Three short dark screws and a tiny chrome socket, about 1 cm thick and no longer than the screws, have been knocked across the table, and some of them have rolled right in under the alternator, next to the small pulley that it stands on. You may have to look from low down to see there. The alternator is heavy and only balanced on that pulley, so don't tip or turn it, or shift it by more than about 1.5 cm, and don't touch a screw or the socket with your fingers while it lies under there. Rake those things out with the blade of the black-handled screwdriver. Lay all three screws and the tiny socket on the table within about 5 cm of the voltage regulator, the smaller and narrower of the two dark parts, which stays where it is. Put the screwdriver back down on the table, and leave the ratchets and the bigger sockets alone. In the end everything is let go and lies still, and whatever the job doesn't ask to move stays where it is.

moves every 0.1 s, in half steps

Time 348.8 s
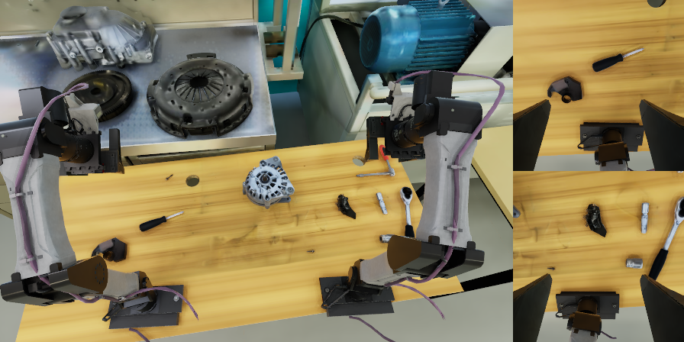C559 R581648351497590544600503502087 L402646340496588548600501506087

R477512488501482488500 L504526496500516498471
R452524477500462478500 L506554494500532496471
R426532465500444468500 L513584491504554494484
R421526458505436460500 L521592487511572491500
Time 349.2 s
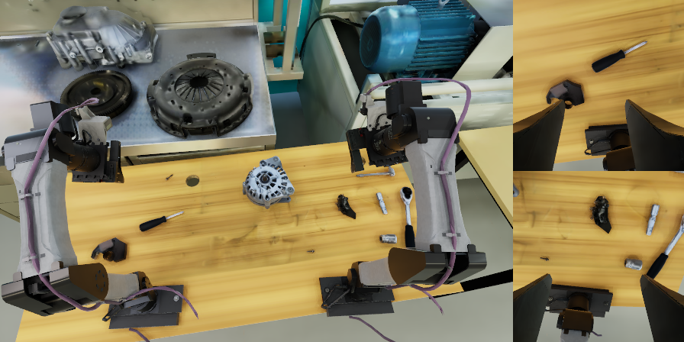C559 R572653348496591540598497518087 L402656340502589545600499497058

R419526456507432458500 L527598486517582489500
R423530459507432458500 L531600492523588488500
R423532461507432458500 L532602496529590486500
R422532463507434458500 L532600498535590486500
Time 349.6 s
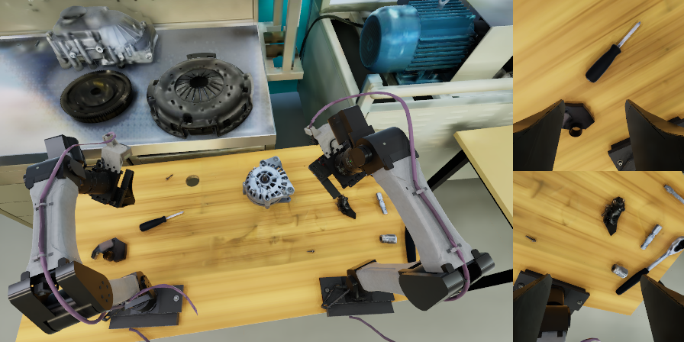C559 R555660340497592538580479556087 L404677337525587542592492461058

R420536466505434458500 L532602502541586483500
R420540470503434458500 L530602504545584481500
R418542472503434458500 L530602506552582480500
R416546472501432458500 L530600508558578480500
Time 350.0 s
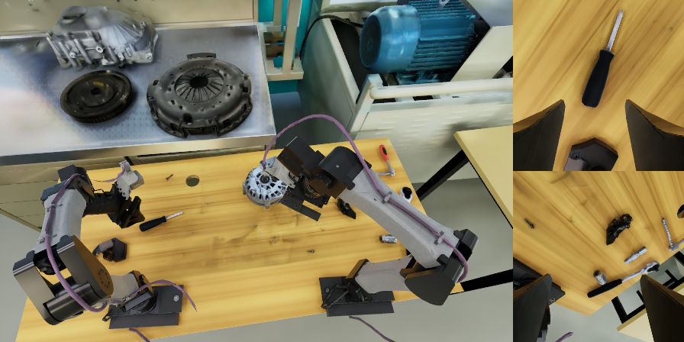C559 R539667332501593536546467583087 L406698334550578539570491429058

R416544474501430462500 L527582512557564484500
R417544476503430464500 L523566516553552488500
R419546480501428464500 L517550517543536491500
R421550480499426464500 L511546517534524494500
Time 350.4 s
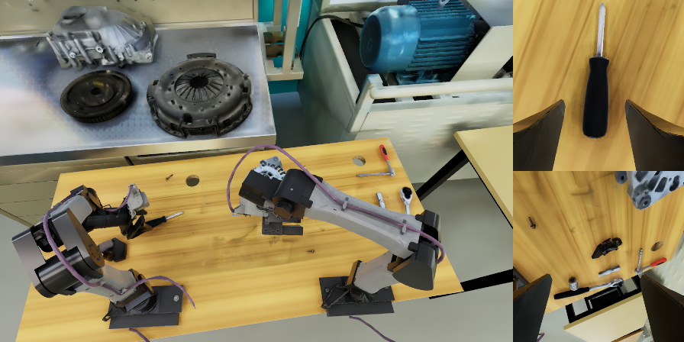C559 R522676326505593535499465594087 L409715333566566536546503411058

R425554487497424464500 L505520518526514496500
R427558489496422466500 L503496518518506497500
R432566493494420466500 L501484520514502497500
R436572498490418465500 L501484518512500497500
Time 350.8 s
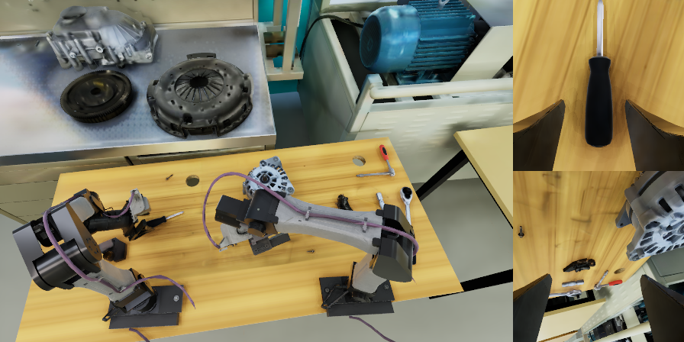C559 R510686324507594534459471586087 L410717334567564537543507410058

R451580515490418465500 L501484516512500497500
R462586529488418465500 L501484516512500497500
R473594540487416463500 L501486516512500497500
R477600544487412463500 L501484516512500497500
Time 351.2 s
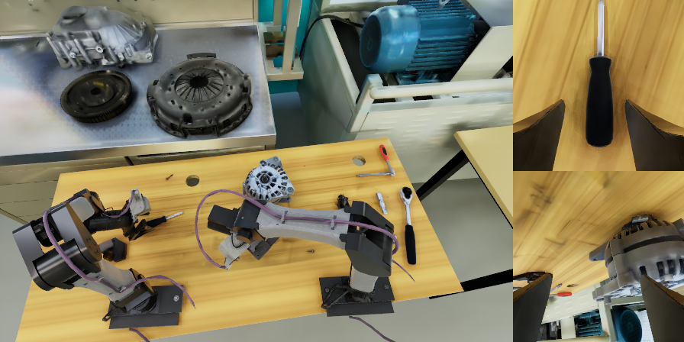C559 R503701328508594533425483564087 L409717334567564537543507410058

R485606549487414463500 L501484516510500497500
R487606547484416465500 L501484516510500497500
R491594537488432471500 L501484516510500497500
R496582528489448479500 L501484516512500497500
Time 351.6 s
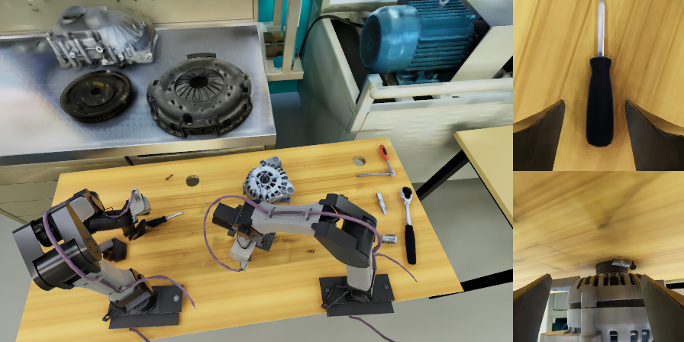C559 R501717336510594532406498535087 L410717334567564537543507410058

R493542516495466490500 L501484516512500497500
R491510509498480496500 L501486514510500497500
R492498505500490500500 L499488512510500497500
R492498503 L499488512508500499500
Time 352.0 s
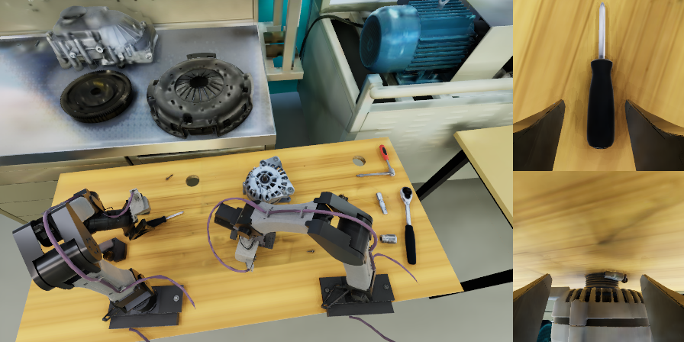C559 R500720337510594532403502526087 L410717334568563538543508410058

R492498503 L499488512508500499500
R492498503 L499488512508500499500
R492498501 L497488512508500499500
R492498501 L497488512508500499500
R492498503 L497488512508500499500
R492498503 L497488512508500499500
R492498503 L497488514508500499500
R492498503 L497488514508500499500
R492498503 L497488514508500499500
R494498502 L497488514508500499500
R496498502 L497488514508500499500
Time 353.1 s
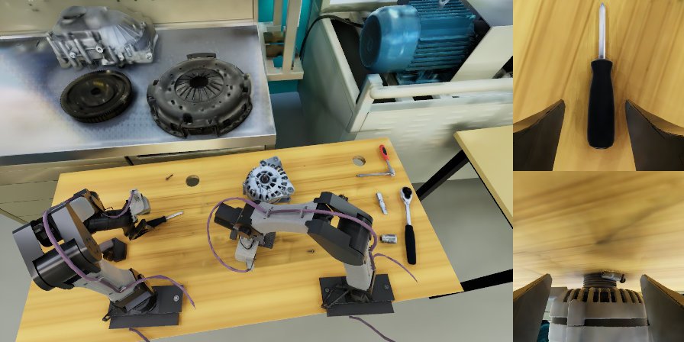C559 R500720337510594532403502525087 L410717334568563538543508410058

R496498502 L497488514508500499500
R496498502 L497490512508500501500
R498498502 L495492512506500500500
R498498502 L495492508
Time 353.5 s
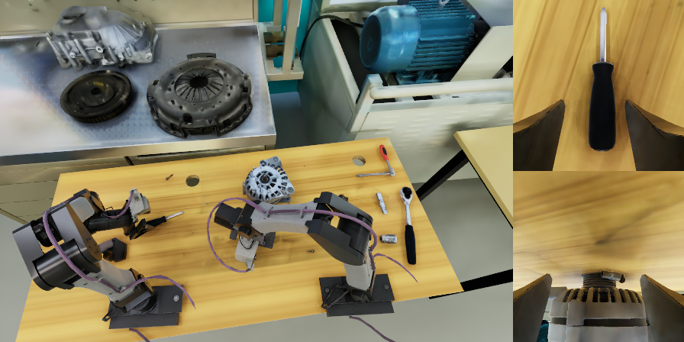C559 R500720337509594532403501524087 L410716335569562538543509410058

R498498502 L495494508
L493494508
L493494508
L493494508
L493494508
L493494508
L493494508
L493494508
L494506504500500502500
L492518499496500502500
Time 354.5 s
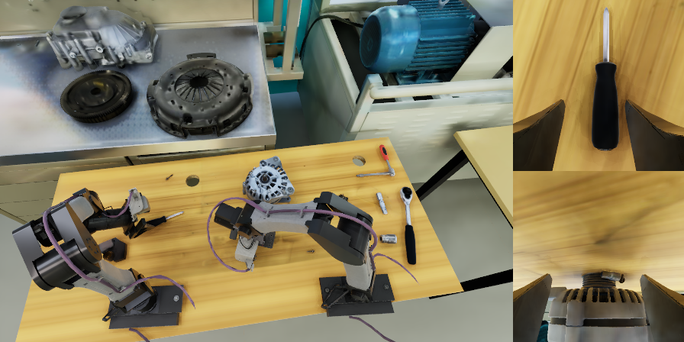C559 R500720338509594532403501524087 L410716335569562539543510410058

L497530492490500499500
L497536488484500497500
L499534484484500497500
L499530486486500499500
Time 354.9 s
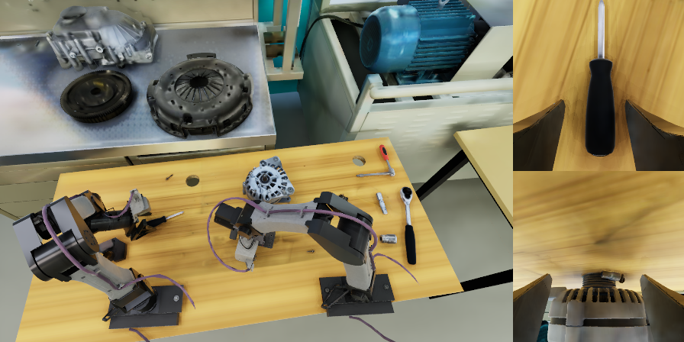C559 R500720338509594532403501524087 L410720335570561536543504410058

L499520490490500501460
L499514492492500501460
L499512492494500502460
L499512492494500502475
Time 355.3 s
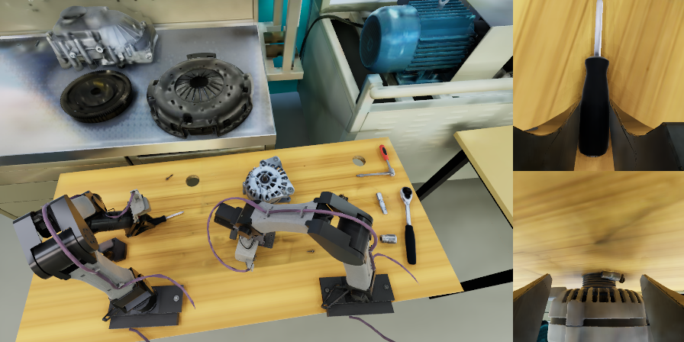C559 R500720338509594532403501524087 L410721334570562535543503410026

L499512492494500502475
L499512492494500502475
L499512492494500502490
L499512492494500502490
L499512492494500502490
L499510492494500502490
L499510492494500502490
L499510492
L499510492494500502490
L499510492494500502490
R487456487501514514500 L497462512499504508490
R474412472504528526500 L496416530505508514490
R498414442502552532460 L533400566505520516490
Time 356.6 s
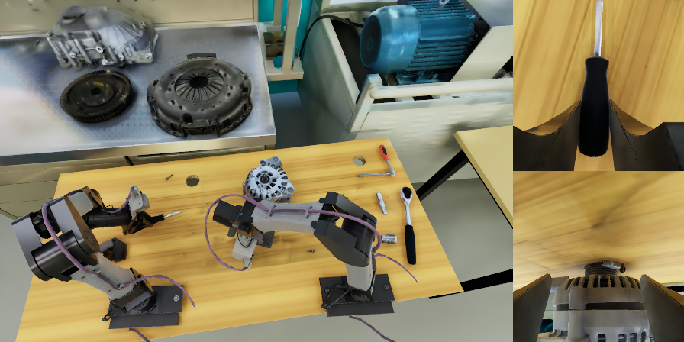C559 R498713336506594532405495531079 L409716336569565532540503408026

R526442416500568532460 L578402596505532514490
R558476414492578530466 L615422600497538510490
R576492423490584527489 L624436593491536507490
R590496448488590527493 L624464597491540507490
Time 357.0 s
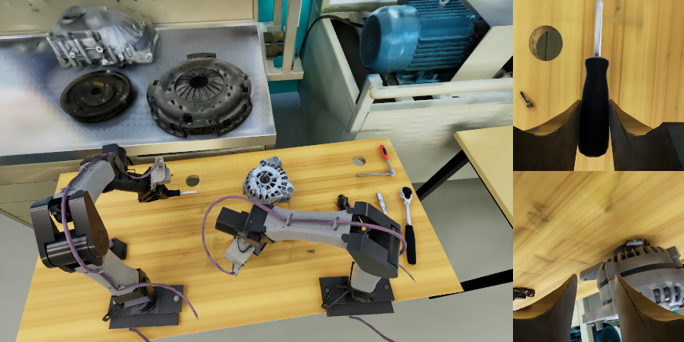C559 R504705326499595531423480561037 L426703355570570517515508402026

R595494464490592527500 L623482601493546508490
R602498475488590527500 L621514601496548506490
R607502483488590525500 L619534599498548502490
R607504485486588523500 L618550592498548496490
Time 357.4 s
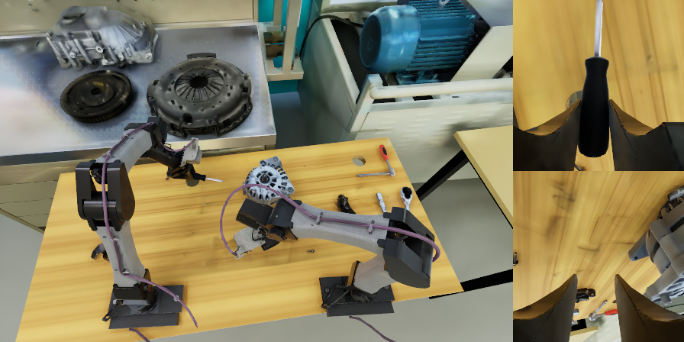C559 R518701325496596529461472588036 L446707372569572494489502401026

R605504487484586523500 L618554588501548490490
R605506489482584523500 L608542566505540488490
R605506491482582523500 L599528547507532486490
R603508491482580523500 L591504520505518488490
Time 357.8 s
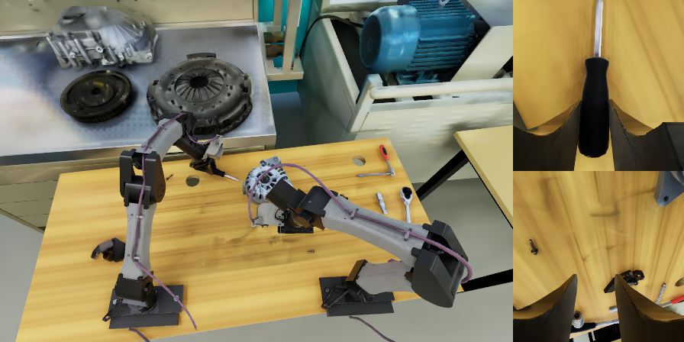C559 R535699327493596527507474596036 L460718383567571479470500405026

R601508491480578523500 L588492510503508490490
R597510491478576523500 L585472486501502490490
R595510491478574523500 L584460474499500490490
R588502500478572525500 L577466461494498494490
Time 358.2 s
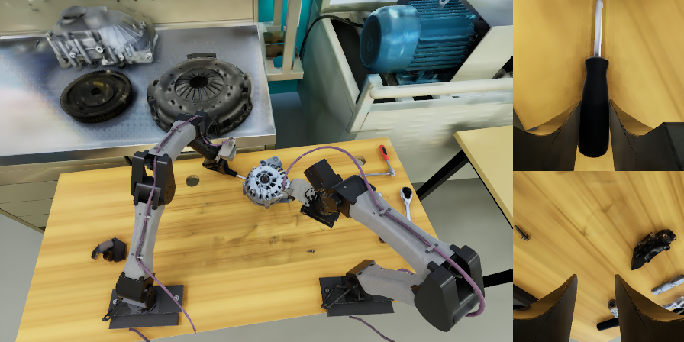C559 R553697330492597525551483585036 L471720383568570478467502406026

R583492512480570525500 L571464461494498496490
R569494511482562523500 L545474465496494498490
R555496514485552521500 L517492463496490502490
R530514496483528515500 L498490466496488504490
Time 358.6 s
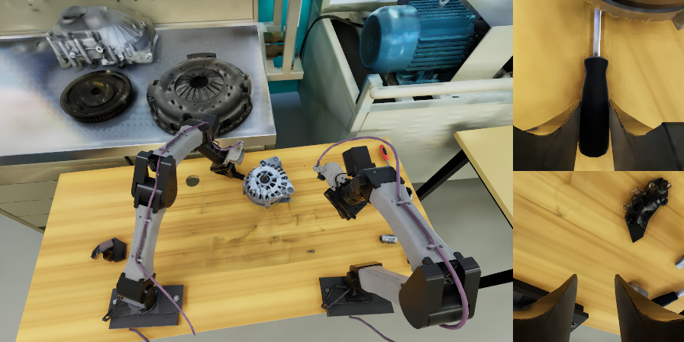C559 R566696333490597522576493564036 L477720381569570480469503405026

R509526485483508509500 L494488466494488506490
R493522483488498505500 L496488470493492508490
R493522483488498503500 L498486476494494506490
R495522484488500501500 L501486482498498506490
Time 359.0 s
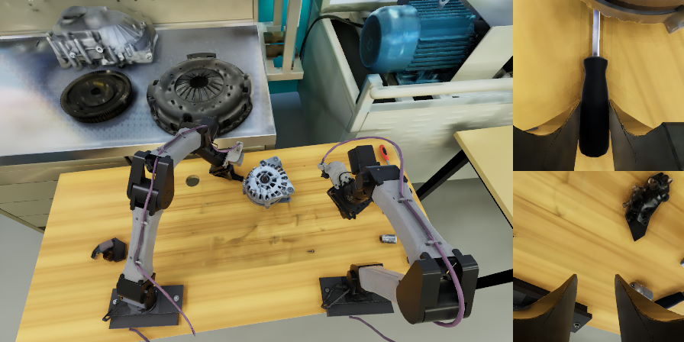C559 R567696333488597521579497561036 L476721379569570482474501403026

R497520484488500501500 L501486482
R497520484490500501500 L501486482
R497520484490500501500 L501486484
R497520484490500501500 L501486484
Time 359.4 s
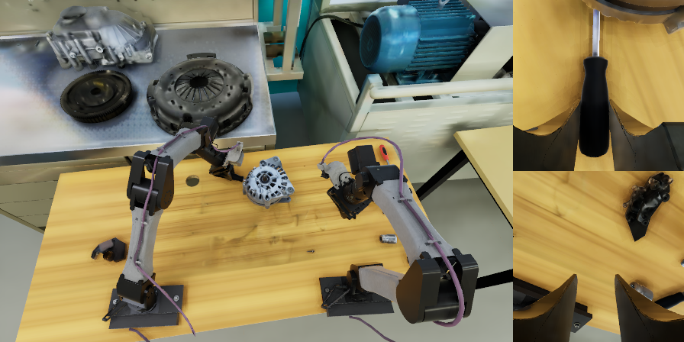C559 R567697333488597520579497561036 L476721378569570482474500403026

R497520484490500501500 L501486484
R497520484490500501500 L501486484
R497518486490500501500 L501486484
R499512490492500501500 L501486484
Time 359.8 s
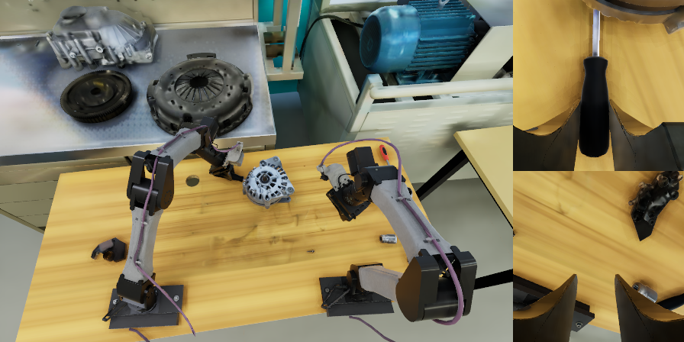C559 R567698332488598517579499561036 L476721378569570482474500403026

R498506494 L501486484
R498504494 L503486486
R500504494 L507486492
R500504494 L506488496
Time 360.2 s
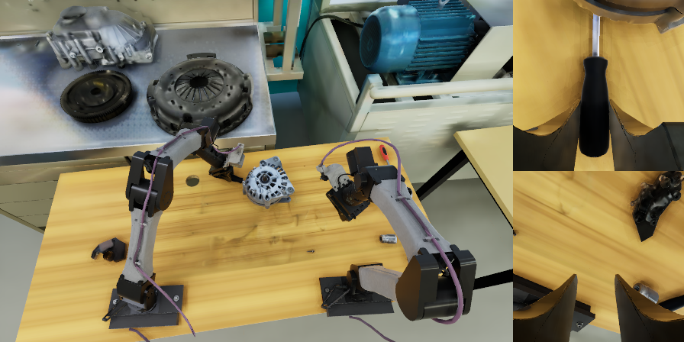C559 R567699332487598517579500561036 L476720377567572482474500403026

R500504494 L506488498
R500504494 L506488498
R500504494 L506488498
R500502496 L506488498
R500502496 L506488498
L506488498
L506488498
L506488498
L506488498
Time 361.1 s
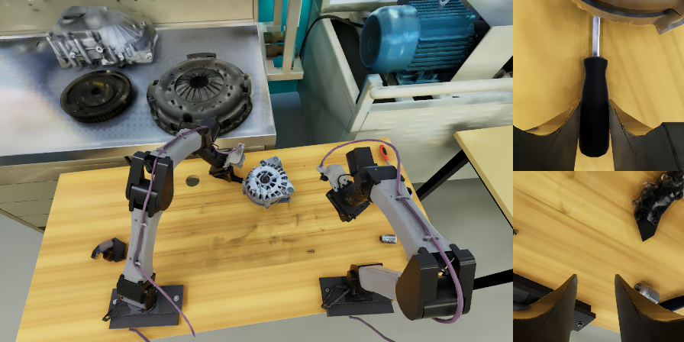C559 R567699331487598516579500561036 L476720377566573482474500403026

L506490500
L504490500
L504492500
L504492500
L490496499500494498490
L478500500500490498490
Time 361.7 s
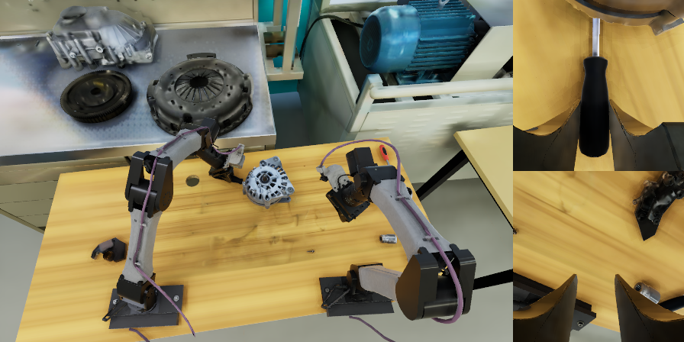C559 R567699331487598516579500561036 L475720376566573482475499403026

L474502500500488500490
L474504498500488500490
L472506494500486500490
L471508490498482502490
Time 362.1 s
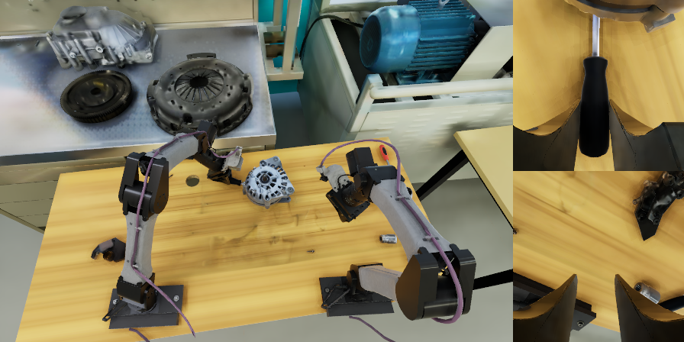C559 R567699331487598516579500561036 L474720374567573485478501402026

L471508482496478502490
L471508478494474502490
L476510466492470501490
L485510459492470501490
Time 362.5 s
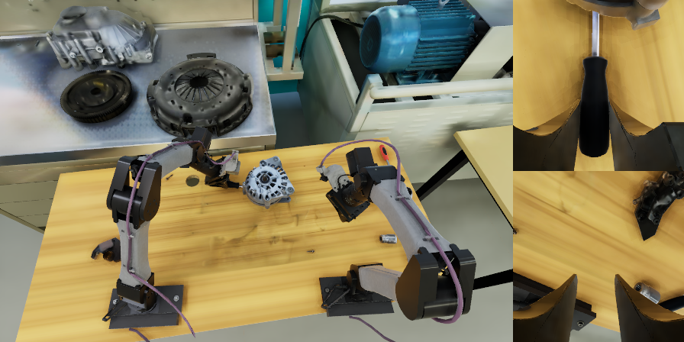C559 R567699331487598516579500561036 L472721369569572495489503401026

L485508455490468503490
L483508455490466503490
L489508455490466503490
L493508455490466501490
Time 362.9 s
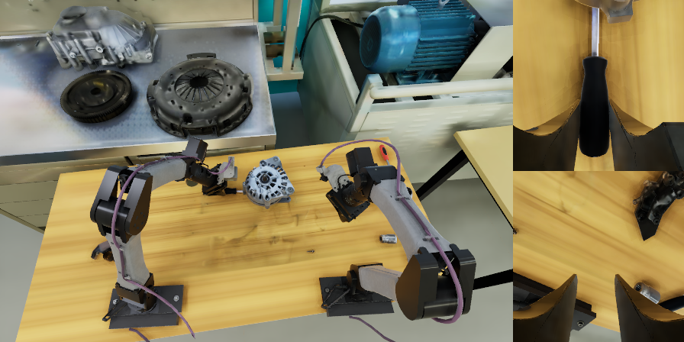C559 R567699331487598516579500561036 L470721362569573505505502400026

L497510456490466501490
L499508456490466501490
L501508456488466501490
L505508458490466501490
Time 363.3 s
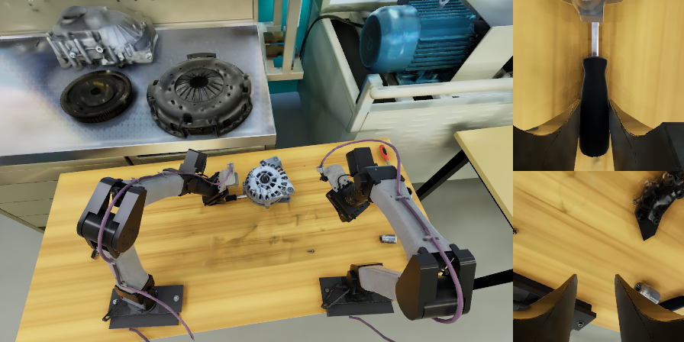C559 R567699331487598516579500561036 L470721356567573514519501402026

L507508460492466499490
L509508461492464499490
L511508463492464501490
L512508467492464501490
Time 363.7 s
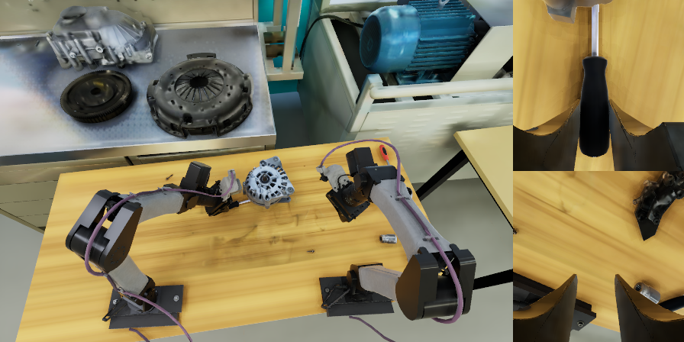C559 R567699331487598516579500561036 L473721348565572524535500406026

L514508471494462502490
L514508473494460502490
L516508475494460502490
L518508477496460502490
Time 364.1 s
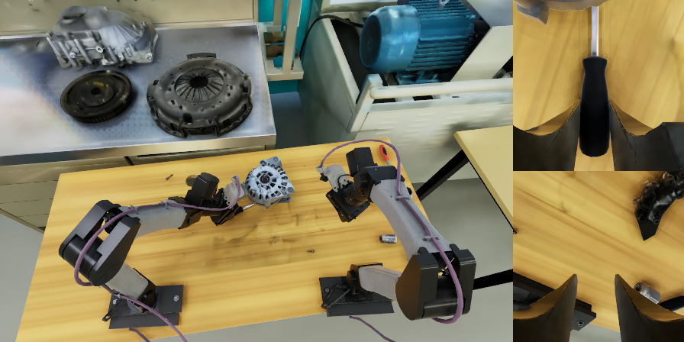C559 R567699331487598516579500561036 L477721341561573533548499412026

L519508481496458502490
L521508483496458502490
L528504496498458502490
L538502507500458500490
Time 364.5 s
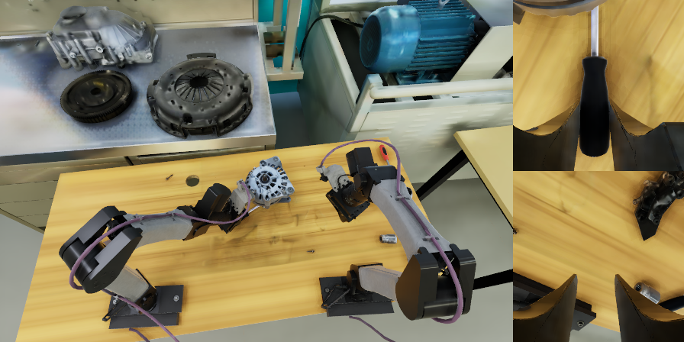C559 R567699331487598516579500561036 L482721337555573540560498420026

L526506494500468502490
L515508481500476504490
L510512477500484506490
L508514472498488506490
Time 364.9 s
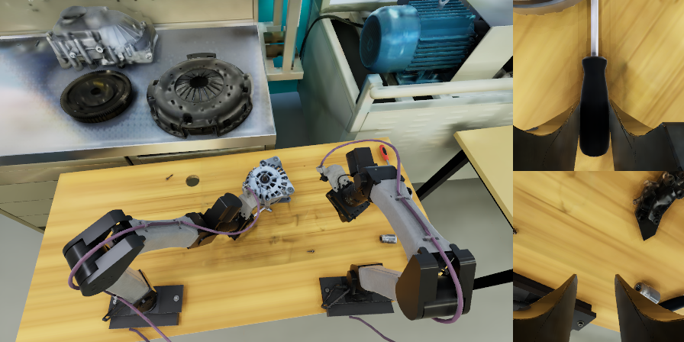C559 R567699331487598516579500561036 L487721331551574544567498426026

L516508477500490504490
L525502480502492504490
L529506480502492504490
L533506484502492504490
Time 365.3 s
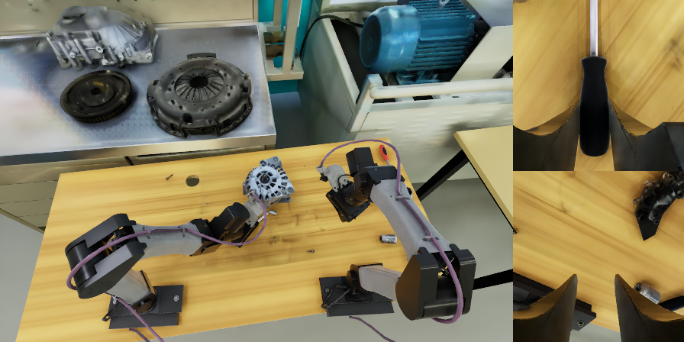C559 R567699331487598516579500561036 L491721326549574545568499427026

L535506484500492502490
L537504485502492502490
L535504484502492502490
L535504484502492502490
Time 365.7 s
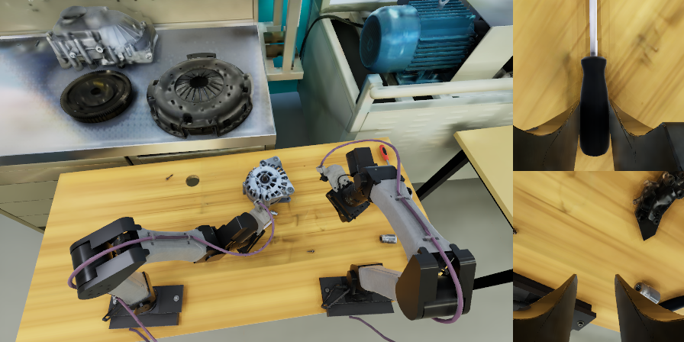C559 R567699331487598516579500561036 L495722320550575544568498426026

L537490489504492498490
L539474493509492493490
L510466507512494495490
L480460523516494497490
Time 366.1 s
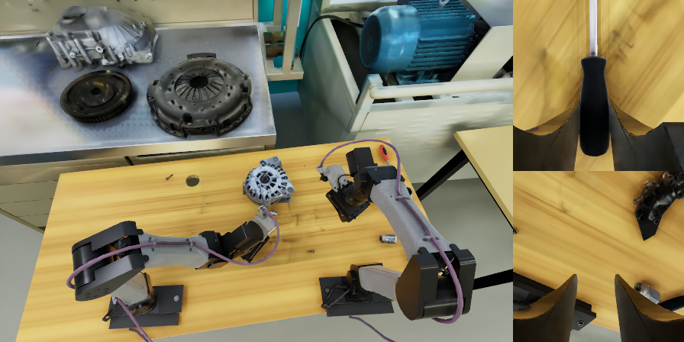C559 R567699331487598516579500561036 L498719315551573545568498426026

L448444524514500497490
L419442516508506501490
L384458522504510502490
L370470525504514500490
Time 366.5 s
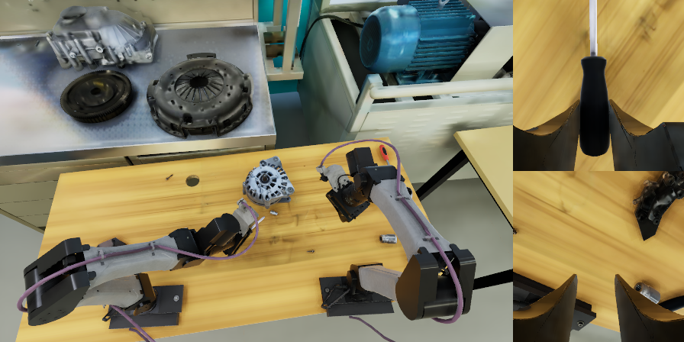C559 R567699331487598516579500561036 L483709318553571547568499427026

L358484522504518502490
L359488516504522502490
L387484514506526500490
L413480512508528499490
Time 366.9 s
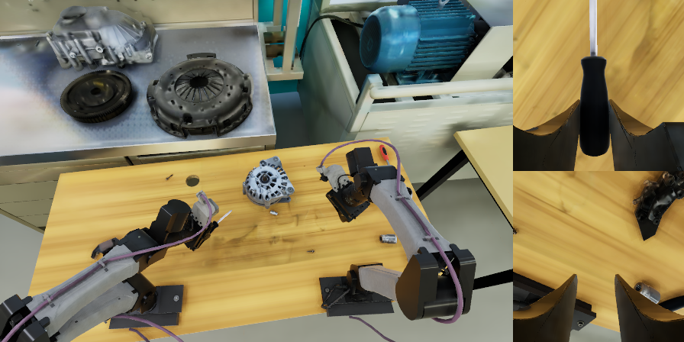C559 R567699331487598516579500561036 L457706321552571547568499427026

L459486509508524499490
L490492505506518498490
L506498502502514498490
L502502504500506500490
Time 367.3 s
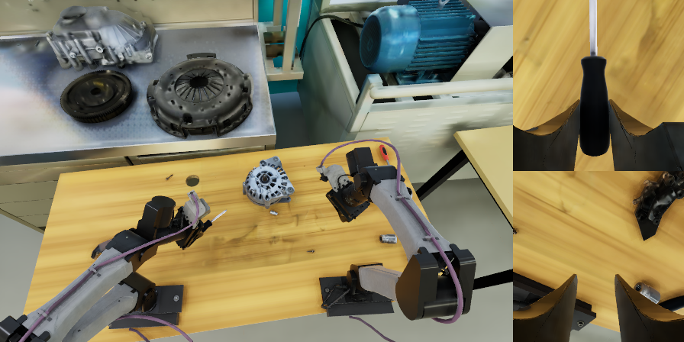C559 R567699331487598516579500561036 L454704321557569545563500422026

L500504506
L500504506
L498504506
L498504506
L498504506
L498504506
L498504506
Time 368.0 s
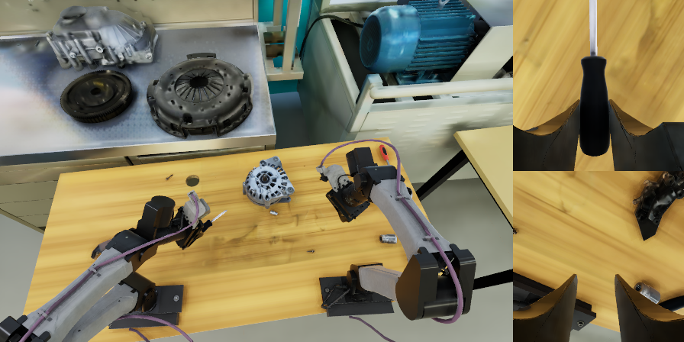C559 R567699331487598516579500561036 L454704321557568545562500422026

L500504506
L500502504
L502500504
L502498504
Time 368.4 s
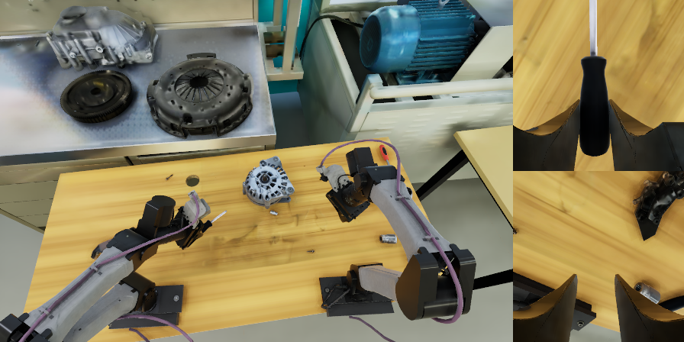C559 R567699331487598516579500561036 L454705321557569544562500421026

L502498504
L500498504
L500498504
L502498504
L502498504
L502498504
L502498504
L502498504
L502498504
L502498504
L500498504
L500496502
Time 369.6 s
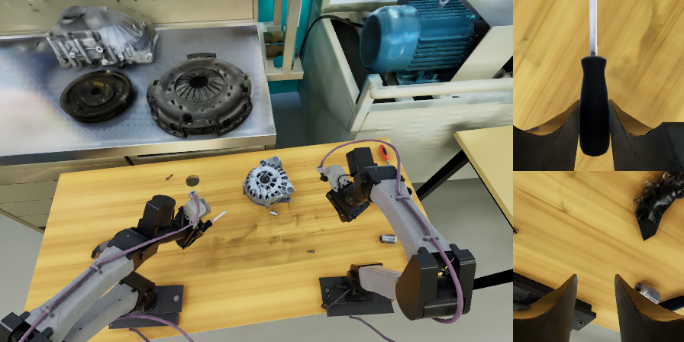C559 R567699331487598516579500561036 L454705322557569544562500421026

hold
R482508493505478492540 L500496502
R467516484509456485540 L500496502
R443514482515438479534 L500496502
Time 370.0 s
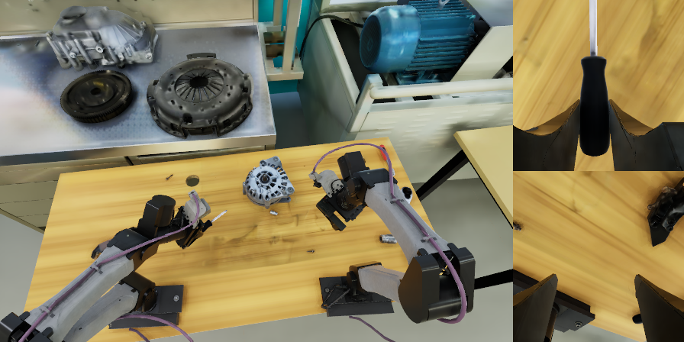C559 R562702328488598513570499571078 L454705322557569544562500421026

R434504491522430477511 L500496502
R428504495522428477507 L500496502
R430508495518428475500 L502496502
R422496503522428475500
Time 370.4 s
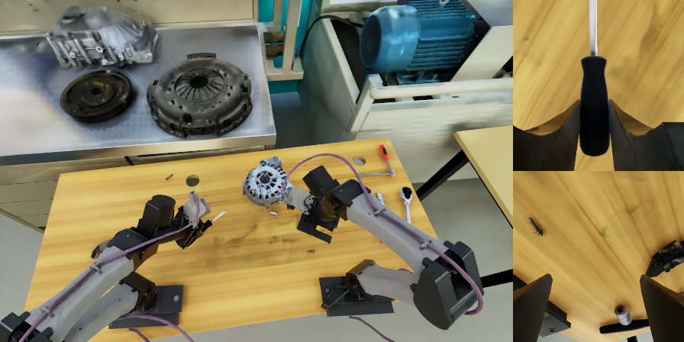C559 R548703325491598516535488593086 L454705322557569544562500421026

R411486512526428478500
R409484514527428480500
R405480517527428482500
R407482516525428480500
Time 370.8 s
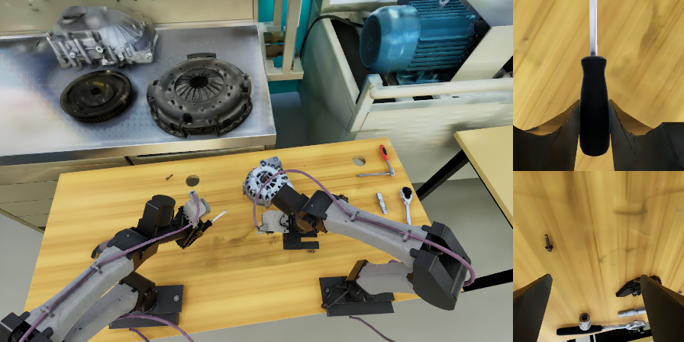C559 R536705322494598518498481598086 L454705322557569544562500421026

R405486513525426480500
R405486515523424480500
R405486515523424480500
R404488519521422479500
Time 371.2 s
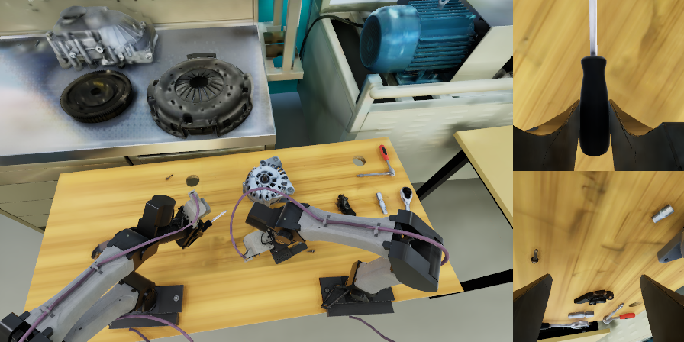C559 R523706321499597522458479589086 L454705322557569544562500421026

R404488519519420479500
R408490526520418477500
R410492528518418477500
R422496549518418475500
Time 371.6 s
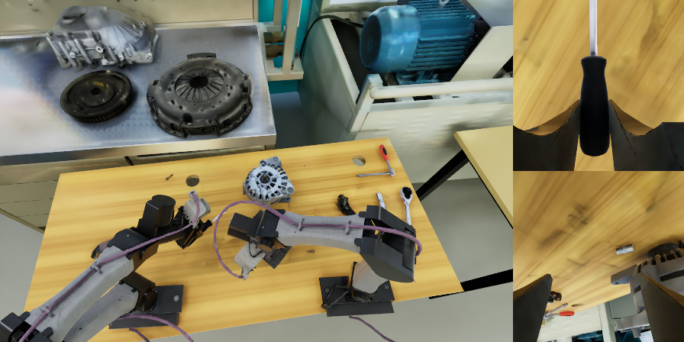C559 R511709323503596526422485561086 L454705322557569544562500421026

R435498566516418475500
R461518577512418469500
R482536581511416463500
R489548569508430468500
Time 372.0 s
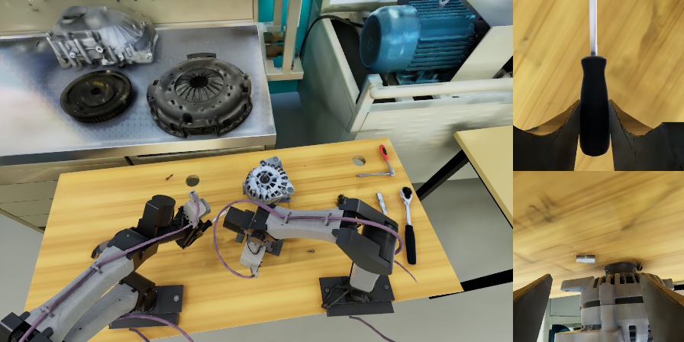C559 R506714331504595529405494532086 L454705322557569544562500421026

R495556550506446474500
R488534527505466486500
R481506517504484496500
R483490513504492502500
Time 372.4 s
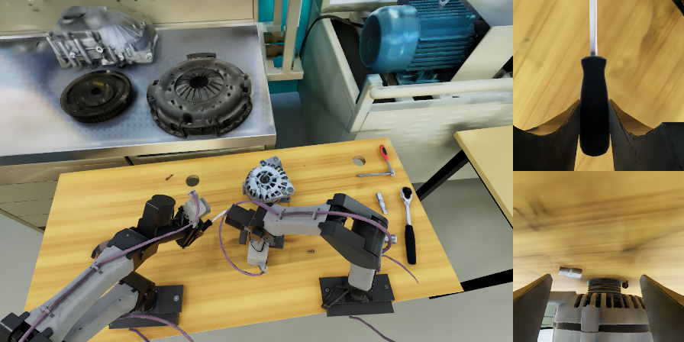C559 R504721336506595530401502512086 L454705322557569545562500421026

R483488511504496502500
R485488511504496502500
R483488511506496504500
R483488511506496504500
R485488511504498504500
R485488511504498504500
R485488511504498504500
R485488511506498504500
R485488511506498502500
R485488511506498502500
R483488511504498504500
R485488511504498504500
R483488511504498504500
R485488511506498502500
R483488511506498502500
R485488511506498504500
R483488511504498504500
R485490509504498502500
R483488509504498504500
R483488511506498504500
R485488511504498504500
R485488509504498502500
R483488509504498504500
R483488511506498504500
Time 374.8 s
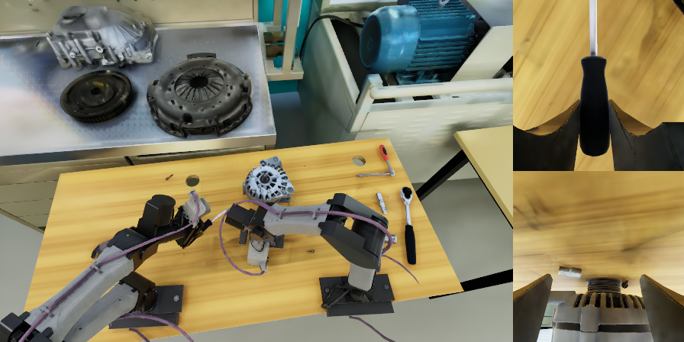C559 R504721336506595530401502512086 L454705322557569545562500421026

R478454492503512514460 L507480545504506500490
R474420474502526524460 L516460587510510501490
R475408450503550536466 L517466626506522506490
R469404434505568548489 L513490631499534514490
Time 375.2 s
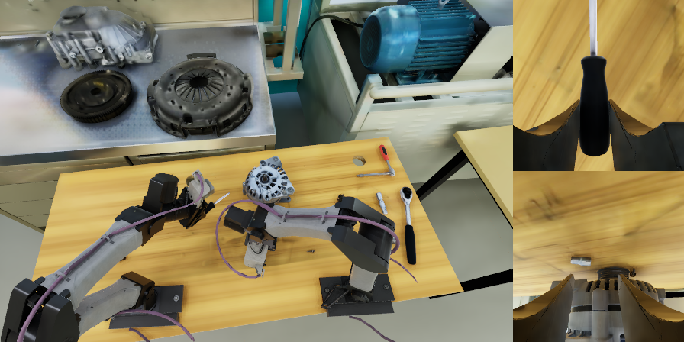C559 R505716332506595529402500521043 L456700335556569546561502421026

R505434434501582544494 L512514639497552520490
R540462445497590538500 L514526637496566522490
R560470468496594536500 L517538628501580518490
R575474481494594534500 L518546618505590512490
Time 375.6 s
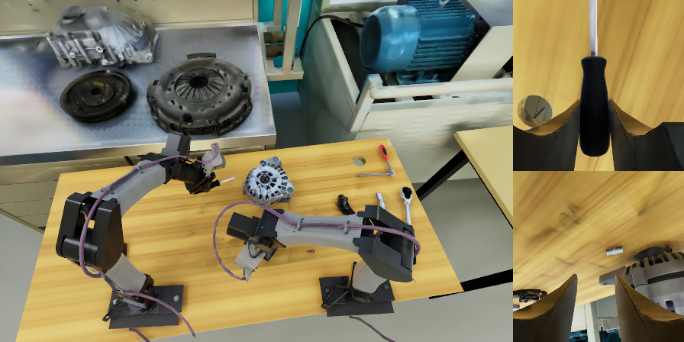C559 R510709323501596527419485557036 L457705360555580525541501409026

R575474491496594536500 L517556601508596505490
R578474499496592536500 L518562593508600497490
R580476502494590534500 L531558574509592491490
R582478504492588532500 L548552559511586483490
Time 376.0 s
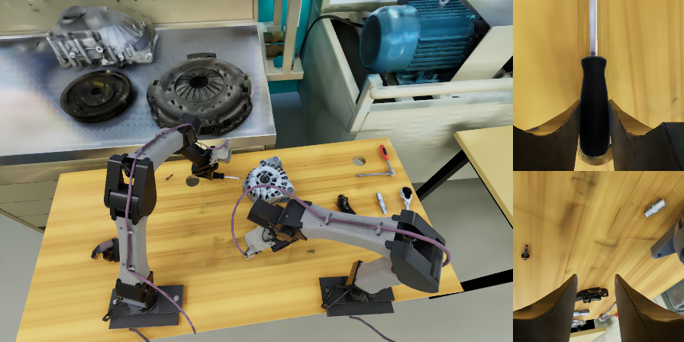C559 R526705324498597524463477590036 L459716378556583493492497400026

R582482506492586532500 L564532529507560482490
R580482506492584532500 L572520507503536484490
R582484506492582530500 L582496480501520486490
R580484508492582530500 L585482464499512488490
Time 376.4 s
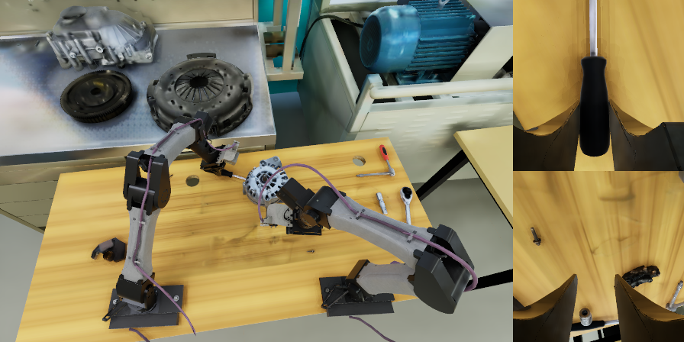C559 R540703326496598521505479598036 L466719382556581486474502403026

R577478517492580530500 L575492459495506490490
R572470525494578532500 L563500456488500493490
R572470527494576530500 L532502450488494499490
R572468531494574528500 L505504450490488501490
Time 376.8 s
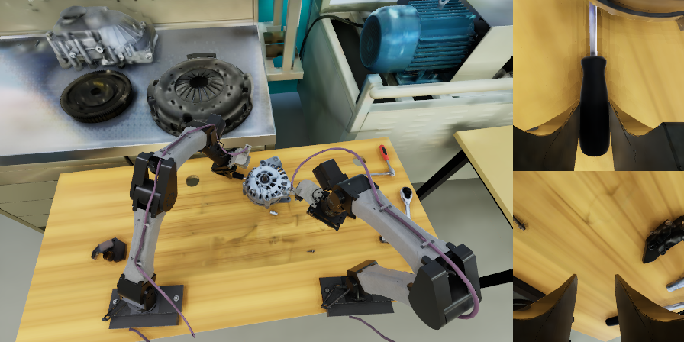C559 R558701328493598517556490582036 L476721380558581487472504404026

R562468532496566526500 L492498449490486503490
R554472532498558522500 L487492453490486505490
R529486518499534516500 L491492463492490503490
R507494509499514510500 L496492468494494504490
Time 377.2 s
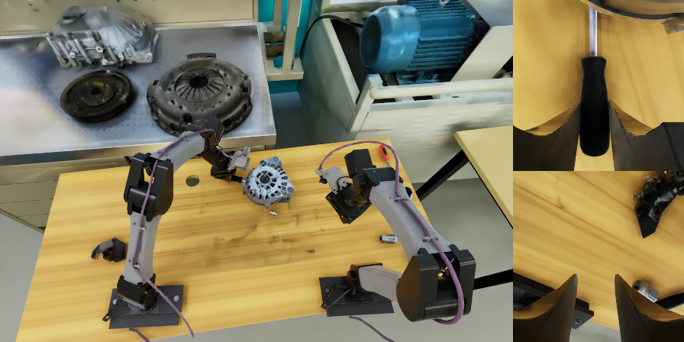C559 R568700330489598515578499562036 L475721377557581489479502402026

R493492508502502506500 L498492472494498502490
R493492508 L498494472494500502490
R497490508 L500494474
R497490508 L500494474
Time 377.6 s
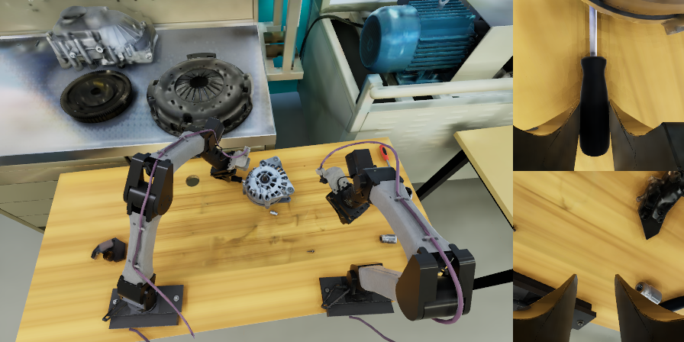C559 R567700330488598514578501562036 L475721377557582490480502402026

R497490510 L500494474
R499490510 L500494474
R499490510 L500494474
R499490510 L500494476
R499490510 L501494482
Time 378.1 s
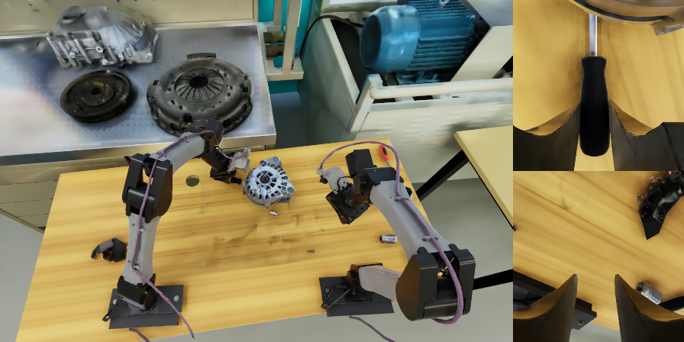C559 R567700330488598514579501562036 L474721375556582489479501402026

R499490510 L503494490
R497490510 L500494494
R497490510 L500494494
R499492508 L502494496
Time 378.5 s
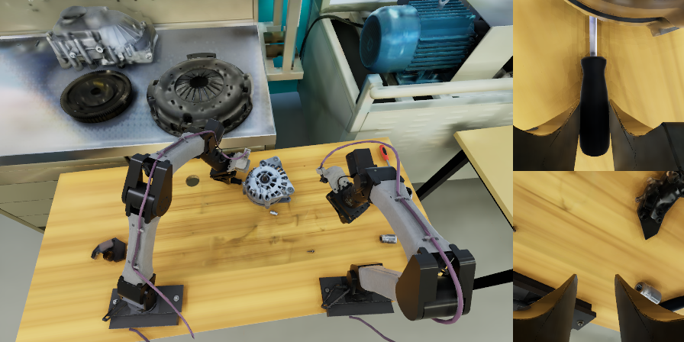C559 R567700330488598515579501562036 L474720374556582489479500402026

R497494508 L502496496
R497494508 L502496496
R498494506 L502496496
R498494506 L502496496
R498494506 L502496496
R500494506 L502496496
R500494506 L502496496
R500494506
R500494506
R498494506
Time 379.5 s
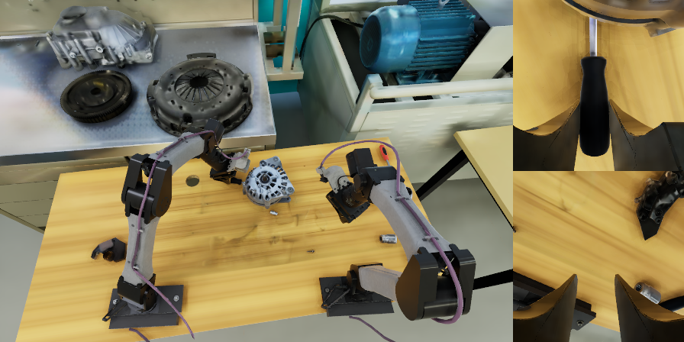C559 R567699331487598515579501562036 L474720374556582489479500402026

R500496504
hold
hold
L501504492498498500490
L499508486498494500490
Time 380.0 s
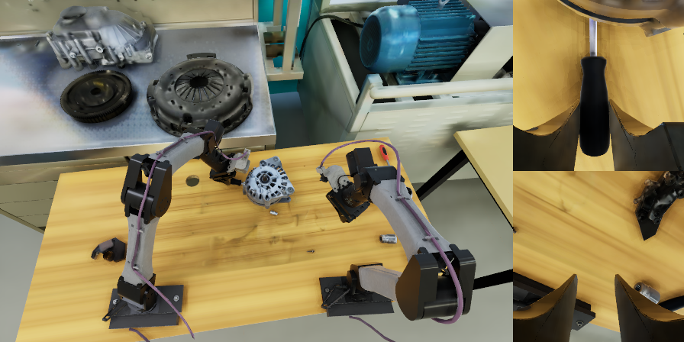C559 R567699331487598515579500562036 L474720373556582488480499402026

L497514484498492502490
L499514488500490502490
L495516484500488504490
L491518481498486506490
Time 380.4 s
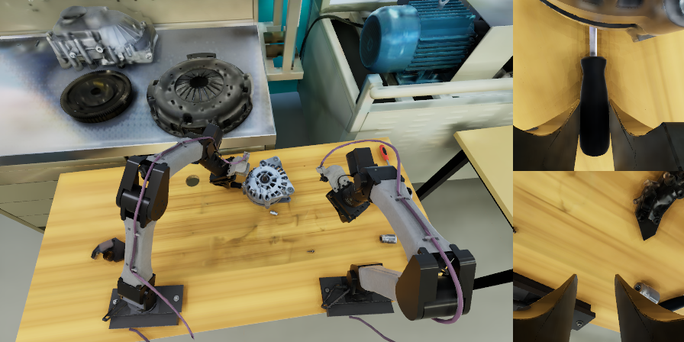C559 R567699331487598516579500562036 L474721370557581490484500401026

L488518475497482508490
L486516473497480508490
L485518463495474508490
L485518459493470508490
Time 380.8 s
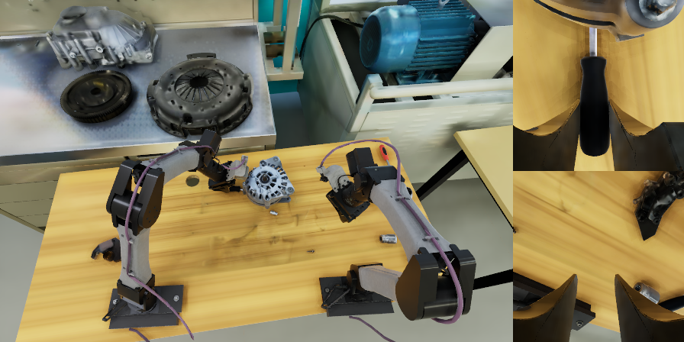C559 R567699331487598516579500562036 L473721365558582497495501400026

L487518455493466508490
L489518453492464505490
L493516453492464505490
L495516454492464505490
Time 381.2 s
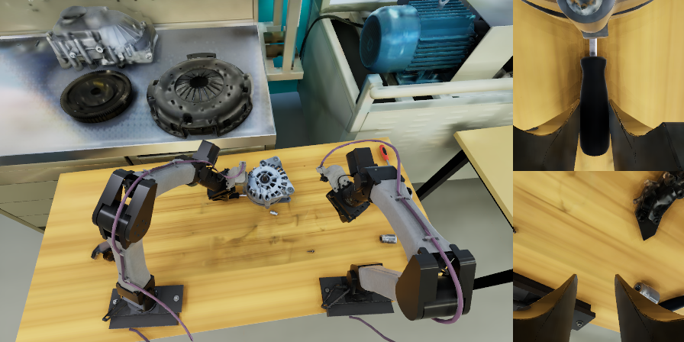C559 R567699331487598516579500562036 L472721357557582506510500401026

L497516458494462506490
L499516460494462506490
L499514462494460506490
L498514466493458508490
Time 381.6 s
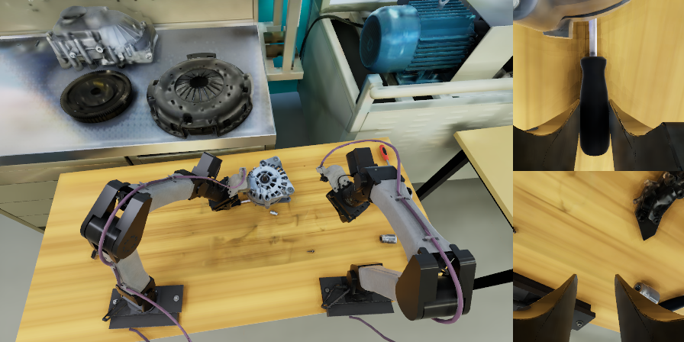C559 R567699331487598516579500562036 L474722350557581512523499403026

L500514468495458508490
L502514470495458508490
L506514472497456508490
L508514474498456506490
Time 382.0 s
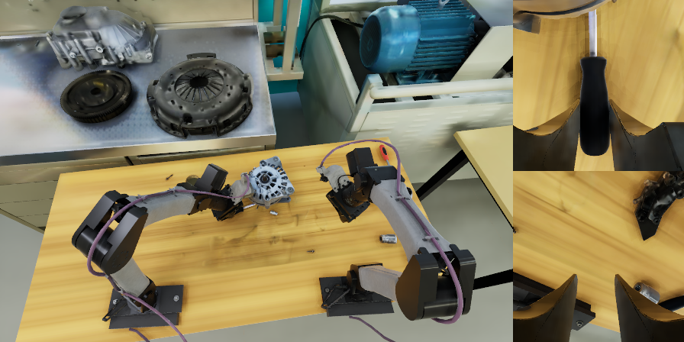C559 R567699331487598516579500562036 L477722342553582521541497409026

L510514477500456506490
L509514481499454508490
L511512483499454508490
L513512487499452508490
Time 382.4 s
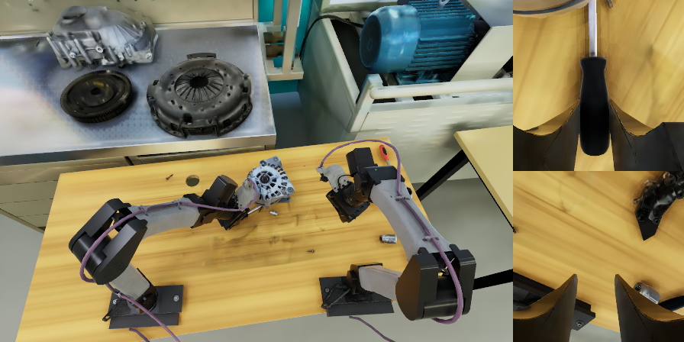C559 R567699331487598516579500562036 L482722336548583528555497417026

L521514493499452508490
L530514502501452508490
L532514504501454508490
L532514506503458508490
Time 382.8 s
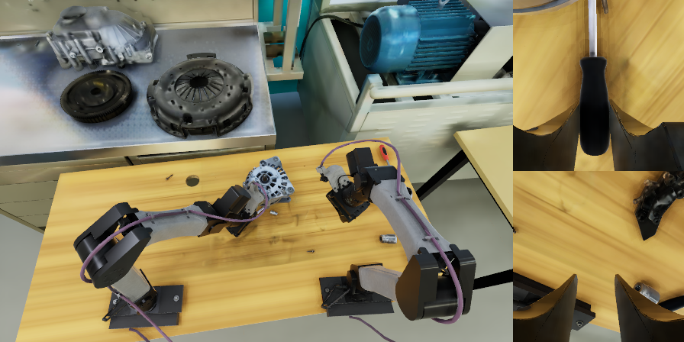C559 R567699331487598516579500562036 L487722332542584534567496426026

L525514510504466506490
L521514514506474506490
L521514515506480506490
L523514514505484508490
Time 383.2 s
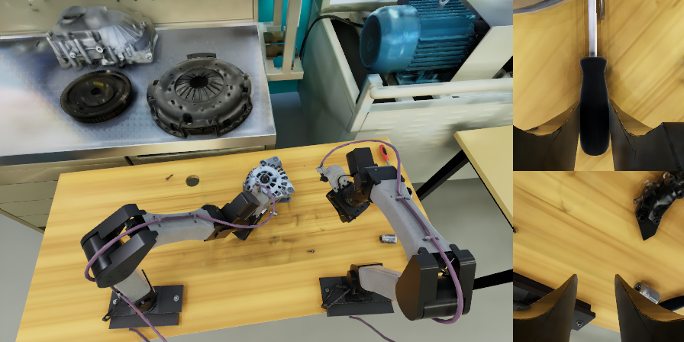C559 R567699331487598516579500562036 L491722329538584538575496433025

L525514512503488508490
L525514510506490506490
L525514510506490506490
L526514508506492506490
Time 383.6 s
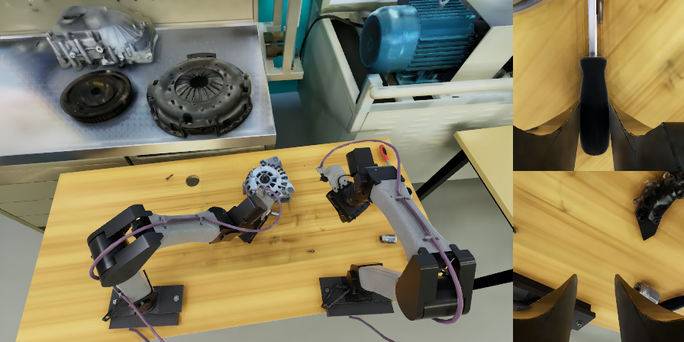C559 R567699331487598516579500562036 L494722327537585538576497435025

L526514508506494506490
L526514508506494506490
L526512508506496506490
L526512508506496506490
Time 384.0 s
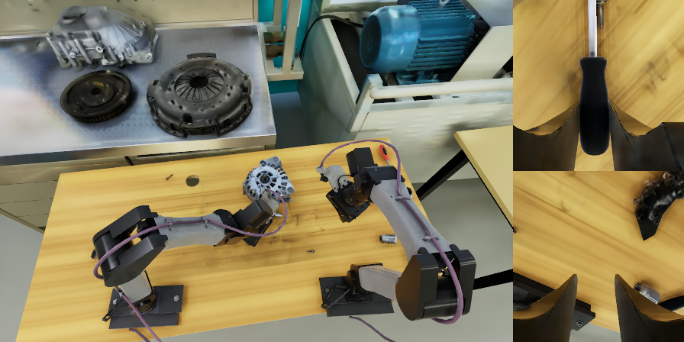C559 R567699331487598516579500562036 L498722325537585538575496434025

L526512506506496506490
L528514508508496507490
L530514498508504507490
L531514490508514507490
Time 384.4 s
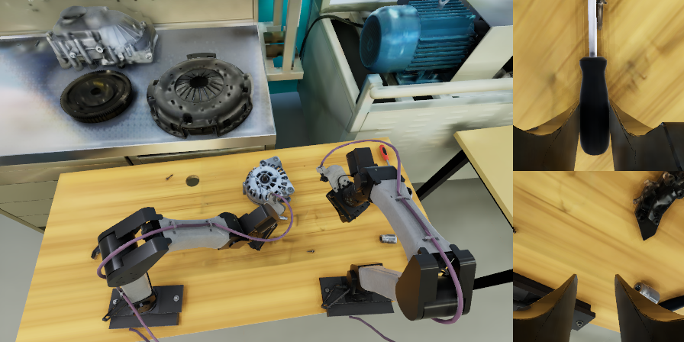C559 R567699331487598516579500562036 L501722322538585537574497433025

L533512486508516507490
L537512485508518505490
L537500485508516501490
L535490482510516497490
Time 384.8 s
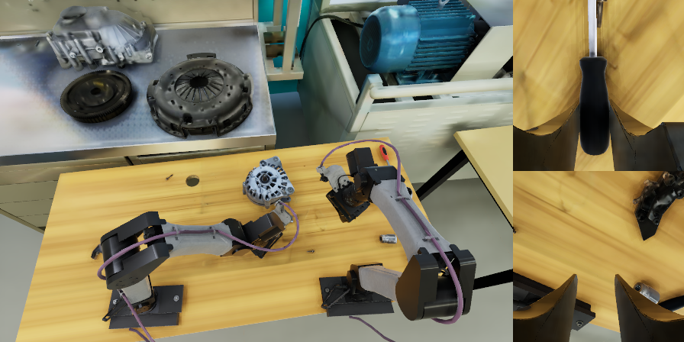C559 R567699331487598516579500562036 L505722315541585533566498425025

L514474507517508493490
L492460530521498491490
L450444531516498495490
L420440525510502501490
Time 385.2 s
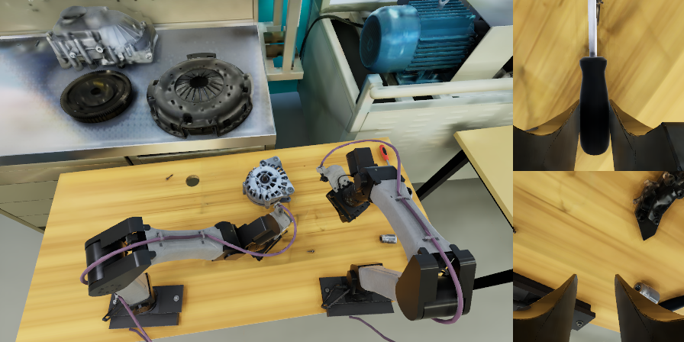C559 R567699331487598516579500562036 L503715313547582534563497422025

L382456530508506505490
L361474534508508505490
L345490533506512506490
L344492529506514506490
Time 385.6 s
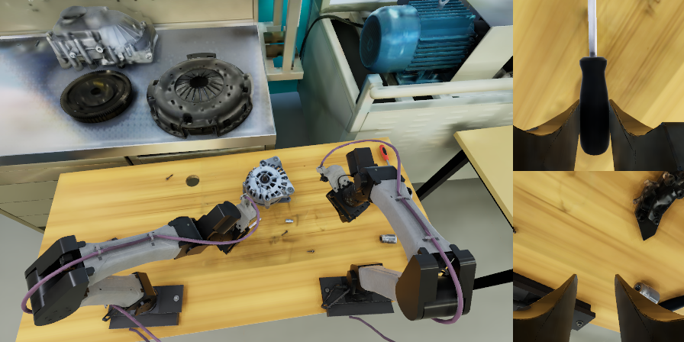C559 R567699331487598516579500562036 L479709316547581534563497422025

L372486529508516503490
L400482527510518499490
L446490522510514501490
L477500516508508503490
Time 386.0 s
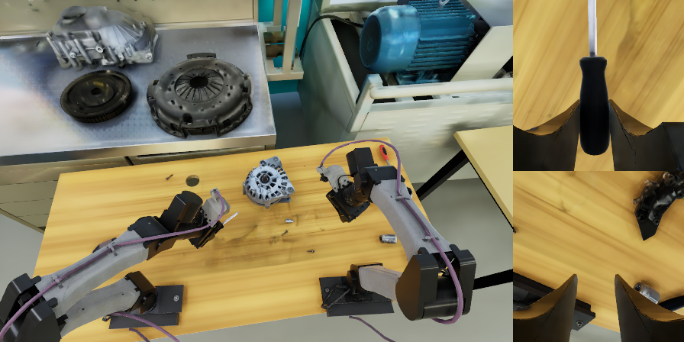C559 R567699331487598516579500562036 L463705319551579535560498420025

L493508512504504506490
L491510511502500506490
L491510513502498506490
L491510513502498506490
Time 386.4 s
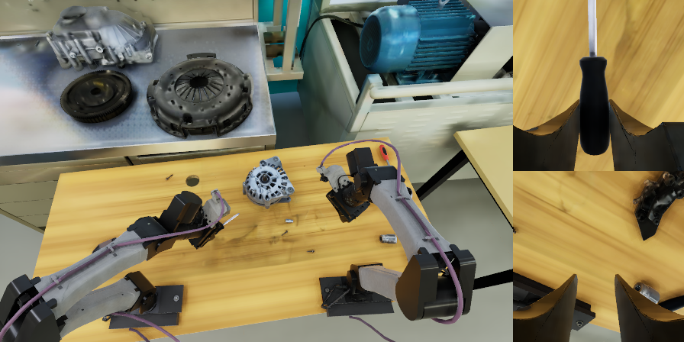C559 R567699331487598516579500562036 L464705319551578535558498418025

L491510513502498506490
L491510513502498506490
L491510513502498506490
L491510513502496506490
L491510513502496506490
L491510513500496506490
L491510513500496506490
L491510513502496506490
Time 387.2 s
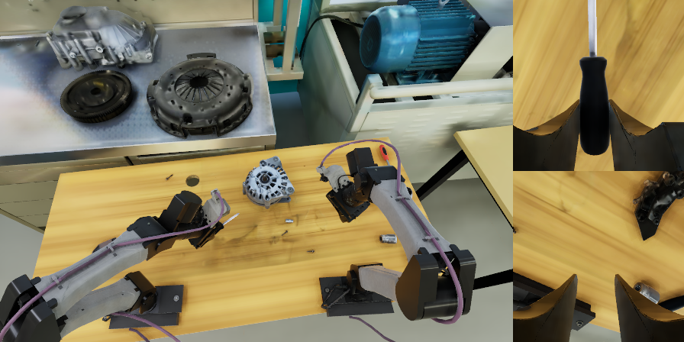C559 R567699331487598516579500562036 L463705319551578535558498418025

L493508512502498506490
L493508512502498506490
L493508512500498506490
L493508512500496506490
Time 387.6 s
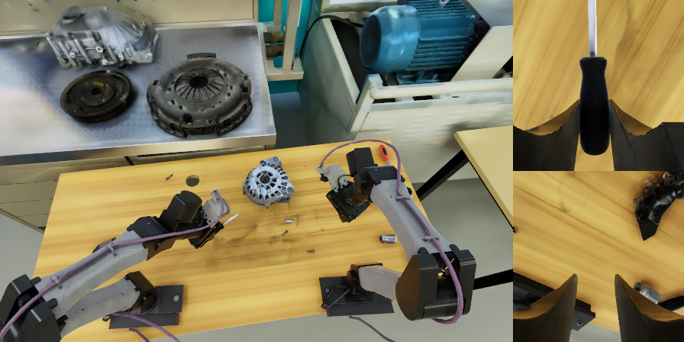C559 R567699331487598516579500562036 L463705319551579535558499418025

L493508512500496504490
L493508512500496504490
L493508512500496506490
L493508512
L495508512
L495508512
L493508512
L495506512
L495506512
L469508514500502504490
L445510518500506504490
L407506538502512506490
L388500554506518506490
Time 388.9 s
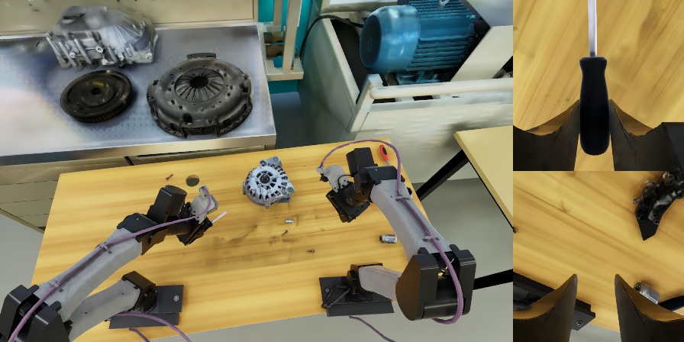C559 R567699331487598516579500562036 L454706321549580534560497420025

L372506559507526509490
L371506563512534507490
L369506567516538507490
L365508569518540507490
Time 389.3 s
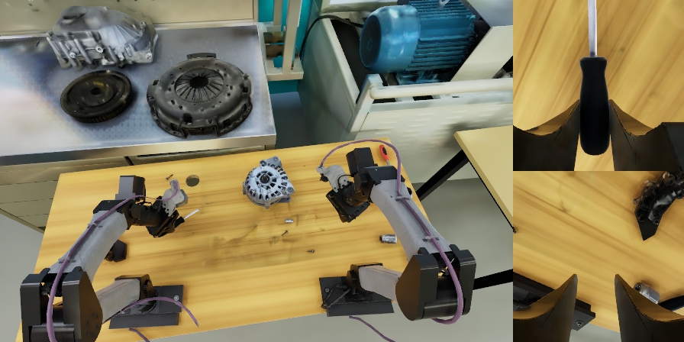C559 R567699331487598516579500562036 L430711327546584527559494419025

L375512565518540507490
L383516562517538509490
L421538539513532509490
L451562515507524509490
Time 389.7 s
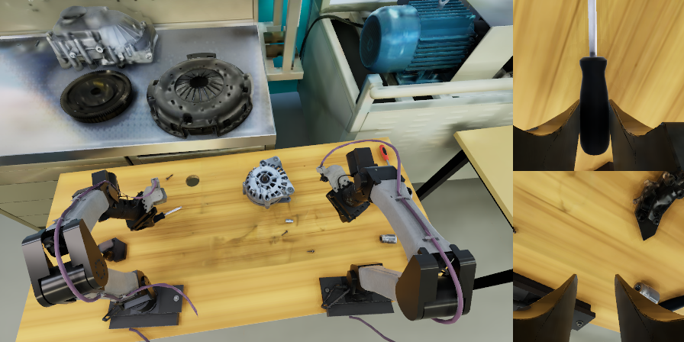C559 R567699331487598516579500562036 L411716333547585524547499412025

L478560504504518504490
L488556493496510502490
L493536491496506500490
L492524495
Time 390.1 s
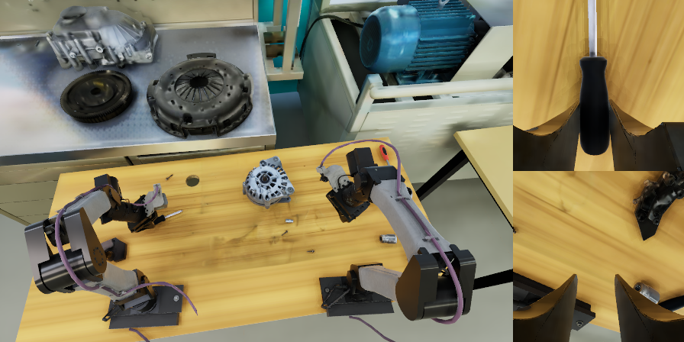C559 R567699331487598516579500562036 L410721334548585522542500409025

L492516495
L494516498
L494516498
L494516496
L494516496
L494516496
L494514498
L494514498
L494514498
L494514498
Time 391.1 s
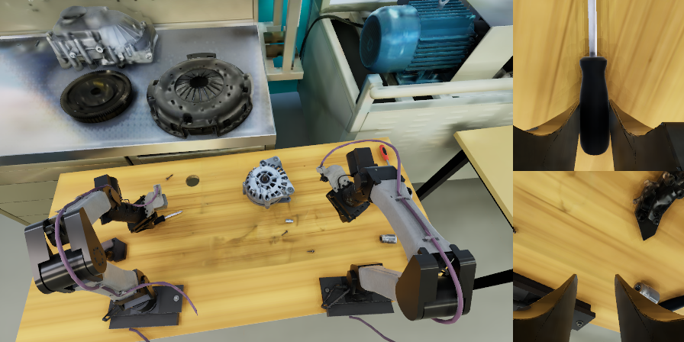C559 R567699331487598516579500562036 L410722333548585522541501409025

L494514498
L494512498
L496508500
L496506500
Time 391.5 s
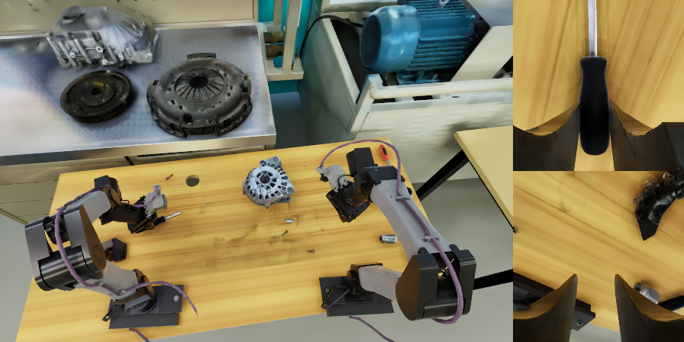C559 R567699331487598516579500562036 L409723333549585522541500409025

L496506500
L496506500
L496506500
L496506500
L498502500
L498500500500500500490
L498500500500500500522
L498500500500500500522
L498500500500500500518
hold
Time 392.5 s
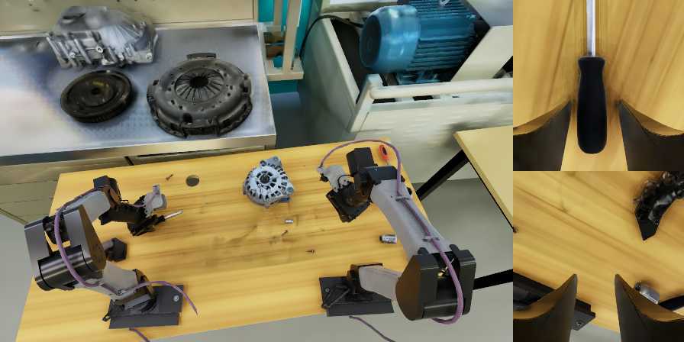C559 R567699331487598516579500562036 L409723333549584522541500409046

hold
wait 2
R477514484504480504500 L489464511504500504500
R456526467507458509500 L478430525507500509500
R430542447509436515500 L478380533511500511500
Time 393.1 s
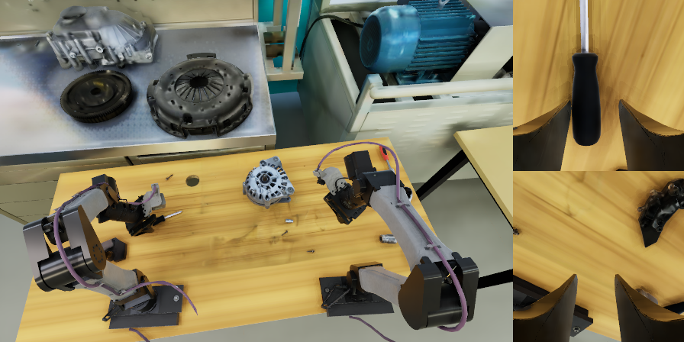C559 R563700329483597519572499569036 L409718332549585519541496409046

R414552434509422517500 L480344535517500511500
R406554433513418519500 L490354523516500507500
R405552431515418521500 L499378516514500505500
R409552429517422521500 L506434504506500500500
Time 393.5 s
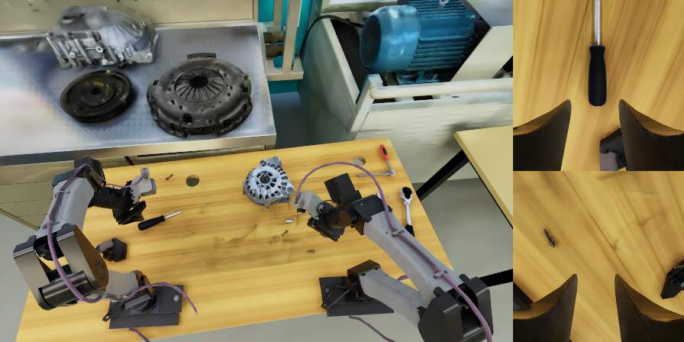C559 R548706321465592520537494593036 L408699334548585521541499409046

R413552428519426519500 L510474497502500498500
R440564442511444513500 L510488497
R469576456504462506500 L508488499
R492556473496484500500 L508488499
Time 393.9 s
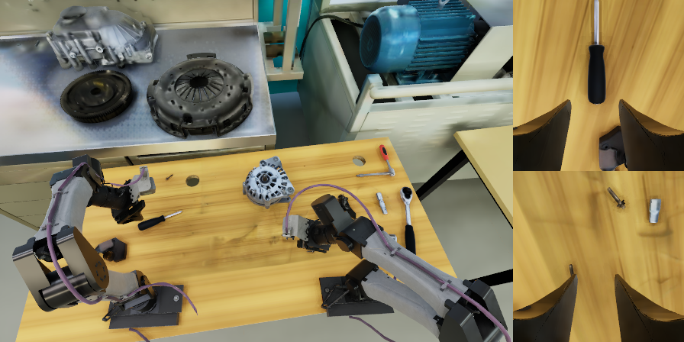C559 R537714316451586518512486598036 L408698334548585521541499409046

R499528480492494497500 L508488499
R499514488492498497500 L508488499
R499512488494498498500 L508488501
R499512490494498500500 L508488503
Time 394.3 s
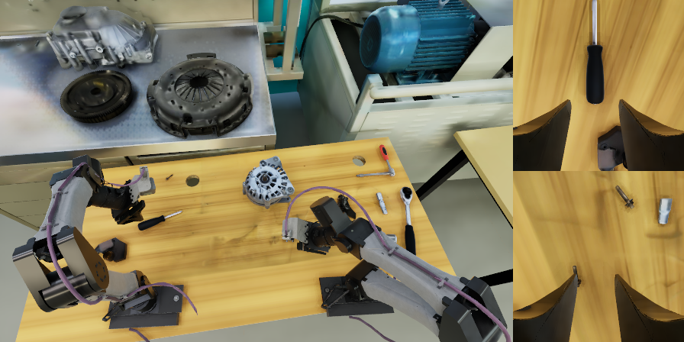C559 R538715315452586517511487599036 L408698333548585521541499409046

R499510490 L506490502
R499510490 L504490502
R499510490 L504490502
R499510490 L504490502
R501510490 L504490502
R501510490 L504490502
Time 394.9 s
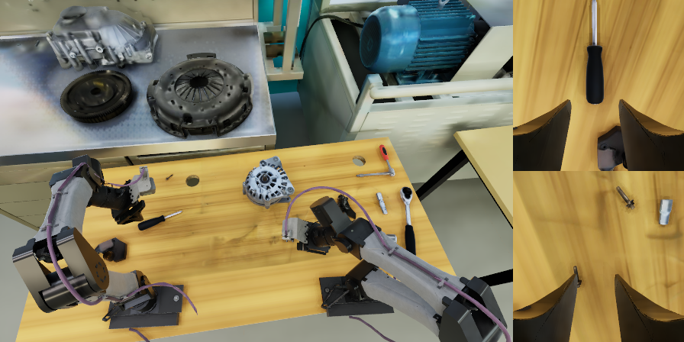C559 R537715315452586517511487599036 L408697333548585521541499409046

R501510490 L504492502
R499510490 L502494502
R499510490 L502496502
R501510492
R501510492
R501510492
R501510492
R501510492
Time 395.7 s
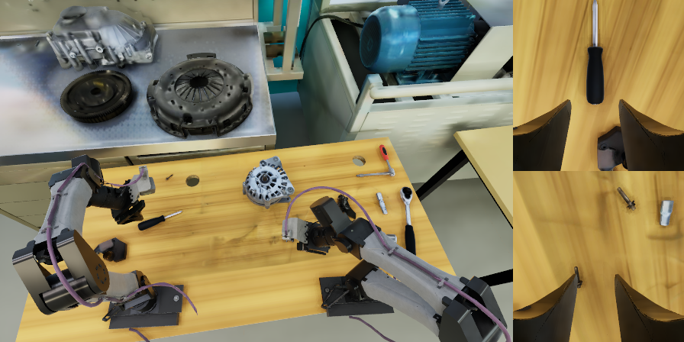C559 R537715315451586516511488599036 L409697333548585522542500409046

R501510492
R502508494
R503508492
R502508494
R502508494
R502508494
R502508494
R502508494
R515514479488520493500
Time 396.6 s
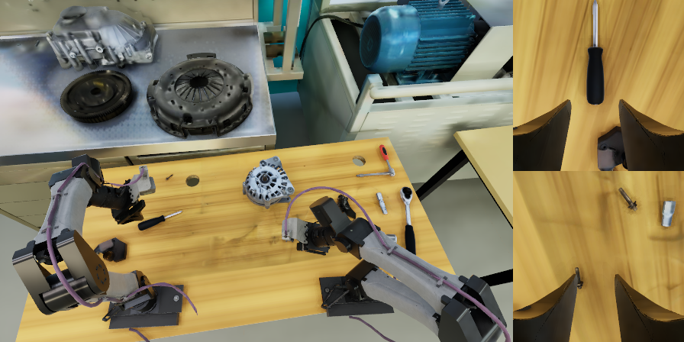C559 R537715315451586515510488599036 L409696333548585522542500409046

R526520466479542490500
R529514462475564490500
R528506466476578492500
R526500472478586494500
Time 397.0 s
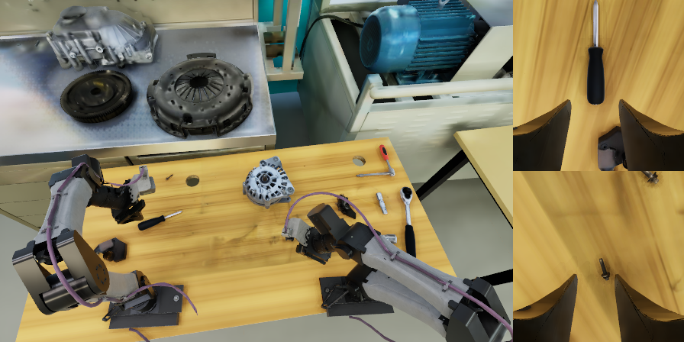C559 R539717308458589516535500594036 L409696334548585522542500409046

R526500472480592497500
R526502474482594499500
R524500476484596499500
R526500478486598501500
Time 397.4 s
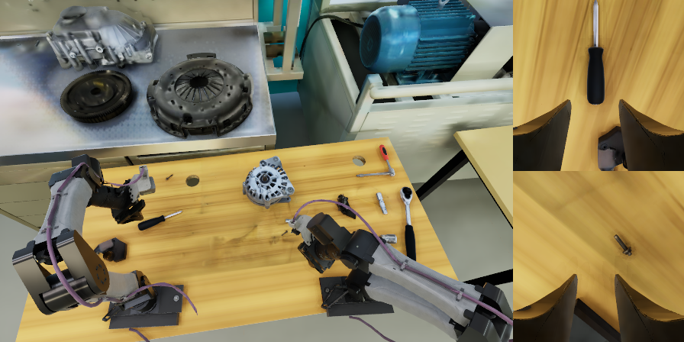C559 R542717301466592521569510572036 L409696334548585522542500409046

R523498480490598503500
R517504489494588506500
R512510499497578508500
R503502508502550506500
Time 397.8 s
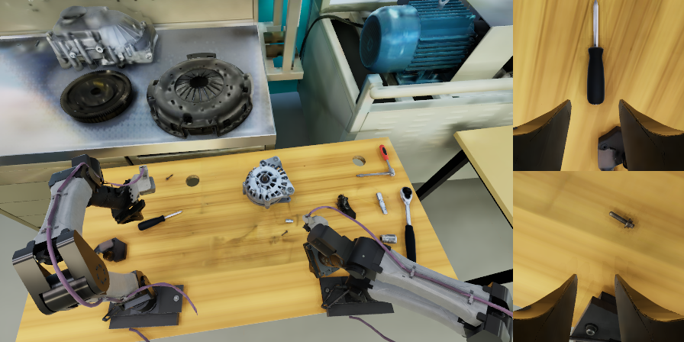C559 R543717297471592527590516541036 L409696334548585522542500409046

R497492512506526506500
R497488514508514503500
R501490514508508501500
R501490516508506501500
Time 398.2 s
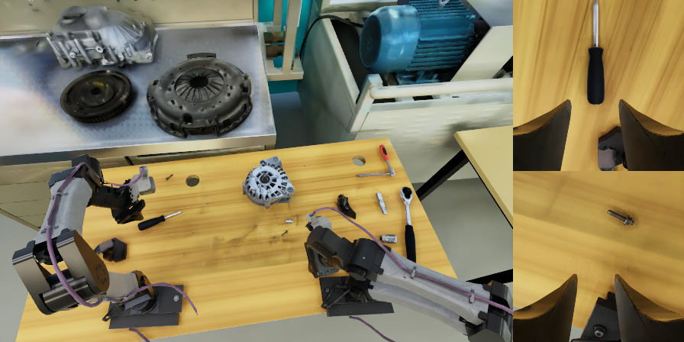C559 R542717297471591529592518534036 L409696334548585522542500409046

R503490516508504499500
R503490514508504499500
R501490514508504501500
R501490516508504501500
R503490516508504499500
R501490514508504499500
R501490514508504501500
R501488516508504501500
R501490516508504501500
R501490514508504501500
R501490514508502501500
R501490514508502501500
R501490514508502499500
R501490514508504499500
R501490514508504501500
R501488516508504501500
R501490516508504501500
R501490516508502501500
R501490514508502501500
R501490514508502501500
R501490514508502501500
R501490514508502499500
R492482530514480499500
R483474545520458499500
R484472557526434496500
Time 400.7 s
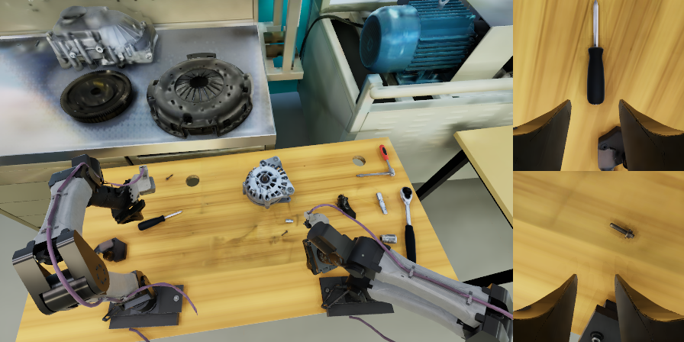C559 R541716301468590530589518542036 L409696334548585522542500409046

R486470559531418490500
R486468561535408490500
R486468561539402491500
R486468563543400491500
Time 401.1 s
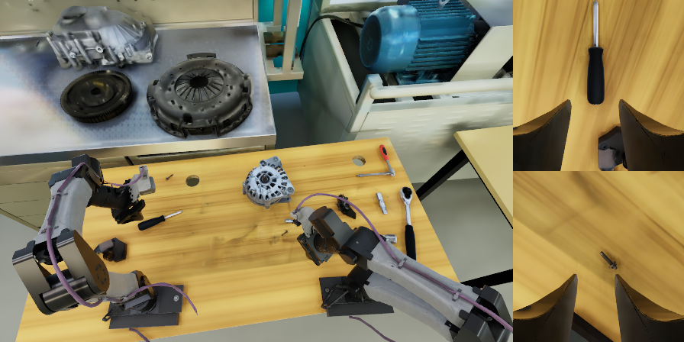C559 R540715309462588527567506574036 L409696334548585522542500409046

R484468563545400491500
R489488545539410493500
R492508528530422494500
R495510512518448497500
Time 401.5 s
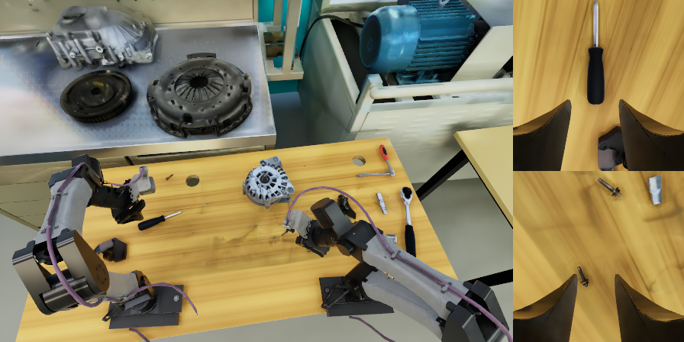C559 R538715315454586523532492594036 L409696334548585522542500409046

R500510496506470496500
R500504496502486498500
R502502500502494498500
hold
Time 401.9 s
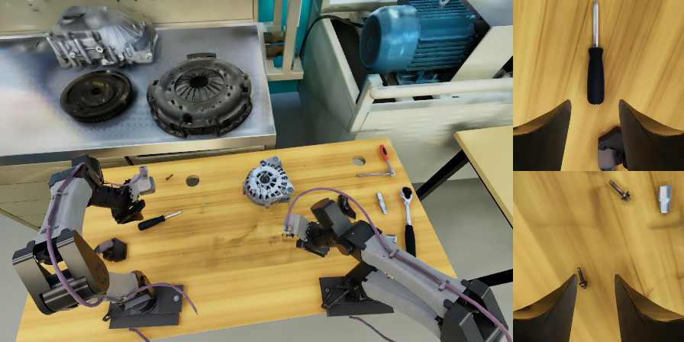C559 R538716314453586520525491596036 L409696334548585522542500409046

R504502500
R504502500
R504502500
R504502502
R506502502
R506502502
R504502500
R504502500
R504502500
R506502502
R506502502
R504502500
R504502500
R504502500
R504502502
R504502502
R506502502
R506502502
R504500500
hold
R504502500
R504502502
R508506499498498496500
R510510495496498494500
R511514493494498494500
R513516491493498491500
R513518487491498491500
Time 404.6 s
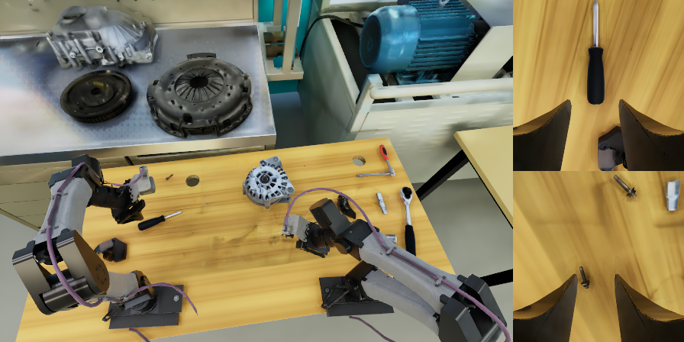C559 R538717314454587518524493597036 L409696334548585522542500409046

R515518487491496491500
R515516485491496491500
R515518485491498489500
R515518487491498489500
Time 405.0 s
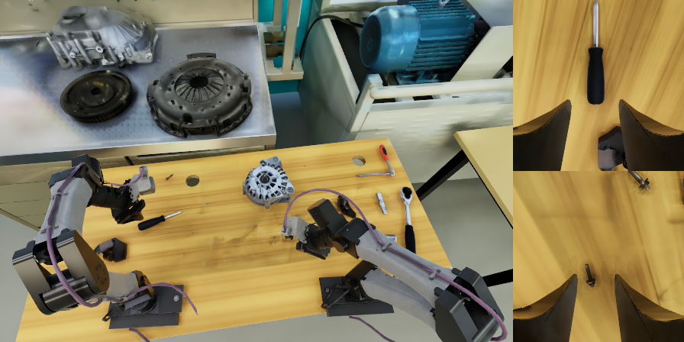C559 R540719312457589513524497597036 L409696334548585522542500409046

R515518487491498489500
R517518489491500489500
R515512491493500491500
R515514491493498491500
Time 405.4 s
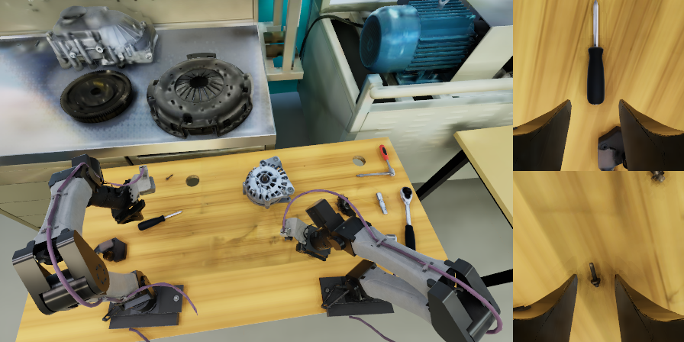C559 R541722310461592508524501597036 L409696334548585522542500409046

R515514489493498491500
R515516487491498491500
R513512491494498494500
R500500500500500500500
R500500500
R502500498
R504500498
R504500498
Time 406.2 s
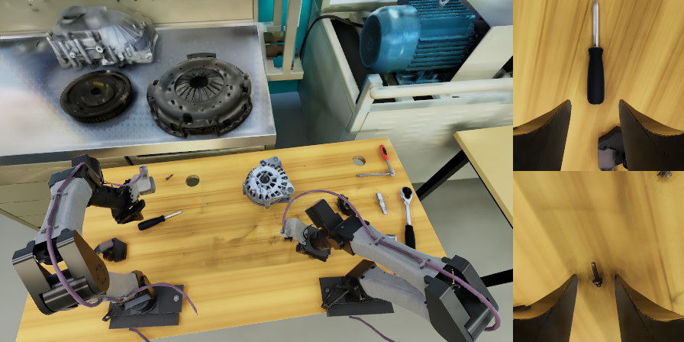C559 R541723310462592507524503597036 L409696334548585522542500409046

R504500498498500498464
R504500498498500498464
R502498498498500498483
R502498500498500500493
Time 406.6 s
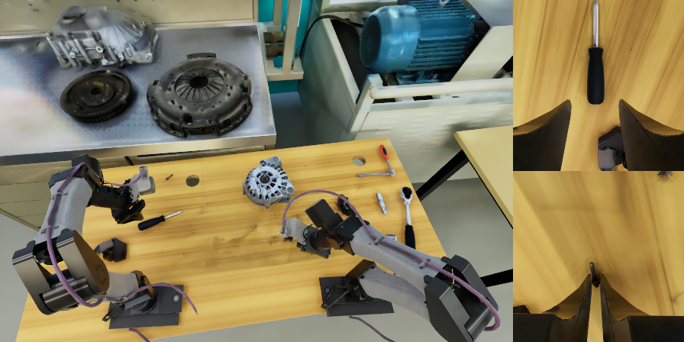C559 R541723310462592507524503597008 L409696334548585522542500409046

R504498500500500500493
R504498498500500498493
R502498498
hold
R504498500
R504498500
R504498500
R504498500
R504498502
R504498502
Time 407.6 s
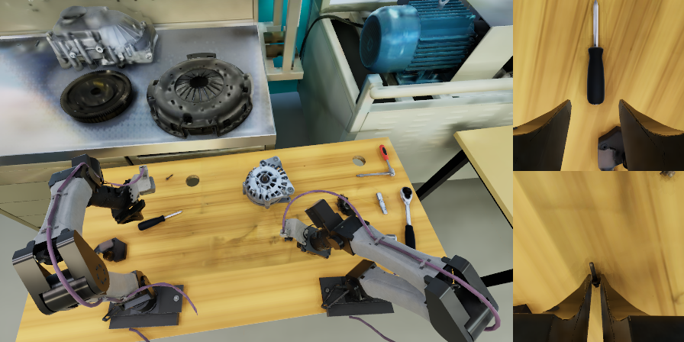C559 R541723309462592506524503597008 L409696334548585522542500409046

R502498502
R502498502
R502498504
R502498504
R502498504
R502498504
R502498504
R502498504
R502498504
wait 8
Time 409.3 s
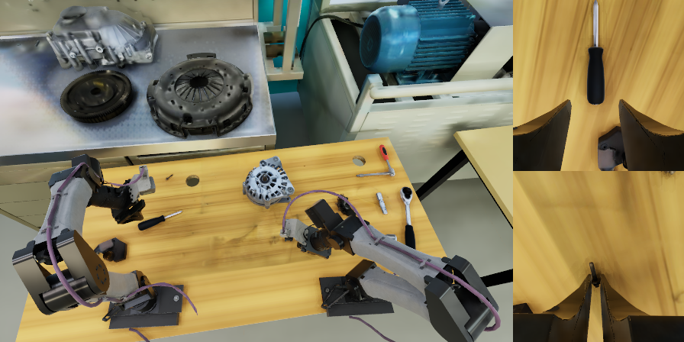C559 R542723309463593506524503597008 L409696334548585522542500409046

R499460510504498504493
R499424520508498507493
R526408554511500509492
R557416580510502507493
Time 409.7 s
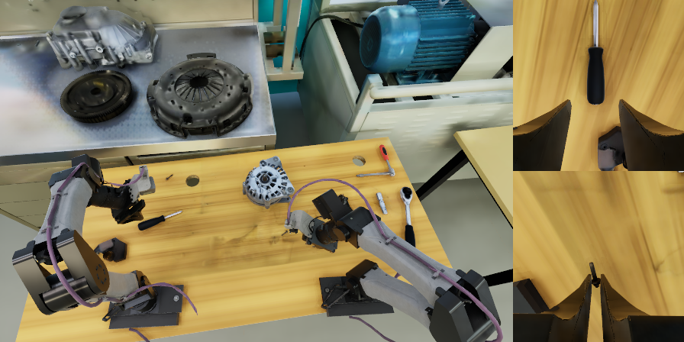C559 R547712313465593509530503595008 L409696334548585522542500409046

R586448592508498505493
R593472601510490507492
R599490603509486509493
R599498605509484509492
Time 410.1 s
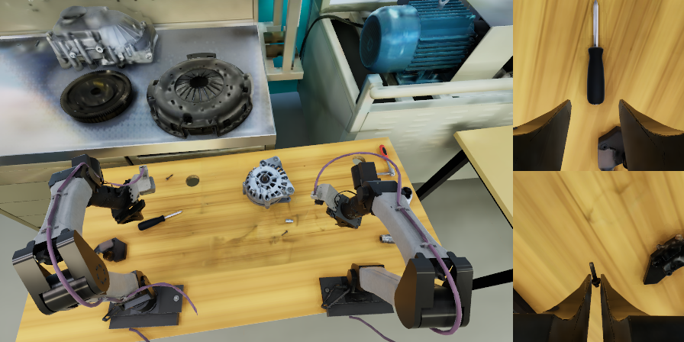C559 R563707327467594512539502592008 L409696334548585522542500409046

R599506609513486509493
R600514613516488507493
R589530600514490507492
R580544592512492507493
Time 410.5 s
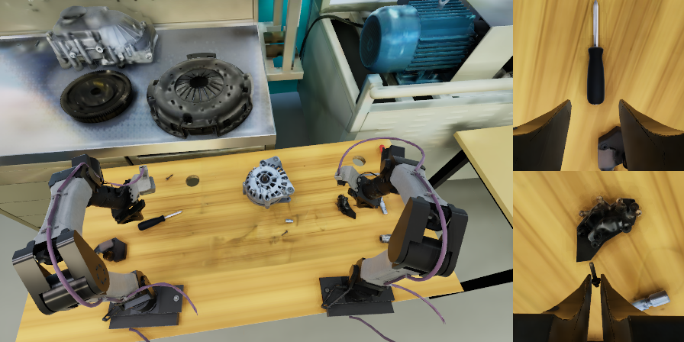C559 R582710345466593514539500592008 L409696334548585522542500409046

R541564545505492510492
R509578511499494512492
R489566491497494512492
R479558481495496512492
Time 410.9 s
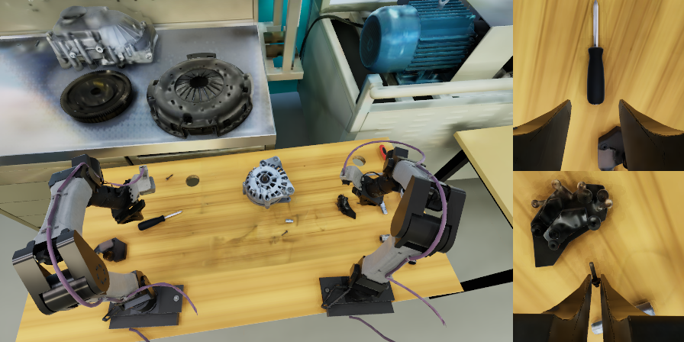C559 R589720351465592515538499593008 L409696334548585522542500409046

R483538483497496510492
R483526487497498510492
R483520487497498510492
R483520487497498510492
R485520487497498510493
R485520487497498510492
R483520487497498510492
R485518487497500510492
R483518489497500510492
R485518489497500510492
R485518487497500510492
R485518487497500510492
R483518489497500510492
R483518489497500510492
R485518487497500510492
R485518487497500510492
R483518487497500510492
R485518487497500510492
R485518487497500510492
R483518489497500510492
R485518489497500510492
R485518487497500510492
R485518489497500510492
R485518489497500510492
R485518489497500510492
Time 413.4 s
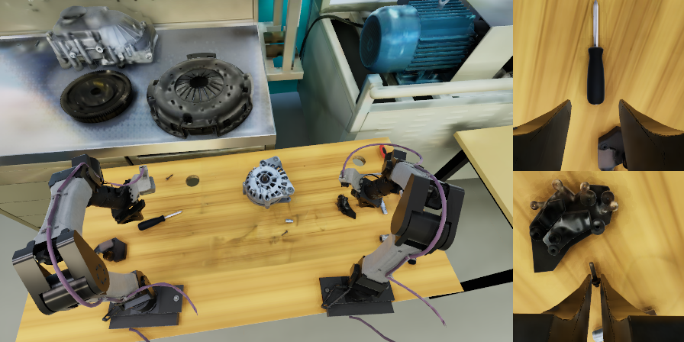C559 R589722351465592514537500593008 L409696334548585522542500409046

R485518489497500510514
R485518489497500510513
R487514489497500508510
R491510491
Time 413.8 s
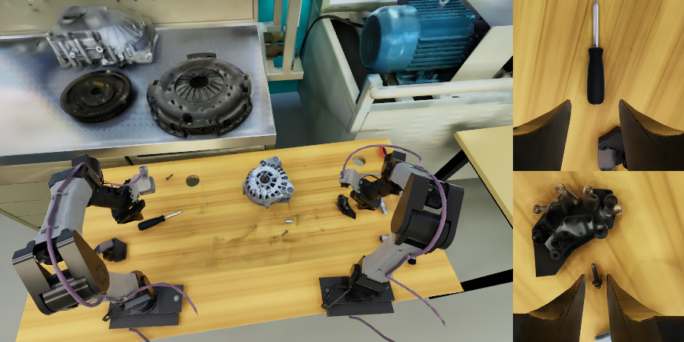C559 R588723350463592514537501593020 L409696334548585522542500409046

R491510491
R491510491
R492470501506496504500
R495430512512496505500
R452414493511498513516
R419404488515502517516
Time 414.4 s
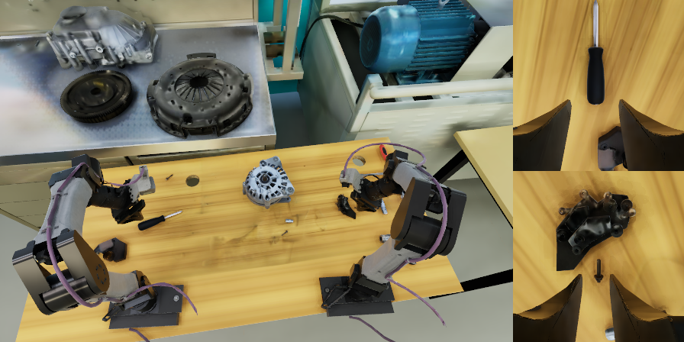C559 R585716348459590514536502593031 L409696334548585522542500409046

R385412482519506521510
R364430472514506527500
R356448464510508531500
R356458466510510533500
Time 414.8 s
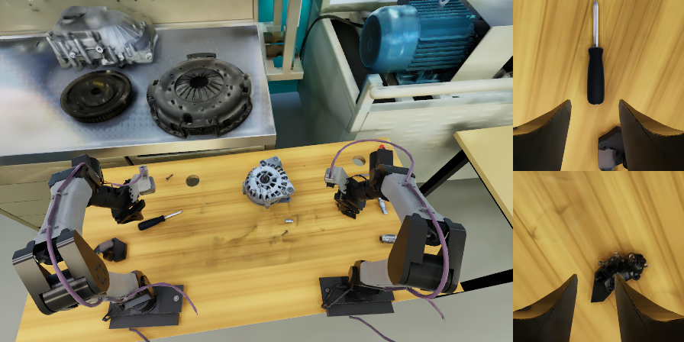C559 R567707345451584521534496594036 L409696334548585522542500409046

R357482458508512533500
R361498454504514532500
R365518449498516532500
R369532447494516532500
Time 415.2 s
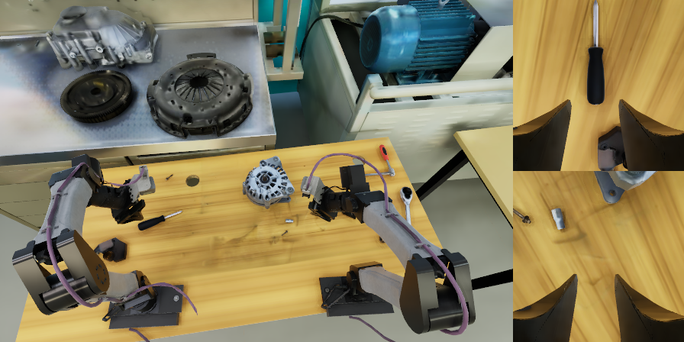C559 R540707340437571531533489594036 L409696334548585522542500409046

R391544452486518525500
R415552458483520519500
R447552486485522509500
R472554506486520503500
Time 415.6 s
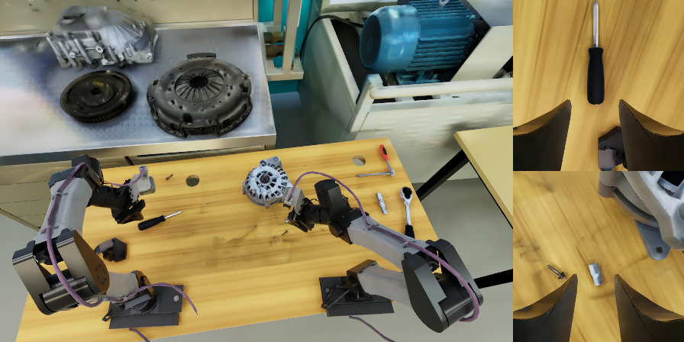C559 R525714336430564532537494593036 L409696334548585522542500409046

R488526521492518499500
R492498522498512500500
R493484518502508500500
R491480519504506502500
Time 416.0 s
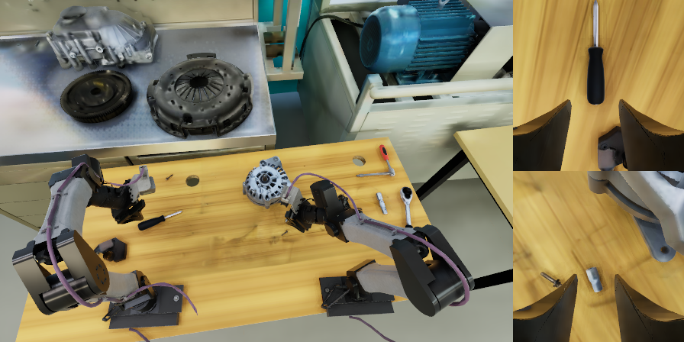C559 R524718337432565533541497591036 L409696334548585522542500409046

R491480519506506502500
R491480519506504502500
R491480517506504500500
R491480517506504500500
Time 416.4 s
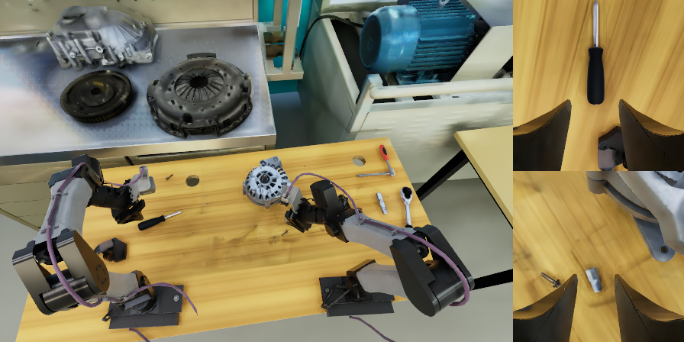C559 R524718337432565533542497591036 L409696334548585522542500409046

R491480517506504500500
R491480517506504502500
R491480517506504502500
R491480517506502502500
R491480517506502502500
R491480517506502502500
R491480517506502502500
R491480517506502502500
R491480517506502502500
R491482515506502502500
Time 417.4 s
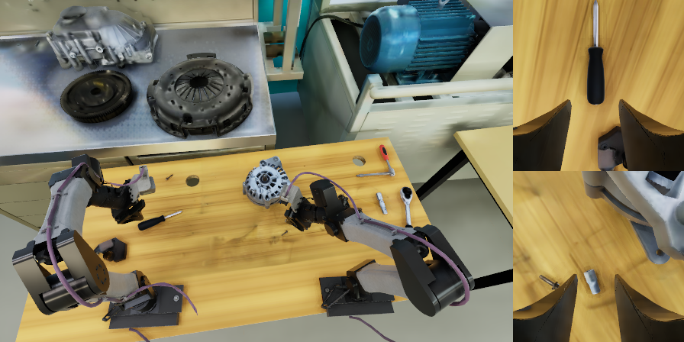C559 R524717338432565534542497591036 L409696334548585522542500409046

R493486512
R497492508
R498492506
R498494506
R498494506
R498494506
R498494506
R498494506
R498494504
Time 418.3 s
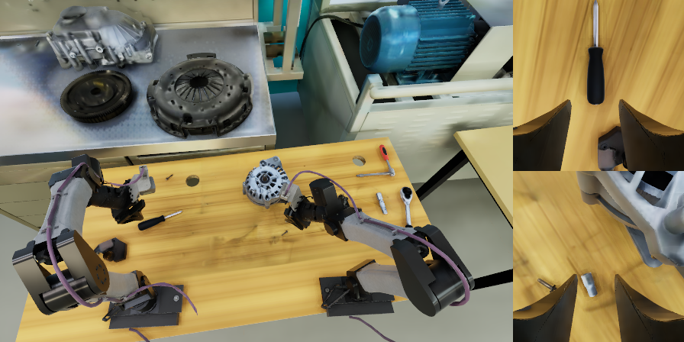C559 R523716339432564535543496590036 L409696334548585522542500409046

R498496502
R500496502
hold
R500502498500498498500
R500508494500494496500
R503512492500492494500
R505516490499490492500
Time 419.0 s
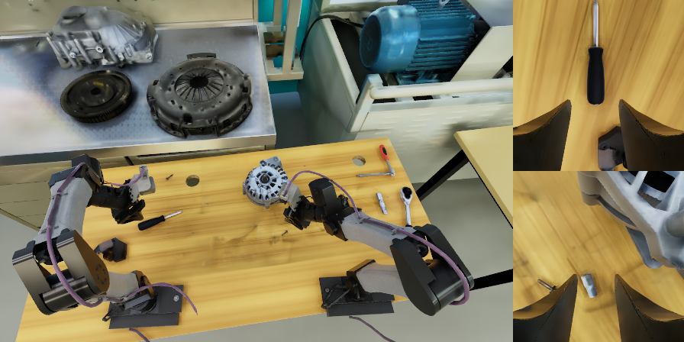C559 R523716339432565535542496591036 L409696334548585522542500409046

R505518488499486492500
R503520486501484492500
R503520484501484492500
R503518482499484492500
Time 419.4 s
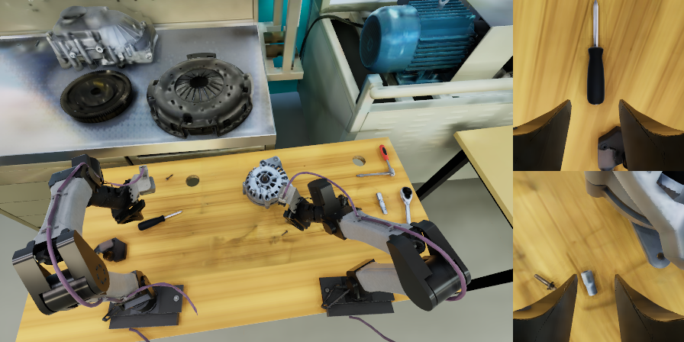C559 R524719338434568532538494592036 L409696334548585522542500409046

R503520480496486494500
R501520482494488496500
R501518484494490498500
R501520484492492497500
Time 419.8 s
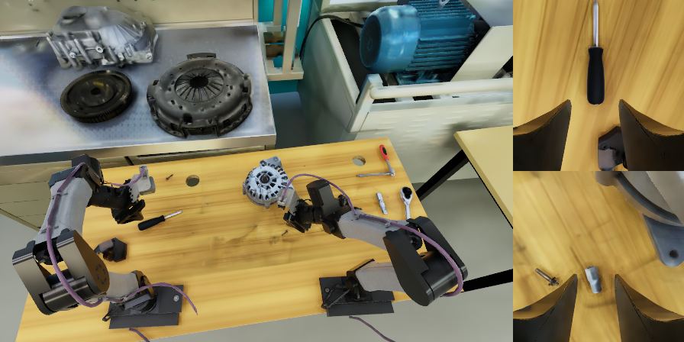C559 R525721337435570529535495593036 L409696334548585522542500409046

R501520484492492497500
R501518484492494497500
R505522480492494495500
R500500500500500500500
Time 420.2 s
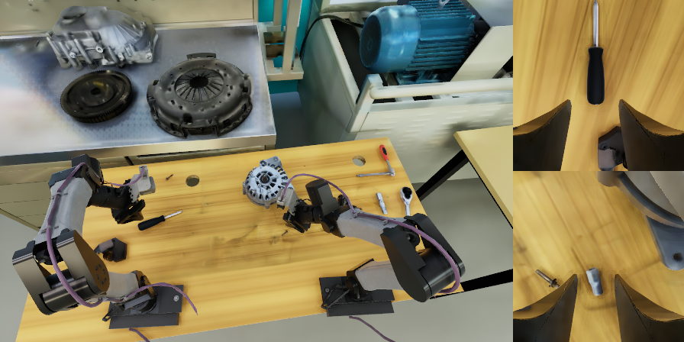C559 R524722337434570527535496594036 L409696334548585522542500409046

hold
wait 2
R500502498500500500464
R500502498500500500464
R500502498500500500483
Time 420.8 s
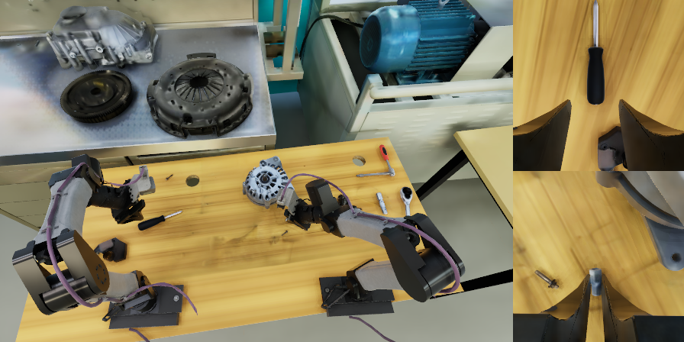C559 R524722337434570528535496594010 L409696334548585522542500409046

R502502496498500500491
R500502496498500500491
R500502498498500500491
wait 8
R508462497502506500491
R514424497504512500491
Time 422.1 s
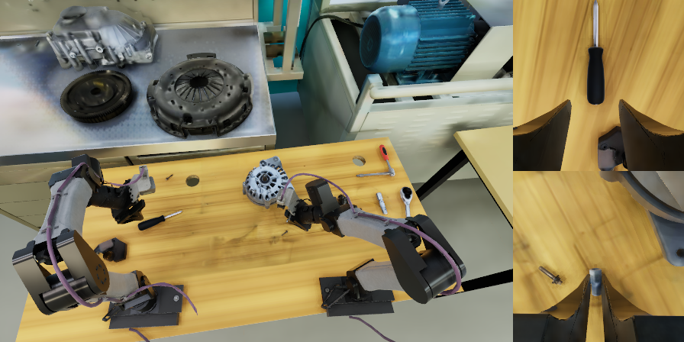C559 R525720335436572526536499593010 L409696334548585522542500409046

R548410507504536498491
R573414521502556494491
R601462513493574489491
R616496508489582487491
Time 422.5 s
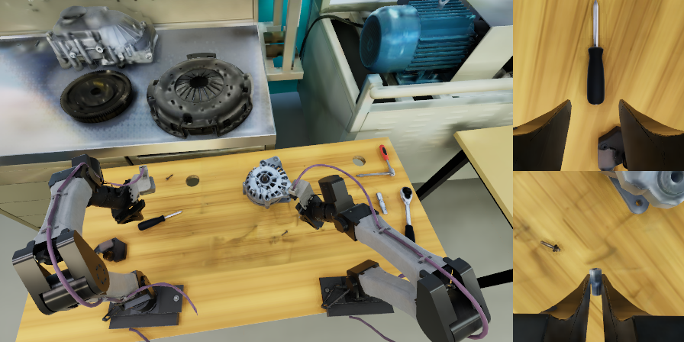C559 R536709335447575539558499581010 L409696334548585522542500409046

R618512510493586489491
R618520506495588492491
R616526508500588498491
R615528512508588503491
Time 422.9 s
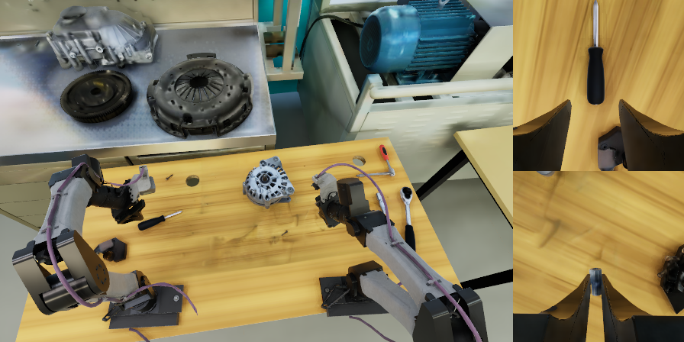C559 R553709338470576558587498549010 L409696334548585522542500409046

R611532512514584507491
R608536506514580507491
R581558494508562507491
R553574488502544504491
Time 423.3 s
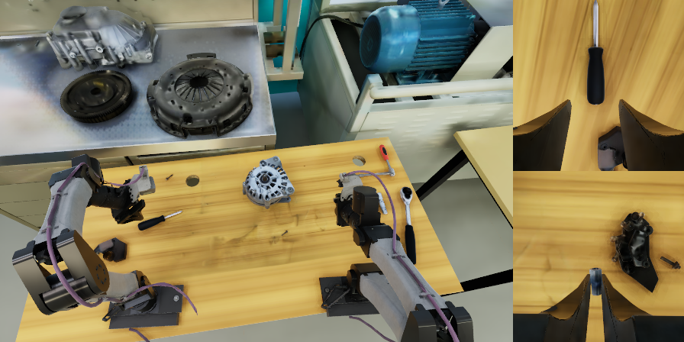C559 R566713342491568573599499514010 L409696334548585522542500409046

R529574482496526504491
R522566477492516501491
R515544479494510500491
R513530481494508498491
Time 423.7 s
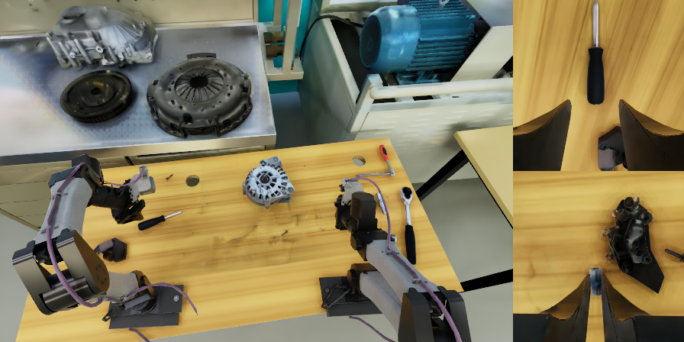C559 R568720341494568573600501507010 L409696334548585522542500409046

R513522485496506498491
R511520485496506498491
R511520485496506498491
R511520485496506498491
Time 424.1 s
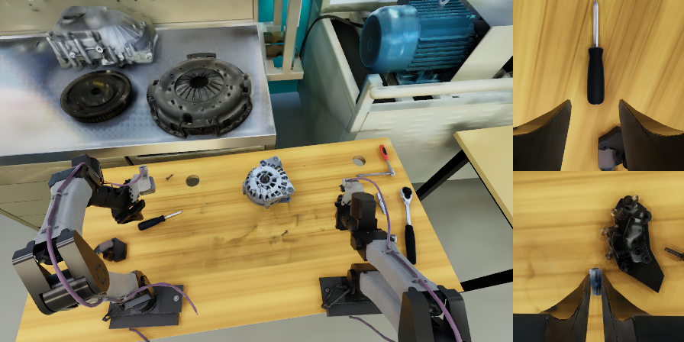C559 R568720341494568573600502506010 L409696334548585522542500409046

R511520485496504496491
R511518485496504496491
R511518485496504496491
R511518487
R509518487
R509518485
R511516487
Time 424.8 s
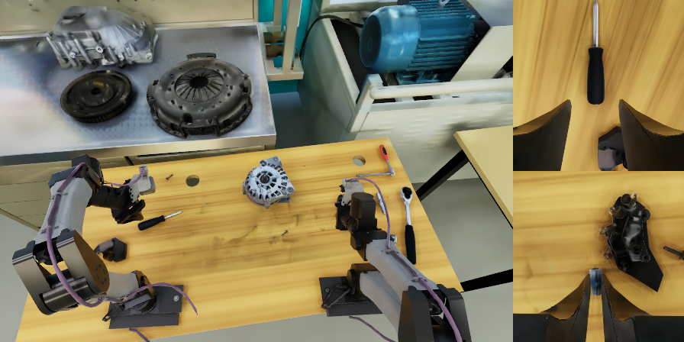C559 R569720341495569572600501505010 L409696334548585522542500409046

R511516487
R509516487
R509516487
R509516487
R509516487
R511516487
R511516487
R509516487
R509516487
R509516487
R509516487
R509516487
R509516487498504498514
R509516487498504498511
R509516487498504498509
R509516487
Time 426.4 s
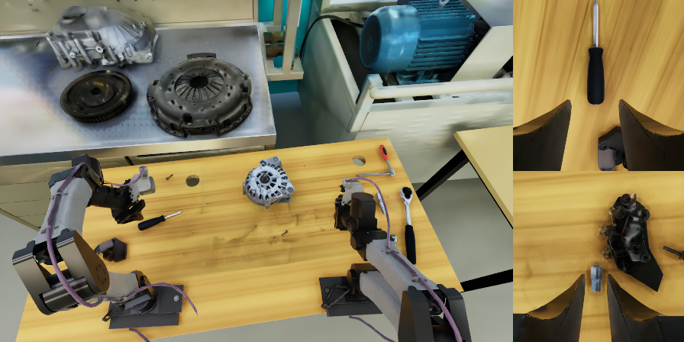C559 R569720341495569572600501505021 L409696334548585522542500409046

R509516487
R507512488
R500466502502504500500
R493424512504506500500
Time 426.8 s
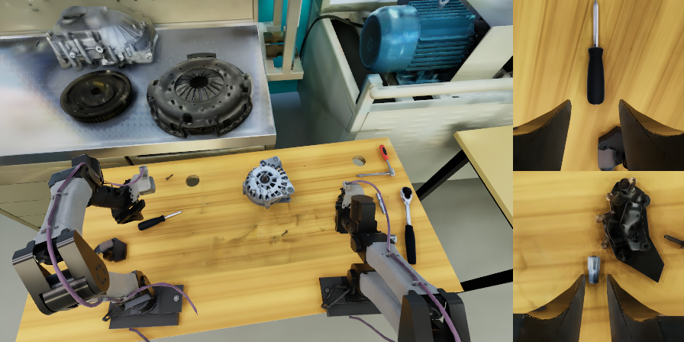C559 R569721338497572570600501504021 L409696334548585522542500409046

R449412508499526508515
R407412508497542514515
R382442492493564518509
R382458490495586520500
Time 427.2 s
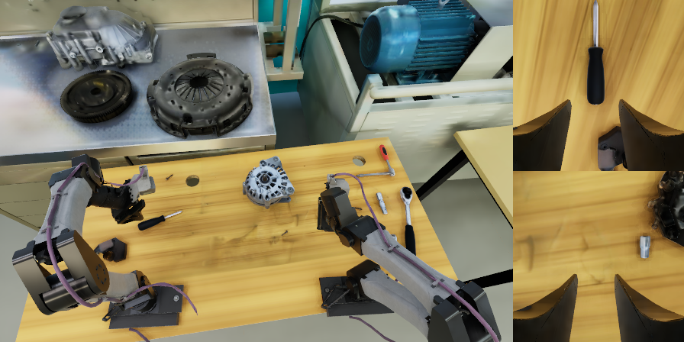C559 R555712335499578563600502499036 L409696334548585522542500409046

R378470492503598518500
R370474497511602521500
R362480500516598523500
R358492496518594525500
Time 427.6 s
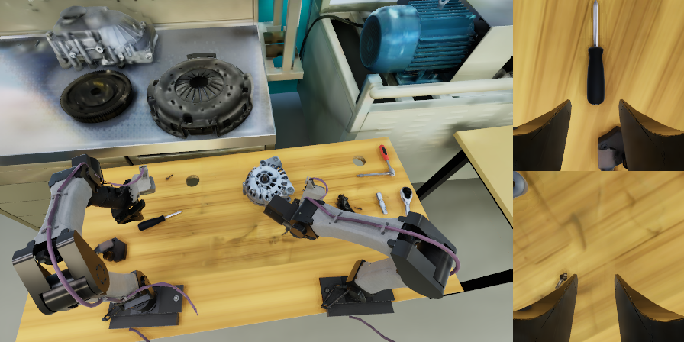C559 R532712327526583549590497457036 L409696334548585522542500409046

R394514503518574525500
R429536509516556523500
R473526510511536513500
R485510509508520507500
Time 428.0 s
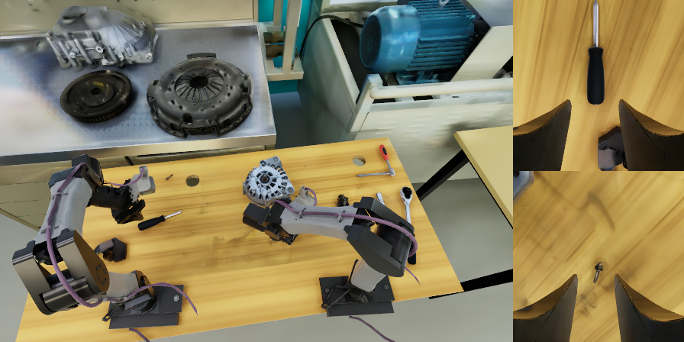C559 R524717327534583545576505435036 L409696334548585522542500409046

R487496507506510504500
R487494507504504502500
R488494505
R488494505
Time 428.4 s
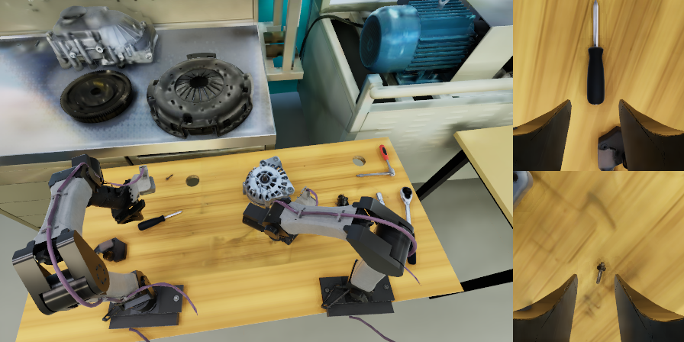C559 R523717327534583545572508431036 L409696334548585522542500409046

R488494505
R488494505
R488494505
R492496503
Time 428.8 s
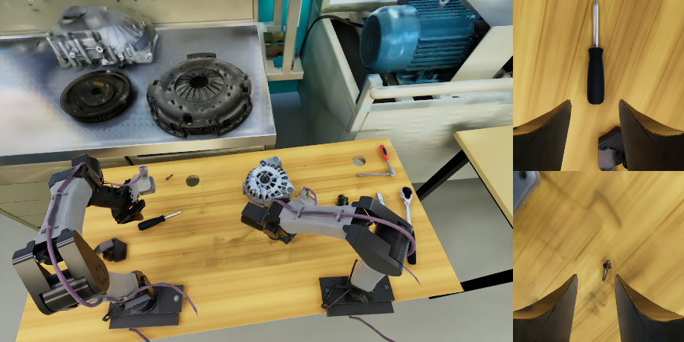C559 R522717328533583546572509431036 L409696334548585522542500409046

hold
hold
hold
hold
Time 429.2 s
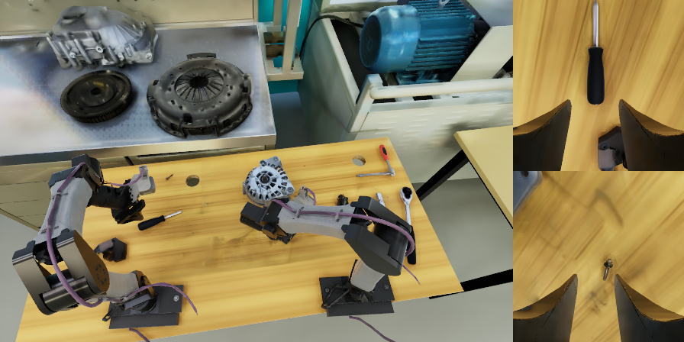C559 R521716328533583546572509432036 L409696334548585522542500409046

hold
R506504500500500496500
R510508501501500492500
R512512501501500490500
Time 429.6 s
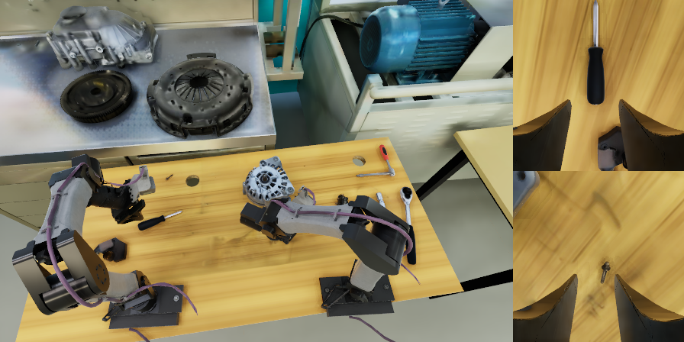C559 R522717328535582546573507432036 L409696334548585522542500409046

R512512501501500490500
R514510501501500490500
R514510501501500490500
R510512501499500492500
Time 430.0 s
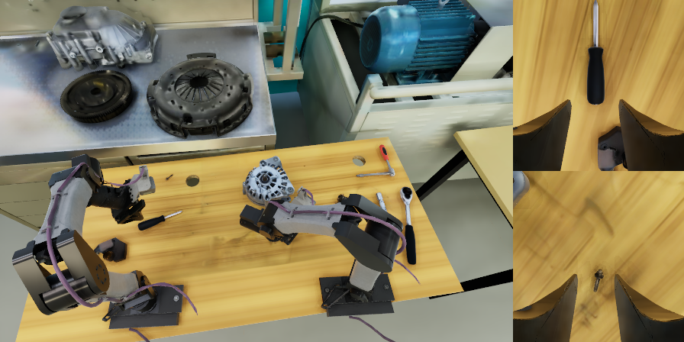C559 R524719328540580546573502432036 L409696334548585522542500409046

R510514499499500492500
R508512499498500494500
R508514499496500494500
R508514497496500494500
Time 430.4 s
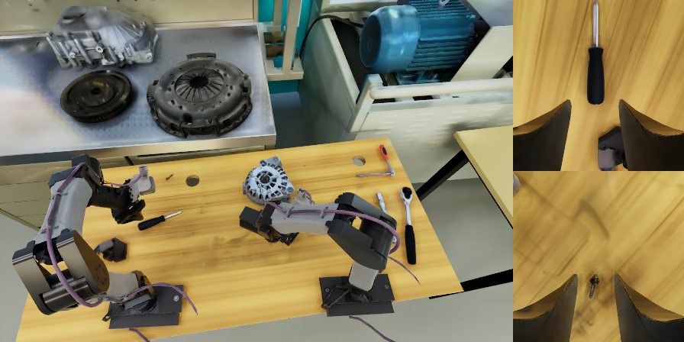C559 R526721328543579545573499432036 L409696334548585522542500409046

R508514497496500494500
R508514497496500494500
R510516497496500494500
R511520493495500492500
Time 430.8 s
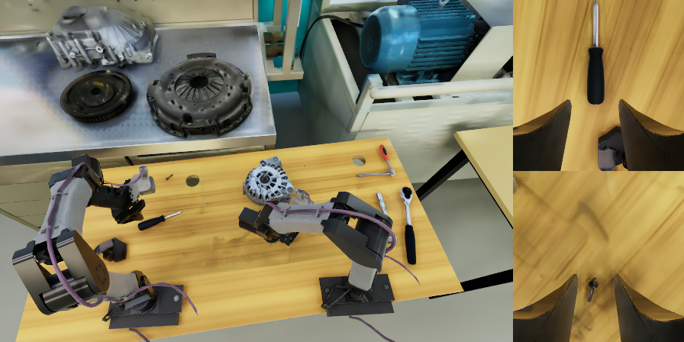C559 R526722328545577545574497432036 L409696334548585522542500409046

R500500500500500500500
R500500500
hold
hold
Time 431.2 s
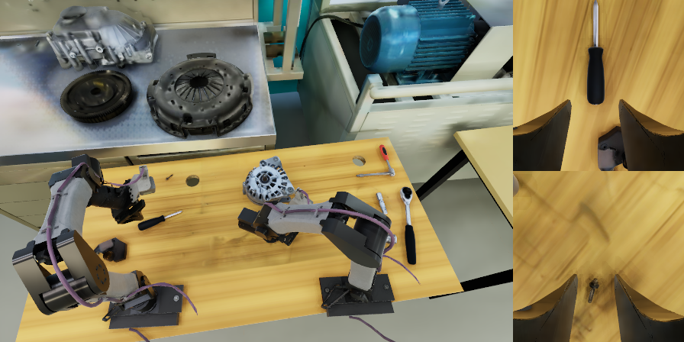C559 R526722328545577545574496433036 L409696334548585522542500409046

R500502498500500502464
R500502498500500500464
R502502498500500500483
R500502500500500502493
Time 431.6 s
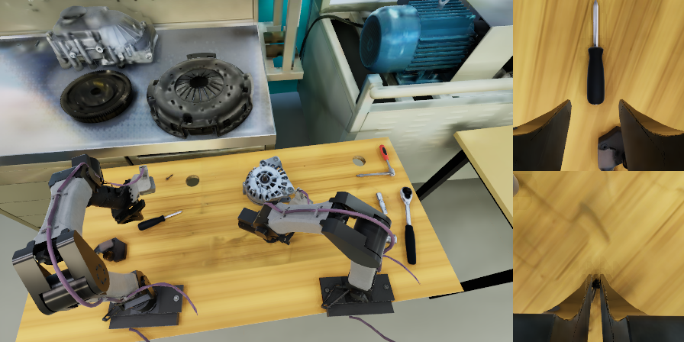C559 R526722328545577545574496433008 L409696334548585522542500409046

R500502498500500502493
R502502498500500500493
R502502498
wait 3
R502468496500504504493
R503434492501506508493
R526396508501514512493
R540372529501522516493
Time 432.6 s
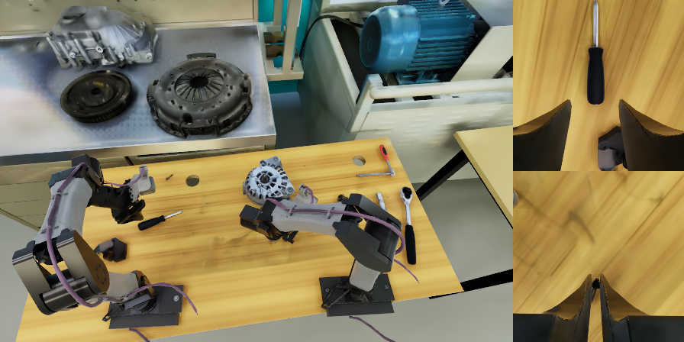C559 R530712327548576543571494430008 L409696334548585522542500409046

R572392555501530518493
R593424573501534518493
R618470566493532510493
R626500559490528503493
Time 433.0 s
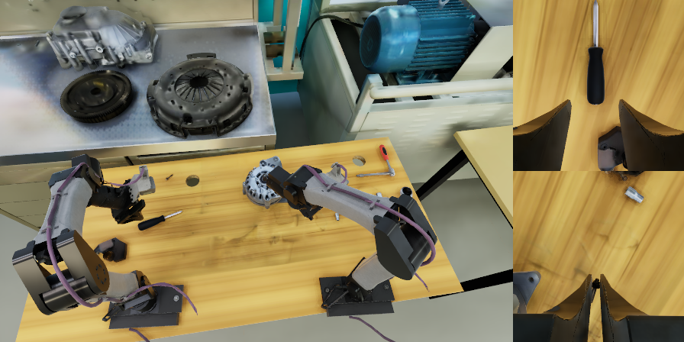C559 R546701340551579533552501415008 L409696334548585522542500409046

R622538555486526501493
R621568545482526499493
R596590529480524497493
R573604511480520499493
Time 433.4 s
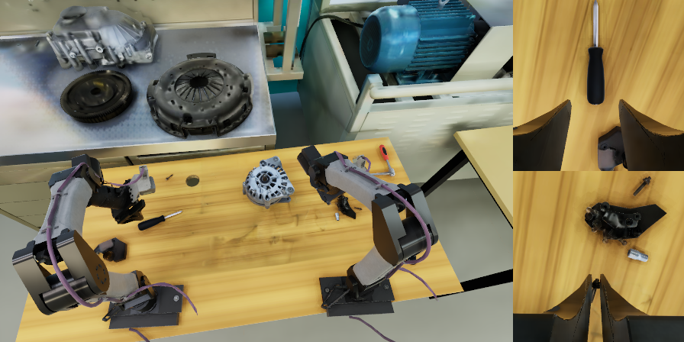C559 R564710352556580521535500406008 L409696334548585522542500409046

R542594495486514501493
R525580486492512501493
R511562481494508502493
R509552481494506502493
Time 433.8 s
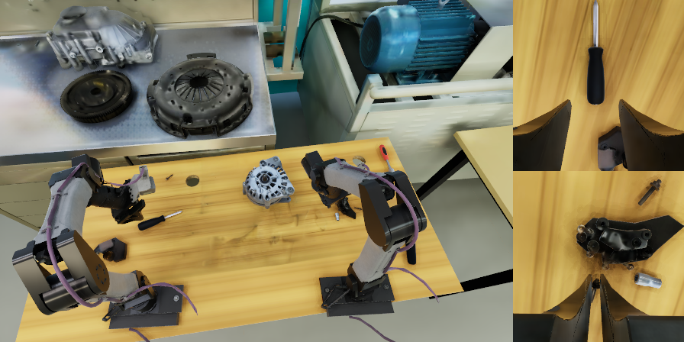C559 R567720353557580517531498405008 L409696334548585522542500409046

R509534483494504502493
R509522483494504502493
R509518483494504502493
R509518483494504502493
R509518483494504502493
R509518483494504502493
R507518482494504502493
R507518482494504502493
R505510490496502502493
R502502498500500500493
R502504498500500500514
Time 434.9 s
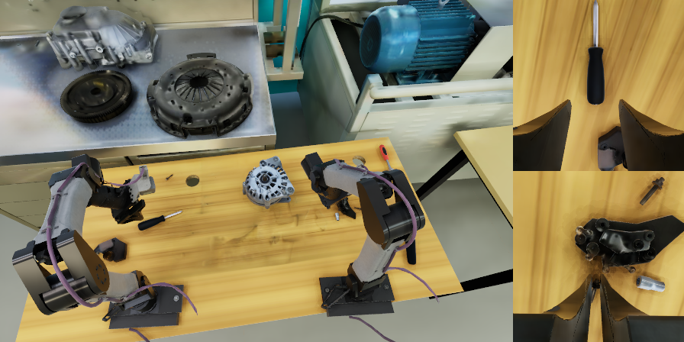C559 R567722353557580517530499405008 L409696334548585522542500409046

R502504498498500500513
R502504498498500500511
R502504496
R502502496
R502502496
R510464499498496502500 L508514535500490500491
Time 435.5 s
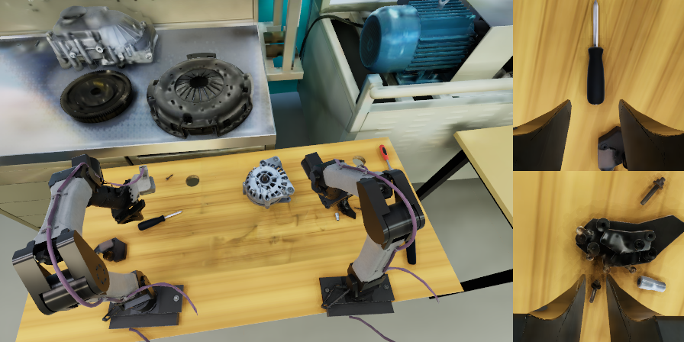C559 R567722353557580517530498405020 L409696334548585523542501409044

R516428499496490504500 L513526569498480498491
R555408486491472509540 L523544608496466494494
R586402480493454518540 L525550628497454492500
R615408460485434517533 L526546642499448490500
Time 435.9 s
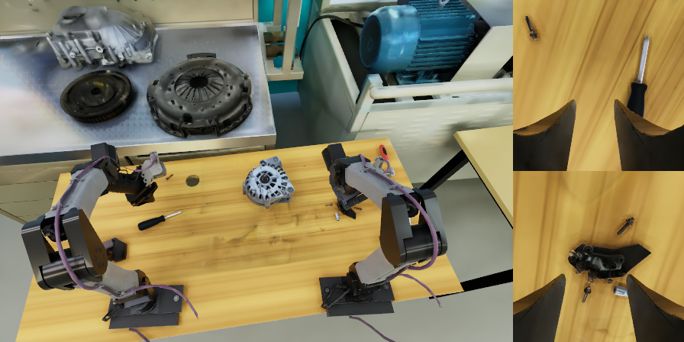C559 R579709351552583520536499407062 L412704354545582534552506415037

R620426444475420514510 L524544644497444488500
R618420450475408512506 L520546640497444486500
R615410460481400511500 L517548633497446486500
R612410470489396513500 L511564579491456489500
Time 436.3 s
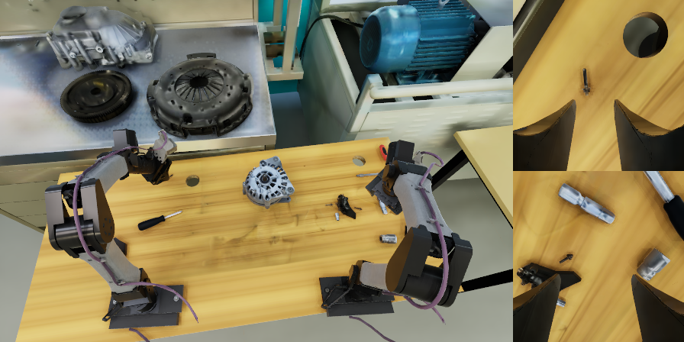C559 R603697341538590523561494421069 L417712377541578547571505430037

R612412478495392514500 L504578530487468491500
R589426486501400510500 L489544511492480497500
R570440499508408507500 L479510511500490504500
R529462512512432505500 L481500507502496506500
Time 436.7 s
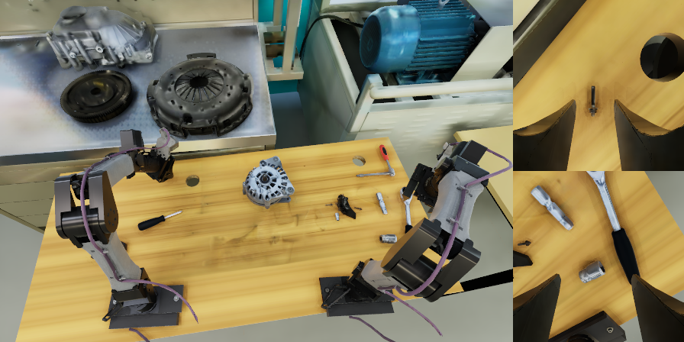C559 R621687336522593530585497448069 L417716381539578549577502436037

R505474520514456503500 L483500507502496506500
R490482521512472503500 L485500507
R491484517510482501500 L485498507
R495484516508488501500 L487498507
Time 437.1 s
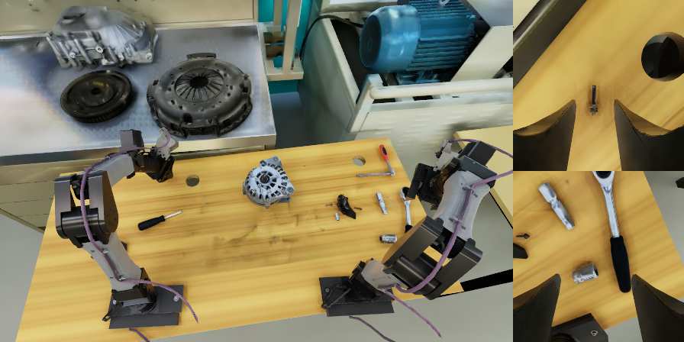C559 R621686337517592535591499458069 L417717381538578549577502436037

R495484514508490501500 L487498507
R497484512508492501500 L487498507
R495484512508492501500 L487498507
R495484512508492501500 L487498507
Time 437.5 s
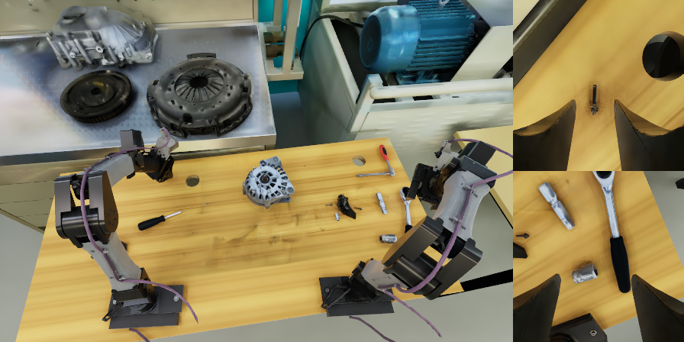C559 R621686337517592535591498459069 L416717381538579549577503437037

R495484512508492501500 L489498507
R495484512508492501500 L491498507
R495484512508492501500 L496498506
R495484512508494501500 L496496506
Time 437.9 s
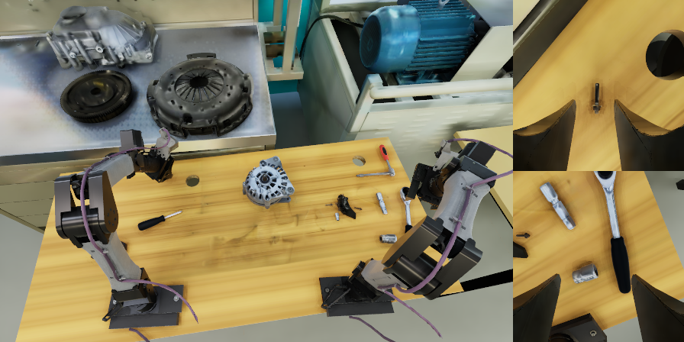C559 R621686337517592536592499460069 L416717381536579549578503437037

R497484512506494500500 L498496506
R497488508504496500500 L498498506
R498490506 L498498506
R498494504 L498498504
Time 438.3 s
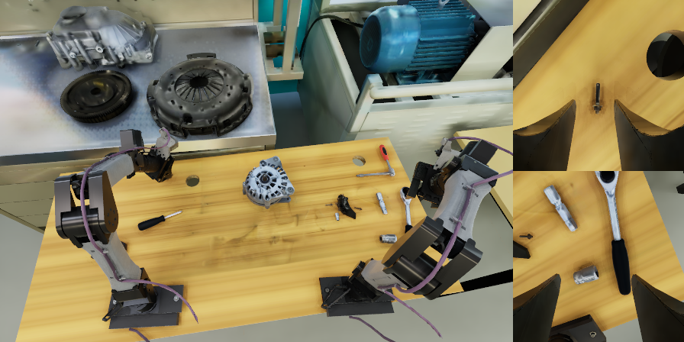C559 R621685338516591537592499461069 L415717381536579550578504437037

R500494504 L498498504
R500494502 L498498504
R500494504 L498498504
R500494504 L498498504
R498494504 L498498504
R498494504 L498498504
R498494502
R500496502
R500496504
R498494504
R498496504 L500508498
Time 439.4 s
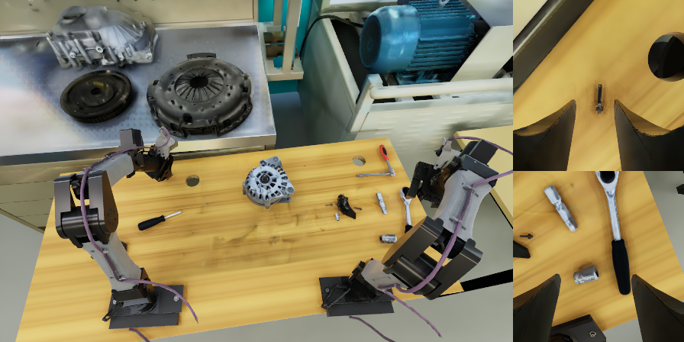C559 R621685338516591537592500461069 L415716382536579550578504437037

R500494504 L500514496496502498500
R500494502 L500518494
R500494502 L503524490492502497500
R498496504 L505524488492502497500
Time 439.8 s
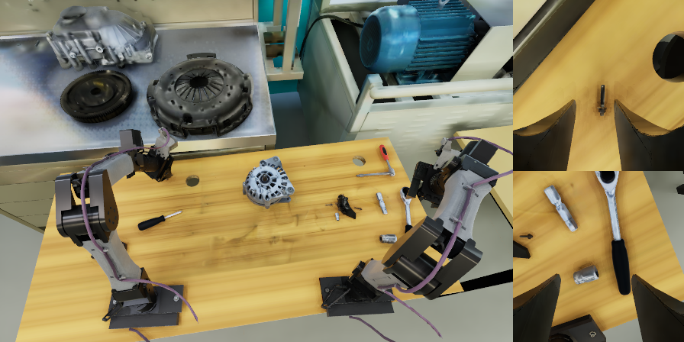C559 R621685338516591537592500461069 L415718382536579550578504438037

R498496504 L507522490492502497500
R498496504 L507524488492502497500
R500496502 L507524488492502497500
R500496502 L507522488492502497500
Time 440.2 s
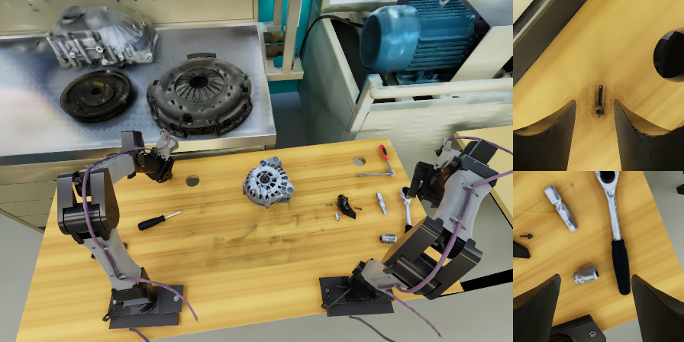C559 R621685338516591537592500461069 L415720382536580548578502438037

R498496504 L507524488492502497500
R498496504 L505526488492502497500
R498496504 L507524488492502497500
R500496502 L505524488492502497500
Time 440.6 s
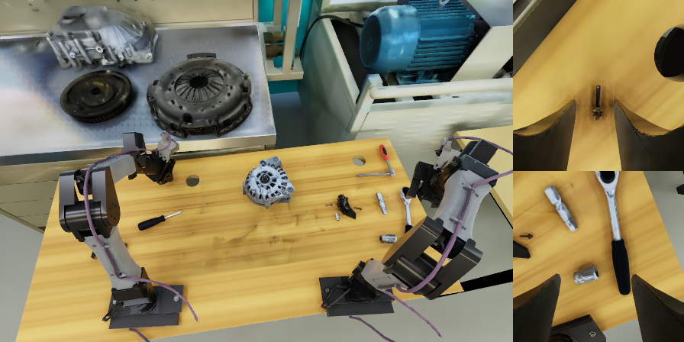C559 R621685338516591537592500461069 L415722381536581546578501438037

R500496502 L505524486492502497500
R498496504 L507528486490502497500
R498496504 L507534482490502497500
R498496504 L505538480488502497500
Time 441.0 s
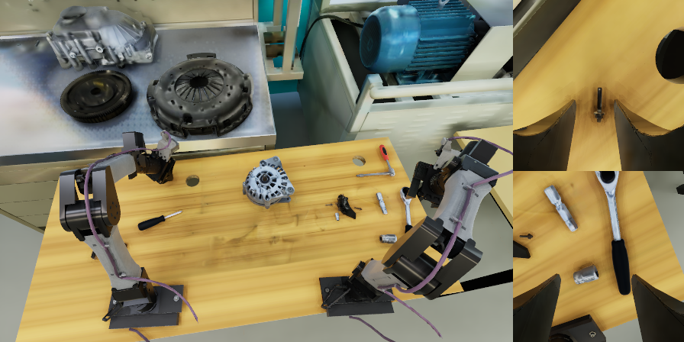C559 R621685338516591537592500461069 L415722382537581546578500437037

R500496502 L500500500500500500500
R500496502
R500496502
R498496504
R498496504 L500502498500500500464
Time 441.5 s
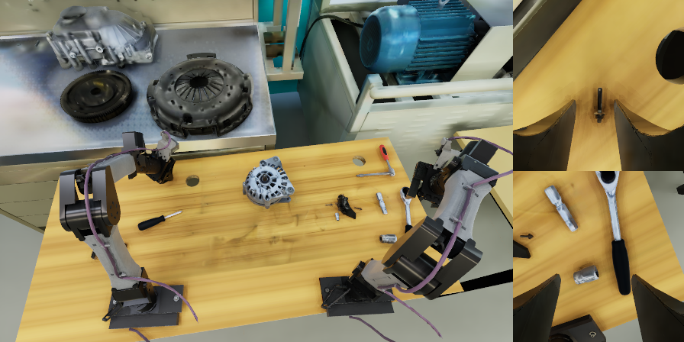C559 R621685338516591537592500461069 L415722382537580546578500437037

R498496504 L500502498500500500464
R500496502 L500502498498500500484
R500496502 L500502496498500500494
R500496502 L500502496498500500494
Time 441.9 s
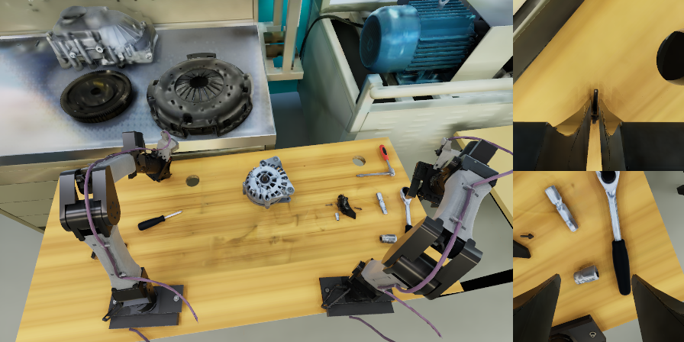C559 R620685338516591537592500461069 L415722382537580547578501437007

R500496502 L500504496498500500494
R500496502 L500504496
R500496502 L500502496
R498496502 L500502496
R498496502 L500504496
L500502496
L500504496
L500502496
L500502496
L500502496
L500504496
L500502496
L500502496
L500504496
L500502496
L500504496
L500502496
L500502496
L500502496
L500502496
L500502496
L500502496
L500502496
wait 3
L510452505506508500494
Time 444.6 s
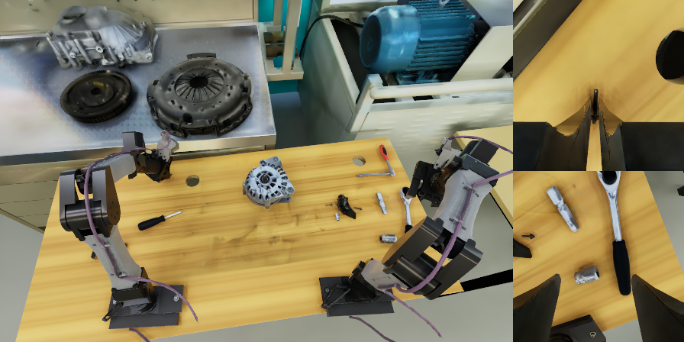C559 R620685338516591538592500462069 L415722382537580546578500437007

L517402509514514499494
L558410478514514497494
L600428449514512495494
L638462411507512492494
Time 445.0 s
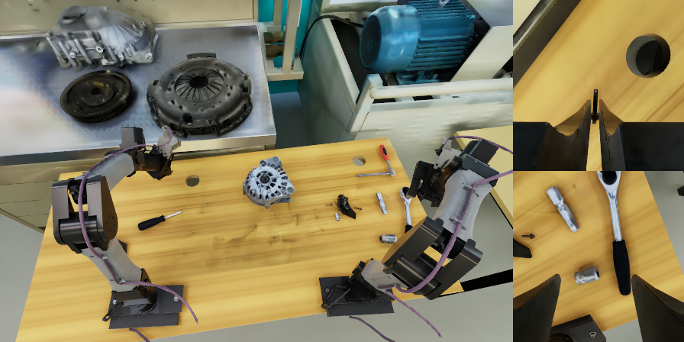C559 R620685338516591538592500462069 L419712379539579548575503434007

L654496390497512490494
L646502390495510490494
L640494395497508490494
L637490397499506490494
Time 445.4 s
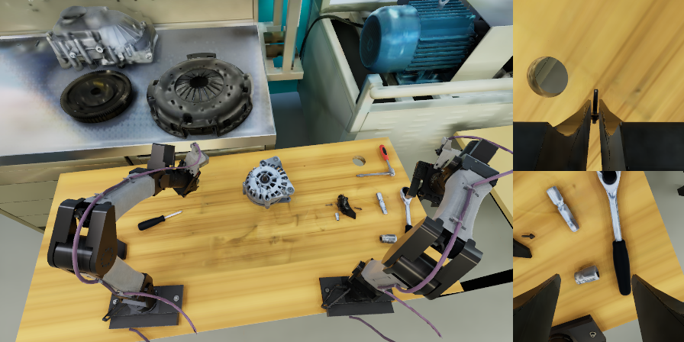C559 R620685338516591538592500462069 L448710361548577543566500425007

L635490397499506492494
L632494395497504492494
L630496395499502492494
L635492405499500490494
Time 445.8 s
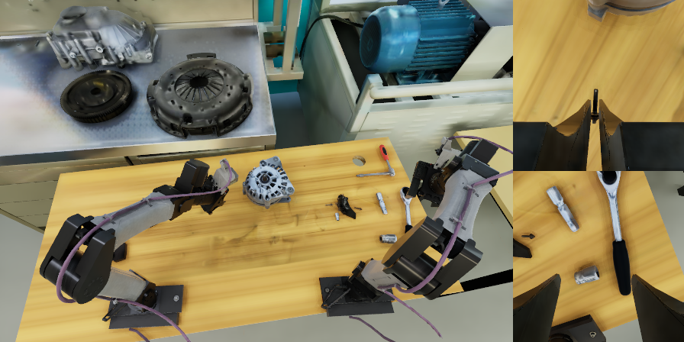C559 R620685338516591538592500462069 L470708347554574539559499419007

L640488416499500490494
L642490424499498490494
L645492430501498492494
L652494444501498492494
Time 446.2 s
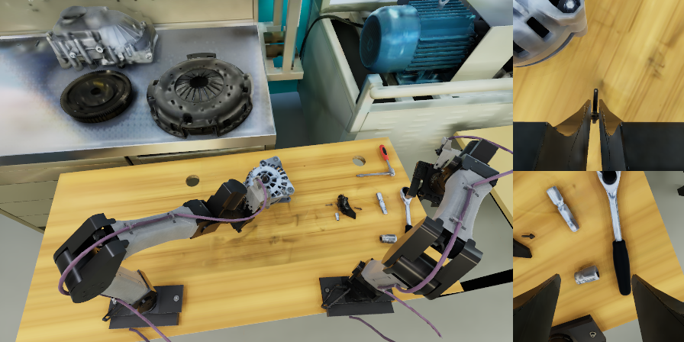C559 R620685338516591538592500462069 L498708331561572534552497415007

L656494455503500490494
L660496471505500490494
L660500479505502490494
L659506493507506492494
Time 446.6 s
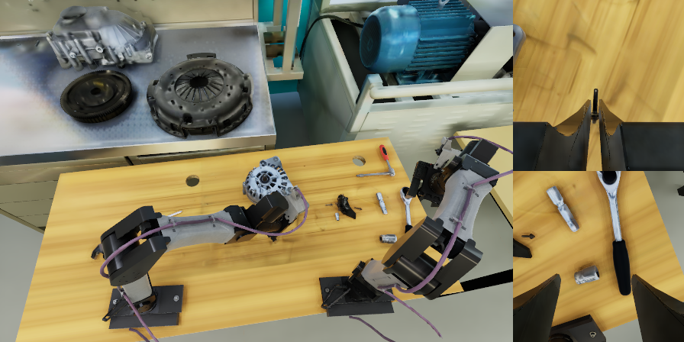C559 R620684338516591538592500462069 L524708326565569532547496412007

L652514503508510497494
L656516509508514497494
L658516509506516496494
L659516513506516494494
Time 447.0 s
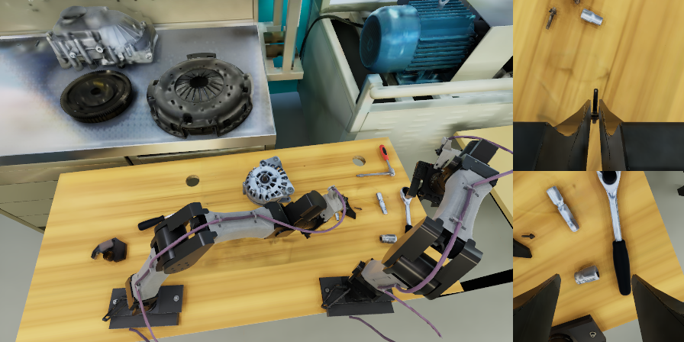C559 R620684338516591538592500462069 L551712329568567530542498409007

L659514515509516493494
L648514512509516493494
L634516505507516492494
L600528497507516490494
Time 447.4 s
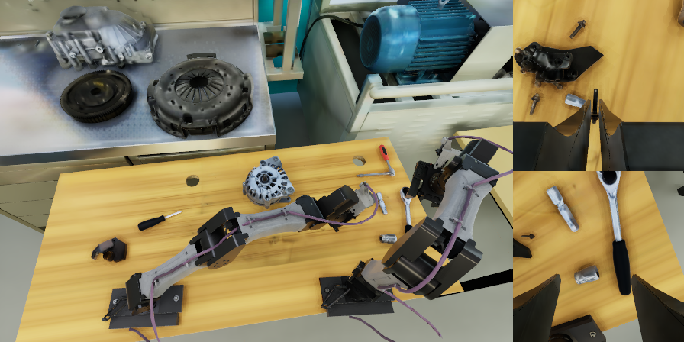C559 R620684338516591538592500462069 L574714335572564529537500407007

L571538489507514486494
L529560480502510496494
L508574472500508506494
L500558472497508508494
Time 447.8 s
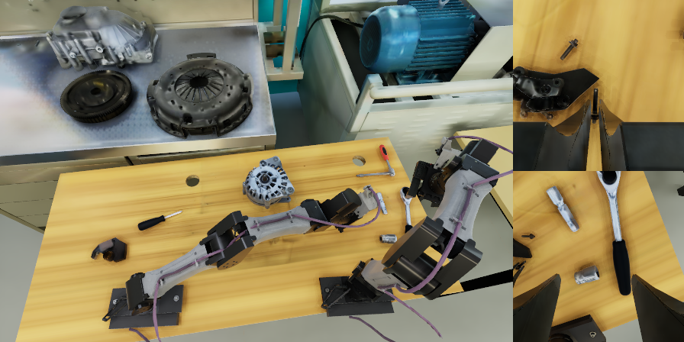C559 R620684338516591538592500462069 L578721336574561528535501406007

L500546472498508506494
L502538472498506504494
L500538472498506506494
L498540472498506506494
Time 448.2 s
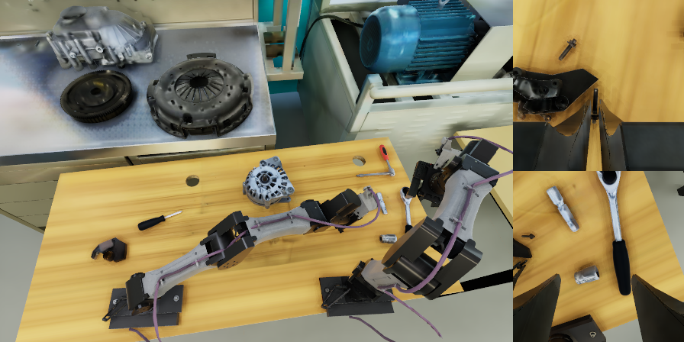C559 R620684338516591538592500462069 L579721336574561528534501406007

L500538472498506506494
L498540472498506506494
L498538472498506506494
L498538472498506506494
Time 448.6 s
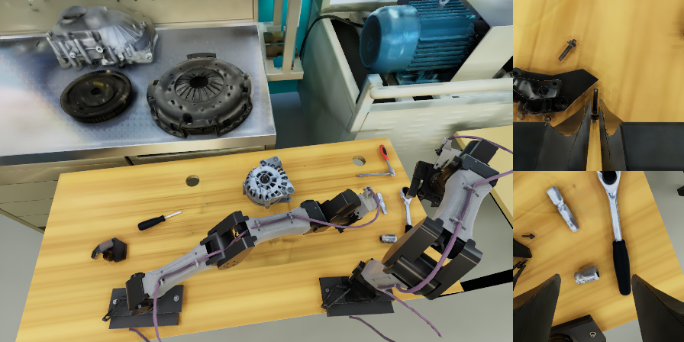C559 R620684338516591538592500462069 L579721336575560528534501406007

L498538472497506508494
L498538472497506508494
L498538472497506508494
L498536472498506506494
L498538472498506506494
L498538472497506508494
L498538472497506508494
L498538472497506508494
L498538472497506508494
L498536472497506508494
L498538472497506508494
L498538472497506508494
L498536472497506508494
L498538472497506508494
L498538472497506508494
L498538472497506508494
L498536472498506506514
L498538472497506508514
L498538474497506508511
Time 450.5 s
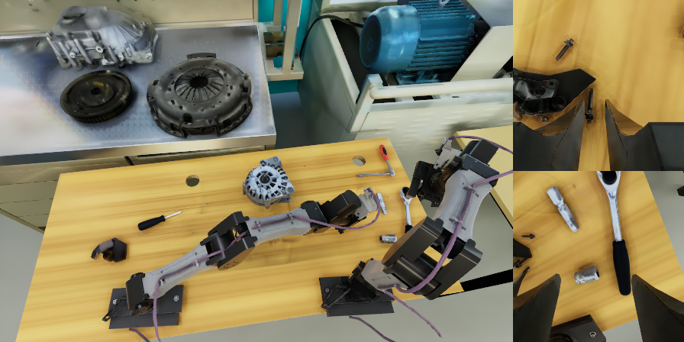C559 R620684338516591538592500462069 L579721336575560528534501406020

L498534478498504506500
L498534478498504506500
L498534478498504506500
L504470478498504500500
L510406479500506496500
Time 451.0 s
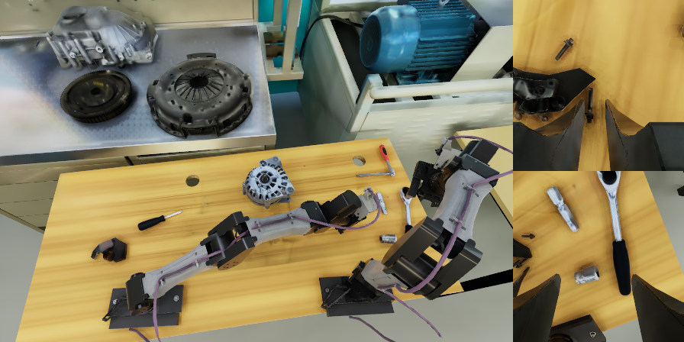C559 R620684338516591538592500462069 L578721335573562527534501406020

L486384471500506498540
L472364468502504494540
L439360460503504490532
L417366454505504486511
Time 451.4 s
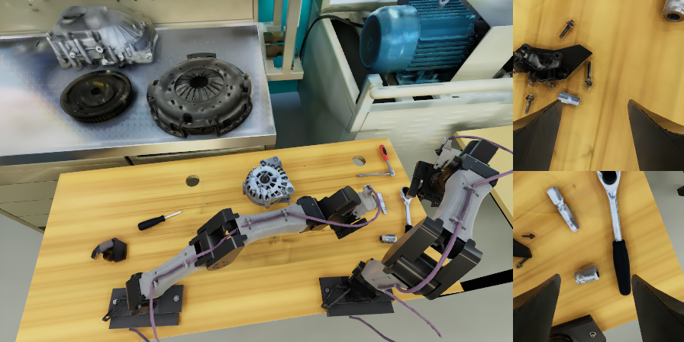C559 R620684338516591538592500462069 L572712332571566525533501406064

L397390449505504486506
L383416446503502490500
L395442459500500496500
L412454474500498496500
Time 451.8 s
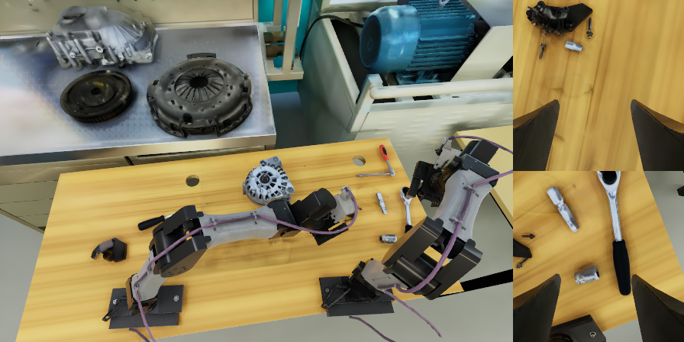C559 R620684338516591538592500462069 L552700324573563526533501406069

L457464491502498494500
L486472501502498494500
L500474504503498492500
L500476504503498492500
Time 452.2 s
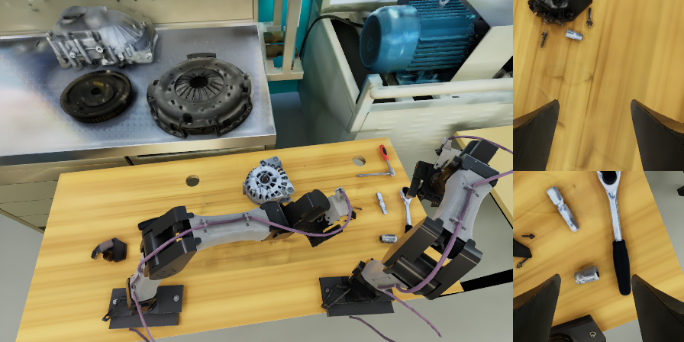C559 R620684338516591538592500462069 L549698323573563526533501406069

L500476502502498494500
L496478502500498494500
L498478502500498494500
L498478502500498494500
L498478502500498494500
L498478502500498494500
L498478502500498494500
L498478502
L496480502
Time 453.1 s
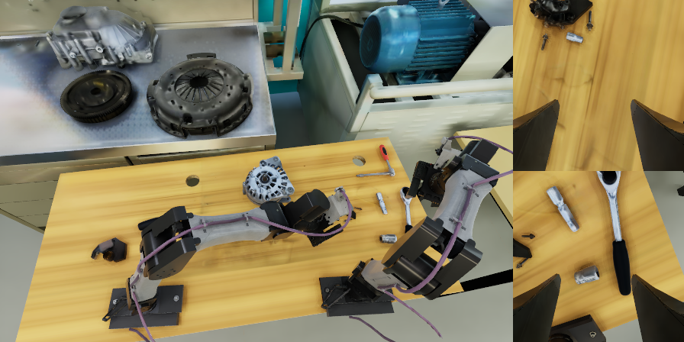C559 R620684338516591538592500462070 L549697323574562526533501406069

L496484502
L496492502
L496500502
L496502502
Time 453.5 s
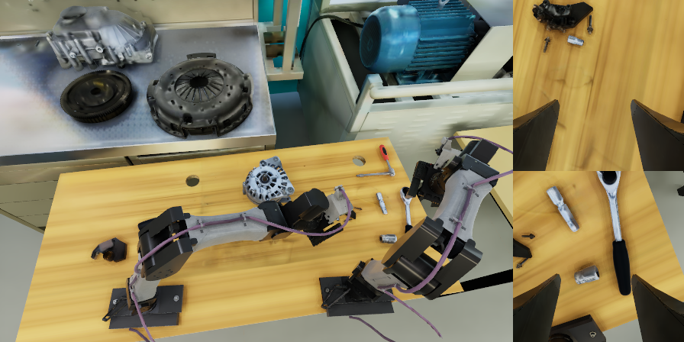C559 R620684338516591538592500462070 L549696323575561527533501406069

hold
hold
hold
hold
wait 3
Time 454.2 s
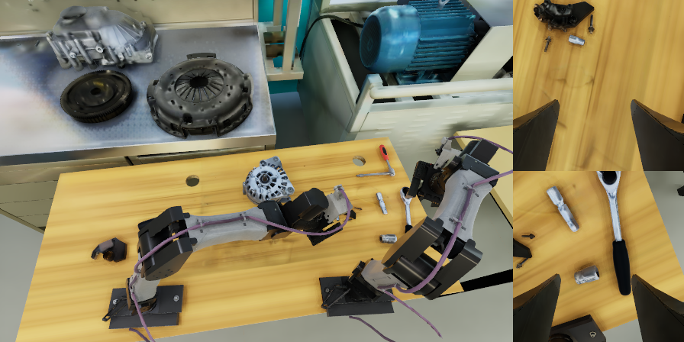C559 R620684338516591538592500462070 L549696324575561527534501406069

hold
hold
hold
hold
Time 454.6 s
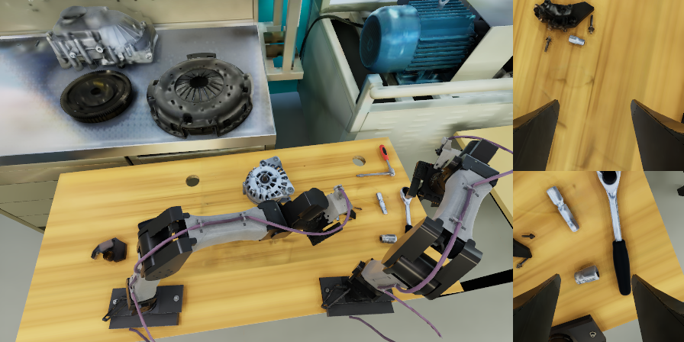C559 R620684338516591538592500462070 L549696324575561527534501406069

hold
hold
hold
hold
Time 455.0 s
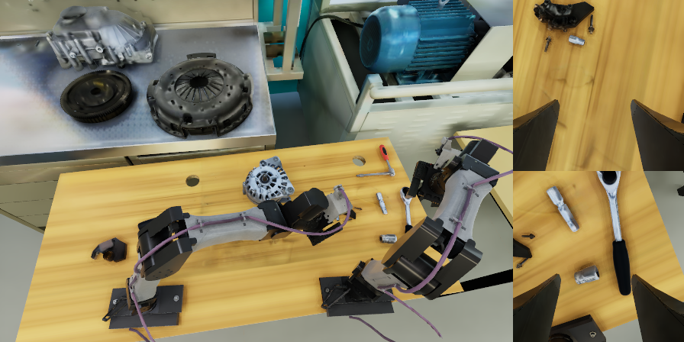C559 R620684338516591538592500462070 L549696324575561527534501406069

done
